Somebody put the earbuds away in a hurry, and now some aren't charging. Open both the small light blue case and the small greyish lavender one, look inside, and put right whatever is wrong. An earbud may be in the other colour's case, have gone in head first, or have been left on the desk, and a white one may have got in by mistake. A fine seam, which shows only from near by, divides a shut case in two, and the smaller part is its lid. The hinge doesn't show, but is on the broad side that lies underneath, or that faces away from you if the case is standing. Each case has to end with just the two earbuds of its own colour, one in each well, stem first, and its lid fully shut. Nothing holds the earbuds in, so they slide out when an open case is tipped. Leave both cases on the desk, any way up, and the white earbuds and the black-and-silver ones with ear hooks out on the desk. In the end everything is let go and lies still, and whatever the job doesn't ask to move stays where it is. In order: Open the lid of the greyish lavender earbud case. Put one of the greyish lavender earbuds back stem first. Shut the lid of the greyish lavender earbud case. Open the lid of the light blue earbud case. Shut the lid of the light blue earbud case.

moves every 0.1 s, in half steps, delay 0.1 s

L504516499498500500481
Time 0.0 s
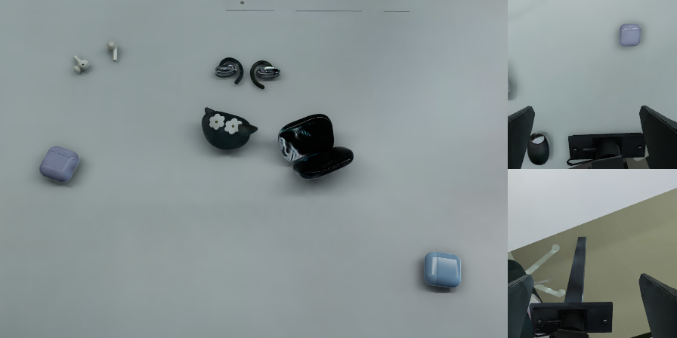C565 R632641280516588544594499467087 L421640352518589543593499464087

L510530499496500501481
L524568497490500501489
L535594493488500502500
L541612488484496504500
L539616487485494506500
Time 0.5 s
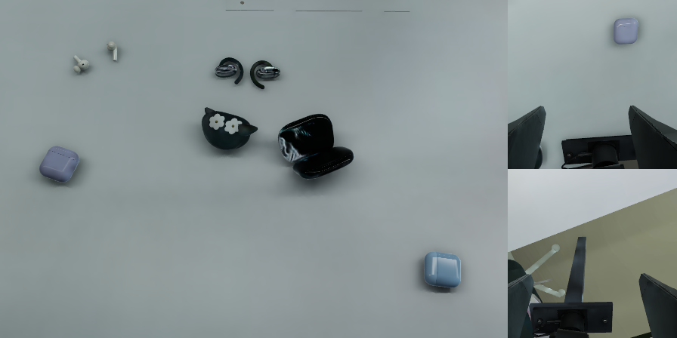C565 R632641280516588544594499467087 L427658351518593532592496462069

L537614489487494508500
L535614489487492508500
L537618491487492510500
L537626493485492512500
L541626492485492512500
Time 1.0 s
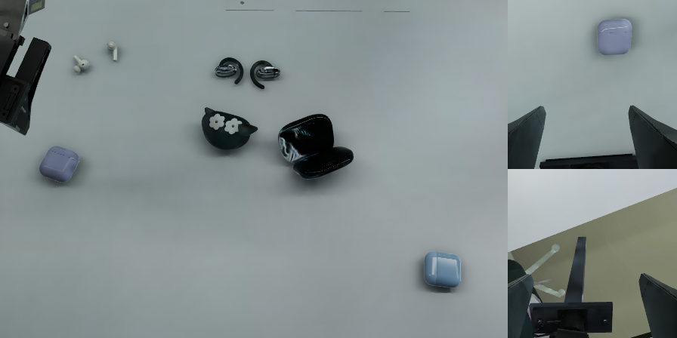C565 R632641280516588544594499467087 L436685349513597523592497462069

L545622492487492512500
L542588494491492509500
L531558494495494507500
L516524502503494504500
L506510503504494501500
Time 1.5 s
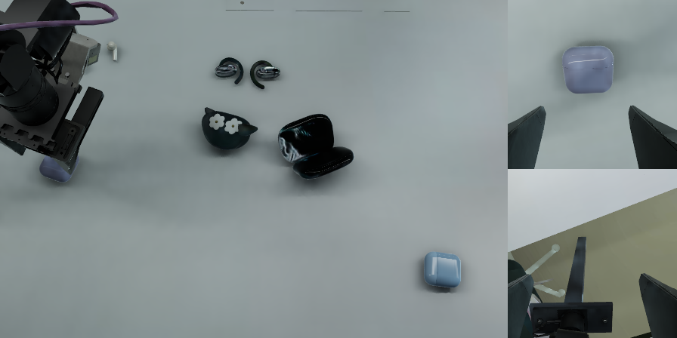C565 R632641280516588544594499467087 L444702347508598516593499463069

L501504504502494502500
L501502504
L501502506
L501502506
L501502506
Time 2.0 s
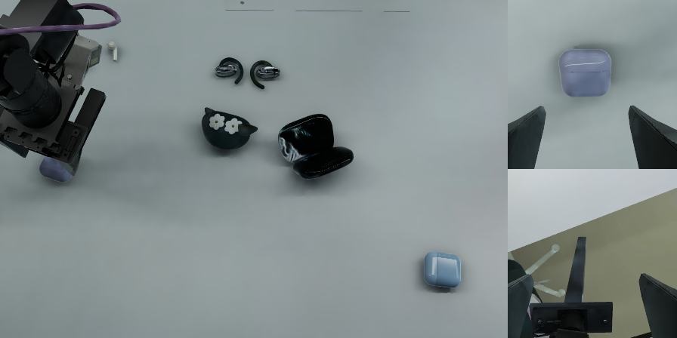C565 R632641280516588544594499467087 L444703347507598517594499465069

hold
hold
hold
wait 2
L500506500
L500514498
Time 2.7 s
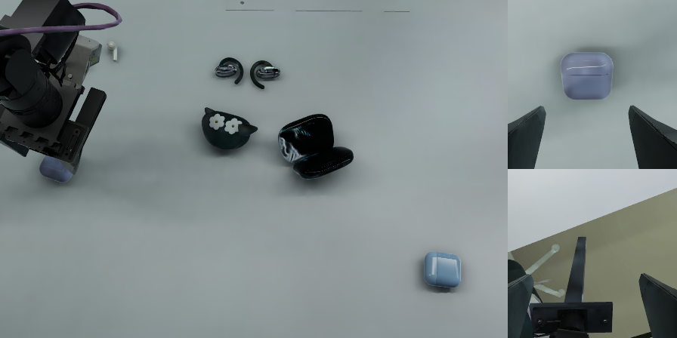C565 R632641280516589544594499467087 L444703348507598518594500466069

L497526494
L494534489
L494530489
L495524491
L497522494
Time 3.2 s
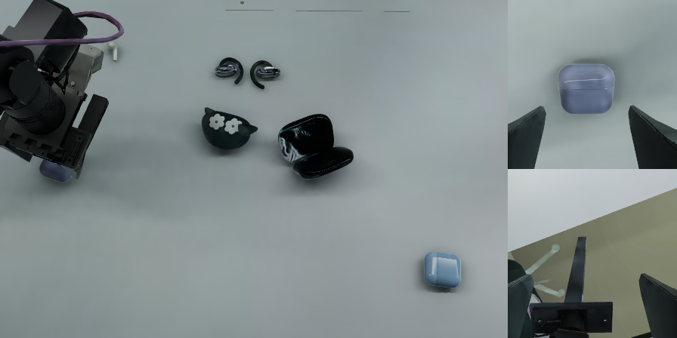C565 R632641280516589544594499467087 L444708348507598518594500465069

L497522494
L495522493
L495514493
L497514494
L497514496
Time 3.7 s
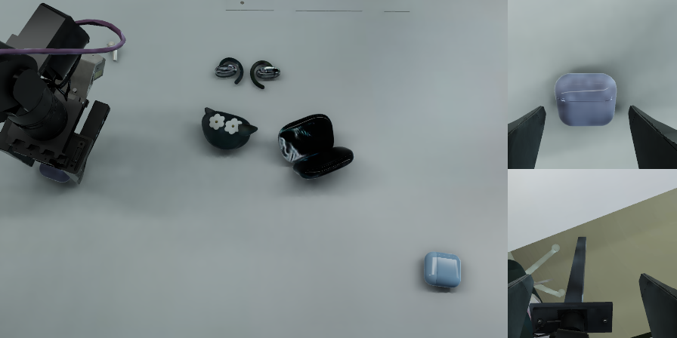C565 R632641280516589544594499467087 L444711348507598518594500465069

L495514495
L495508493
L495504495
L497504494
L497504494
L497504494
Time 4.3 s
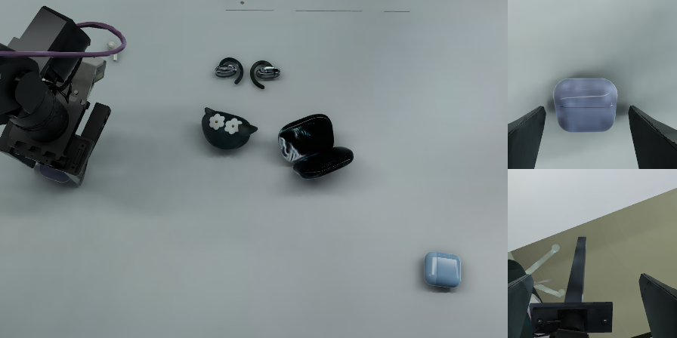C565 R632641280516589544594499467087 L444712347507598518594500465069

L497502496
hold
hold
L500500498500502500460
L500500500500502500460
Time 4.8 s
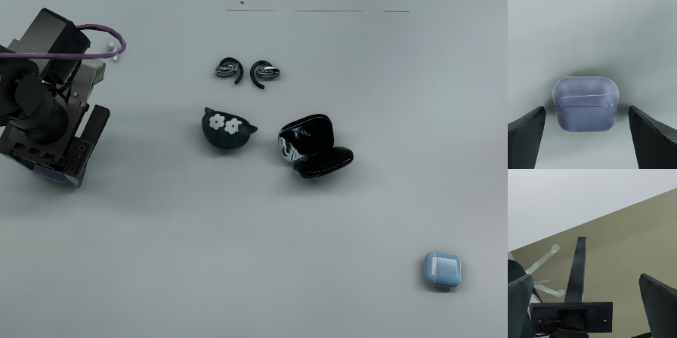C565 R632641280516589544594499467087 L444713347507598517594500465051

L500498500500502500460
L500498500500500500460
L500498500500500500460
L500498500500500500460
R482506504502498500460 L500488500
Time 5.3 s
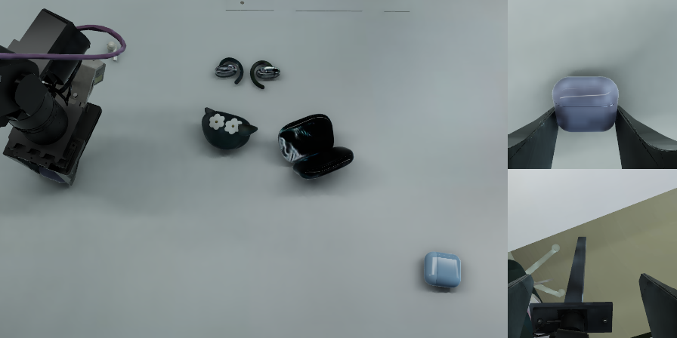C565 R632641280516589544594499467087 L444713347506598517594500465046

R465512507502494498460 L500476500
R427520512508490497466 L508448499
R397518514513486494488 L520420501
R373520513517486494493 L553404505519508489490
R365524516520488495500 L579402503532512482490
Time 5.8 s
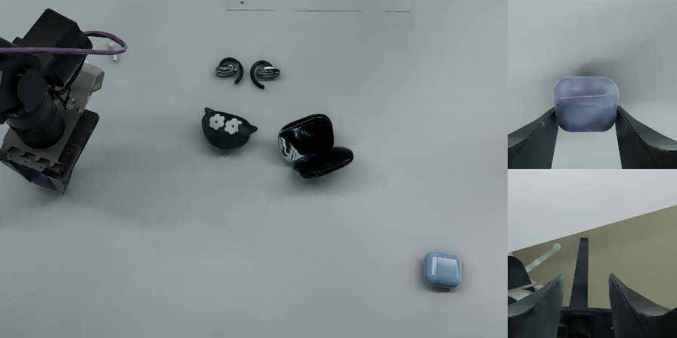C565 R616647284511587548598498479037 L444707343504599512593501463046

R365532516518490498500 L606422480544524470490
R367536516518492500500 L622440463551532461490
R369536518519494504500 L627460442552540455490
R371534518521494505500 L622476429549542457490
R377532519521494507500 L619482427546544455490
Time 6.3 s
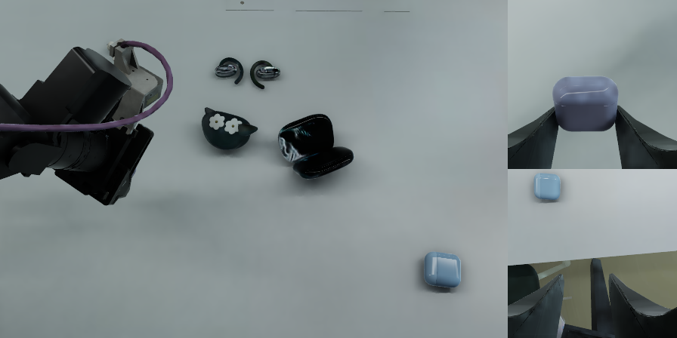C565 R585657290502581559600499497037 L472697335539583540577494437046

R381530516521494509500 L617482428544542454490
R379532518520494511500 L614482430544542452490
R374538521518492512500 L614482432544544452490
R370548522514488512500 L608488435540542456490
R368552522512486513500 L602506434537540463490
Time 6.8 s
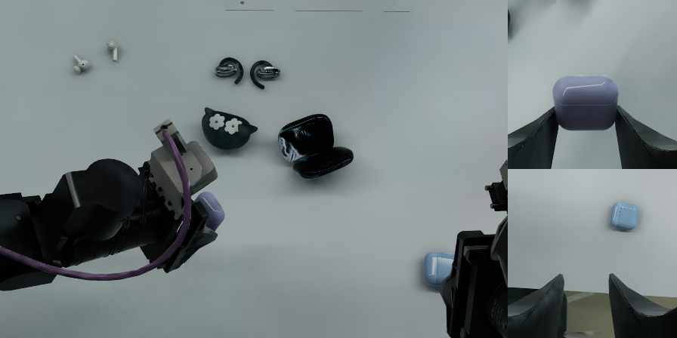C565 R556664295487570570599508511037 L502691320582540541548491413046

R374548523510488515500 L600514434535540461490
R380546524508488515500 L604512431533542459490
R405538527503492510500 L581516443526536470490
R423532531501496504500 L566514451519530479490
R444514530 L549488471514520484490
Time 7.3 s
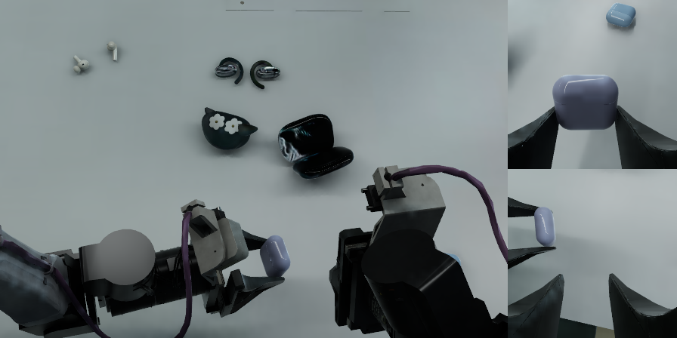C565 R534676301477567570597513520037 L520695309596509526526498404046

R450486533507500507500 L534474483509514489490
R465468525509502509500 L523472491505508491490
R474468518509502509500 L521472493505506491490
R481472511507502507500 L520472495505506491490
R483474508507500507500 L520472495505506491490
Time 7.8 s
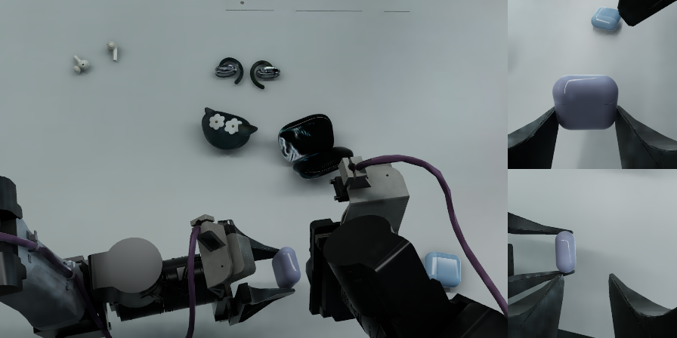C565 R530677304476567570597514520037 L522695307597506523523500403046

R483474508507500505500 L516478496503506494490
R483474508507500505500 L510486497501504496490
R487478506505500505500 L504492497
R493488505 L500496500
R496496503
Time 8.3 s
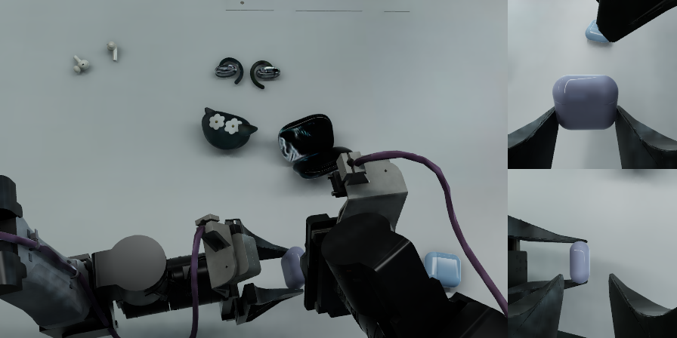C565 R528675305474565572597516521037 L524693306598503520520500402046

R498496502
hold
hold
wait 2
R491514505
R483528510
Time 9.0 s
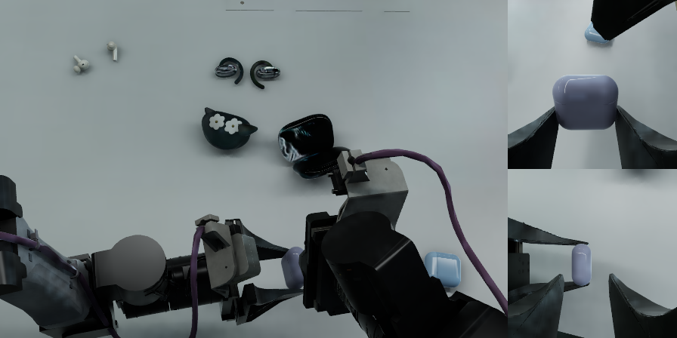C565 R527674306474564572596516521037 L524693306598503520520500402046

R487528508
R490530503498500500500
R490526503
R492532501
R497540496494500497500
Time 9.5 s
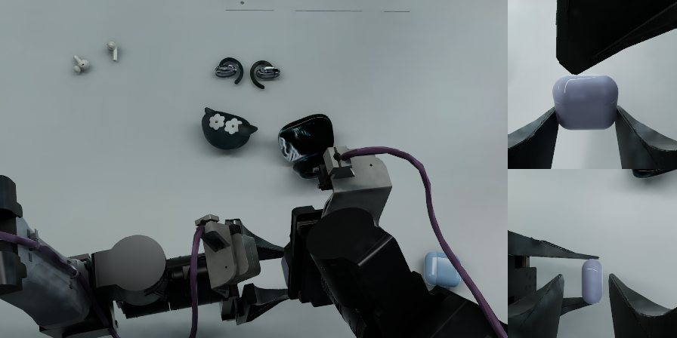C565 R523677309472562573596518521037 L524692306598503520520500402046

R499540496494500497500
R503532494
R505532491
R505534489
R506542487495500495500
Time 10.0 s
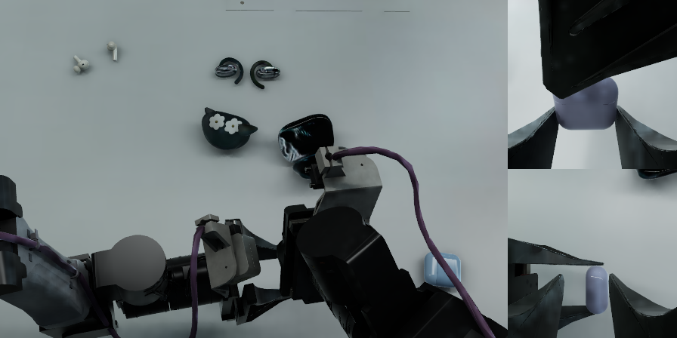C565 R522679310472561574596519521037 L524692306598503520520500402046

R508548485493500495500
R512544484493500493500
R514538486493500493500
R512532486493500495500
R512532486493500495500
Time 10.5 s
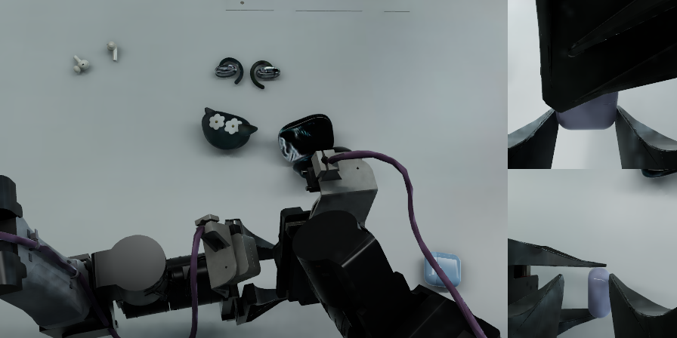C565 R521681310472561574596520521037 L524692306598503520520500402046

R512532486493500495500
R512532486493500493500
R511524488495500495500
R507514493
R505508495
hold
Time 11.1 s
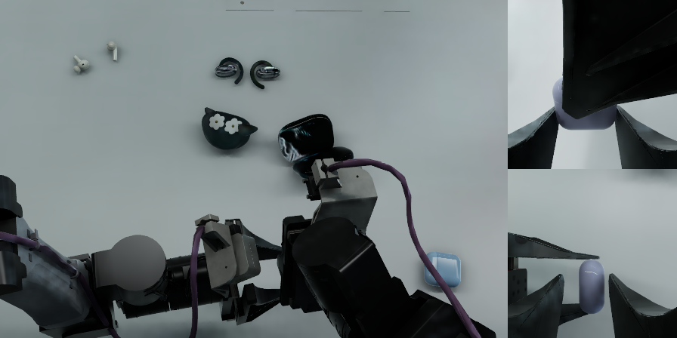C565 R523685308473564572596518520037 L524692306598503520520500402046

hold
R500498498500500500492
R500498498500500500492
R500498500500500500484
R502498500500500500484
R502498500500500500485
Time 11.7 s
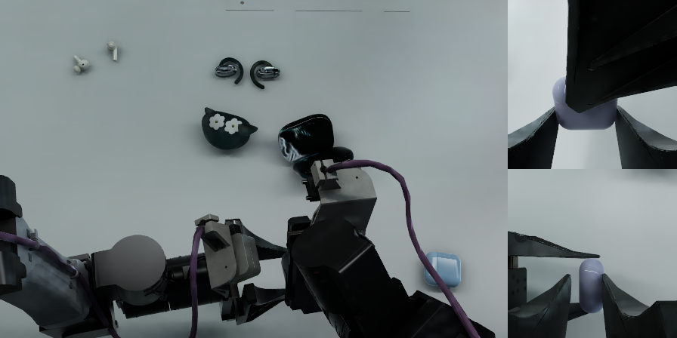C565 R523685308474564572597517520017 L524692306598503520520500402046

R498498498500498502489
R498498498500498502489
R498498498500498502494
R498498498500498502494
R498498498500498502493
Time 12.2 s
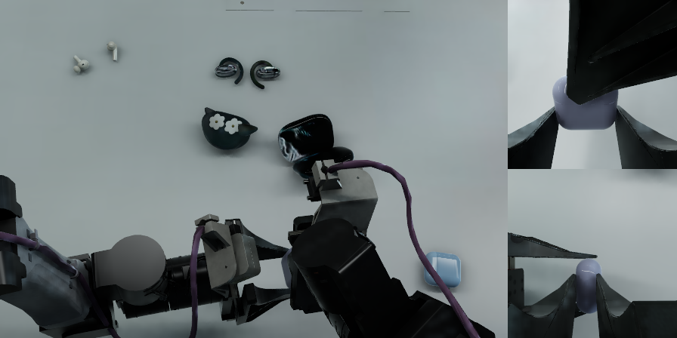C565 R523685308474564572597517519016 L524692306598503520520500402046

R500498500498498512490
R502496500495498525490
R506494499490498544490
R508494499484498559490
R510494499481498565490
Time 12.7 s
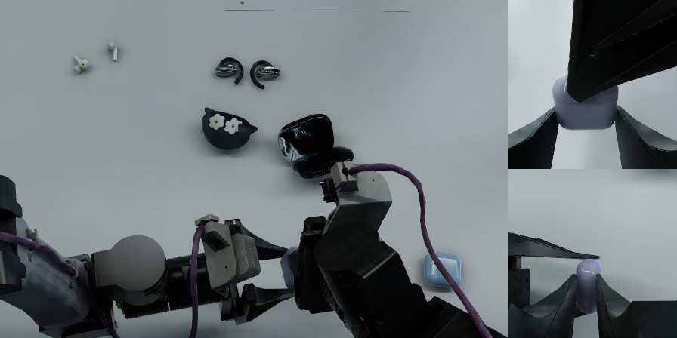C565 R524685309462559571592535520015 L524693307598504520520501402046

R510496497479498567490
R509498495477498570490 L502498498
R509500495477498570490 L501498496
R509500495477498566490 L503498495
R509502495476496564490 L501498496
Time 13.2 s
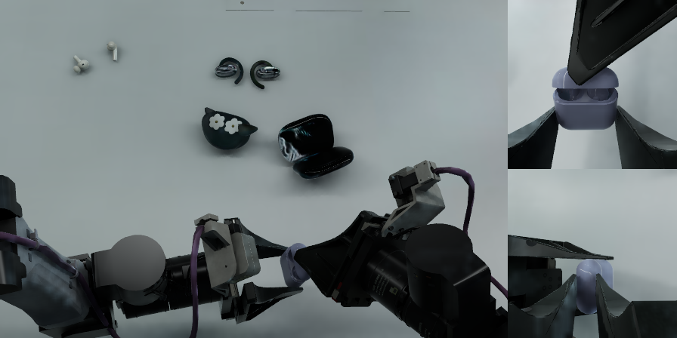C565 R526684309438540568565574515015 L524692307598503521521501402046

R510510497476496562490
R508514497474494560490 L502504498
R506514497477494541490 L502504498
R503512495481494527490 L502504498
R501510496488496514532 L502504498
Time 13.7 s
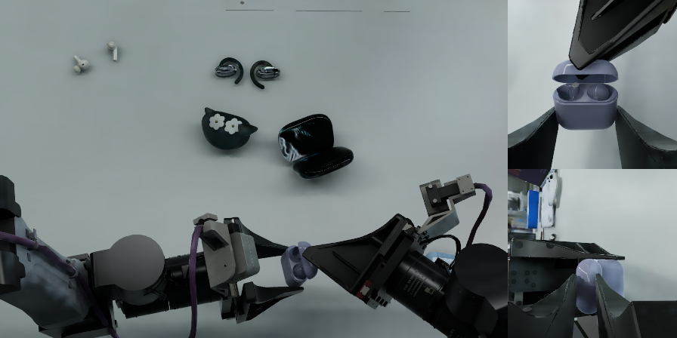C565 R527685309427522565536593508015 L524692307598503521521500402046

R499508496491496507531
R500508500494496503523
R503506506 L501502504
R503508508 L501502504
R506504511 L501502504
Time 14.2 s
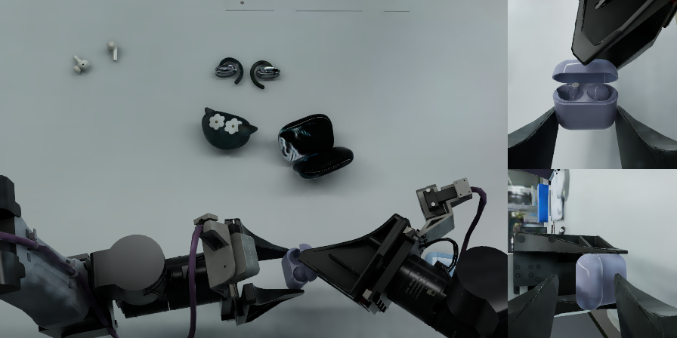C565 R527686308424523561533594506046 L524692306598503519519500402046

R506500511 L501502504
R503494510 L501502504
R503490508
R507486507
R513476508503502495500
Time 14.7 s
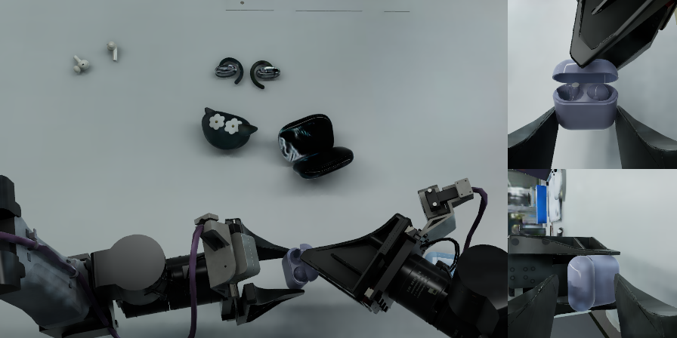C565 R528687308425523562533594504046 L524692306598503519519500402046

R517468508503502494500
R509452509513506476500
R501442508523508461500
R496438513533508447500
R488438514538504438500
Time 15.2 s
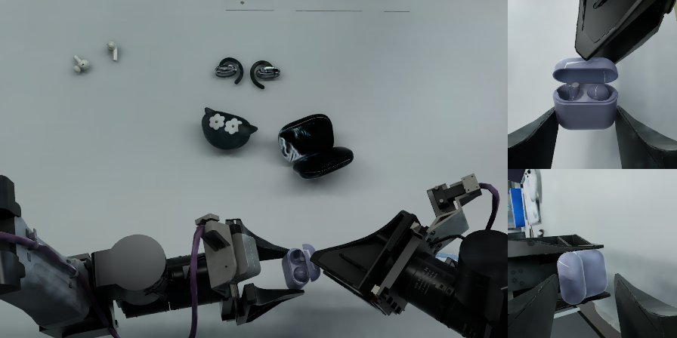C565 R531687307432541561549587497046 L524692306598503519519500402046

R490444517539502432500
R494446519539502430500
R498444518540498426500
R500442518540496422500
R501444520540492422500
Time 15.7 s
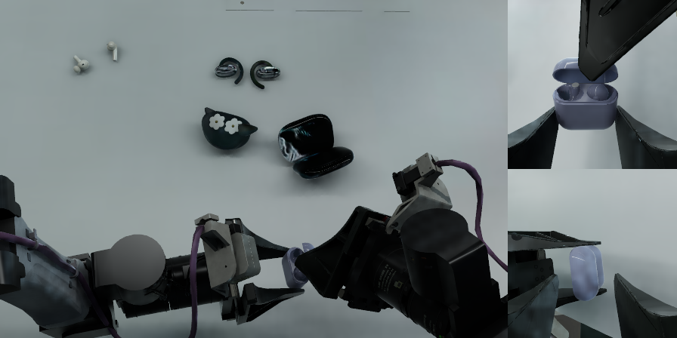C565 R528683306453561564583555508046 L524692306598503520520500402046

R501452520536490420500
R502486518528494438500
R502510516520496455500
R505520509514498472500
R499514506510500483500
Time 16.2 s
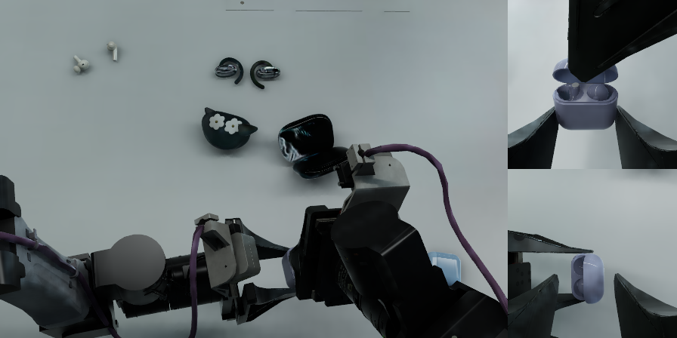C565 R527682308471566569596523519046 L524692306598503520520500402046

R496502503509498489500
R498500498507498491500
R496498499505498493500
R496498499505498493500
R495498497505498493500
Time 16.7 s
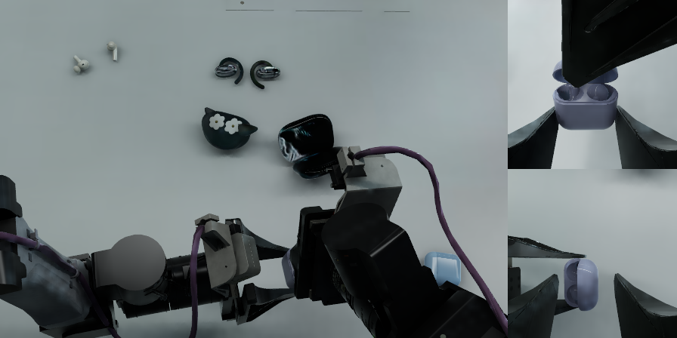C565 R527682309472565571596521519046 L524692306598503520520500402046

R495498497505498495500
R498498498
hold
hold
hold
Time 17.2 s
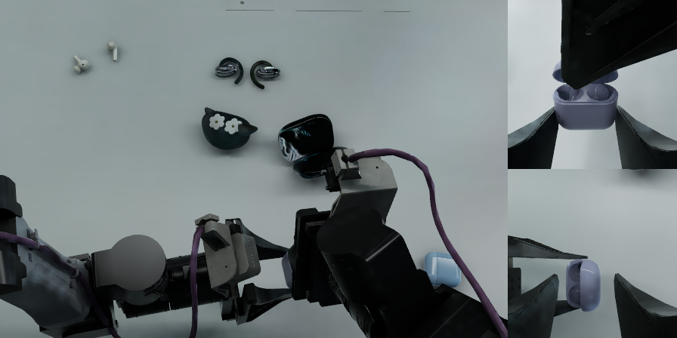C565 R527682309473564572596518520046 L524692306598503520520500402046

R499502496
R499502496
R501502496
R502502498
hold
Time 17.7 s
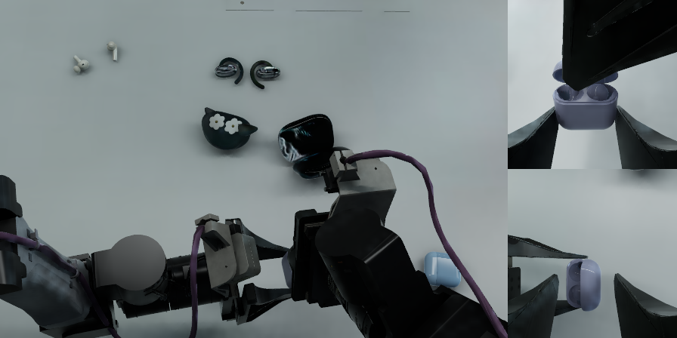C565 R526682309473564572596518520046 L524692306598503520520500402046

hold
R502506500
R502516500
R510518501
R519516504
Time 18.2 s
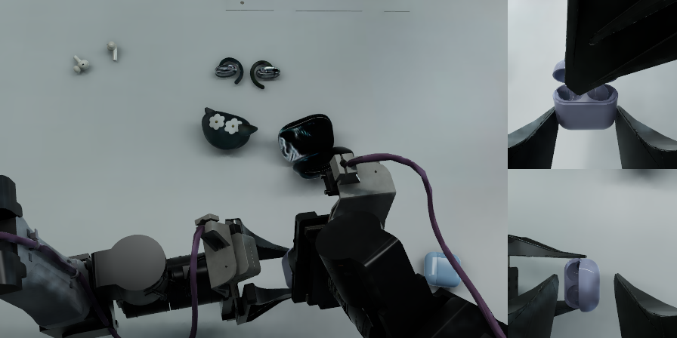C565 R527684309473564572596518521046 L524692306598503520520500402046

R525510507
R527500508
R536496511
R538494513
R540492513
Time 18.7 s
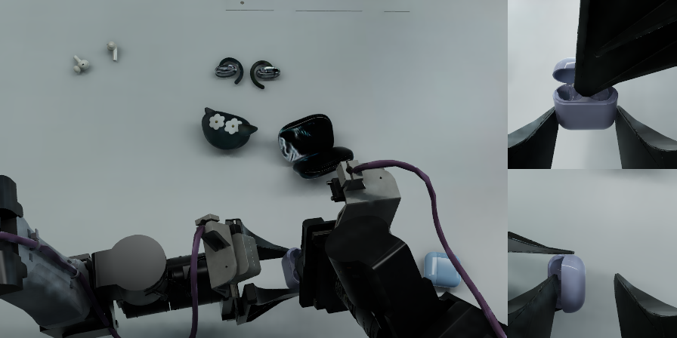C565 R529687309471564571596519522046 L524692306598503520520500402046

R544496512
R536496509
R523490507
R523490507
R523490509
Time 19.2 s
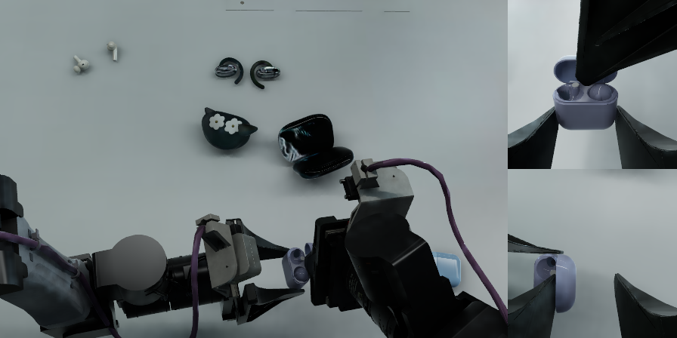C565 R532688309470564570595520522046 L524692306598503520520500402046

R523492509502504498500
R511490505
R498492498
R496494499
R496494499
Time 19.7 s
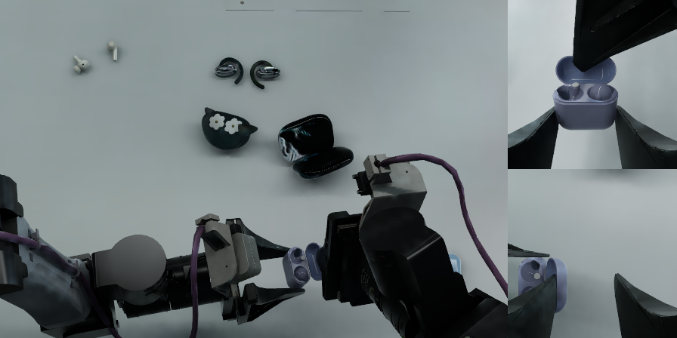C565 R535687310472564571596518521046 L525692306598503520520500402046

R496494499
R496494499
R496494501
R496494501
R498494502
R498494502
R498494502
R498494502
R494484503
R488472502
R478460501494500499500
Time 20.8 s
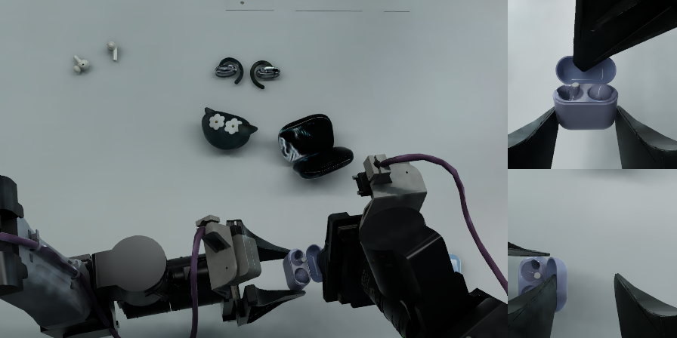C565 R535687310473566570596518520046 L525692306598503519519500402046

R464452503488498500500
R446460503473494498492
R433486499455490496492
R431526497451488497484
R431544495458488502484
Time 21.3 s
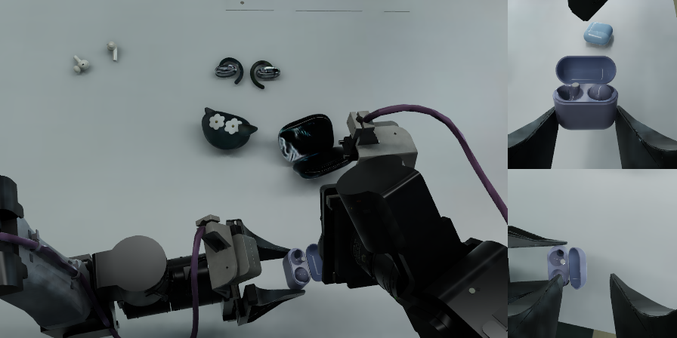C565 R531676309478580556597513518034 L525692306598503520520500402046

R445548493473492506484
R455546496483494506491
R465540495489494506500
R469536496491494505500
R471534496492496503500
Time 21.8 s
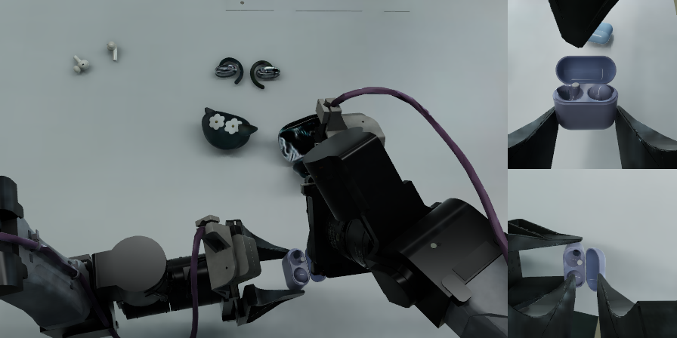C565 R528679309477585548597516519018 L524692306598503520520500402046

R473534496492496503500
R473534496492496503500
R475534497492496503500
R479530495492496501500
R487520496494498501500
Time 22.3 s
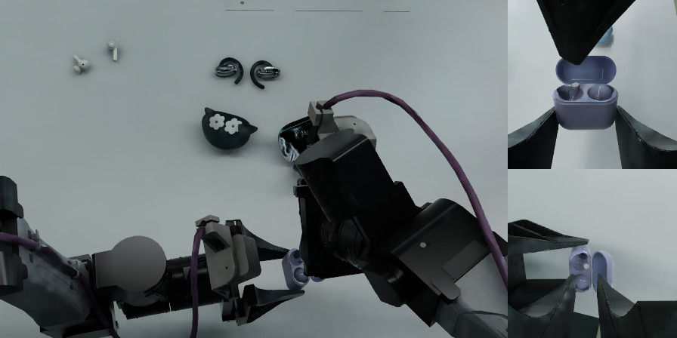C565 R525682309476586546597517520018 L524692306598503520520500402046

R492506499
R496498501
R498496502
hold
hold
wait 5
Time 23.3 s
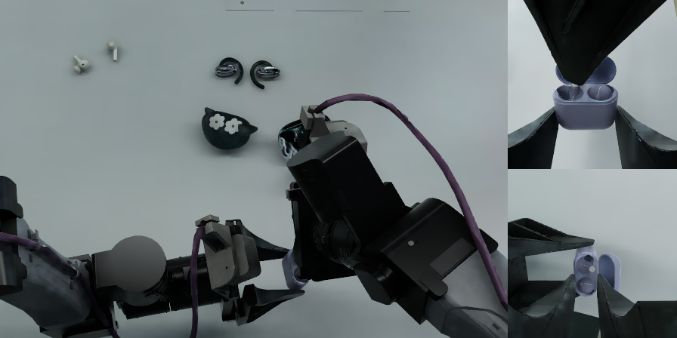C565 R524683309475586545596518520018 L524692306598503520520500402046

R501506504
R501512506
R501520506
R503528504
R506532499
R509536495495500497500
R513536490493500495500
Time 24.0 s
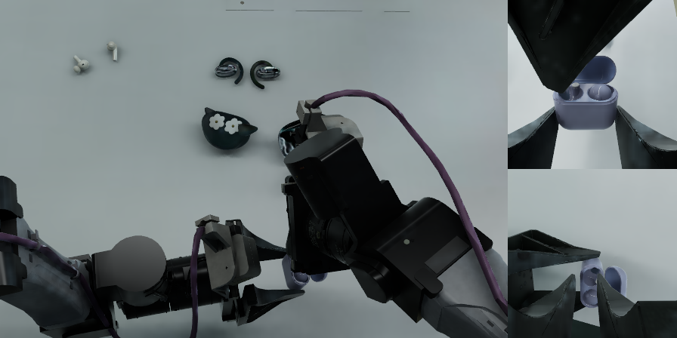C565 R522683311473584548596520521018 L524692306598503520520500402046

R515534488493500493500
R515530488493500495500
R515530488493500495500
R515530488493500495500
R513526488493500495500
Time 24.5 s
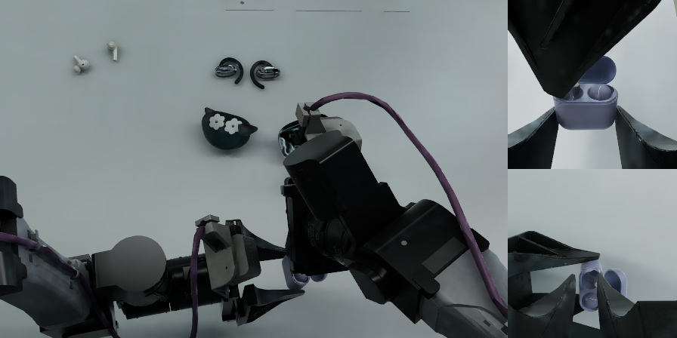C565 R523685311473584547596519520018 L524692306598503520520500402046

R511520492495500495500
R507512495
R506510497
R506508497
R504504499 L500496500
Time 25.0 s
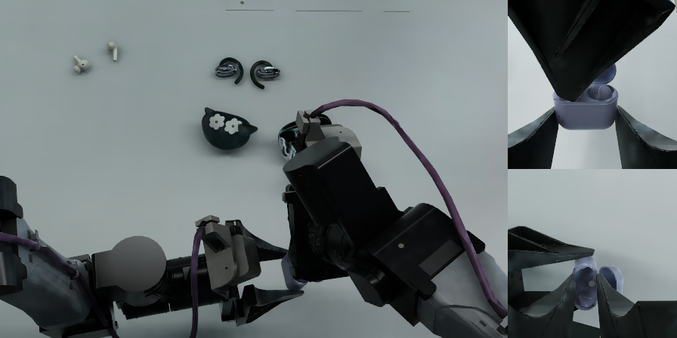C565 R523687310474585545596518520018 L524693306598504520520500402046

R504504499
hold
R502500502500500500494
R502500502500500500494
R502500500500500500491
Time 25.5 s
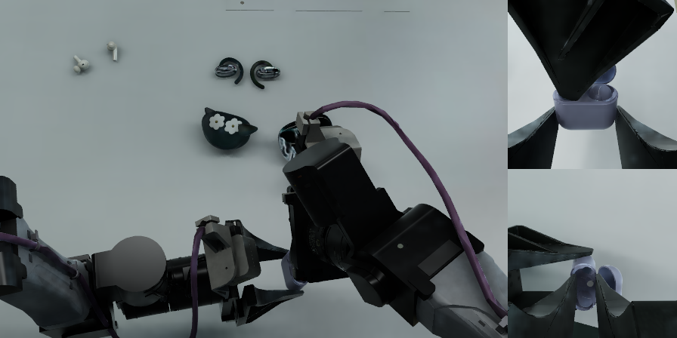C565 R524687310475586545596518520012 L524693306598504520520500402046

R502500500500500500493
R500500500500500500495
R500500500500500500495
R500500500500500500495
R502496500500500500495
R502494500500500500504
R502484500
R504474499
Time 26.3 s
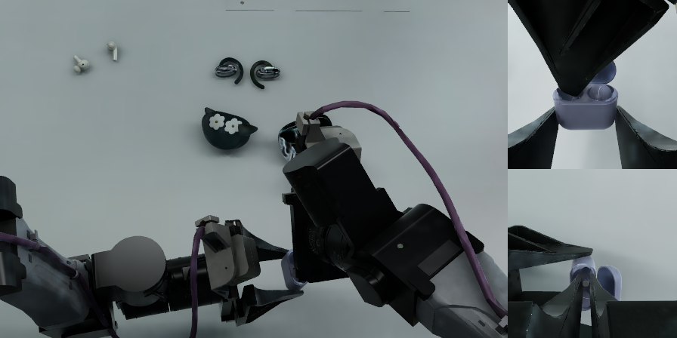C565 R524687309475586545596518520006 L524693306598504520520500402046

R505456503 L502496500
R505438507
R506424513505500503500 L501502504
R508416515507500505500 L499510508
R506422517509500505500 L497510508
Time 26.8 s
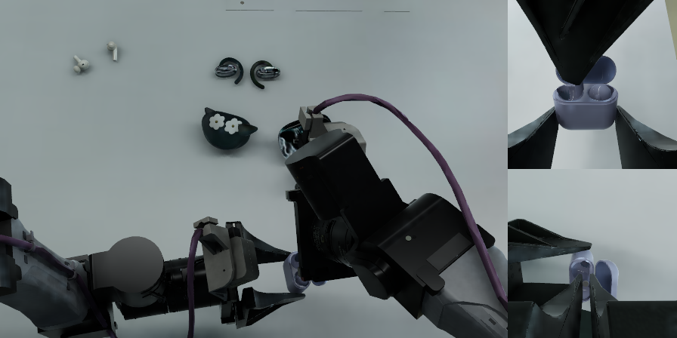C565 R525681308476588541597517519006 L525691305598502518518500402046

R506434517509500505500 L495510507
R513452520519500504500 L470506502499496506490
R517466524529500504500 L447500493499498510490
R545488522551502501500 L436492489499500510490
R573498518568506499500 L442480488499500506490
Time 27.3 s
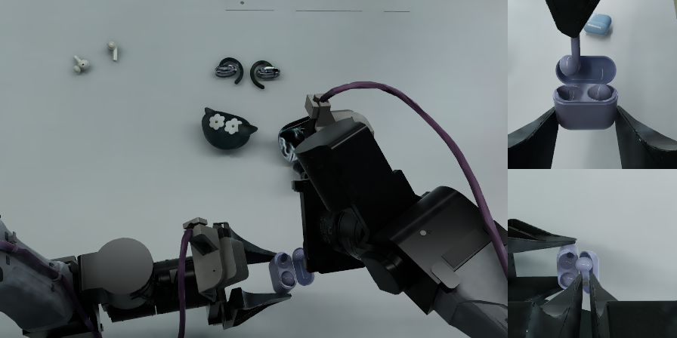C565 R523679310469581549595522524006 L518692305598508521521500402046

R614512521579518485500 L462482489
R650534532579532471500 L477490491
R675560539575550461500 L487500492
R685574539571560460500 L489500491
R636558524557548472504 L495496495
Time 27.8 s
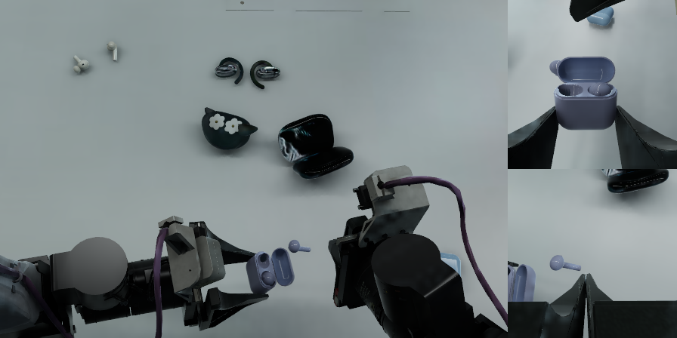C565 R540688313475542587597511522000 L514690304597508521521500402046

R595544515542536480500 L497500494
R562564510520526483500 L497500494
R500500500500500500500 L500500500500500500490
R500500500500500500500
R489462512512500511500
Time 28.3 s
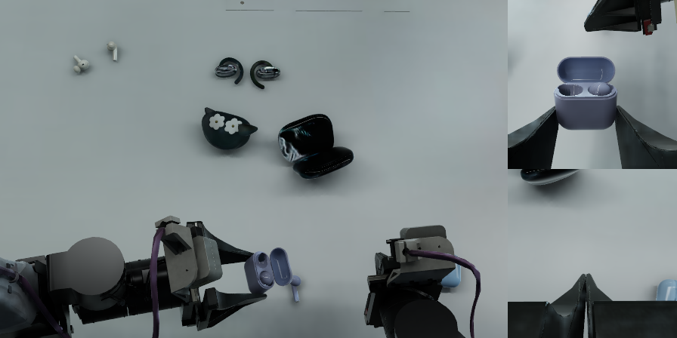C565 R550699313488534593599499513000 L513690304597509521521500402046

R490458515515502510500
R497478506507502505500
R499478508507502505500
R499478508507502505500
R497478506507502505500
R499482506505502503500
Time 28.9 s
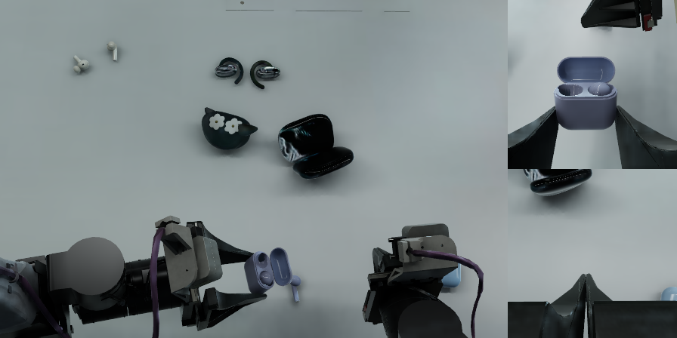C565 R549696314487529595599502513000 L513690304597509521521500402046

R499484506
R499484504
R499484504
R497484505
R497486505
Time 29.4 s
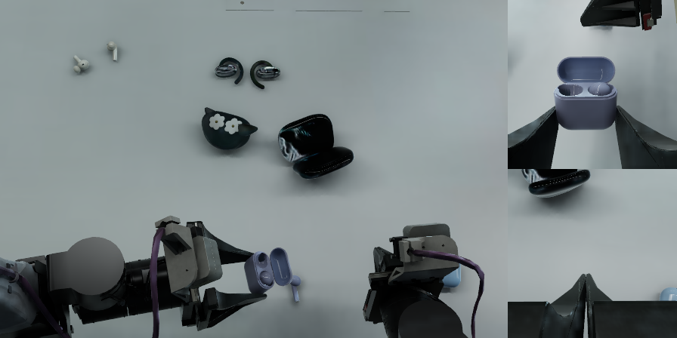C565 R549696314488528595599502512000 L513690304597509521521500402046

R497486505
R497488505
R497490505
R498494502
hold
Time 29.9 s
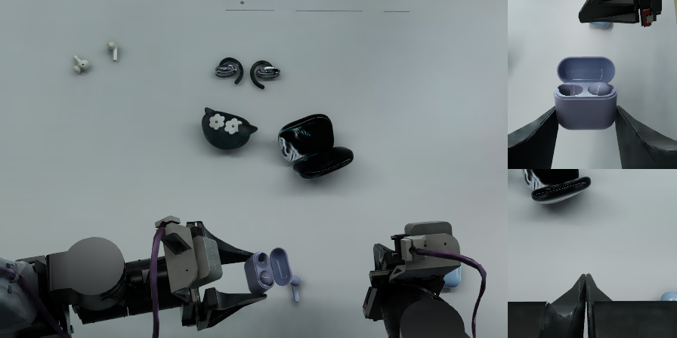C565 R549694315488527596599503512000 L513690304597509521521500402046

hold
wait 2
R496504499492498499532 L490498497500500502490
R492504497485496496532 L477496493499500504490
R475500495467490494521 L440488486498502512490
R461496495451486497500 L406482478496502519490
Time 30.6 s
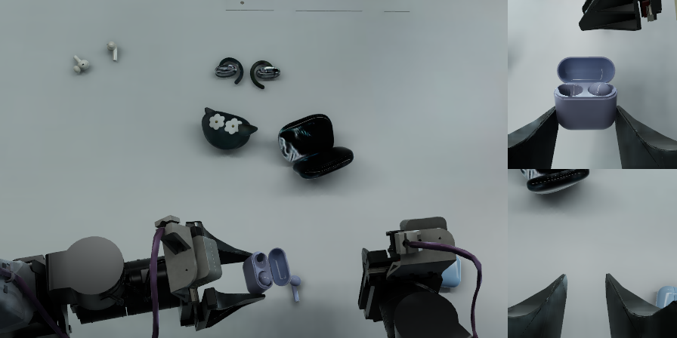C565 R549697313490539591599497513032 L510690304597513521521500402046

R447488497444486502500 L389472473496504519490
R443486500440490506500 L391468472496504515490
R441496500434496507500 L416478479497504510490
R441520496424500504500 L443490483499504506490
R442536492419506501500 L470508490499502506490
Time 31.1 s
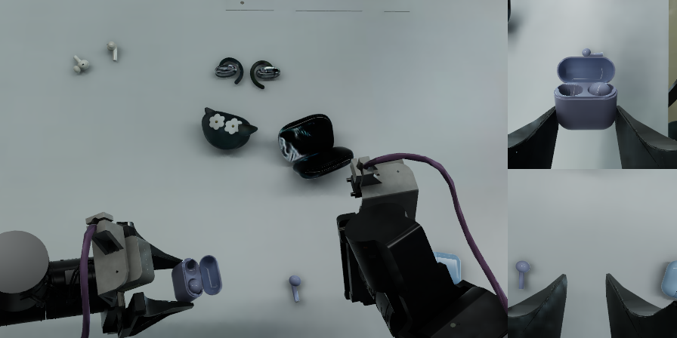C565 R542692311491578562598496519032 L491682300595524520521500402046

R440536492422510503500 L481520494499502506490
R441534496426516502500 L487524496499502506490
R443536496426520502500 L487524496499502508490
R437554494436520503500 L487524496499502506490
R433572495448520503500 L489522495499502506490
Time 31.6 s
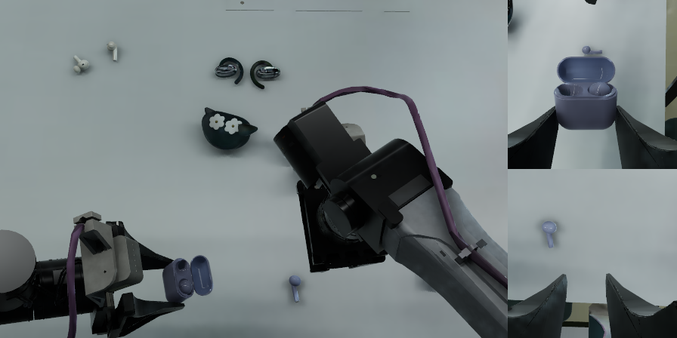C565 R532693310500599516599498511032 L490683299595525520521501402046

R442576490464514503500 L491516495
R452574488478510503500 L495508497
R470554486486506502500 L498506498
R479538483490502501500 L500504498
R484534484490500499500
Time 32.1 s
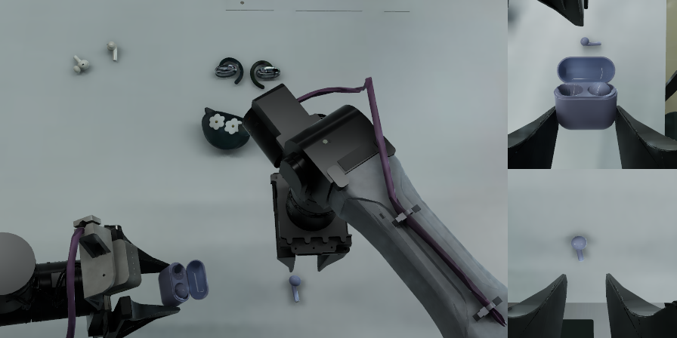C565 R526700310500600504600500504032 L489684299595526519520500402046

R489534481488500498500
R490534483490500497500
R490538483490500497500
R494536483490500497500
R498528486492500497500
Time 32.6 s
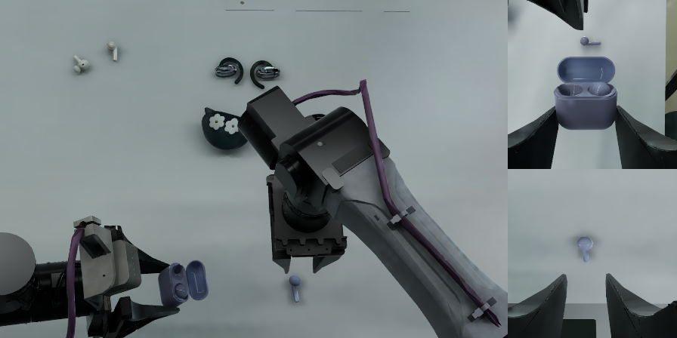C565 R525702309500600502600500504032 L489684299595526519520501402046

R503518492494500497500
R501510496
R502504500
hold
R498494502
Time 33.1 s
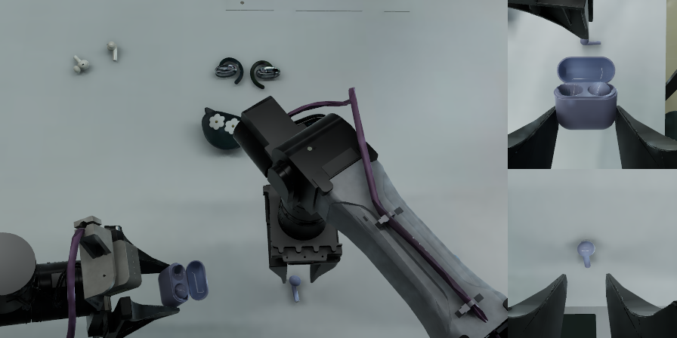C565 R525705308501600499600499504032 L489685299594527519520501402046

R500496502
R498494502
R498494502
R498496502
R498496502
R498496502
R498496502
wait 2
R501516496498498500500
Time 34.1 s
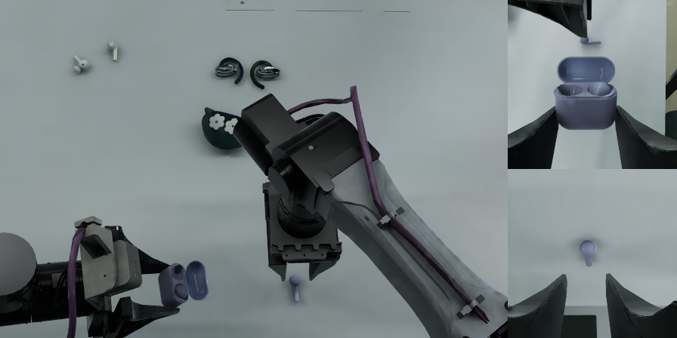C565 R525704309500600500600500504032 L489685299594527519520501402046

R501528494498494500500
R505526491498494498500
R505516491
R501508496502494502500
R503504495500494502500
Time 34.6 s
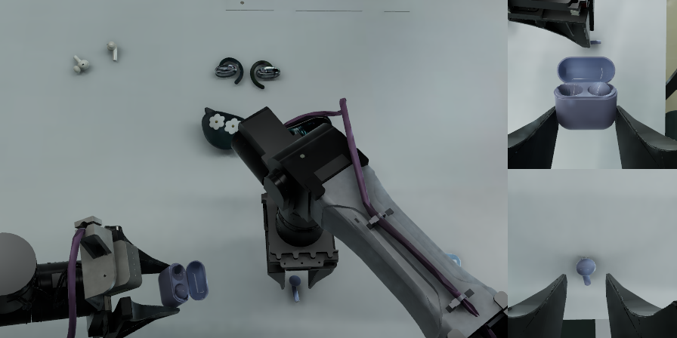C565 R525712307502600497600498504032 L489685299594527519520501402046

R502496498503494504500
R500496500505494503500
R502496498502494502500
R502502498
R502504498
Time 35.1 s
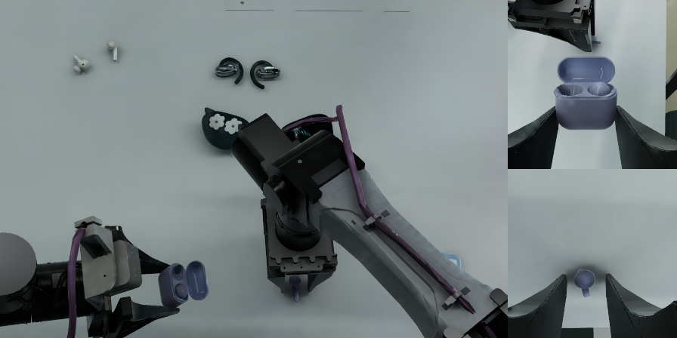C565 R525714307502600497600498505032 L489685299594527519520501402046

R501504496
R501502496
R501502496
R501502496
R501502496
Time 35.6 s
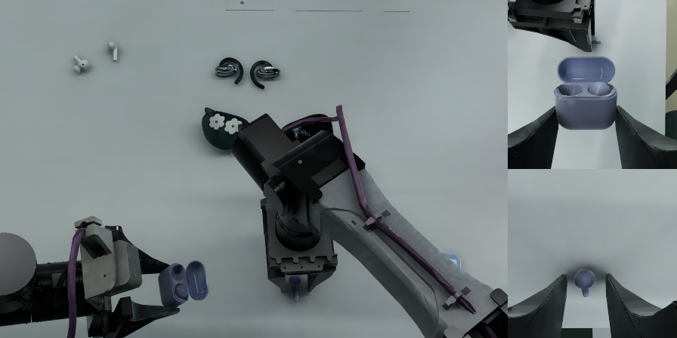C565 R525714307501600498600499506032 L489685299594527519520501402046

R501502496
R501502496
R501502496
R501502496
R501502496
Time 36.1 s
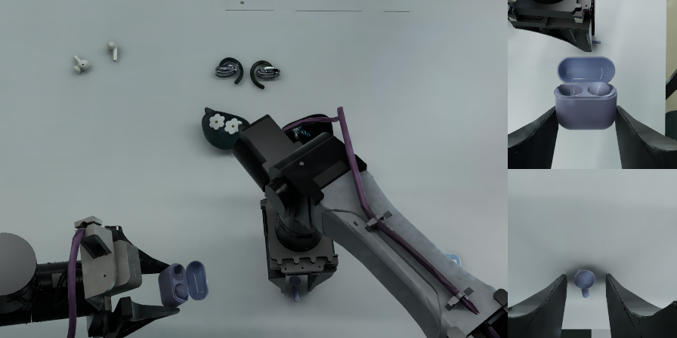C565 R525714307501600499600499507032 L489685299594527519520501402046

R502502498
R502502498
hold
R502502498500500500494
R502502498500500500494
R504502497500500498487
R502502500500500498487
R502500502500500500487
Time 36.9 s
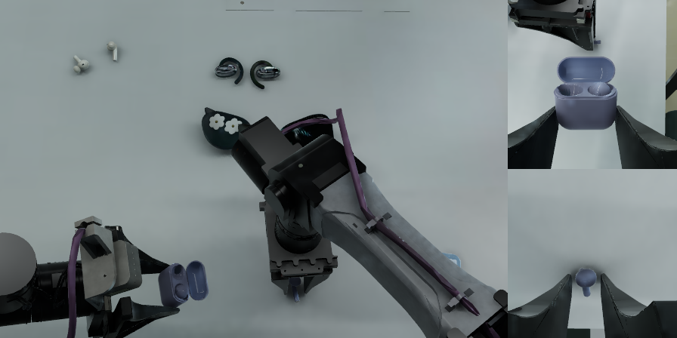C565 R525714307501600498600499508017 L489685299594527519520501402046

R501500504500502500490
R501500504500502500491
R499500506502502502495
R499500506502502502495
R501500504500502500495
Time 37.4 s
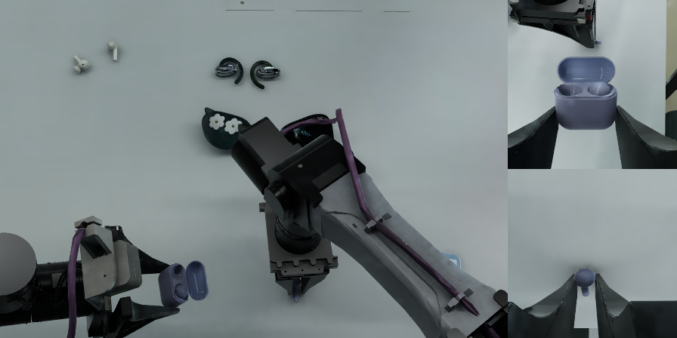C565 R525714307501600498600499508015 L489685299594527519520501402046

R503500504500502500504
R499500506
R499500506
R501500504
R501500504
R501488504
R501478504
R500448500
R499424496
R499412490517498506500
R496404484529494508500
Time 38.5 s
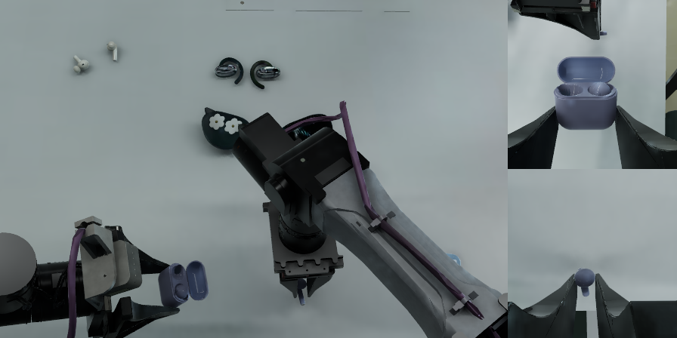C565 R527709304503600495600497509015 L489685299594527519520501402046

R501396476552486511500
R503388475573482514500
R513392474585482515500 L506502503
R523404473586484510500 L513502504499500496490
R531420474584492509500 L546504510503500490490
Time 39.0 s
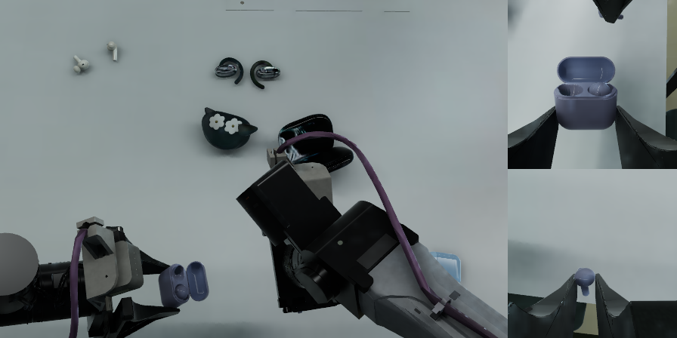C565 R524694298488591539598505520015 L489686299594527519520501402046

R535428475582496509500 L573508514504500483490
R537428475581504513500 L600530521504500485490
R539426475577508518500 L625528527504500481490
R539426477574514522500 L631520529505500477490
R539430477568520527500 L625518525505500477490
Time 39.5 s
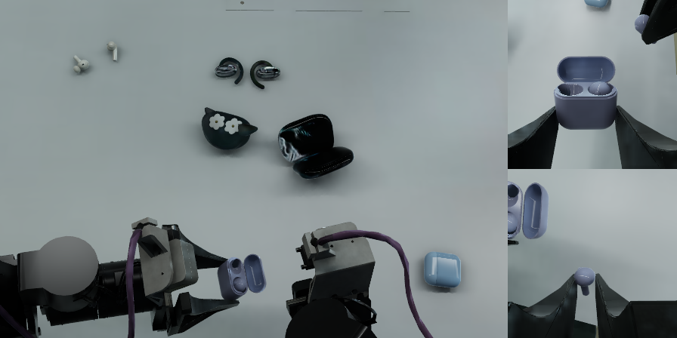C565 R525683292472554579596510527015 L511690303597512520520501402046

R537446489553520521500 L592512520504500483490
R534462499539520517500 L567504515502500488490
R525482523523516507500 L536492509503500490490
R515494534514512502500 L521488505501500492490
R509502535508508499500 L510490503
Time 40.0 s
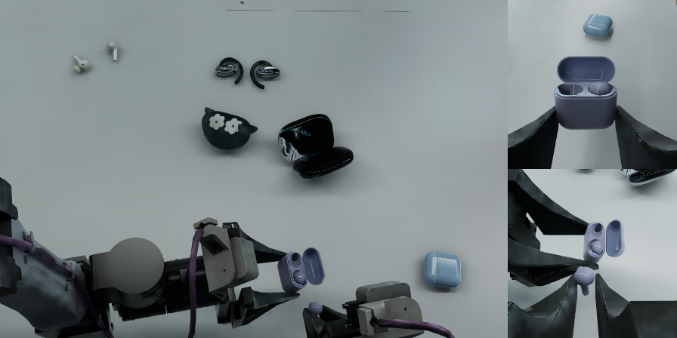C565 R526677292472528592595518523015 L523694306598505520520501402046

R510510531503506495500 L508488503
R511498523504504499500 L508488503
R508488517 L508488503
R506486511 L506490503
R505488509 L504496501
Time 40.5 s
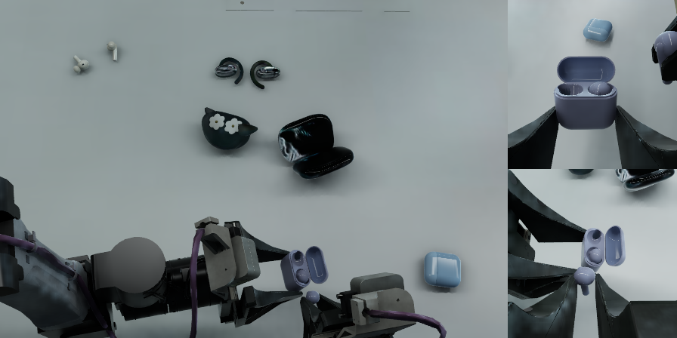C565 R526680295474528593596516522015 L524692306598504520520501402046

R505488509
R505488509
R505490507
R503490506
R502492502
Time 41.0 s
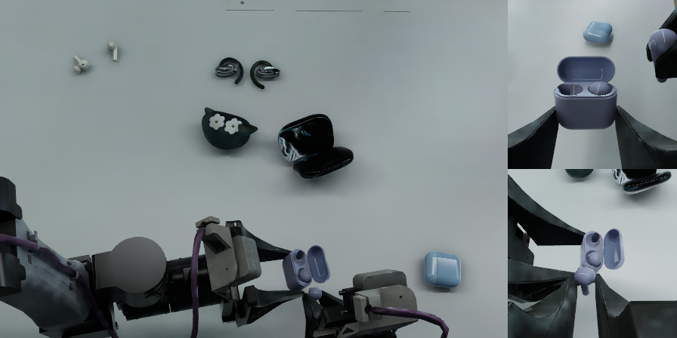C565 R527679296475527593596516521015 L524692306598503520520501402046

R500492502
R500492500
R500492500
R500492500
R500492500
R500494500
R500494500
R500494500
R500494500
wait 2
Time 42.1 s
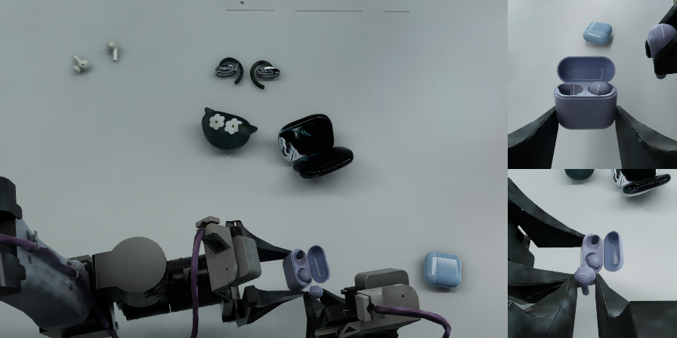C565 R527678296475527593596516521015 L524692306598503520520501402046

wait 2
R499498508
R500496514
R498490529
R495486539
R490490546
R486506542
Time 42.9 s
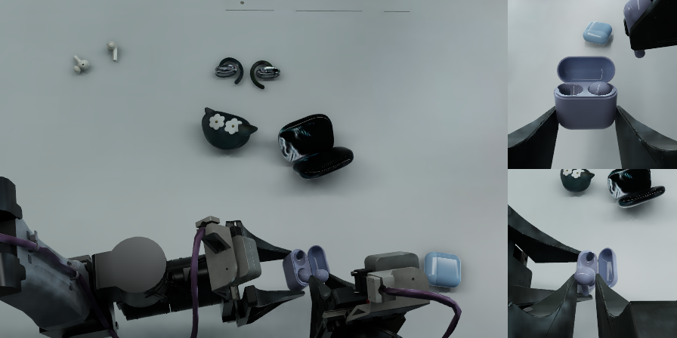C565 R528674301476524594596519520015 L524692306598503520520500402046

R481524541497496492500
R477526541497496494500
R479524535497496494500
R482522529497496496500
R486518518
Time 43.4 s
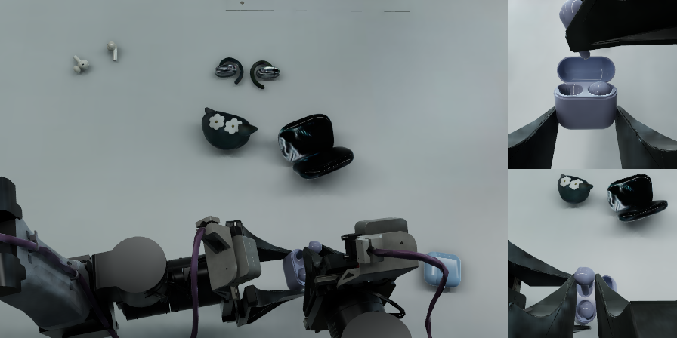C565 R526677308476525594596518520015 L524692306598503520520500402046

R487516512
R489514506
R491514505
R491514505
R491514505
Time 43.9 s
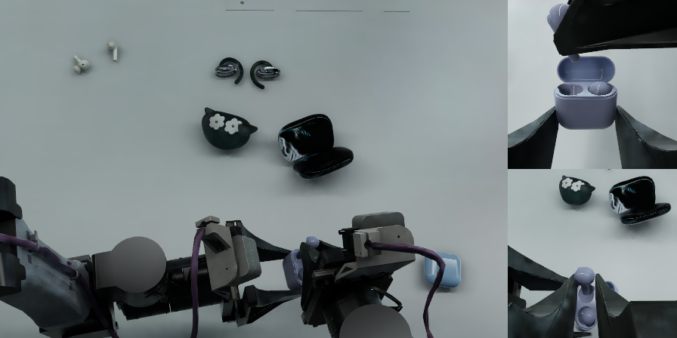C565 R526677309475525593596518521015 L524692306598503520520500402046

R493512505
R496508503
hold
hold
R498510500
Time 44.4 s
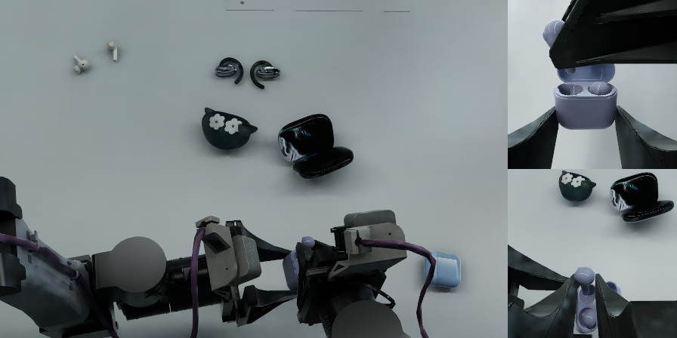C565 R525679310475527593596517521015 L524692306598503520520500402046

R496518501
R498520498
R499526494
R501524494
R501530492
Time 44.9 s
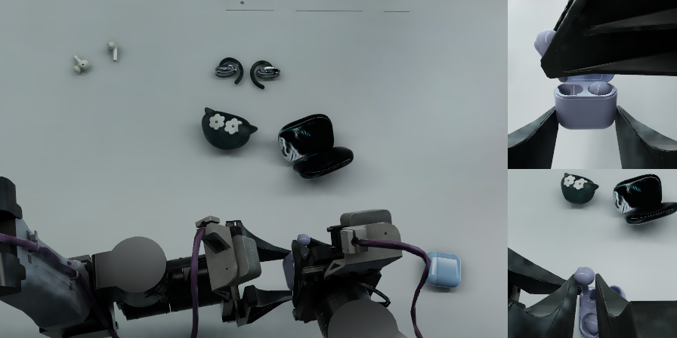C565 R524680311474525593596518522015 L524692306598503520520500402046

R503534490495502495500
R506538485495502495500
R508536485497502496500
R510532483
R512536482495502493500
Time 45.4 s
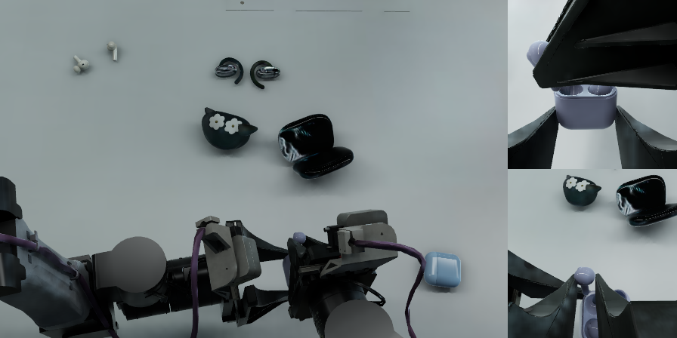C565 R523681312474523594596519522015 L524692306598503520520500402046

R512534482493502493500
R510532483495502493500
R510530483495502493500
R510530483495502493500
R508524485495502495500
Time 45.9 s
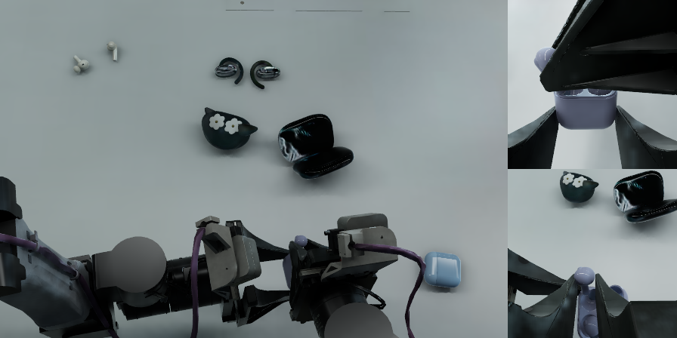C565 R524683311475525594596518521015 L524692306598503520520500402046

R505516489
R503508494
R501506496
R502504498
R502504498
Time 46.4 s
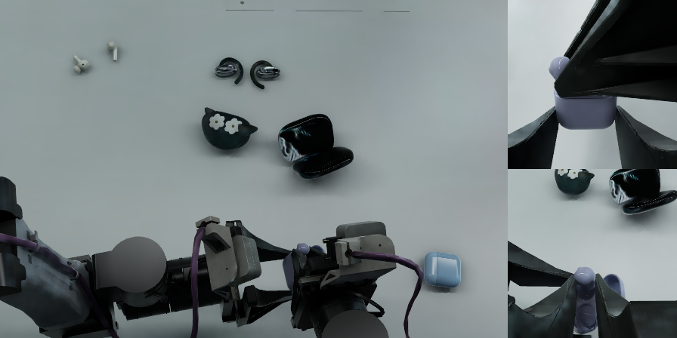C565 R525685310476526594597516520015 L524693306598503519519500402046

R502504498
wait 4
R500502498500498500514
R500502498500498500510
R498500498500498500506
R494498499 L500494502
R496498501 L500494502
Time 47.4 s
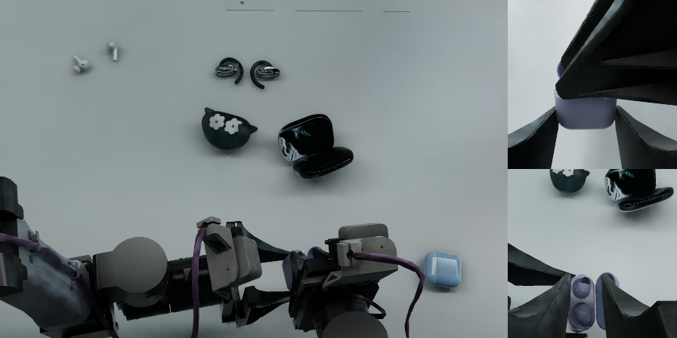C565 R525685309477526594597516519025 L524693306598504519519500402046

R496498501 L500494500
R496498501 L500494502
R496498501 L500494500
R496498501 L500494500
R496496501 L500494500
R502478498 L500494500
R505458495 L500496500
R514450498483494496500 L500496500
R521442507469492494500 L500496500
R523440517453492498500 L500496502
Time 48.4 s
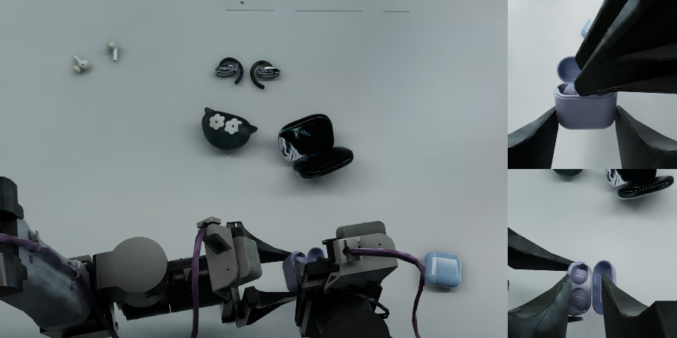C565 R527686305474542587597510524024 L525693306598503519519500402046

R526438531444496504500
R542444541463504509492
R551458550485508512492 L496504501
R550492540497508506487 L496508499
R536502525503504504489 L496508499
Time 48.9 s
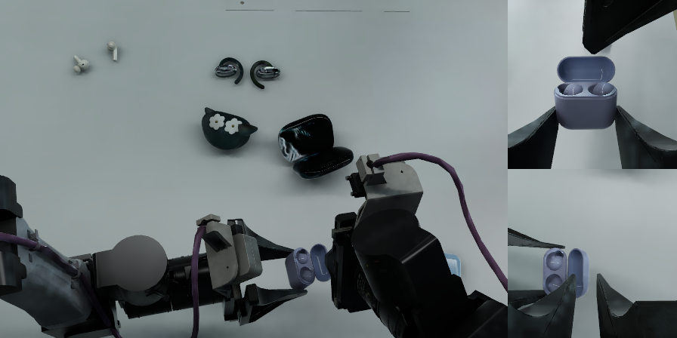C565 R535682308472566570596518521012 L525691306598502519519500402046

R521518517504502501491 L496508499
R514528514506504499495 L496508499
R504526514506504499500 L496508499
R502528514505506495500 L496508499
R504518514503506495500 L496506499
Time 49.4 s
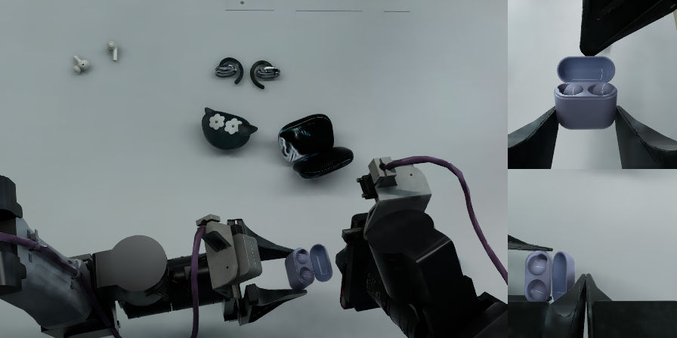C565 R535688309470565570595520522000 L525692306598502519519500402046

R508506513503506495500 L498504498
R506494515506506497500
R506494515506506497500
R506494515506506497500
R506492515506506497500
R506492513506506497500
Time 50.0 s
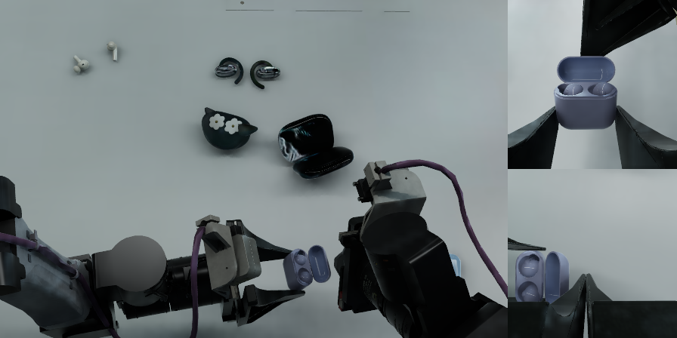C565 R536690309471566569596519522000 L525692306598503519519500402046

R506492513506506497500
R504492512504504499500
R501492508
R499492506
R499492504
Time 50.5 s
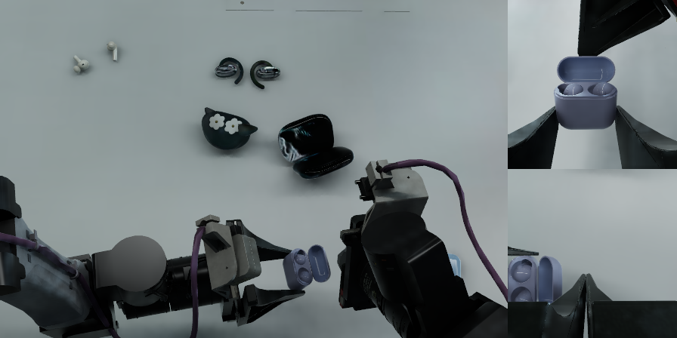C565 R537690310473565571596518520000 L525692306598503519519500402046

R497492505
R497492505
R497492505
R498494502
hold
hold
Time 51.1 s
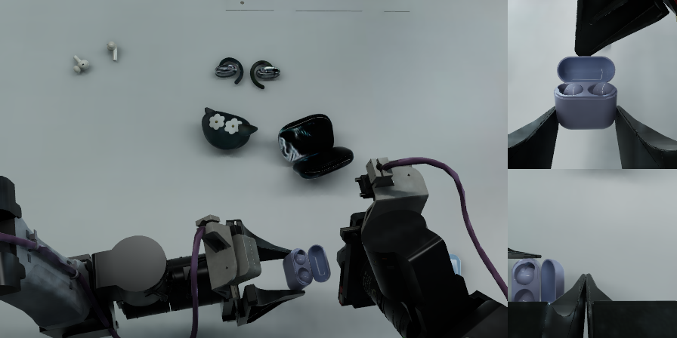C565 R536689311473565571596518520000 L525692306598503519519500402046

hold
R494498499
R486496498
R479494495
R475496491
R476494487
R480490487
R476484487
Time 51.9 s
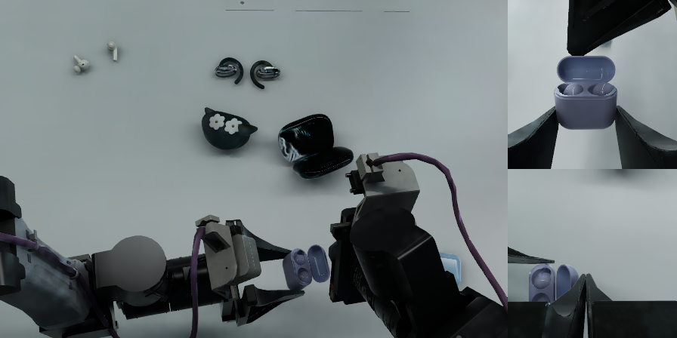C565 R533686311474564572596517520000 L524692306598503519520500402046

R472482486
R470488484
R472494484
R472498486
R470500486
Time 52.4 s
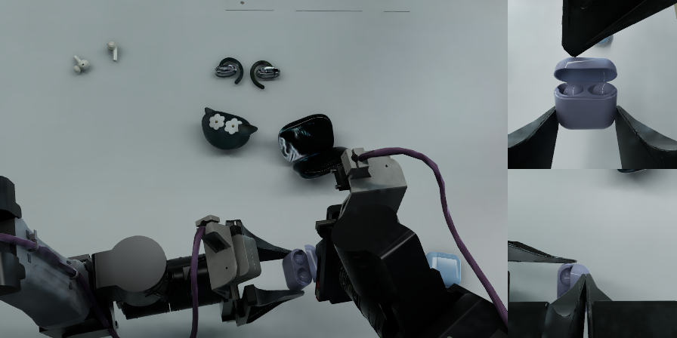C565 R528682310472563572596518521000 L524692306598503520520500402046

R474508487
R478518487
R488520487
R490520489
R497512492
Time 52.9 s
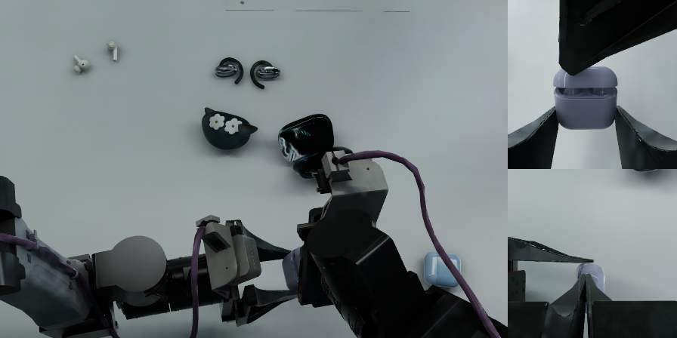C565 R524682309472563572596518521000 L524692306598504520520500402046

R501508492
R505498493
R507488495
R507488495
R506490497
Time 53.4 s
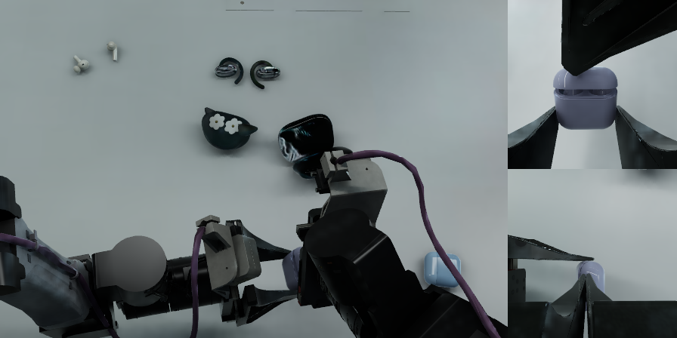C565 R524681309473564572596518521000 L524692306598504520520500402046

R503494495
R505494495
R505494495
R503494495
R500492498
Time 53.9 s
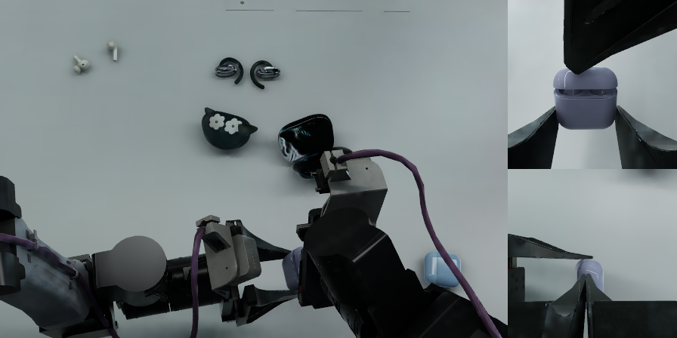C565 R525682308473565571596517521000 L524692306598504520520500402046

R502492498
R502492498
R500492498
R500492498
R500496500
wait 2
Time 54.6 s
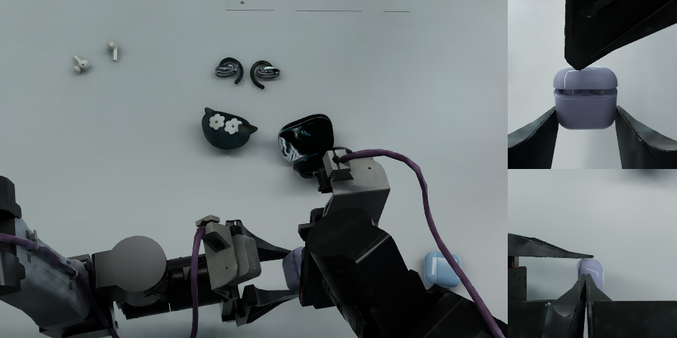C565 R525681308473564571596518520000 L524692306598503520520500402046

hold
R500504500
R498508500
R498514498
R496520499
R498524498
R499532496
R501534494
R503536492497500494500
R505538491495500495500
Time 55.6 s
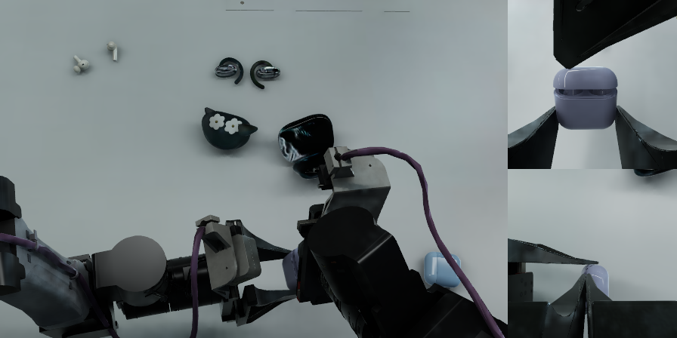C565 R524680309471562573596520521000 L524692306598503520520500402046

R505538489495500493500
R505536489495500493500
R503536490495500493500
R501530492495498495500
R499524494
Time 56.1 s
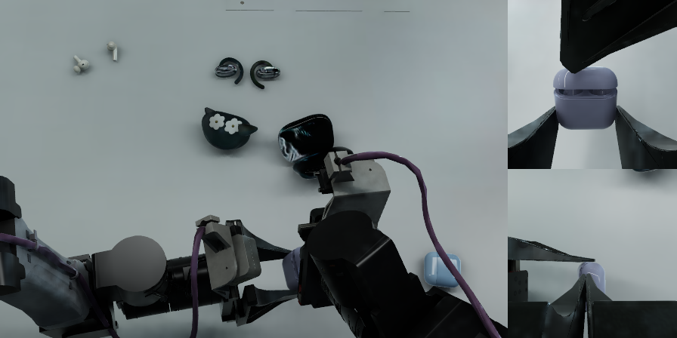C565 R524682308473563573596519520000 L524692306598503520520500402046

R500520498
R498516498
R500514498
R502512498
R504512499
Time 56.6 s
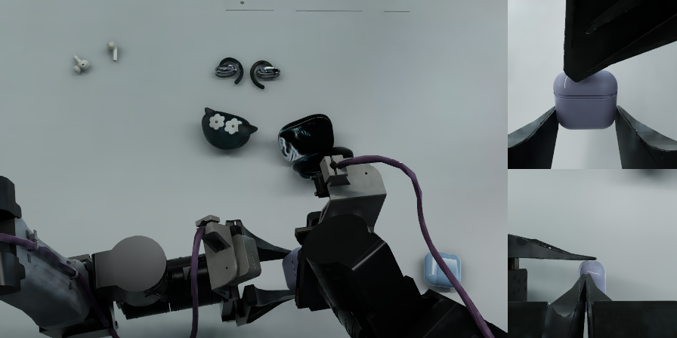C565 R524683308472563572596519521000 L524692306598503520520500402046

R504510499
R504510499
R504508499
R504508499
R504506499
R506506499
R504506499
R504504499
R504504499
R504504499
R504504499
R502504500
R502504500
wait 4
R498504498
R496506499
R496508501
R498506500
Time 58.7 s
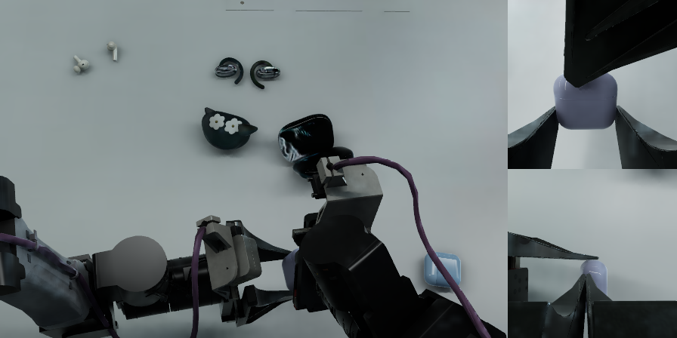C565 R523684308472564572596519521000 L524693306598504519519500402046

R500506500
R500506500
R500496500
R502486500
R500476502
R500466502
R501470504
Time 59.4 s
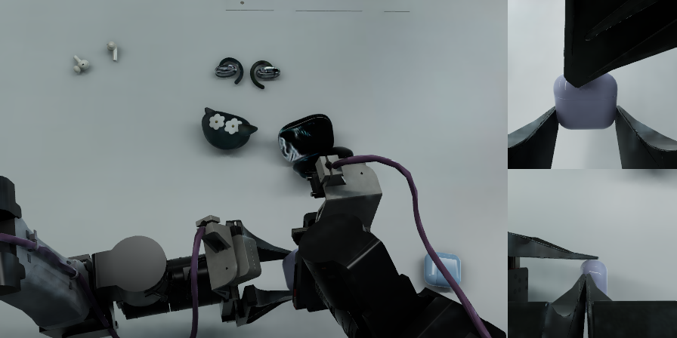C565 R523683308472565571596518521000 L525692306598503519519500402046

R499474504 L498504502
R499474504 L498506502
R499474504 L498506502
R499474504 L498506502
R499474504 L498506502
R497476506505502503500 L498504502
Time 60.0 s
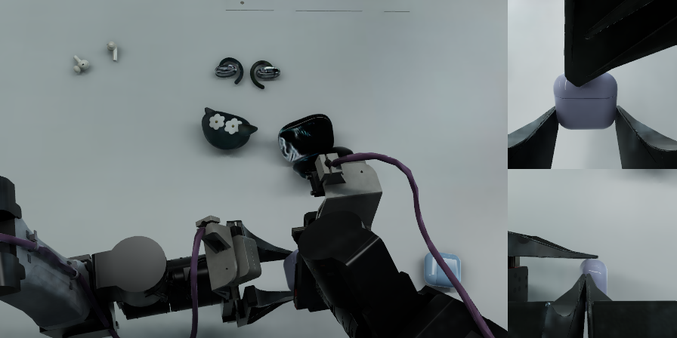C565 R524683308473566571596517521000 L525692306598503519519500402046

R497476506505502503500 L498506502
R497478506505502505500 L498504500
R495480505505500505500 L498506502
R496484503505500503500 L498506500
R496484503 L498506500
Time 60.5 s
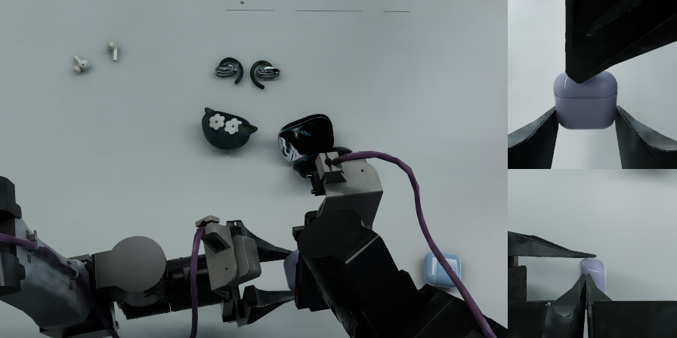C565 R524682308474566571597516520000 L525692306598503519519500402046

R496484503 L498506500
R496486503 L498506500
R496486503 L498504500
R496486501 L498504500
R496486501 L498504500
R496488501 L500504498
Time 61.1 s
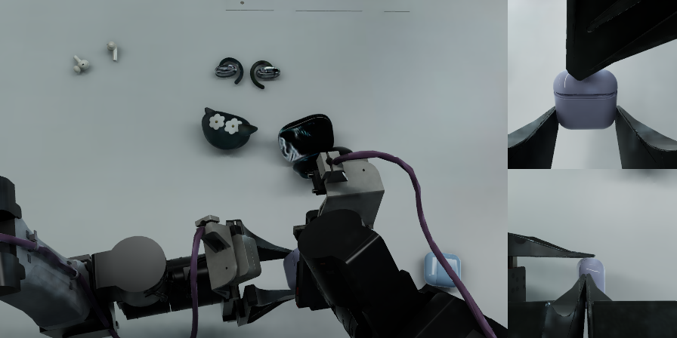C565 R524682308475565571597516520000 L525692306598503520520500402046

R494490501 L500504498
R494490499 L500504498
R494494499 L500504498
R494496499 L500504498
R496498499 L500504498
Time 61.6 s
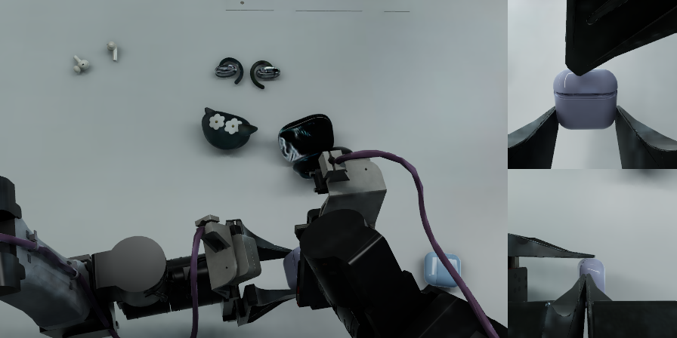C565 R524681308474565572597517520000 L525692306598503520520500402046

R496498499 L500504498
R496500499 L500504498
R496500499 L500504498
L500504498
R504500499 L500504498
R510504503
R514508502
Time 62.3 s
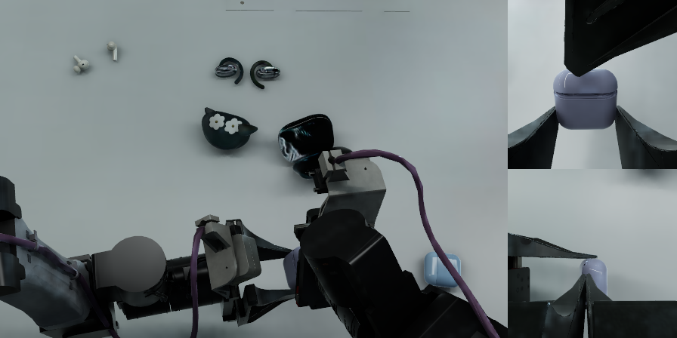C565 R524680308473564572596518521000 L525692306598503520520500402046

R518518502
R516532498
R516542496495502495500
R514542496495502493500
R513544494493502493500
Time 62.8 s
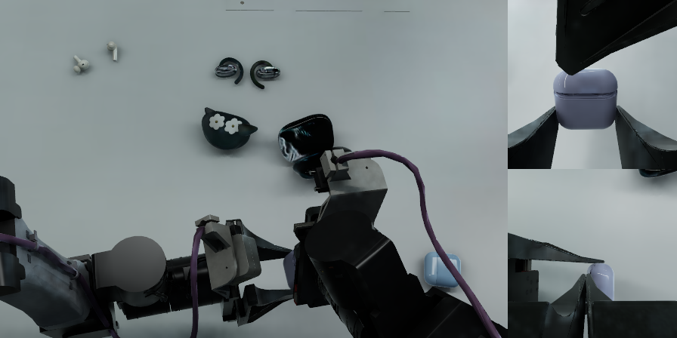C565 R523679309470561573595520522000 L525692306598503520520500402046

R516542496493502493500
R518542496493502493500
R518542496493502491500
R516540496493502491500
R518532496493502493500
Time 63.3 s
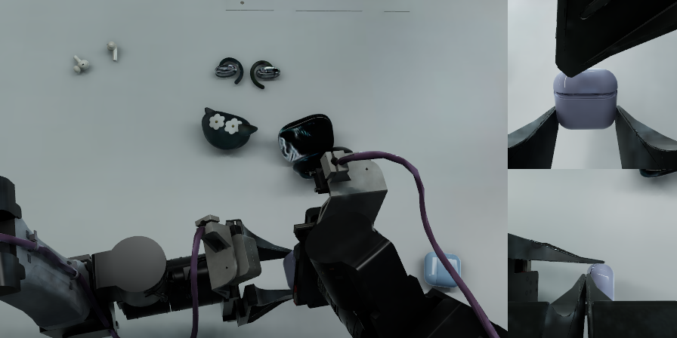C565 R523679309470561573595520522000 L525692306598503520520500402046

R518524498493502493500
R516514496493502493500
R516506496493502493500
R510500501495502497500
R507494505
R503492508
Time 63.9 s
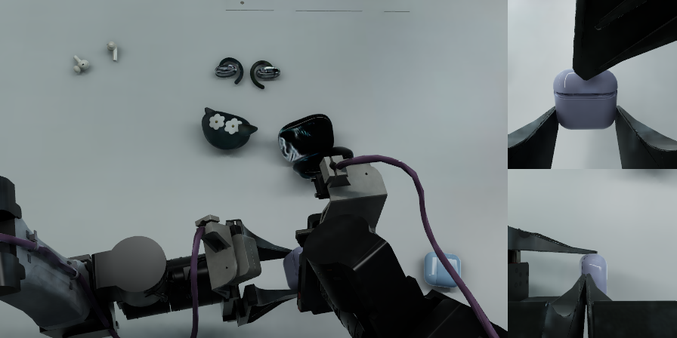C565 R524681307472565571596518521000 L525692306598503520520500402046

R505492507
R505492507
R505492507
R503492508
R503494506
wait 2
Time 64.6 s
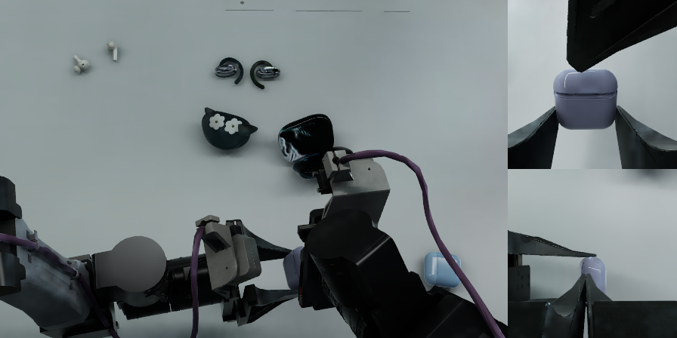C565 R525680308472564571596518521000 L525692306598503520520500402046

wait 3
R504504501
R508508501
R506514501
R504520499
R501524496
R503532492
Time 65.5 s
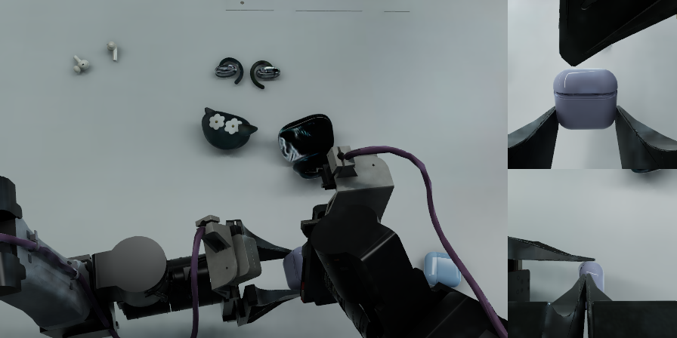C565 R525679309472563572596520521000 L525692306598503520520500402046

R503538490497498494500
R503542490497498494500
R503540490495500495500
R504540487495500493500
R504540487495500493500
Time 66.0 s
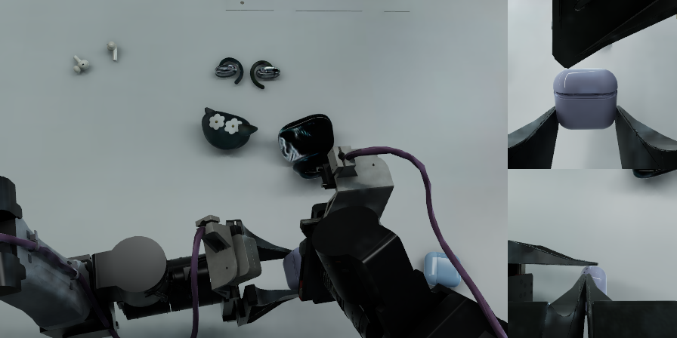C565 R524679310471562573596521521000 L525692306598503520520500402046

R506540487495500493500
R507540489495500493500
R507540489495500493500
R507532491495500493500
R503524495497500494500
R501518496
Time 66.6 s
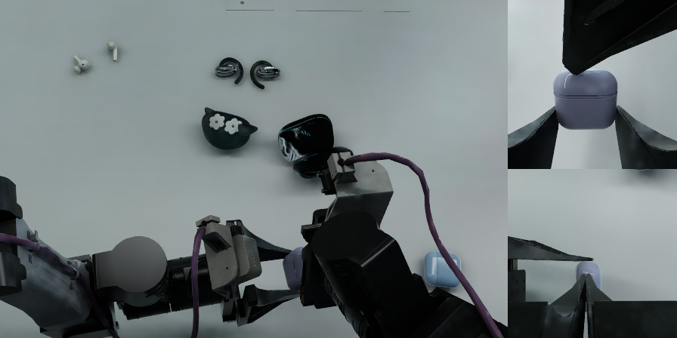C565 R525682309472563572596519520000 L525692306598503520520500402046

R501514496
R501512496 L500494500
R501510496 L500494500
R502510498 L500494500
R502510498 L500494500
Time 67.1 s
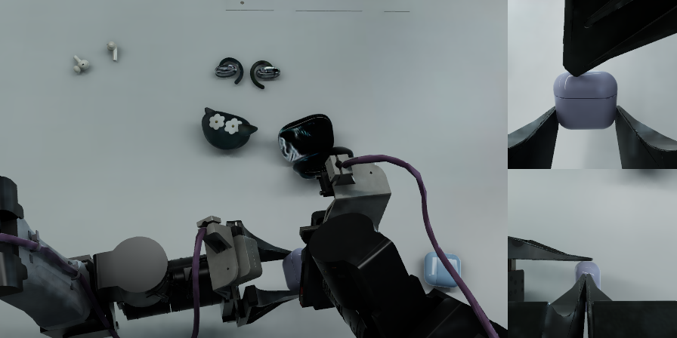C565 R525683309472563572596519520000 L524693306598504520520500402046

R502508498 L500494500
R504508497 L500494500
R504506497 L500494502
R504506497 L500494502
R504506497 L500494500
R502506498 L500494500
R502506498 L500494500
R504506499 L500494502
R504504499 L500494502
R502504500 L500494502
R502504500 L500494502
R502504500 L500494502
R502504500 L500494502
R502504500 L500494502
R502504500 L500494500
L500494500
L500494502
L500494500
L502494500
R504490501 L500494500
R504480501 L500494500
R504464501 L500494500
R506448503 L500494502
R503450506 L501494504
R499454508505500507500 L499496506
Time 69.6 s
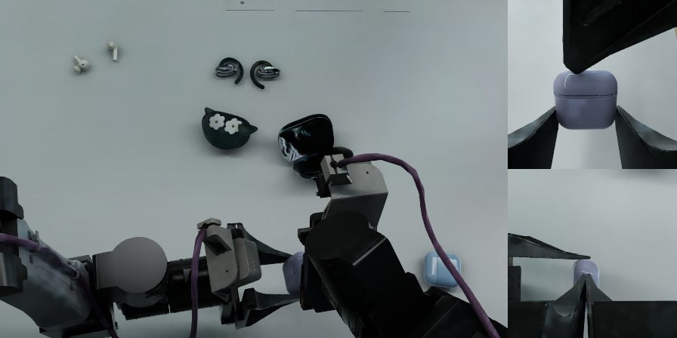C565 R526683307474566570597515521000 L525693305598504517517500402046

R497456508507500509500 L499496508
R497456508505502509500 L499498508
R497456508505502509500 L499498506
R497456508505502509500 L499498506
R495458509507500509500 L499498506
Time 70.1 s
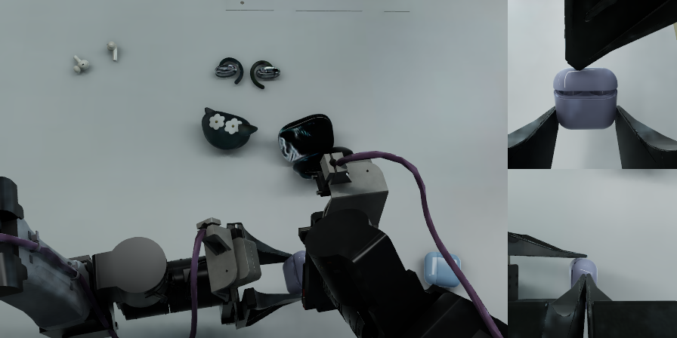C565 R526682308475567570597515520000 L524693305598503518518500402046

R493460505507500509500
R492466503505500509500
R490474503505500507500 L500508500
R490478503503498508500 L500512498
R490480503503498508500 L501512496
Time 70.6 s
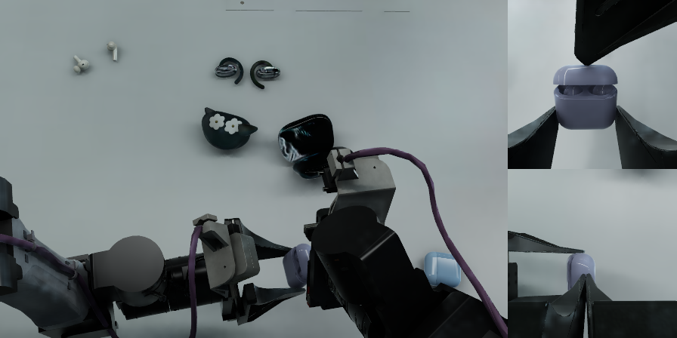C565 R527680308475566571597515520000 L524691306598502521521500402046

R490480503503500506500 L501512496
R493482505503500506500 L501512496
R495486505 L501512496
R498492502 L501512496
R498496502 L501512496
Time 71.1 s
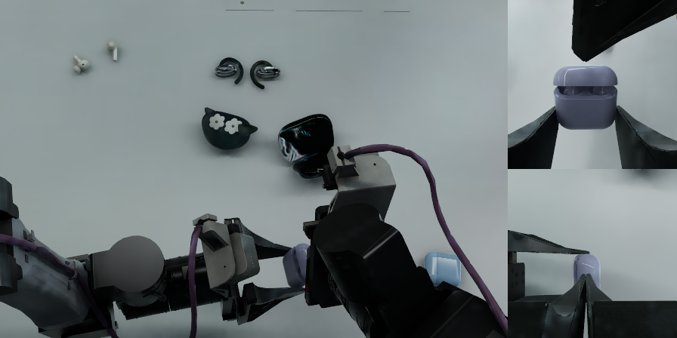C565 R526678308473565571596517521000 L524691306598502521521500402046

R498498502 L501512496
L501510496
L501510496
L500508498
L500508498
L500508500
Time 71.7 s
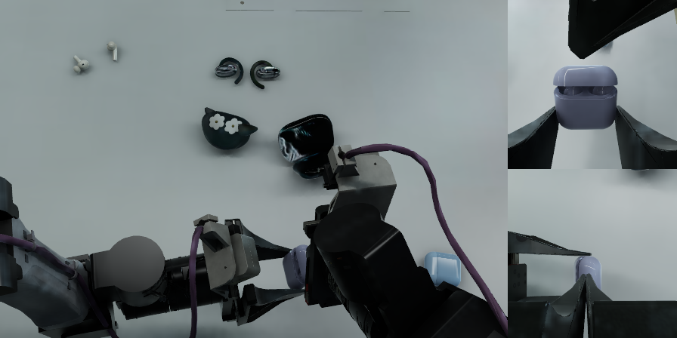C565 R526678308473565571596518521000 L524691306598502520520500402046

L500506500
hold
hold
hold
R502508502
R504518501
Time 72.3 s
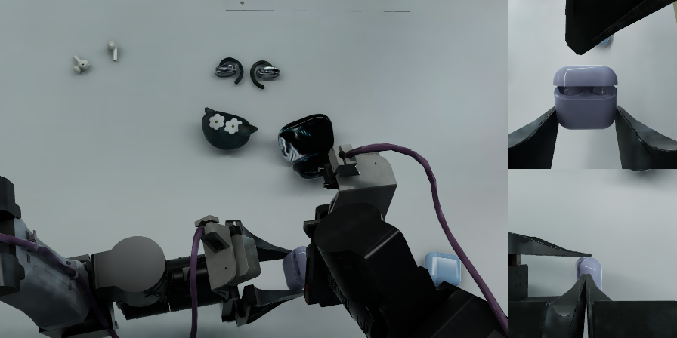C565 R526678308472564572596518521000 L524692306598503520520500402046

R504528499
R507542493
R506554487493500493500
R506558483493500491500
R502556484493500491500
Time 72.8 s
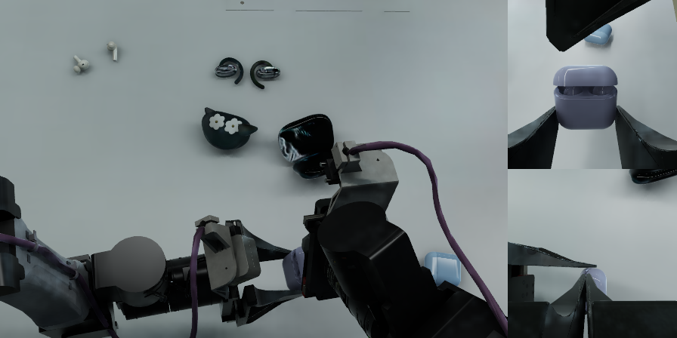C565 R524677310470560574595521521000 L524692306598503520520500402046

R502558482491500491500
R506556483490500489500
R508558483490500489500
R508556483490500487500
R508556483490500487500
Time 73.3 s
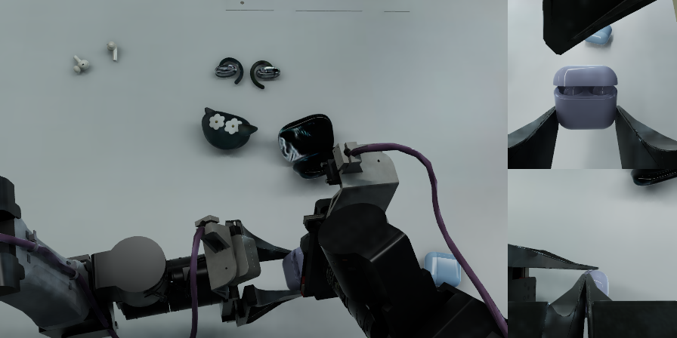C565 R524677310470560574595522521000 L524692306598503520520500402046

R506554483490500487500
R506554483490500487500
R504550485490500489500
R502538488493498493500
R503520492
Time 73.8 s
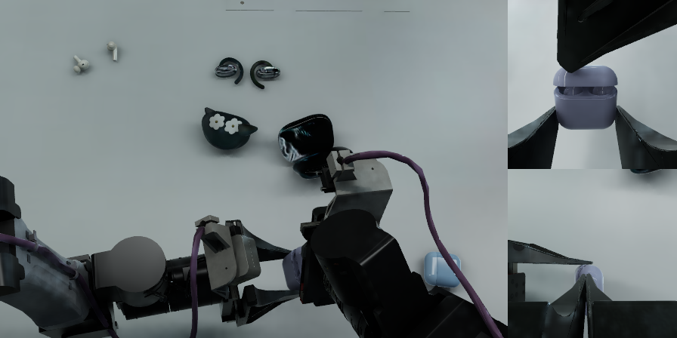C565 R525682309472563573596519520000 L524693306598504520520500402046

R503512495 L502494500
R503510495 L502492502
R502508498 L502492502
R502508498 L500492502
R502506498 L502492502
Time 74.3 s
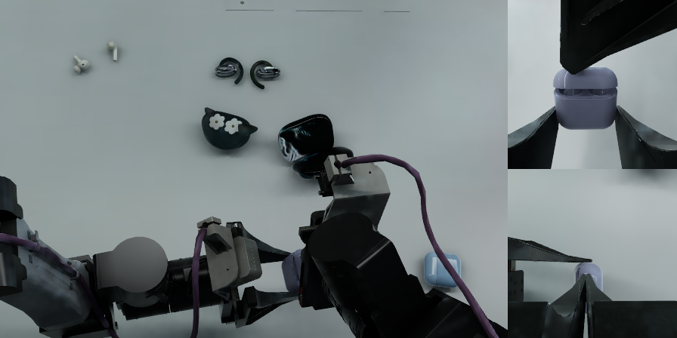C565 R525683309472563572596519521000 L524693306598505519519500402046

R502506498 L502492502
R502506498 L502492502
R502506498 L500492502
R502506498 L500492502
R502506498 L500492502
R502504498 L500492502
R502504498 L500492500
R502504498 L500492500
R502504498 L500492502
R502504498 L500494502
R500504498 L500494502
R498504498 L500494502
R496502499 L500494502
R492500499 L500496502
R492498501
R490494503
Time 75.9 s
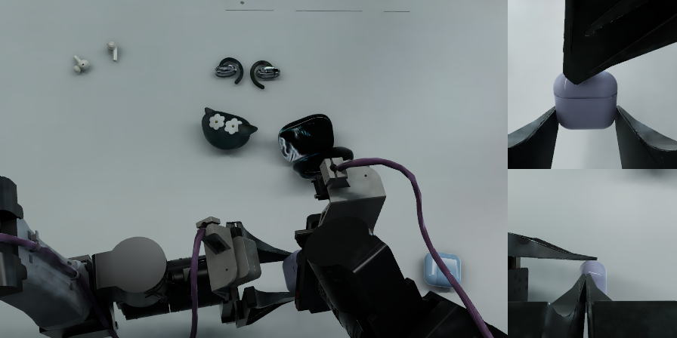C565 R523683308471563572596519522000 L524693305598503519519500402046

R491490505
R489486506
R487480506
R485476506
R483468506
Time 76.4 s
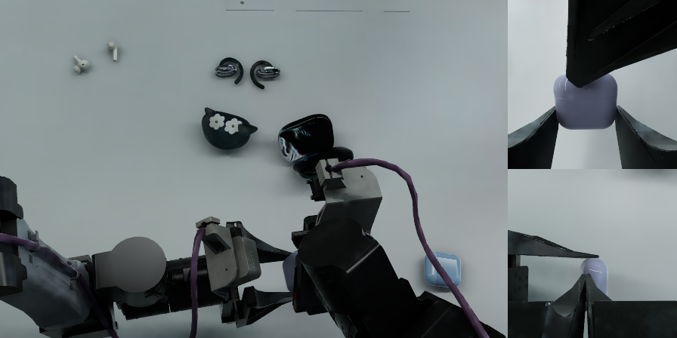C565 R523683307473565571596518521000 L524693305598503519519500402046

R483462508
R483462510505502505500
R482462513507502505500
R482464515507502507500
R484464514507502507500
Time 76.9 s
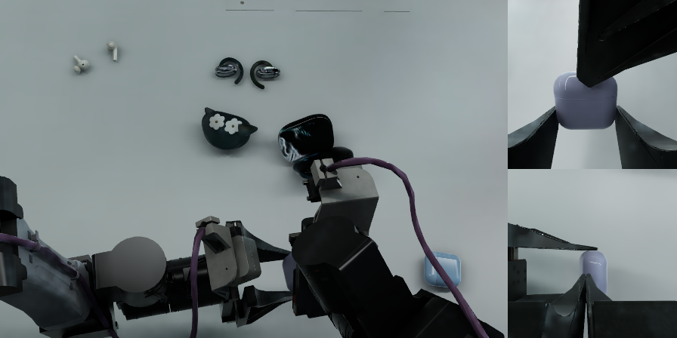C565 R524683306475567570597515521000 L524693306598503519519500402046

R484466514507502507500
R484466514507502507500
R484466512507500507500
R485470510507500507500 L501502494
R487476508505500507500 L501506492
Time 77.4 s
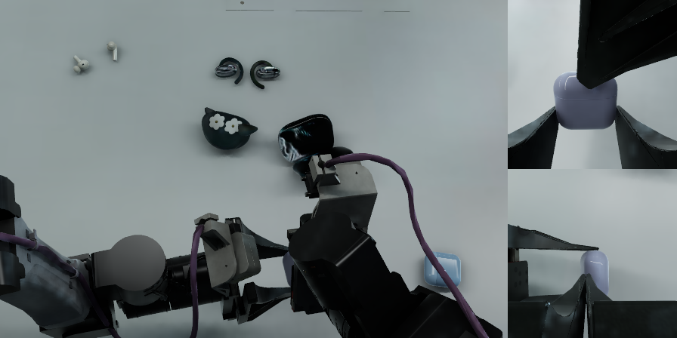C565 R523682307475566571597515520000 L525691307598502521521500402046

R491482505505500505500 L499512492
R495484505505500505500 L497512492
R496488503 L497512492
R498490502 L497512492
R500492500 L497512494
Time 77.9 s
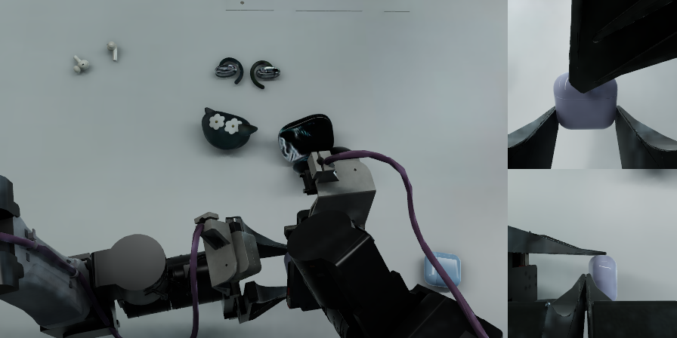C565 R522680308474565571596517520000 L525691307598502521521500402046

R500494500 L497512494
R500494500 L497512494
R502494500 L497512494
R502494500 L497510494
R502496498 L497510494
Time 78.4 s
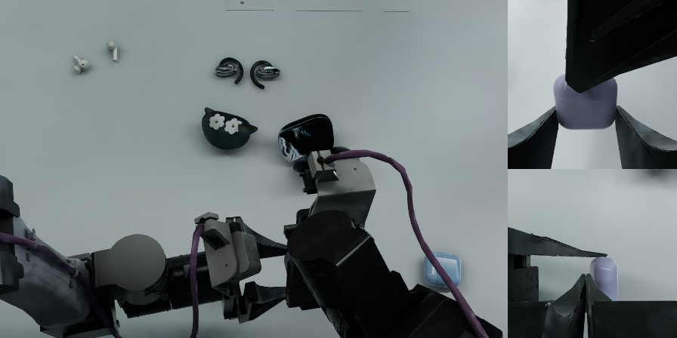C565 R521680308473564572596517520000 L525691307598502520520500402046

R502496498 L497510496
R502496498 L496510499
R502496498 L496510499
R502496498 L496510499
L498508500
L498506500
R502504498 L500506500
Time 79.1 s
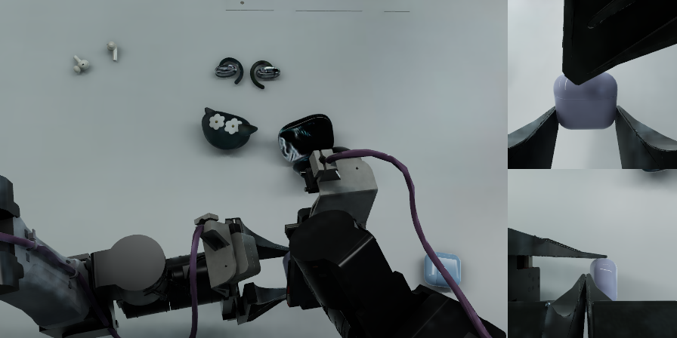C565 R521679308473564572596518521000 L524692306598502520520500402046

R502504500 L500504500
R502504498
R502504498
R502504498
R502504500
R502504500
R502504498
R502504498
hold
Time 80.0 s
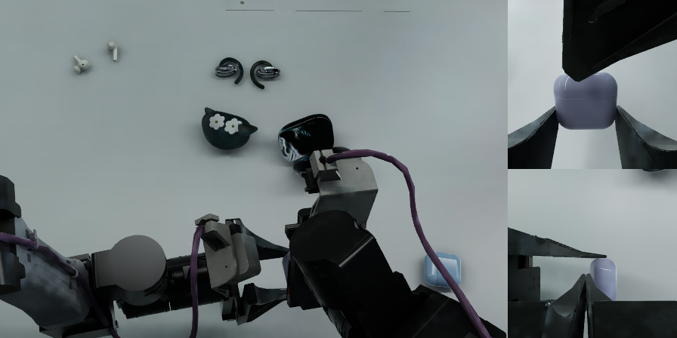C565 R522679308473564572596518520000 L524692306598503520520500402046

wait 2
R504492499
R508484501
R525466491
R540450480
R558442466499498496540 L496500503500498502490
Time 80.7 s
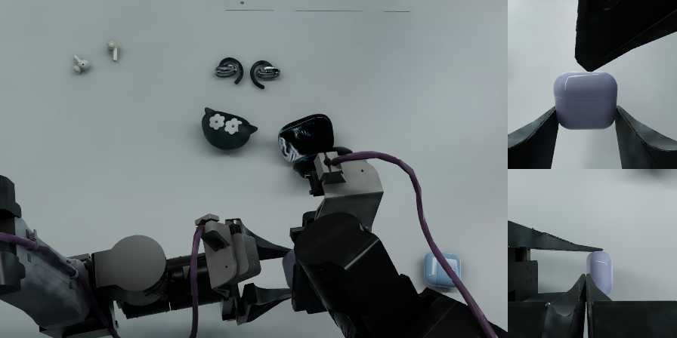C565 R524676305473565571596517521000 L524692306598503520520500402046

R570450454499494492540 L491500505499498504490
R575486472492480473540 L459502524494488519490
R576518492488468455529 L431494540490478530490
R569546517482454442523 L400466564486464532490
R561548532481442438509 L387448586484454532490
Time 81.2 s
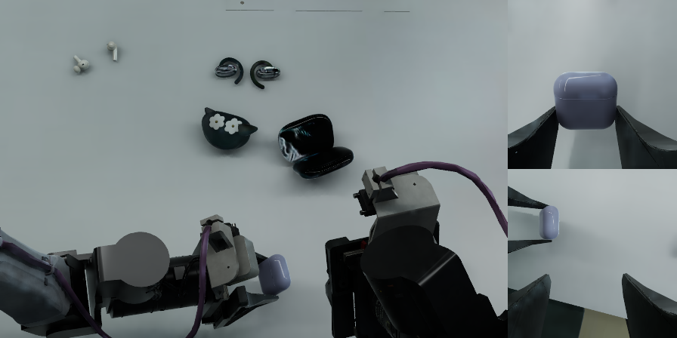C565 R540672297478574563595502530068 L513700308592531524525500403046

R554552543478432442500 L375454594480446533490
R554558543474426445500 L376460596476444533490
R554556543474422455500 L389460592476446532490
R552556543473420461500 L406446594477448525490
R552556543470418470500 L408442595475448522490
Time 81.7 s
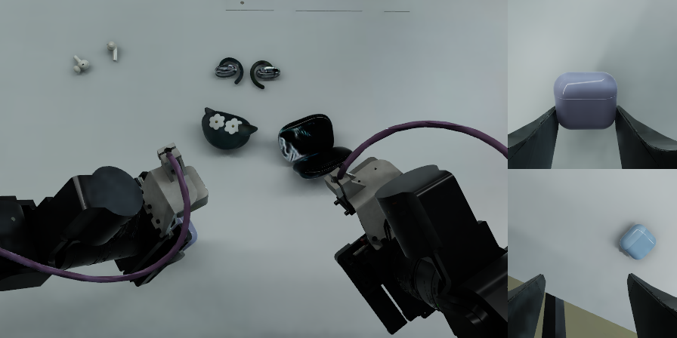C565 R554683302487591540573482566068 L482703323559571539556499417046

R552558543469418478500 L400450594473448524490
R552558543470418488500 L397456591469450524490
R552558543469416494500 L399466588465452525490
R554562543474424502500 L402492584466460521490
R558568543479432507500 L406512579470466516490
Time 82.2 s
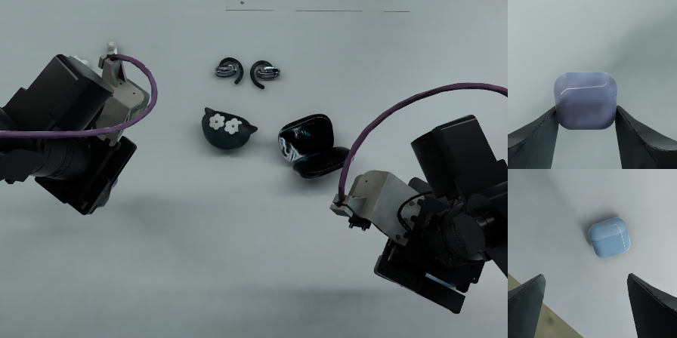C565 R567693308486598512534493594068 L455701339521593530583499445046

R551560533485452510500 L430532562483482508490
R542550527491466509500 L450546549494494501490
R519534520495478509500 L480540531
R507526509493486507500 L485538510
R501526506493492505500 L492528497
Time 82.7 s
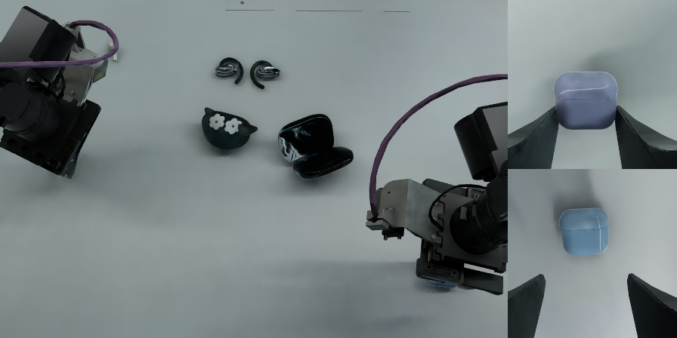C565 R575699312482598505515498599068 L445710347515596524588498453046

R501526504493496505500 L494516501
R503524504492498503500 L494506503
R503524504492498503500 L494502503
R503518506494500503500 L494502503
R501506506 L494502503
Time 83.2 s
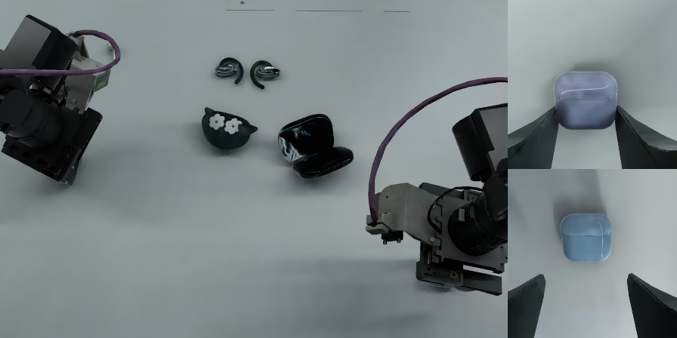C565 R575703311481598500514502599068 L445711347515596523588497452046

R499496508 L494502503
R499494506 L494502503
R498498502
R500500500
hold
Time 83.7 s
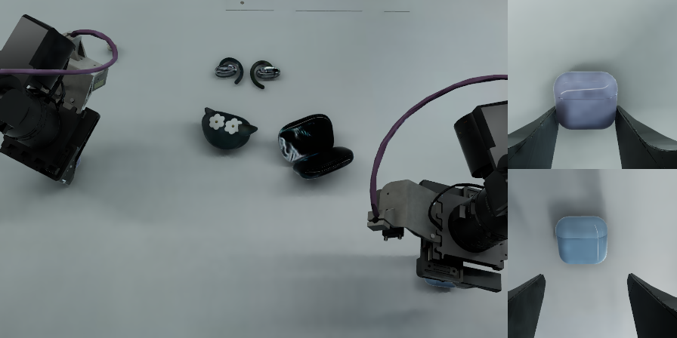C565 R575702312480598501514501599068 L444712347516596524588498452046

hold
R501510496 L500500500500500500521
R501518494500498500500 L500500500500500500521
R501534490 L500500500500500500519
R502548482
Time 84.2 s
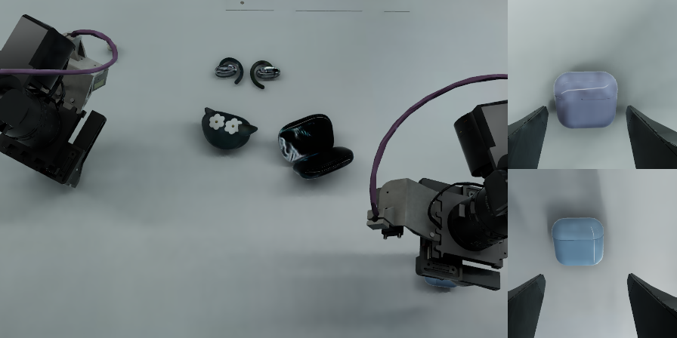C565 R575703313479598503513499599068 L444712347516596524588498452066

R503552479494498499500
R503552479494498497500
R504546481494498499500 L500486500
R504538481494498499500 L500472500
R502526482494498499500 L500456500
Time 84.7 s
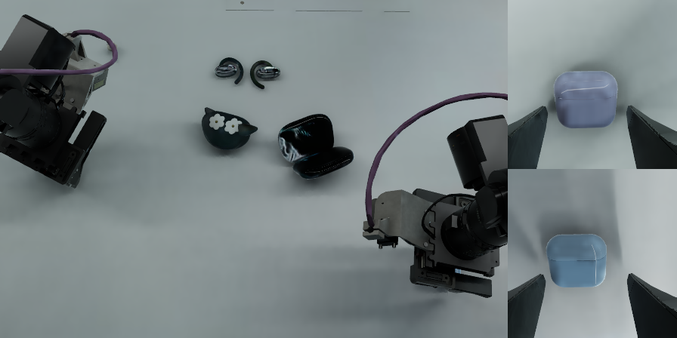C565 R575710313479598503513500599068 L443712346514597521588497452066

R502520484494500499500 L508440511506500497500
R502518484 L513430524511500494500
R502518484 L514434526513500494500
R502516484 L511444523511500494500
R502516484 L511450519509500495500
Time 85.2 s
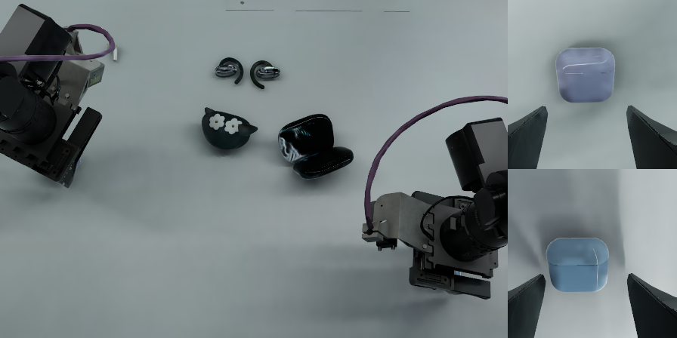C565 R575711312480598502513500599068 L443706345514597520588497452066

R502512488 L511450519509500495500
R501508492 L511450519509500495500
R499504496 L510448517511500494500
L508452517511500494500
L508456517509500495500
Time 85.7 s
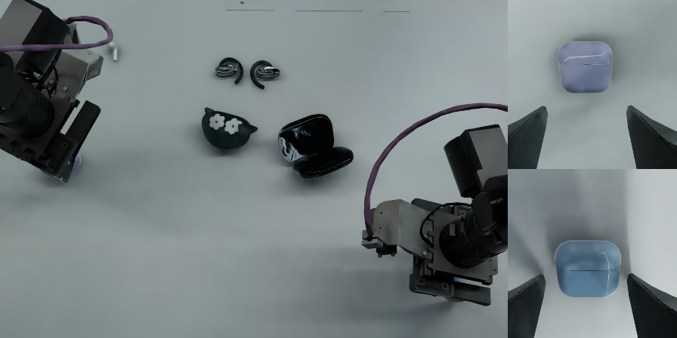C565 R575713311480598500513502599068 L443703345514597520588497452066

L508462517510500497500
L508466517510500497500
L508470515510500497500
L508470515510500497500
L508470515510500497500
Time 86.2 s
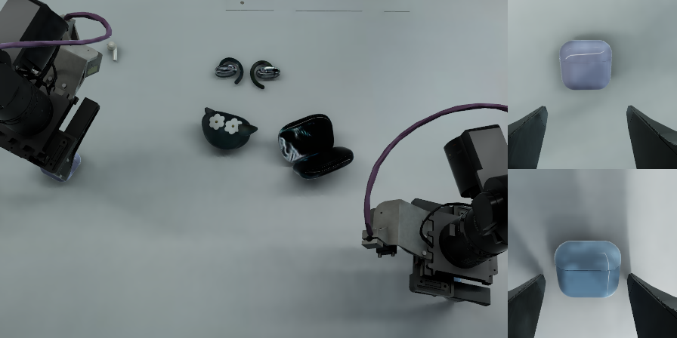C565 R575713311480598500513502599068 L443701346514597521588497452066

L508474513508500497500
L505482507
L502494502
hold
hold
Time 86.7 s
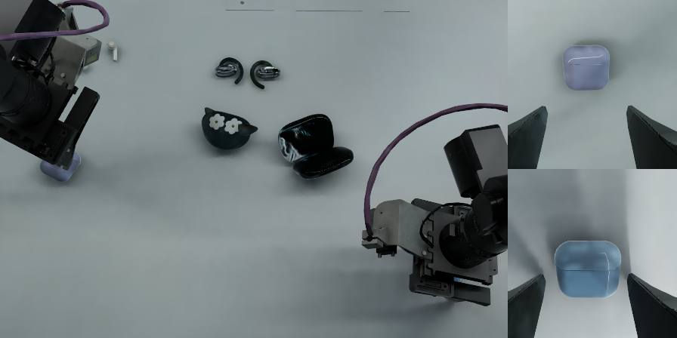C565 R575713311480598500513502599068 L444698348516596524588497452066

R500500502500500500460
R500500500500500500460
R500500500500500500460
R500500500500500500460
R500500500500500500460
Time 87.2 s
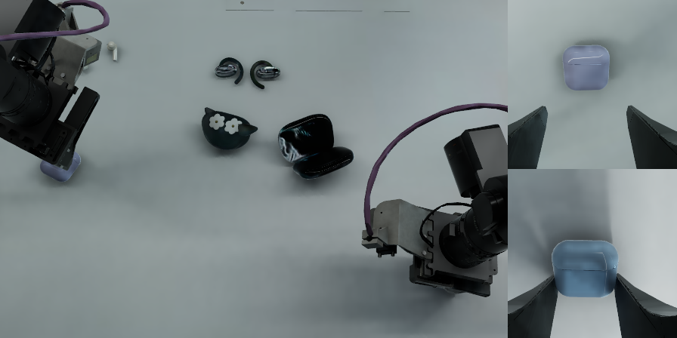C565 R575713311480598501513502599046 L444698348516596524588497452066

R500500500500500500460
R500490500 L513498492
R500482500 L526494482502500500500
R494454501 L562482463509506495470
R486426504 L587470446515508492470
R466408515514504502490 L606462431520510487483
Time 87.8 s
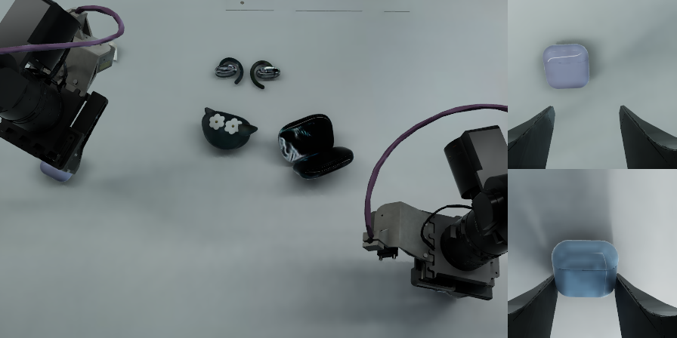C565 R576711308481598495513507599046 L453694343520594526584497446036

R447402523525506505490 L609462429524510485500
R425410514540516513490 L609464427522508481500
R417416515555528519490 L605466425519508479500
R423432500556536525490 L601468430517506477500
R431450483548540528490 L600464436515506476500
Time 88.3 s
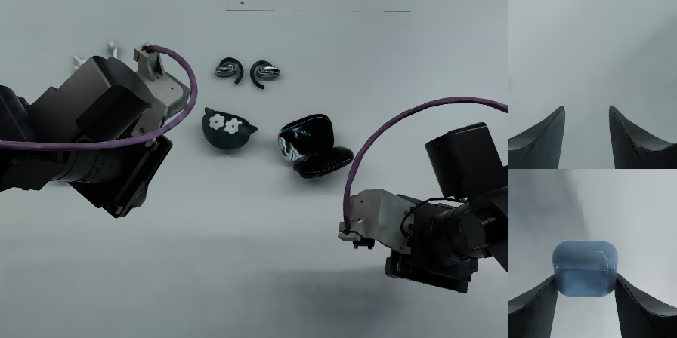C565 R561701312472593523521482596046 L479684326540584536574494433036

R435464481543542536490 L606458437514506472500
R433466481542544543490 L617448438514508468500
R435462483537542551490 L619452441508508469500
R435462485534538556490 L616466446504508471500
R436464487531534564490 L604494466502504482500
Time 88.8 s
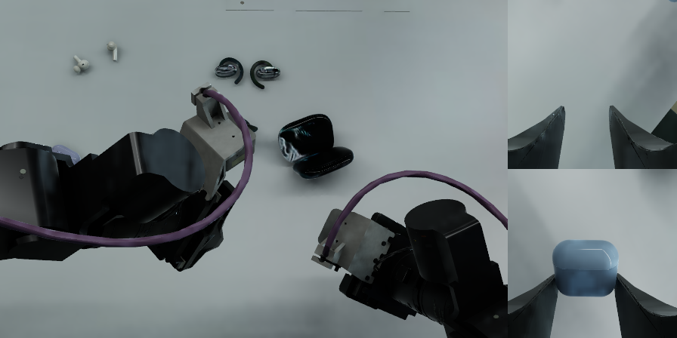C565 R545698310454568557548465580046 L503672311563568536562482424036

R433466485528532569490 L594512479499500492500
R435468483522526574490 L570522495
R435472485516522574490 L553524501
R437490484508514576490 L531518504
R439508482502508574490 L521512503
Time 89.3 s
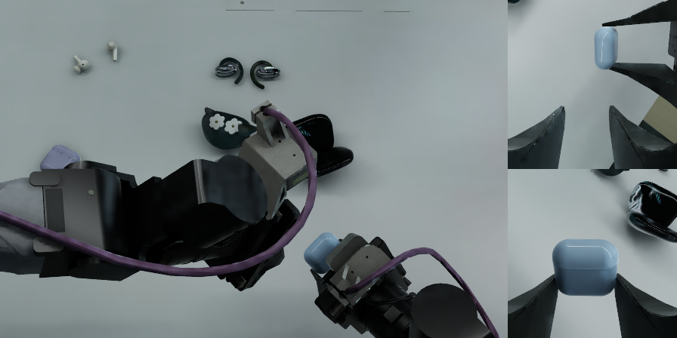C565 R529691309437521575572477566046 L516673309566566535561479423036

R456512486496506559490 L512512502
R468510490492504544490 L512514502
R486498498494506527490 L512514502
R492490501496506517490 L512514502
R496488503497506508490 L508514501
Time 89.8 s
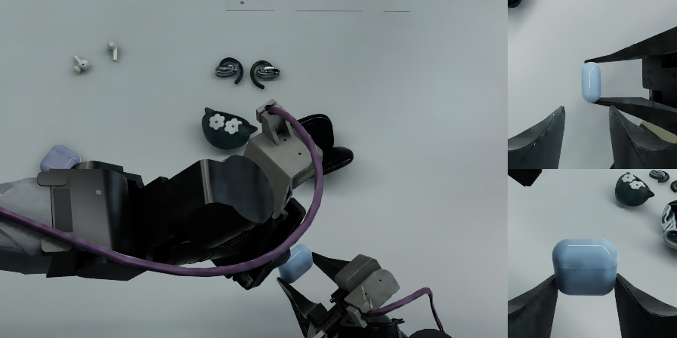C565 R523694307434504575575498566046 L517674309566566535561480424036

R496484503499504506490 L504508501
R496484503501504506490
R498484502501504506490
R498484502503504504490
R499484504
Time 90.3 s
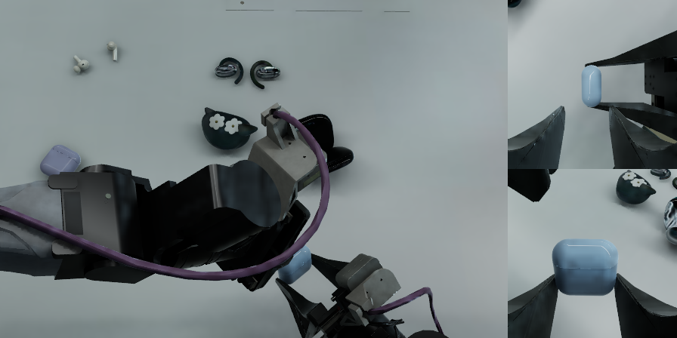C565 R522694307435504576576500565046 L518674309566566536562480424036

R499486504
R499486504
R498486502
R496486503
R496486503
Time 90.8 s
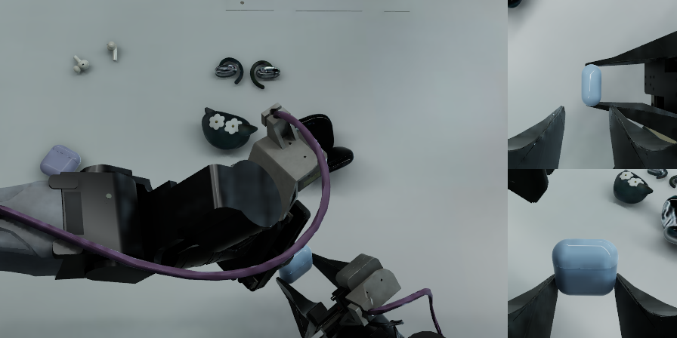C565 R523694307436504577577500564046 L518674309566566536562480424036

R498486502 L508508501
R496488503 L517516504502500502500
R498490502 L525526507
R498494502 L525530509
R498494502 L521526509
R498496502 L515522506503500504500
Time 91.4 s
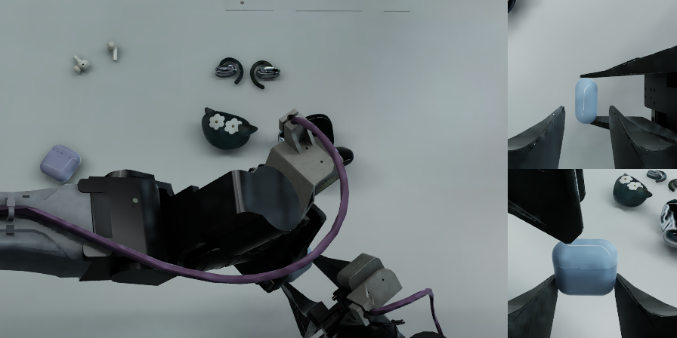C565 R522693307436503577577500564046 L523679310565566536562481424036

L511518505
L509518505
L506518503
L502514502
L498518500
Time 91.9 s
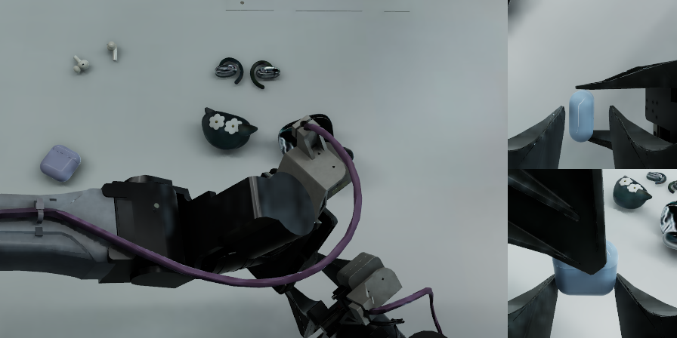C565 R522692308436503577577500564046 L525682310565566537562481424036

L498520498
L494522499
L490524499501500506500
L488524500501500508500
L486524500501500508500
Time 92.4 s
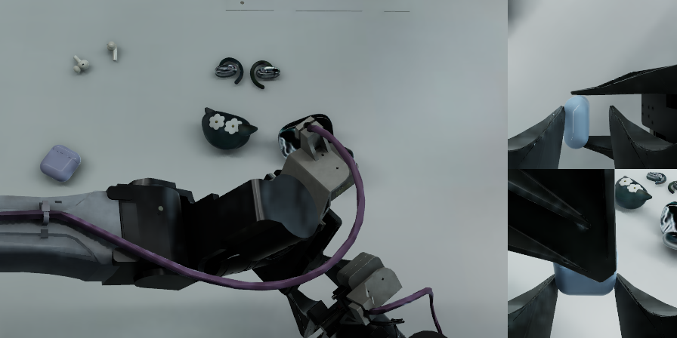C565 R522692308436503577577500564046 L527682310566565537562480424036

L488524500501500506500
L486522500501500506500
L486522498501500506500
L488520498501500506500
L492510499
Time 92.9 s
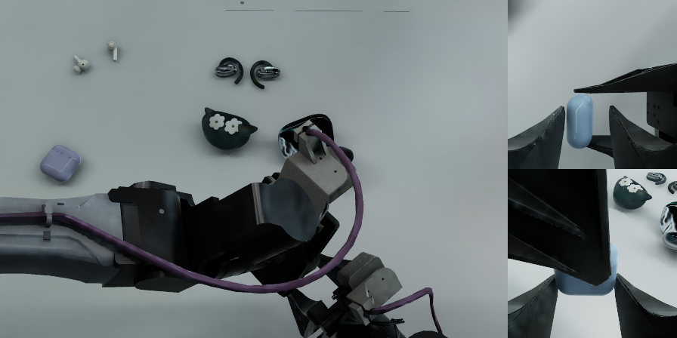C565 R522692308436503577577500564046 L526684310565566538563482424036

L496504501
L496502501
hold
L498496500
L500492502
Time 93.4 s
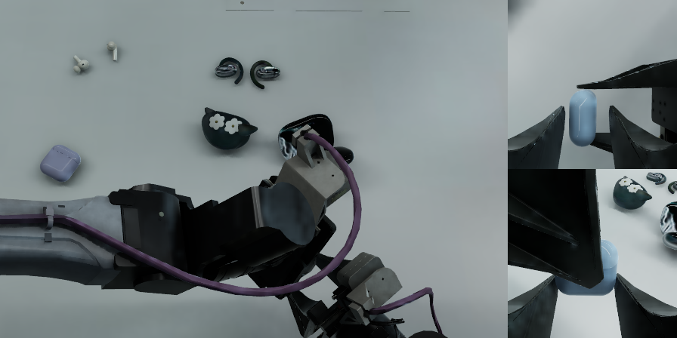C565 R522692308436503577577500564046 L525685310564566538563482424036

L500492502
L500490502
L500492502
L500492502
L500490502
L500490502
L500490502
L502490502
L502488502
L502488502
L504488501
L504488501
L504488501
L504488501500500498492
L504488499500500498492
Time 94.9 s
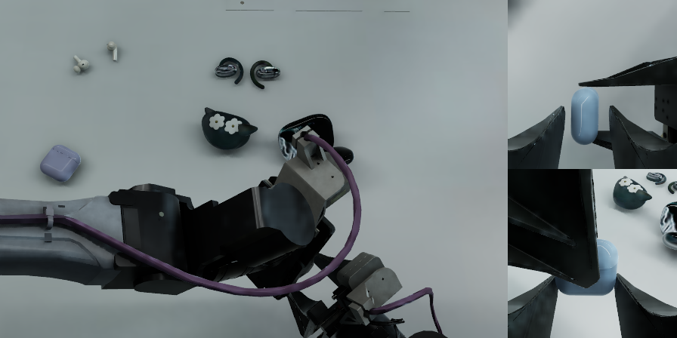C565 R522692308436503577577500564046 L524685310564567538563483424033

L504490499499500496484
L502496500500500498484
L502498498498502498485
L503498495498502498486
L501500496498500498489
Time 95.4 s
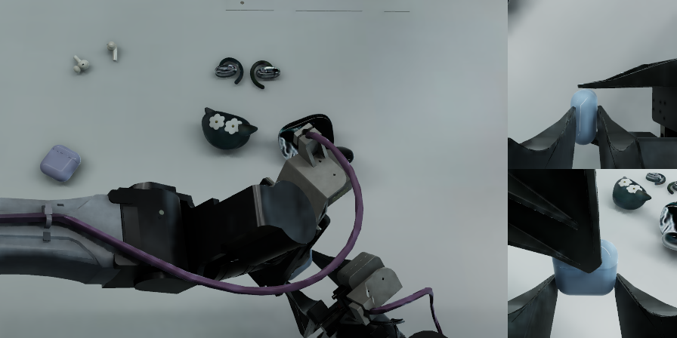C565 R522692308436502577577500564046 L525684310564567538563484424016

L501500496498500498493
L500500498498500498493
L500498500489500491493
L498498500480500485490
L494498503464500471490
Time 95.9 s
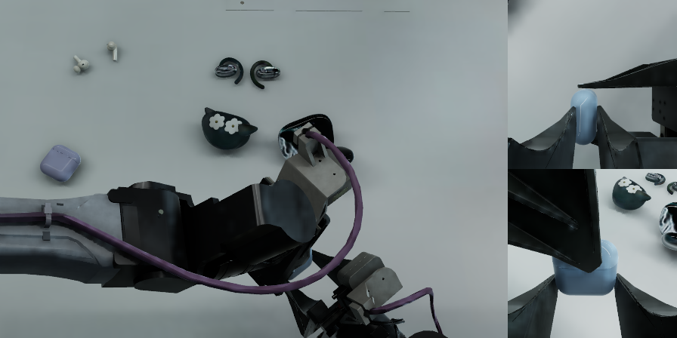C565 R523692308436502577577500564046 L525684311566566536562480424016

L490498503452498462490
R497502496 L488500502444498459490
R497502496 L488502502440496460490
R497502496 L486504504438496460490
R495502495 L486506504436496460490
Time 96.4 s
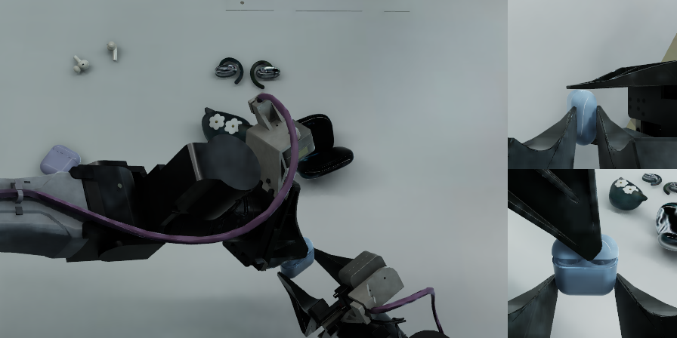C565 R523692308437502578578499563046 L524683312583552518550442436015

R495502495 L484508502436498462490
R495502495 L484510500437498464490
R495506493 L486516500437500466490
R497512492 L486524500437500470490
R497514492 L488528498451502482490
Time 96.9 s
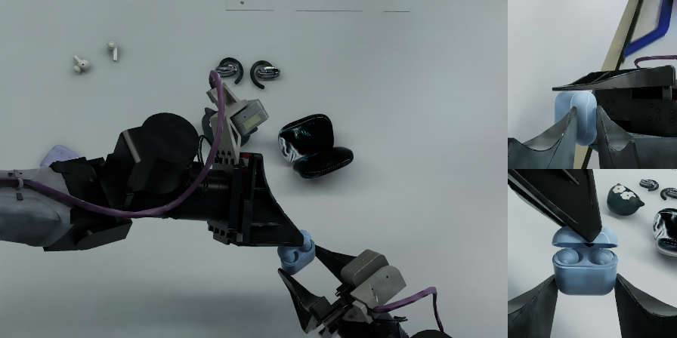C565 R523690309438500578578499562046 L523682314596527505527412462015

R495512493 L489526495463502493490
R495512493 L491526495476502499531
R497512492 L493524495482502502531
R499510496 L492528497487502506523
R511506507 L492536499489500510500
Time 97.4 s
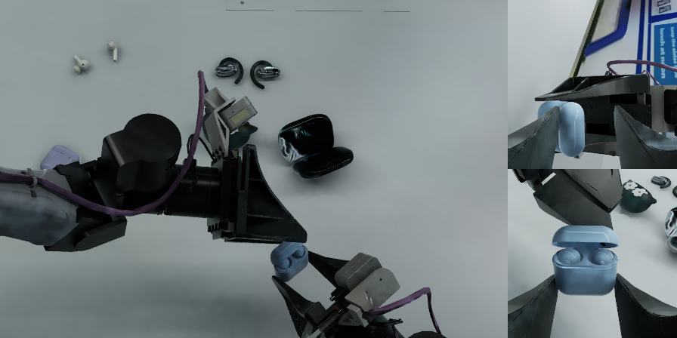C565 R521691307434502575575500566046 L523680314598521501520406473045

R513506508500508500490 L492536501491500509500
R513506508500508500490 L492536501493498509500
R513504508500506500490 L492530501495498507500
R511502507 L494520499497500506500
R509500507 L495508505
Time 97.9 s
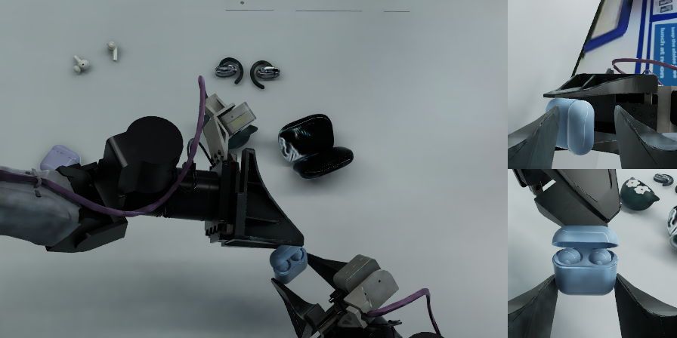C565 R521692307434502575575500566046 L522684314597524500524406477045

R505500505 L493496507
R505500503 L491482511506498501500
L490470515510498503500
L495458511528496510500
R501496504 L505446507545494516500
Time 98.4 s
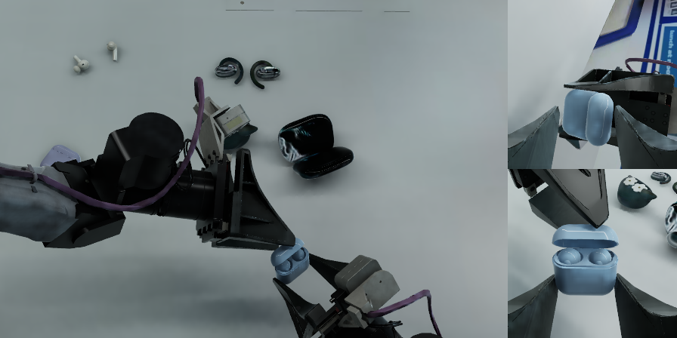C565 R522693307435503576576500565046 L519688315594534500534408481045

R501494504 L515440506561496520500
R501494504 L523436507572496523500
R501494504 L525436509576500526500
R500494502 L524434515576502528500
R498494502 L525432519581504529500
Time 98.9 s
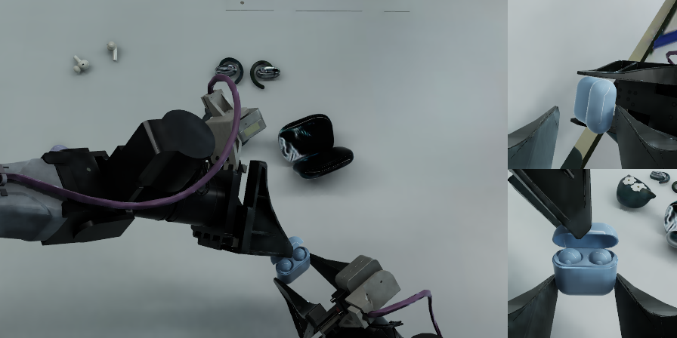C565 R522693307435503576576500565046 L518687312581558511556430455046

R498496500 L523430519583508531500
R498494500 L523434519583510533500
R498496500 L521446521580512538500
R498496500 L519474520563508530500
R498496500 L517496518547506518500
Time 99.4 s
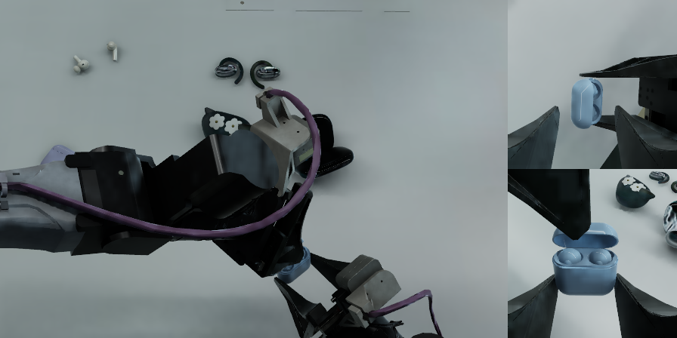C565 R522693307435503576576500565046 L521680312567569529562470428046

R498496500 L512502515531502508500
R498496502 L513502506521500503500
R498496500 L512492502516500498500
R498496500 L510490499512500498500
R498496500 L506490499510500499500
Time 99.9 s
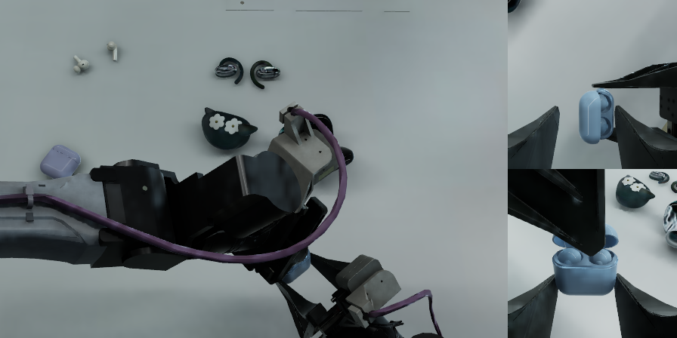C565 R522693307435503576576500565046 L522683313564568535563479425046

R498496500 L506492497510500501500
R498496500 L506492497510502501500
R498496500 L506492497510502501500
R498496500 L506492499508502499500
R498496500 L504492501
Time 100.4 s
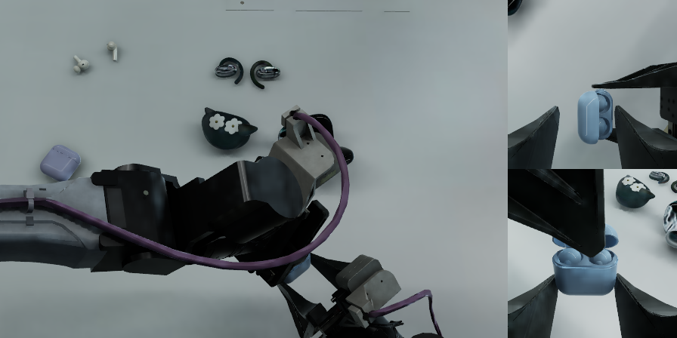C565 R522693307435503576576500565046 L522682313564567537562482424046

R498496500 L502494502
hold
hold
L502496498
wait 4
L500506500
L500514500
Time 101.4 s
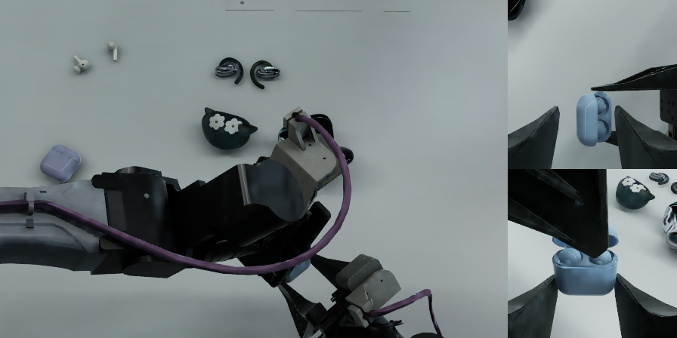C565 R522692307435502576576500565046 L523682313565566538562483424046

L491522505
L479532511
L474528518497500506500
L473516522
L472512530
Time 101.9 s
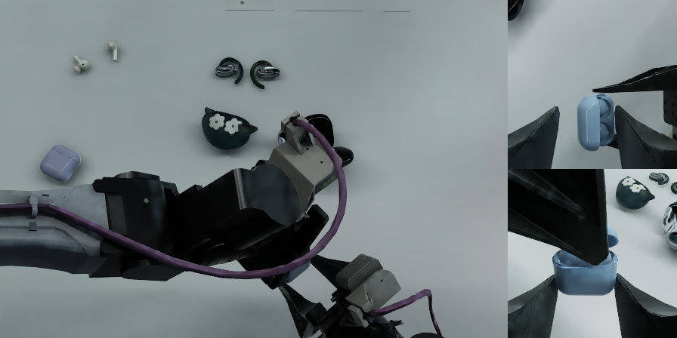C565 R522692307435502576576500565046 L522684314565566538562483423046

L468510531
L467508527
L464510531
L469512526
L478508515
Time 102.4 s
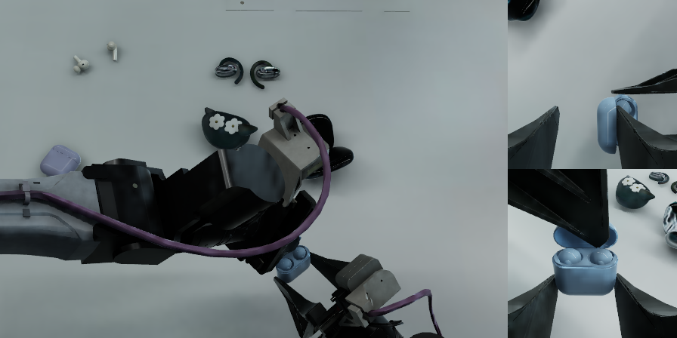C565 R522692307435503576576500565046 L519686319564567537562483424046

L487500506
L489496506
L489496506
L489498506
L489496506
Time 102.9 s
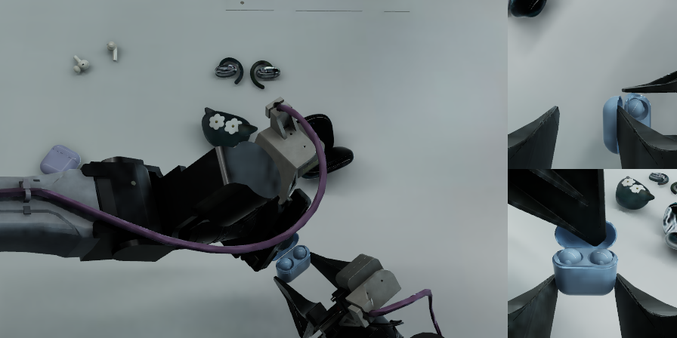C565 R522692307435502576576500565046 L518687319564567537562483423046

L494492503
L498492502
L498496500
hold
hold
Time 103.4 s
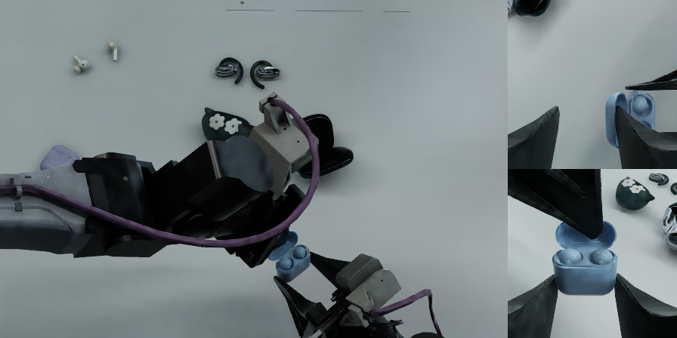C565 R522692307435502576576500565046 L517686319565567537562482423046

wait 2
L503488495
L509474491
L513454488
L517436490
R504504501 L520438495503498494500
R504504501 L522444497505498489500
R502504502 L518460496503498494500
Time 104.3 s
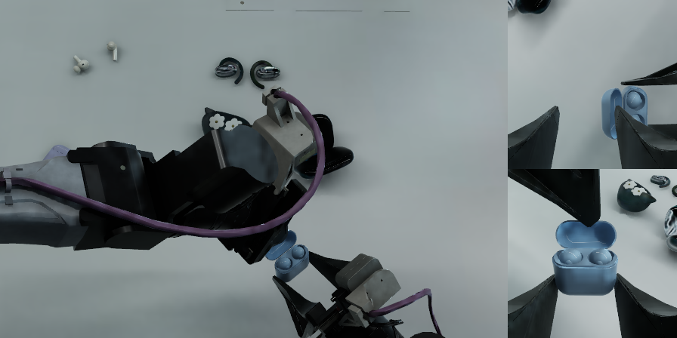C565 R521692307435502576576500565046 L516681319564568536562482423046

R502504500 L515472494
R502504500 L512480502503498495492
R502504500 L507488509503498494492
L502502514503498495484
L494520513502498498484
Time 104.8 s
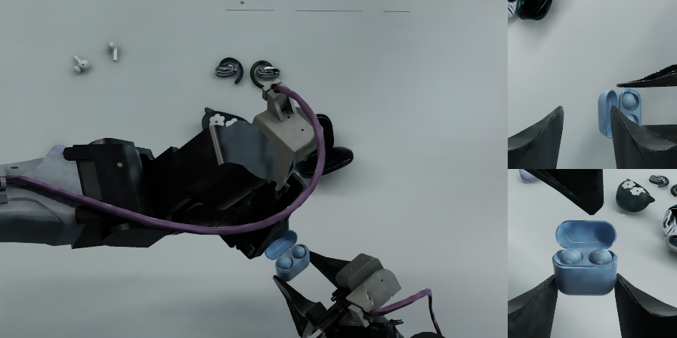C565 R522692307435502576576500565046 L517680319565566536561482423034

L491540507500498502484
L496550499500500502484
L505544491500500502486
L506546487499500504490
L506536487499500506493
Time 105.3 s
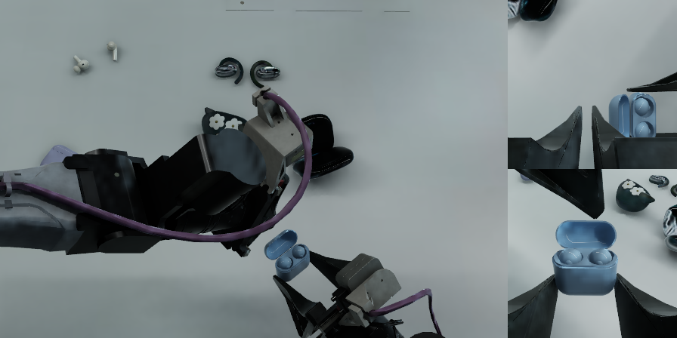C565 R522692307435502576576500565046 L517685321567564538562481424003

L505536491499500506500
L505534491499500506500
L503532490497500508500
L503532490497500508500
L503532492497500508500
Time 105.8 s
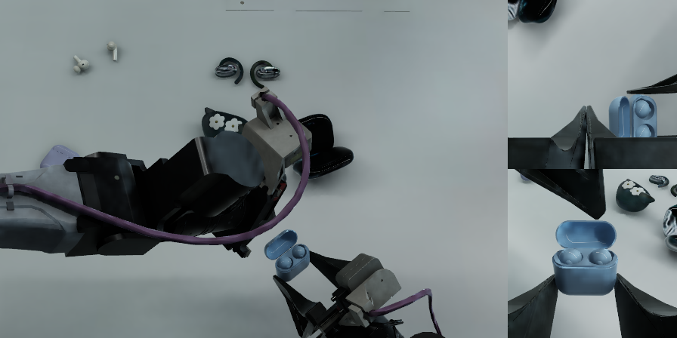C565 R522692307435502576576500565046 L517686321567564538562481424000

L503524492499500506500
L501512494
hold
hold
hold
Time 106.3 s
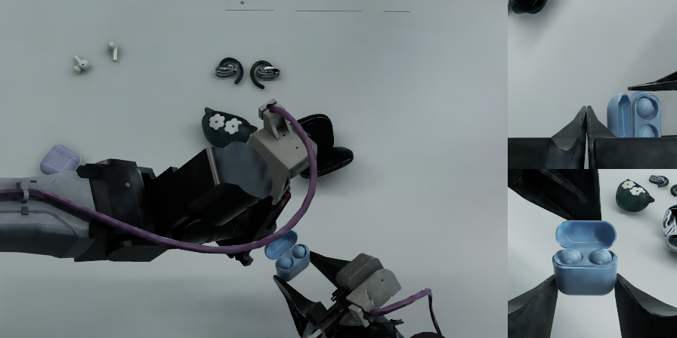C565 R522692307435502576576500565046 L517689319565566537562482423000

hold
hold
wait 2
L503496495
L507492491
L513482488
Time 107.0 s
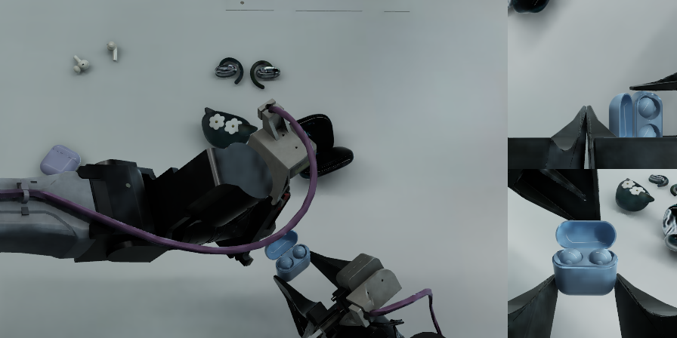C565 R522692307435502576576500565046 L517690319564567537562483424000

L520472487
L527458490501498494500
L531446494503498492500
L531446494501498492500
L533446489501500490500
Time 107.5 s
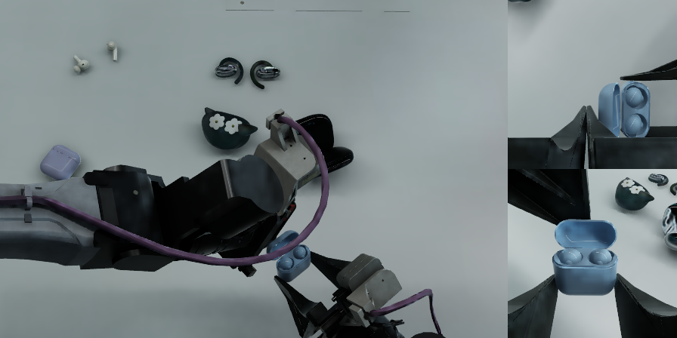C565 R522692307435502576576500565046 L518687316562569537563485424000

L534454485501500490500
L532458484501500492500
L532466484501500492500
L530472486501500492500
L525474493501498492500
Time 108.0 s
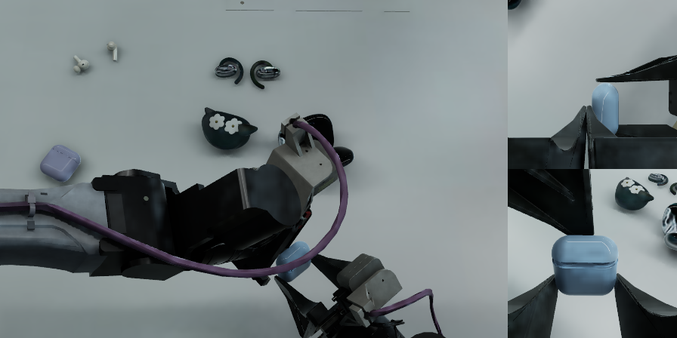C565 R522692307435502576576500565046 L521685312563569537562484423000

L524474495501498492500
L527474490499500492500
L528474486499502492500
L530472484499502490500
L532470482498504488500
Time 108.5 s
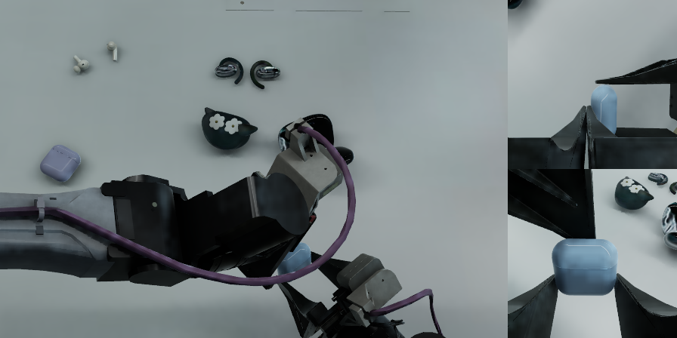C565 R522692307435502576576500565046 L521685312560569540565487425000

L532466480496504488500
L533464477494504489500
L533458477494506489500
L535450475494506487500
L535444475494506485500
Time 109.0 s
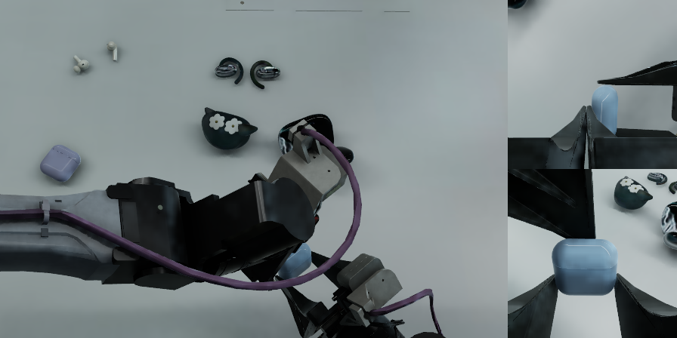C565 R522692307436502576576500564046 L521685313558570542566490425000

L535438477494506483500
L535444477494508483500
L533452477494508485500
L529458476494508485500
L529460476494508485500
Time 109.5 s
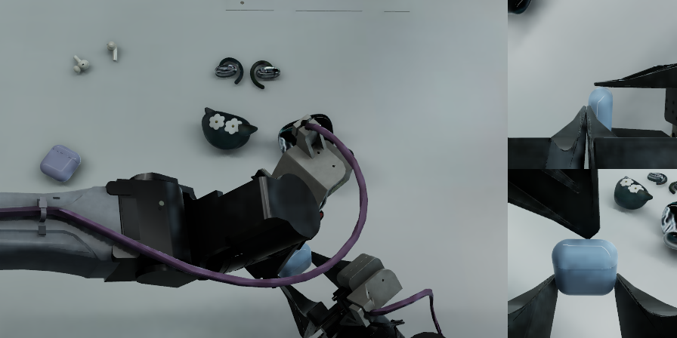C565 R522692307436502576576500564046 L522682313558569542566489426000

L529462476494508485500
L529460476494508485500
L527462476494508487500
L525468476494508487500
L504488499
L489502522503496504500
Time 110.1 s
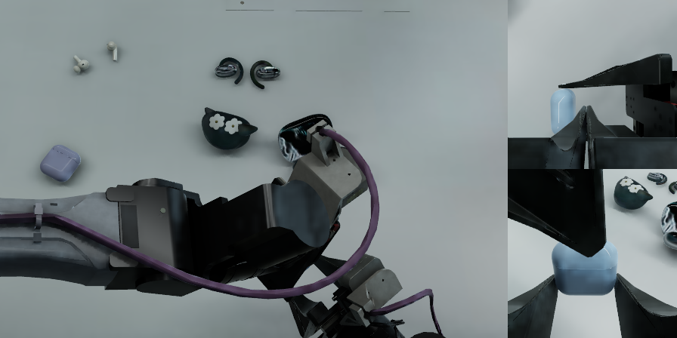C565 R522692307436502576576500564046 L528677306566566535560481422000

L487502522505494503500
L489502520505496503500
L488502518505494503500
L488502516505496503500
L489502512
L493500509
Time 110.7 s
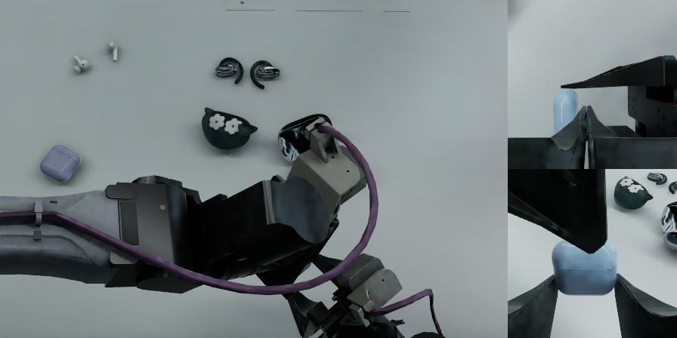C565 R522692307436502576576500564046 L527677308565566536561481423000

L493500507
L494500503
hold
L498504500
L498506498
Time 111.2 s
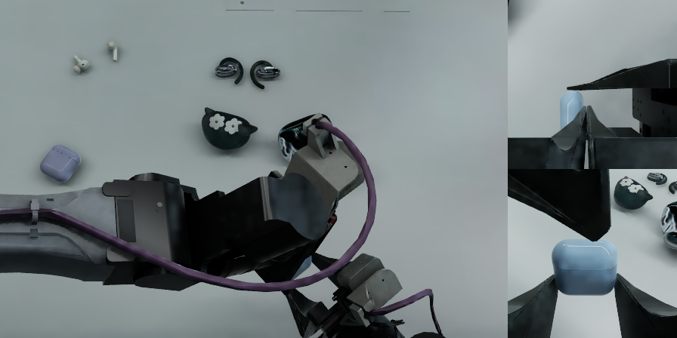C565 R522692307436502576576500564046 L527677309565566538562483423000

L498508498
L498508498
L498506498
L500504498
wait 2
L496496501
L490490501
L473476506
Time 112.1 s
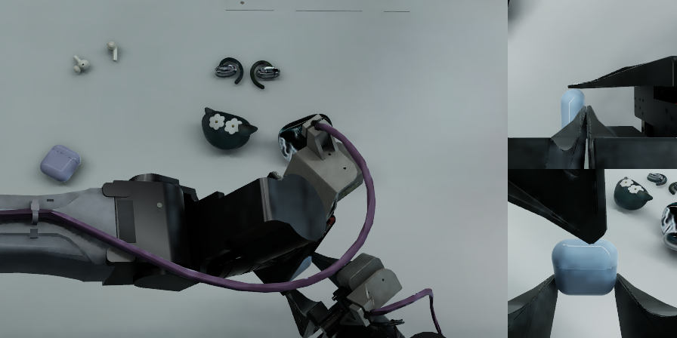C565 R522692307436502576576500564046 L526677309564567537562484423000

L459462510
R502500500498502498490 L434456517499500496540
R506502499495502497490 L418460517497502496540
R529504502480508485490 L402474519498504498540
R549498503466512474490 L400480520498506498540
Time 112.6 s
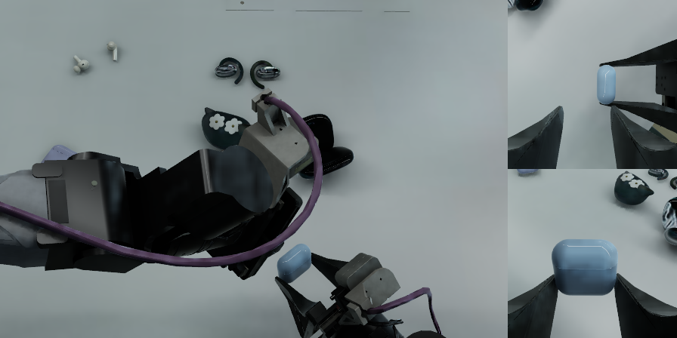C565 R523697306436513576577500564046 L510670313563566540564484425045

R572472508458520471490 L421490513498506498540
R581456517456524472490 L446494505496508499523
R587460518452526470490 L477502495496508501506
R590470520447528469490 L493508491496508503500
R593478520441530468490 L503508490496508501500
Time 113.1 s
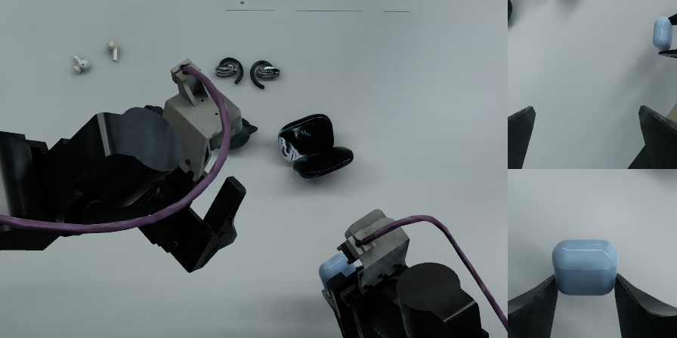C565 R541699305458564564584501554046 L498668317564565540564483425086

R593480520437530466490 L505506491496506501500
R592492522435530468490 L505504491496506501500
R591510516431528469490 L505502493
R588534512440524474490 L505502495
R586546512449520481490 L504502497
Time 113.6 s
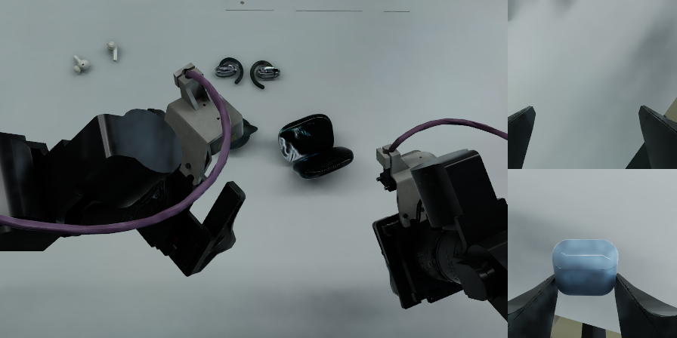C565 R561697306488595528594501535046 L498668315565566538562482424086

R573566506468512486490
R561580502481504493490
R536570495489498495490
R523566479487496496490
R516554472487496496490
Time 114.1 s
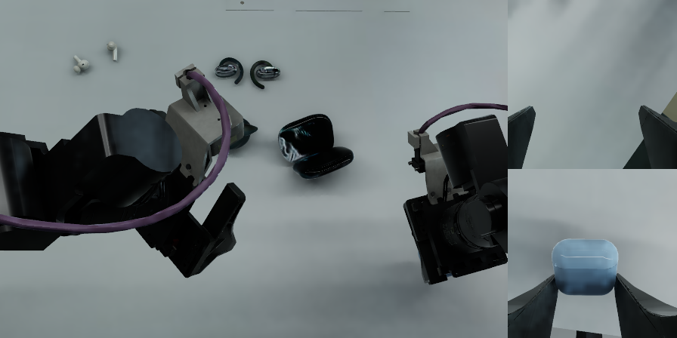C565 R571707310494598519596500528046 L498668315565566537562482423086

R512542472487496496490
R513532474488496498490
R511530476490498497490
R511530476490498497490
R513528476487498496490
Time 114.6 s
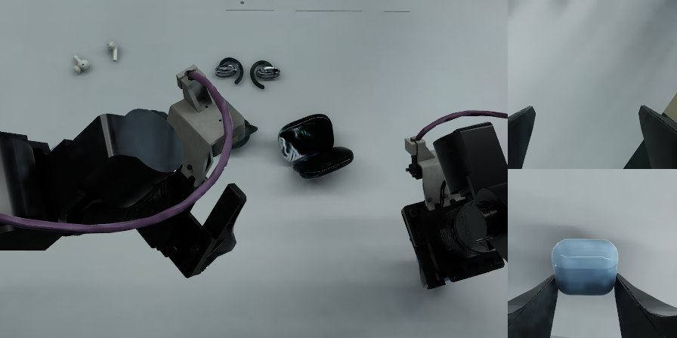C565 R571709310494598519596500528046 L498669315565567537562482423086

R513528474487498496490 L500496502
R513526476488498498490 L502496502
R511522478490498497490 L502496502
R508514485494498499490 L502496500
R503506490 L502494500
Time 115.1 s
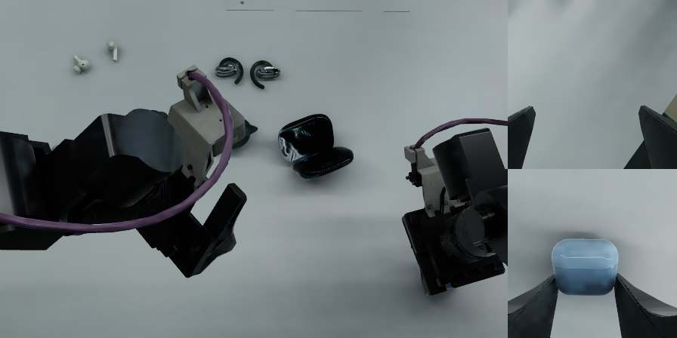C565 R573712307495599515596501529046 L498669315565567537562482423086

R501502494 L502494500
L502494500
L502496500
hold
hold
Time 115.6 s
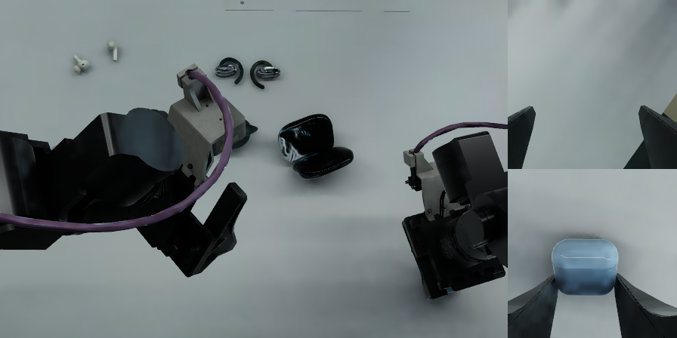C565 R573712307495599514596501529046 L498669315565567537562482423086

R500498500500500500521
R500498500500500500521
R500498500500500500519
hold
hold
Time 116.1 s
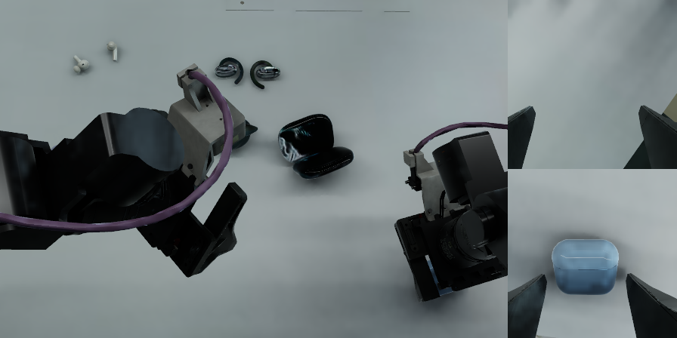C565 R573712307495599514596501529066 L498669315565567537562482423086

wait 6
R500488502
R500476502
R499448506
R496420517506500501500
R492394527512500502521
R492380531517500504521
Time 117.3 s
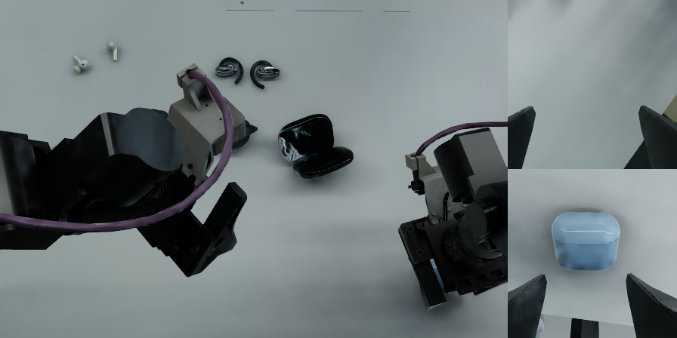C565 R574706304497600506596501529074 L498669315565567537562482424086

R492386529519500504512
R492400527519500504500
R495432523515500504500
R494456519512500502500
R496468515512500502500
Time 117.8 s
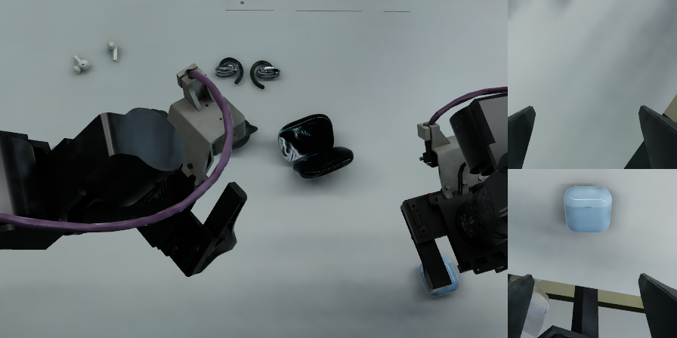C565 R573694306496599509596501529086 L498669315565567537562482424086

R496470515510500503500
R496470513510500503500
R496470515512500502500
R498474512510500503500
R499478508508500501500
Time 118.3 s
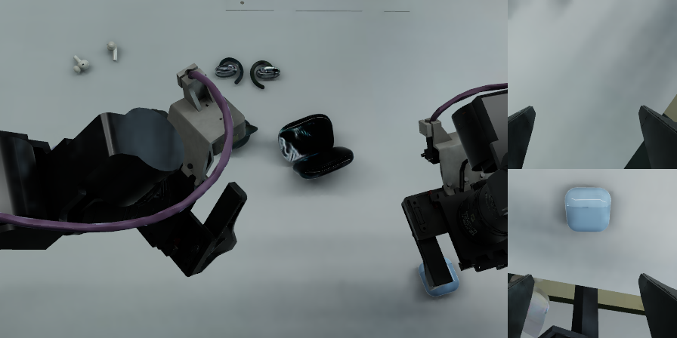C565 R573691307495599512596501529086 L498669315565567537562482424086

R499488504
hold
hold
hold
hold
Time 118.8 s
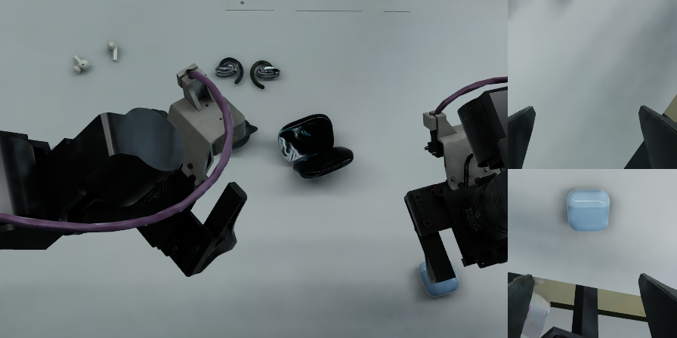C565 R573690307495599514596501529086 L498669315565567537562482424086

hold
hold
hold
hold
hold
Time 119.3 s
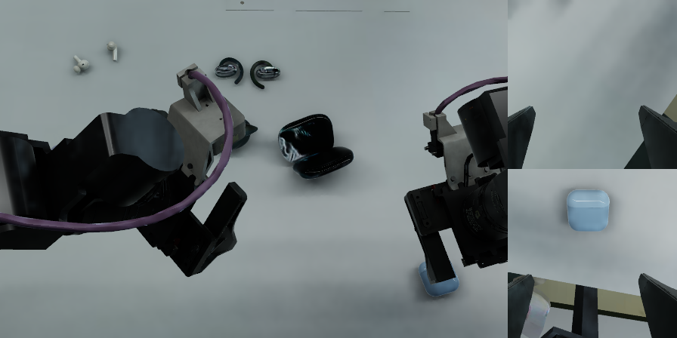C565 R573690307495599514596501529086 L498669315565567537562482424086

hold
hold
hold
hold
hold
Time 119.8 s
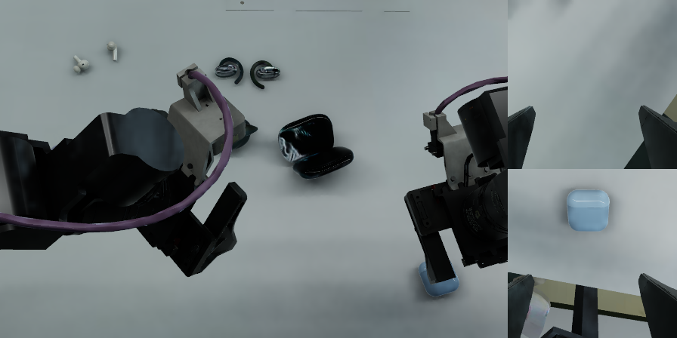C565 R573690307495599514596501529086 L498669315565567537562482424086

done
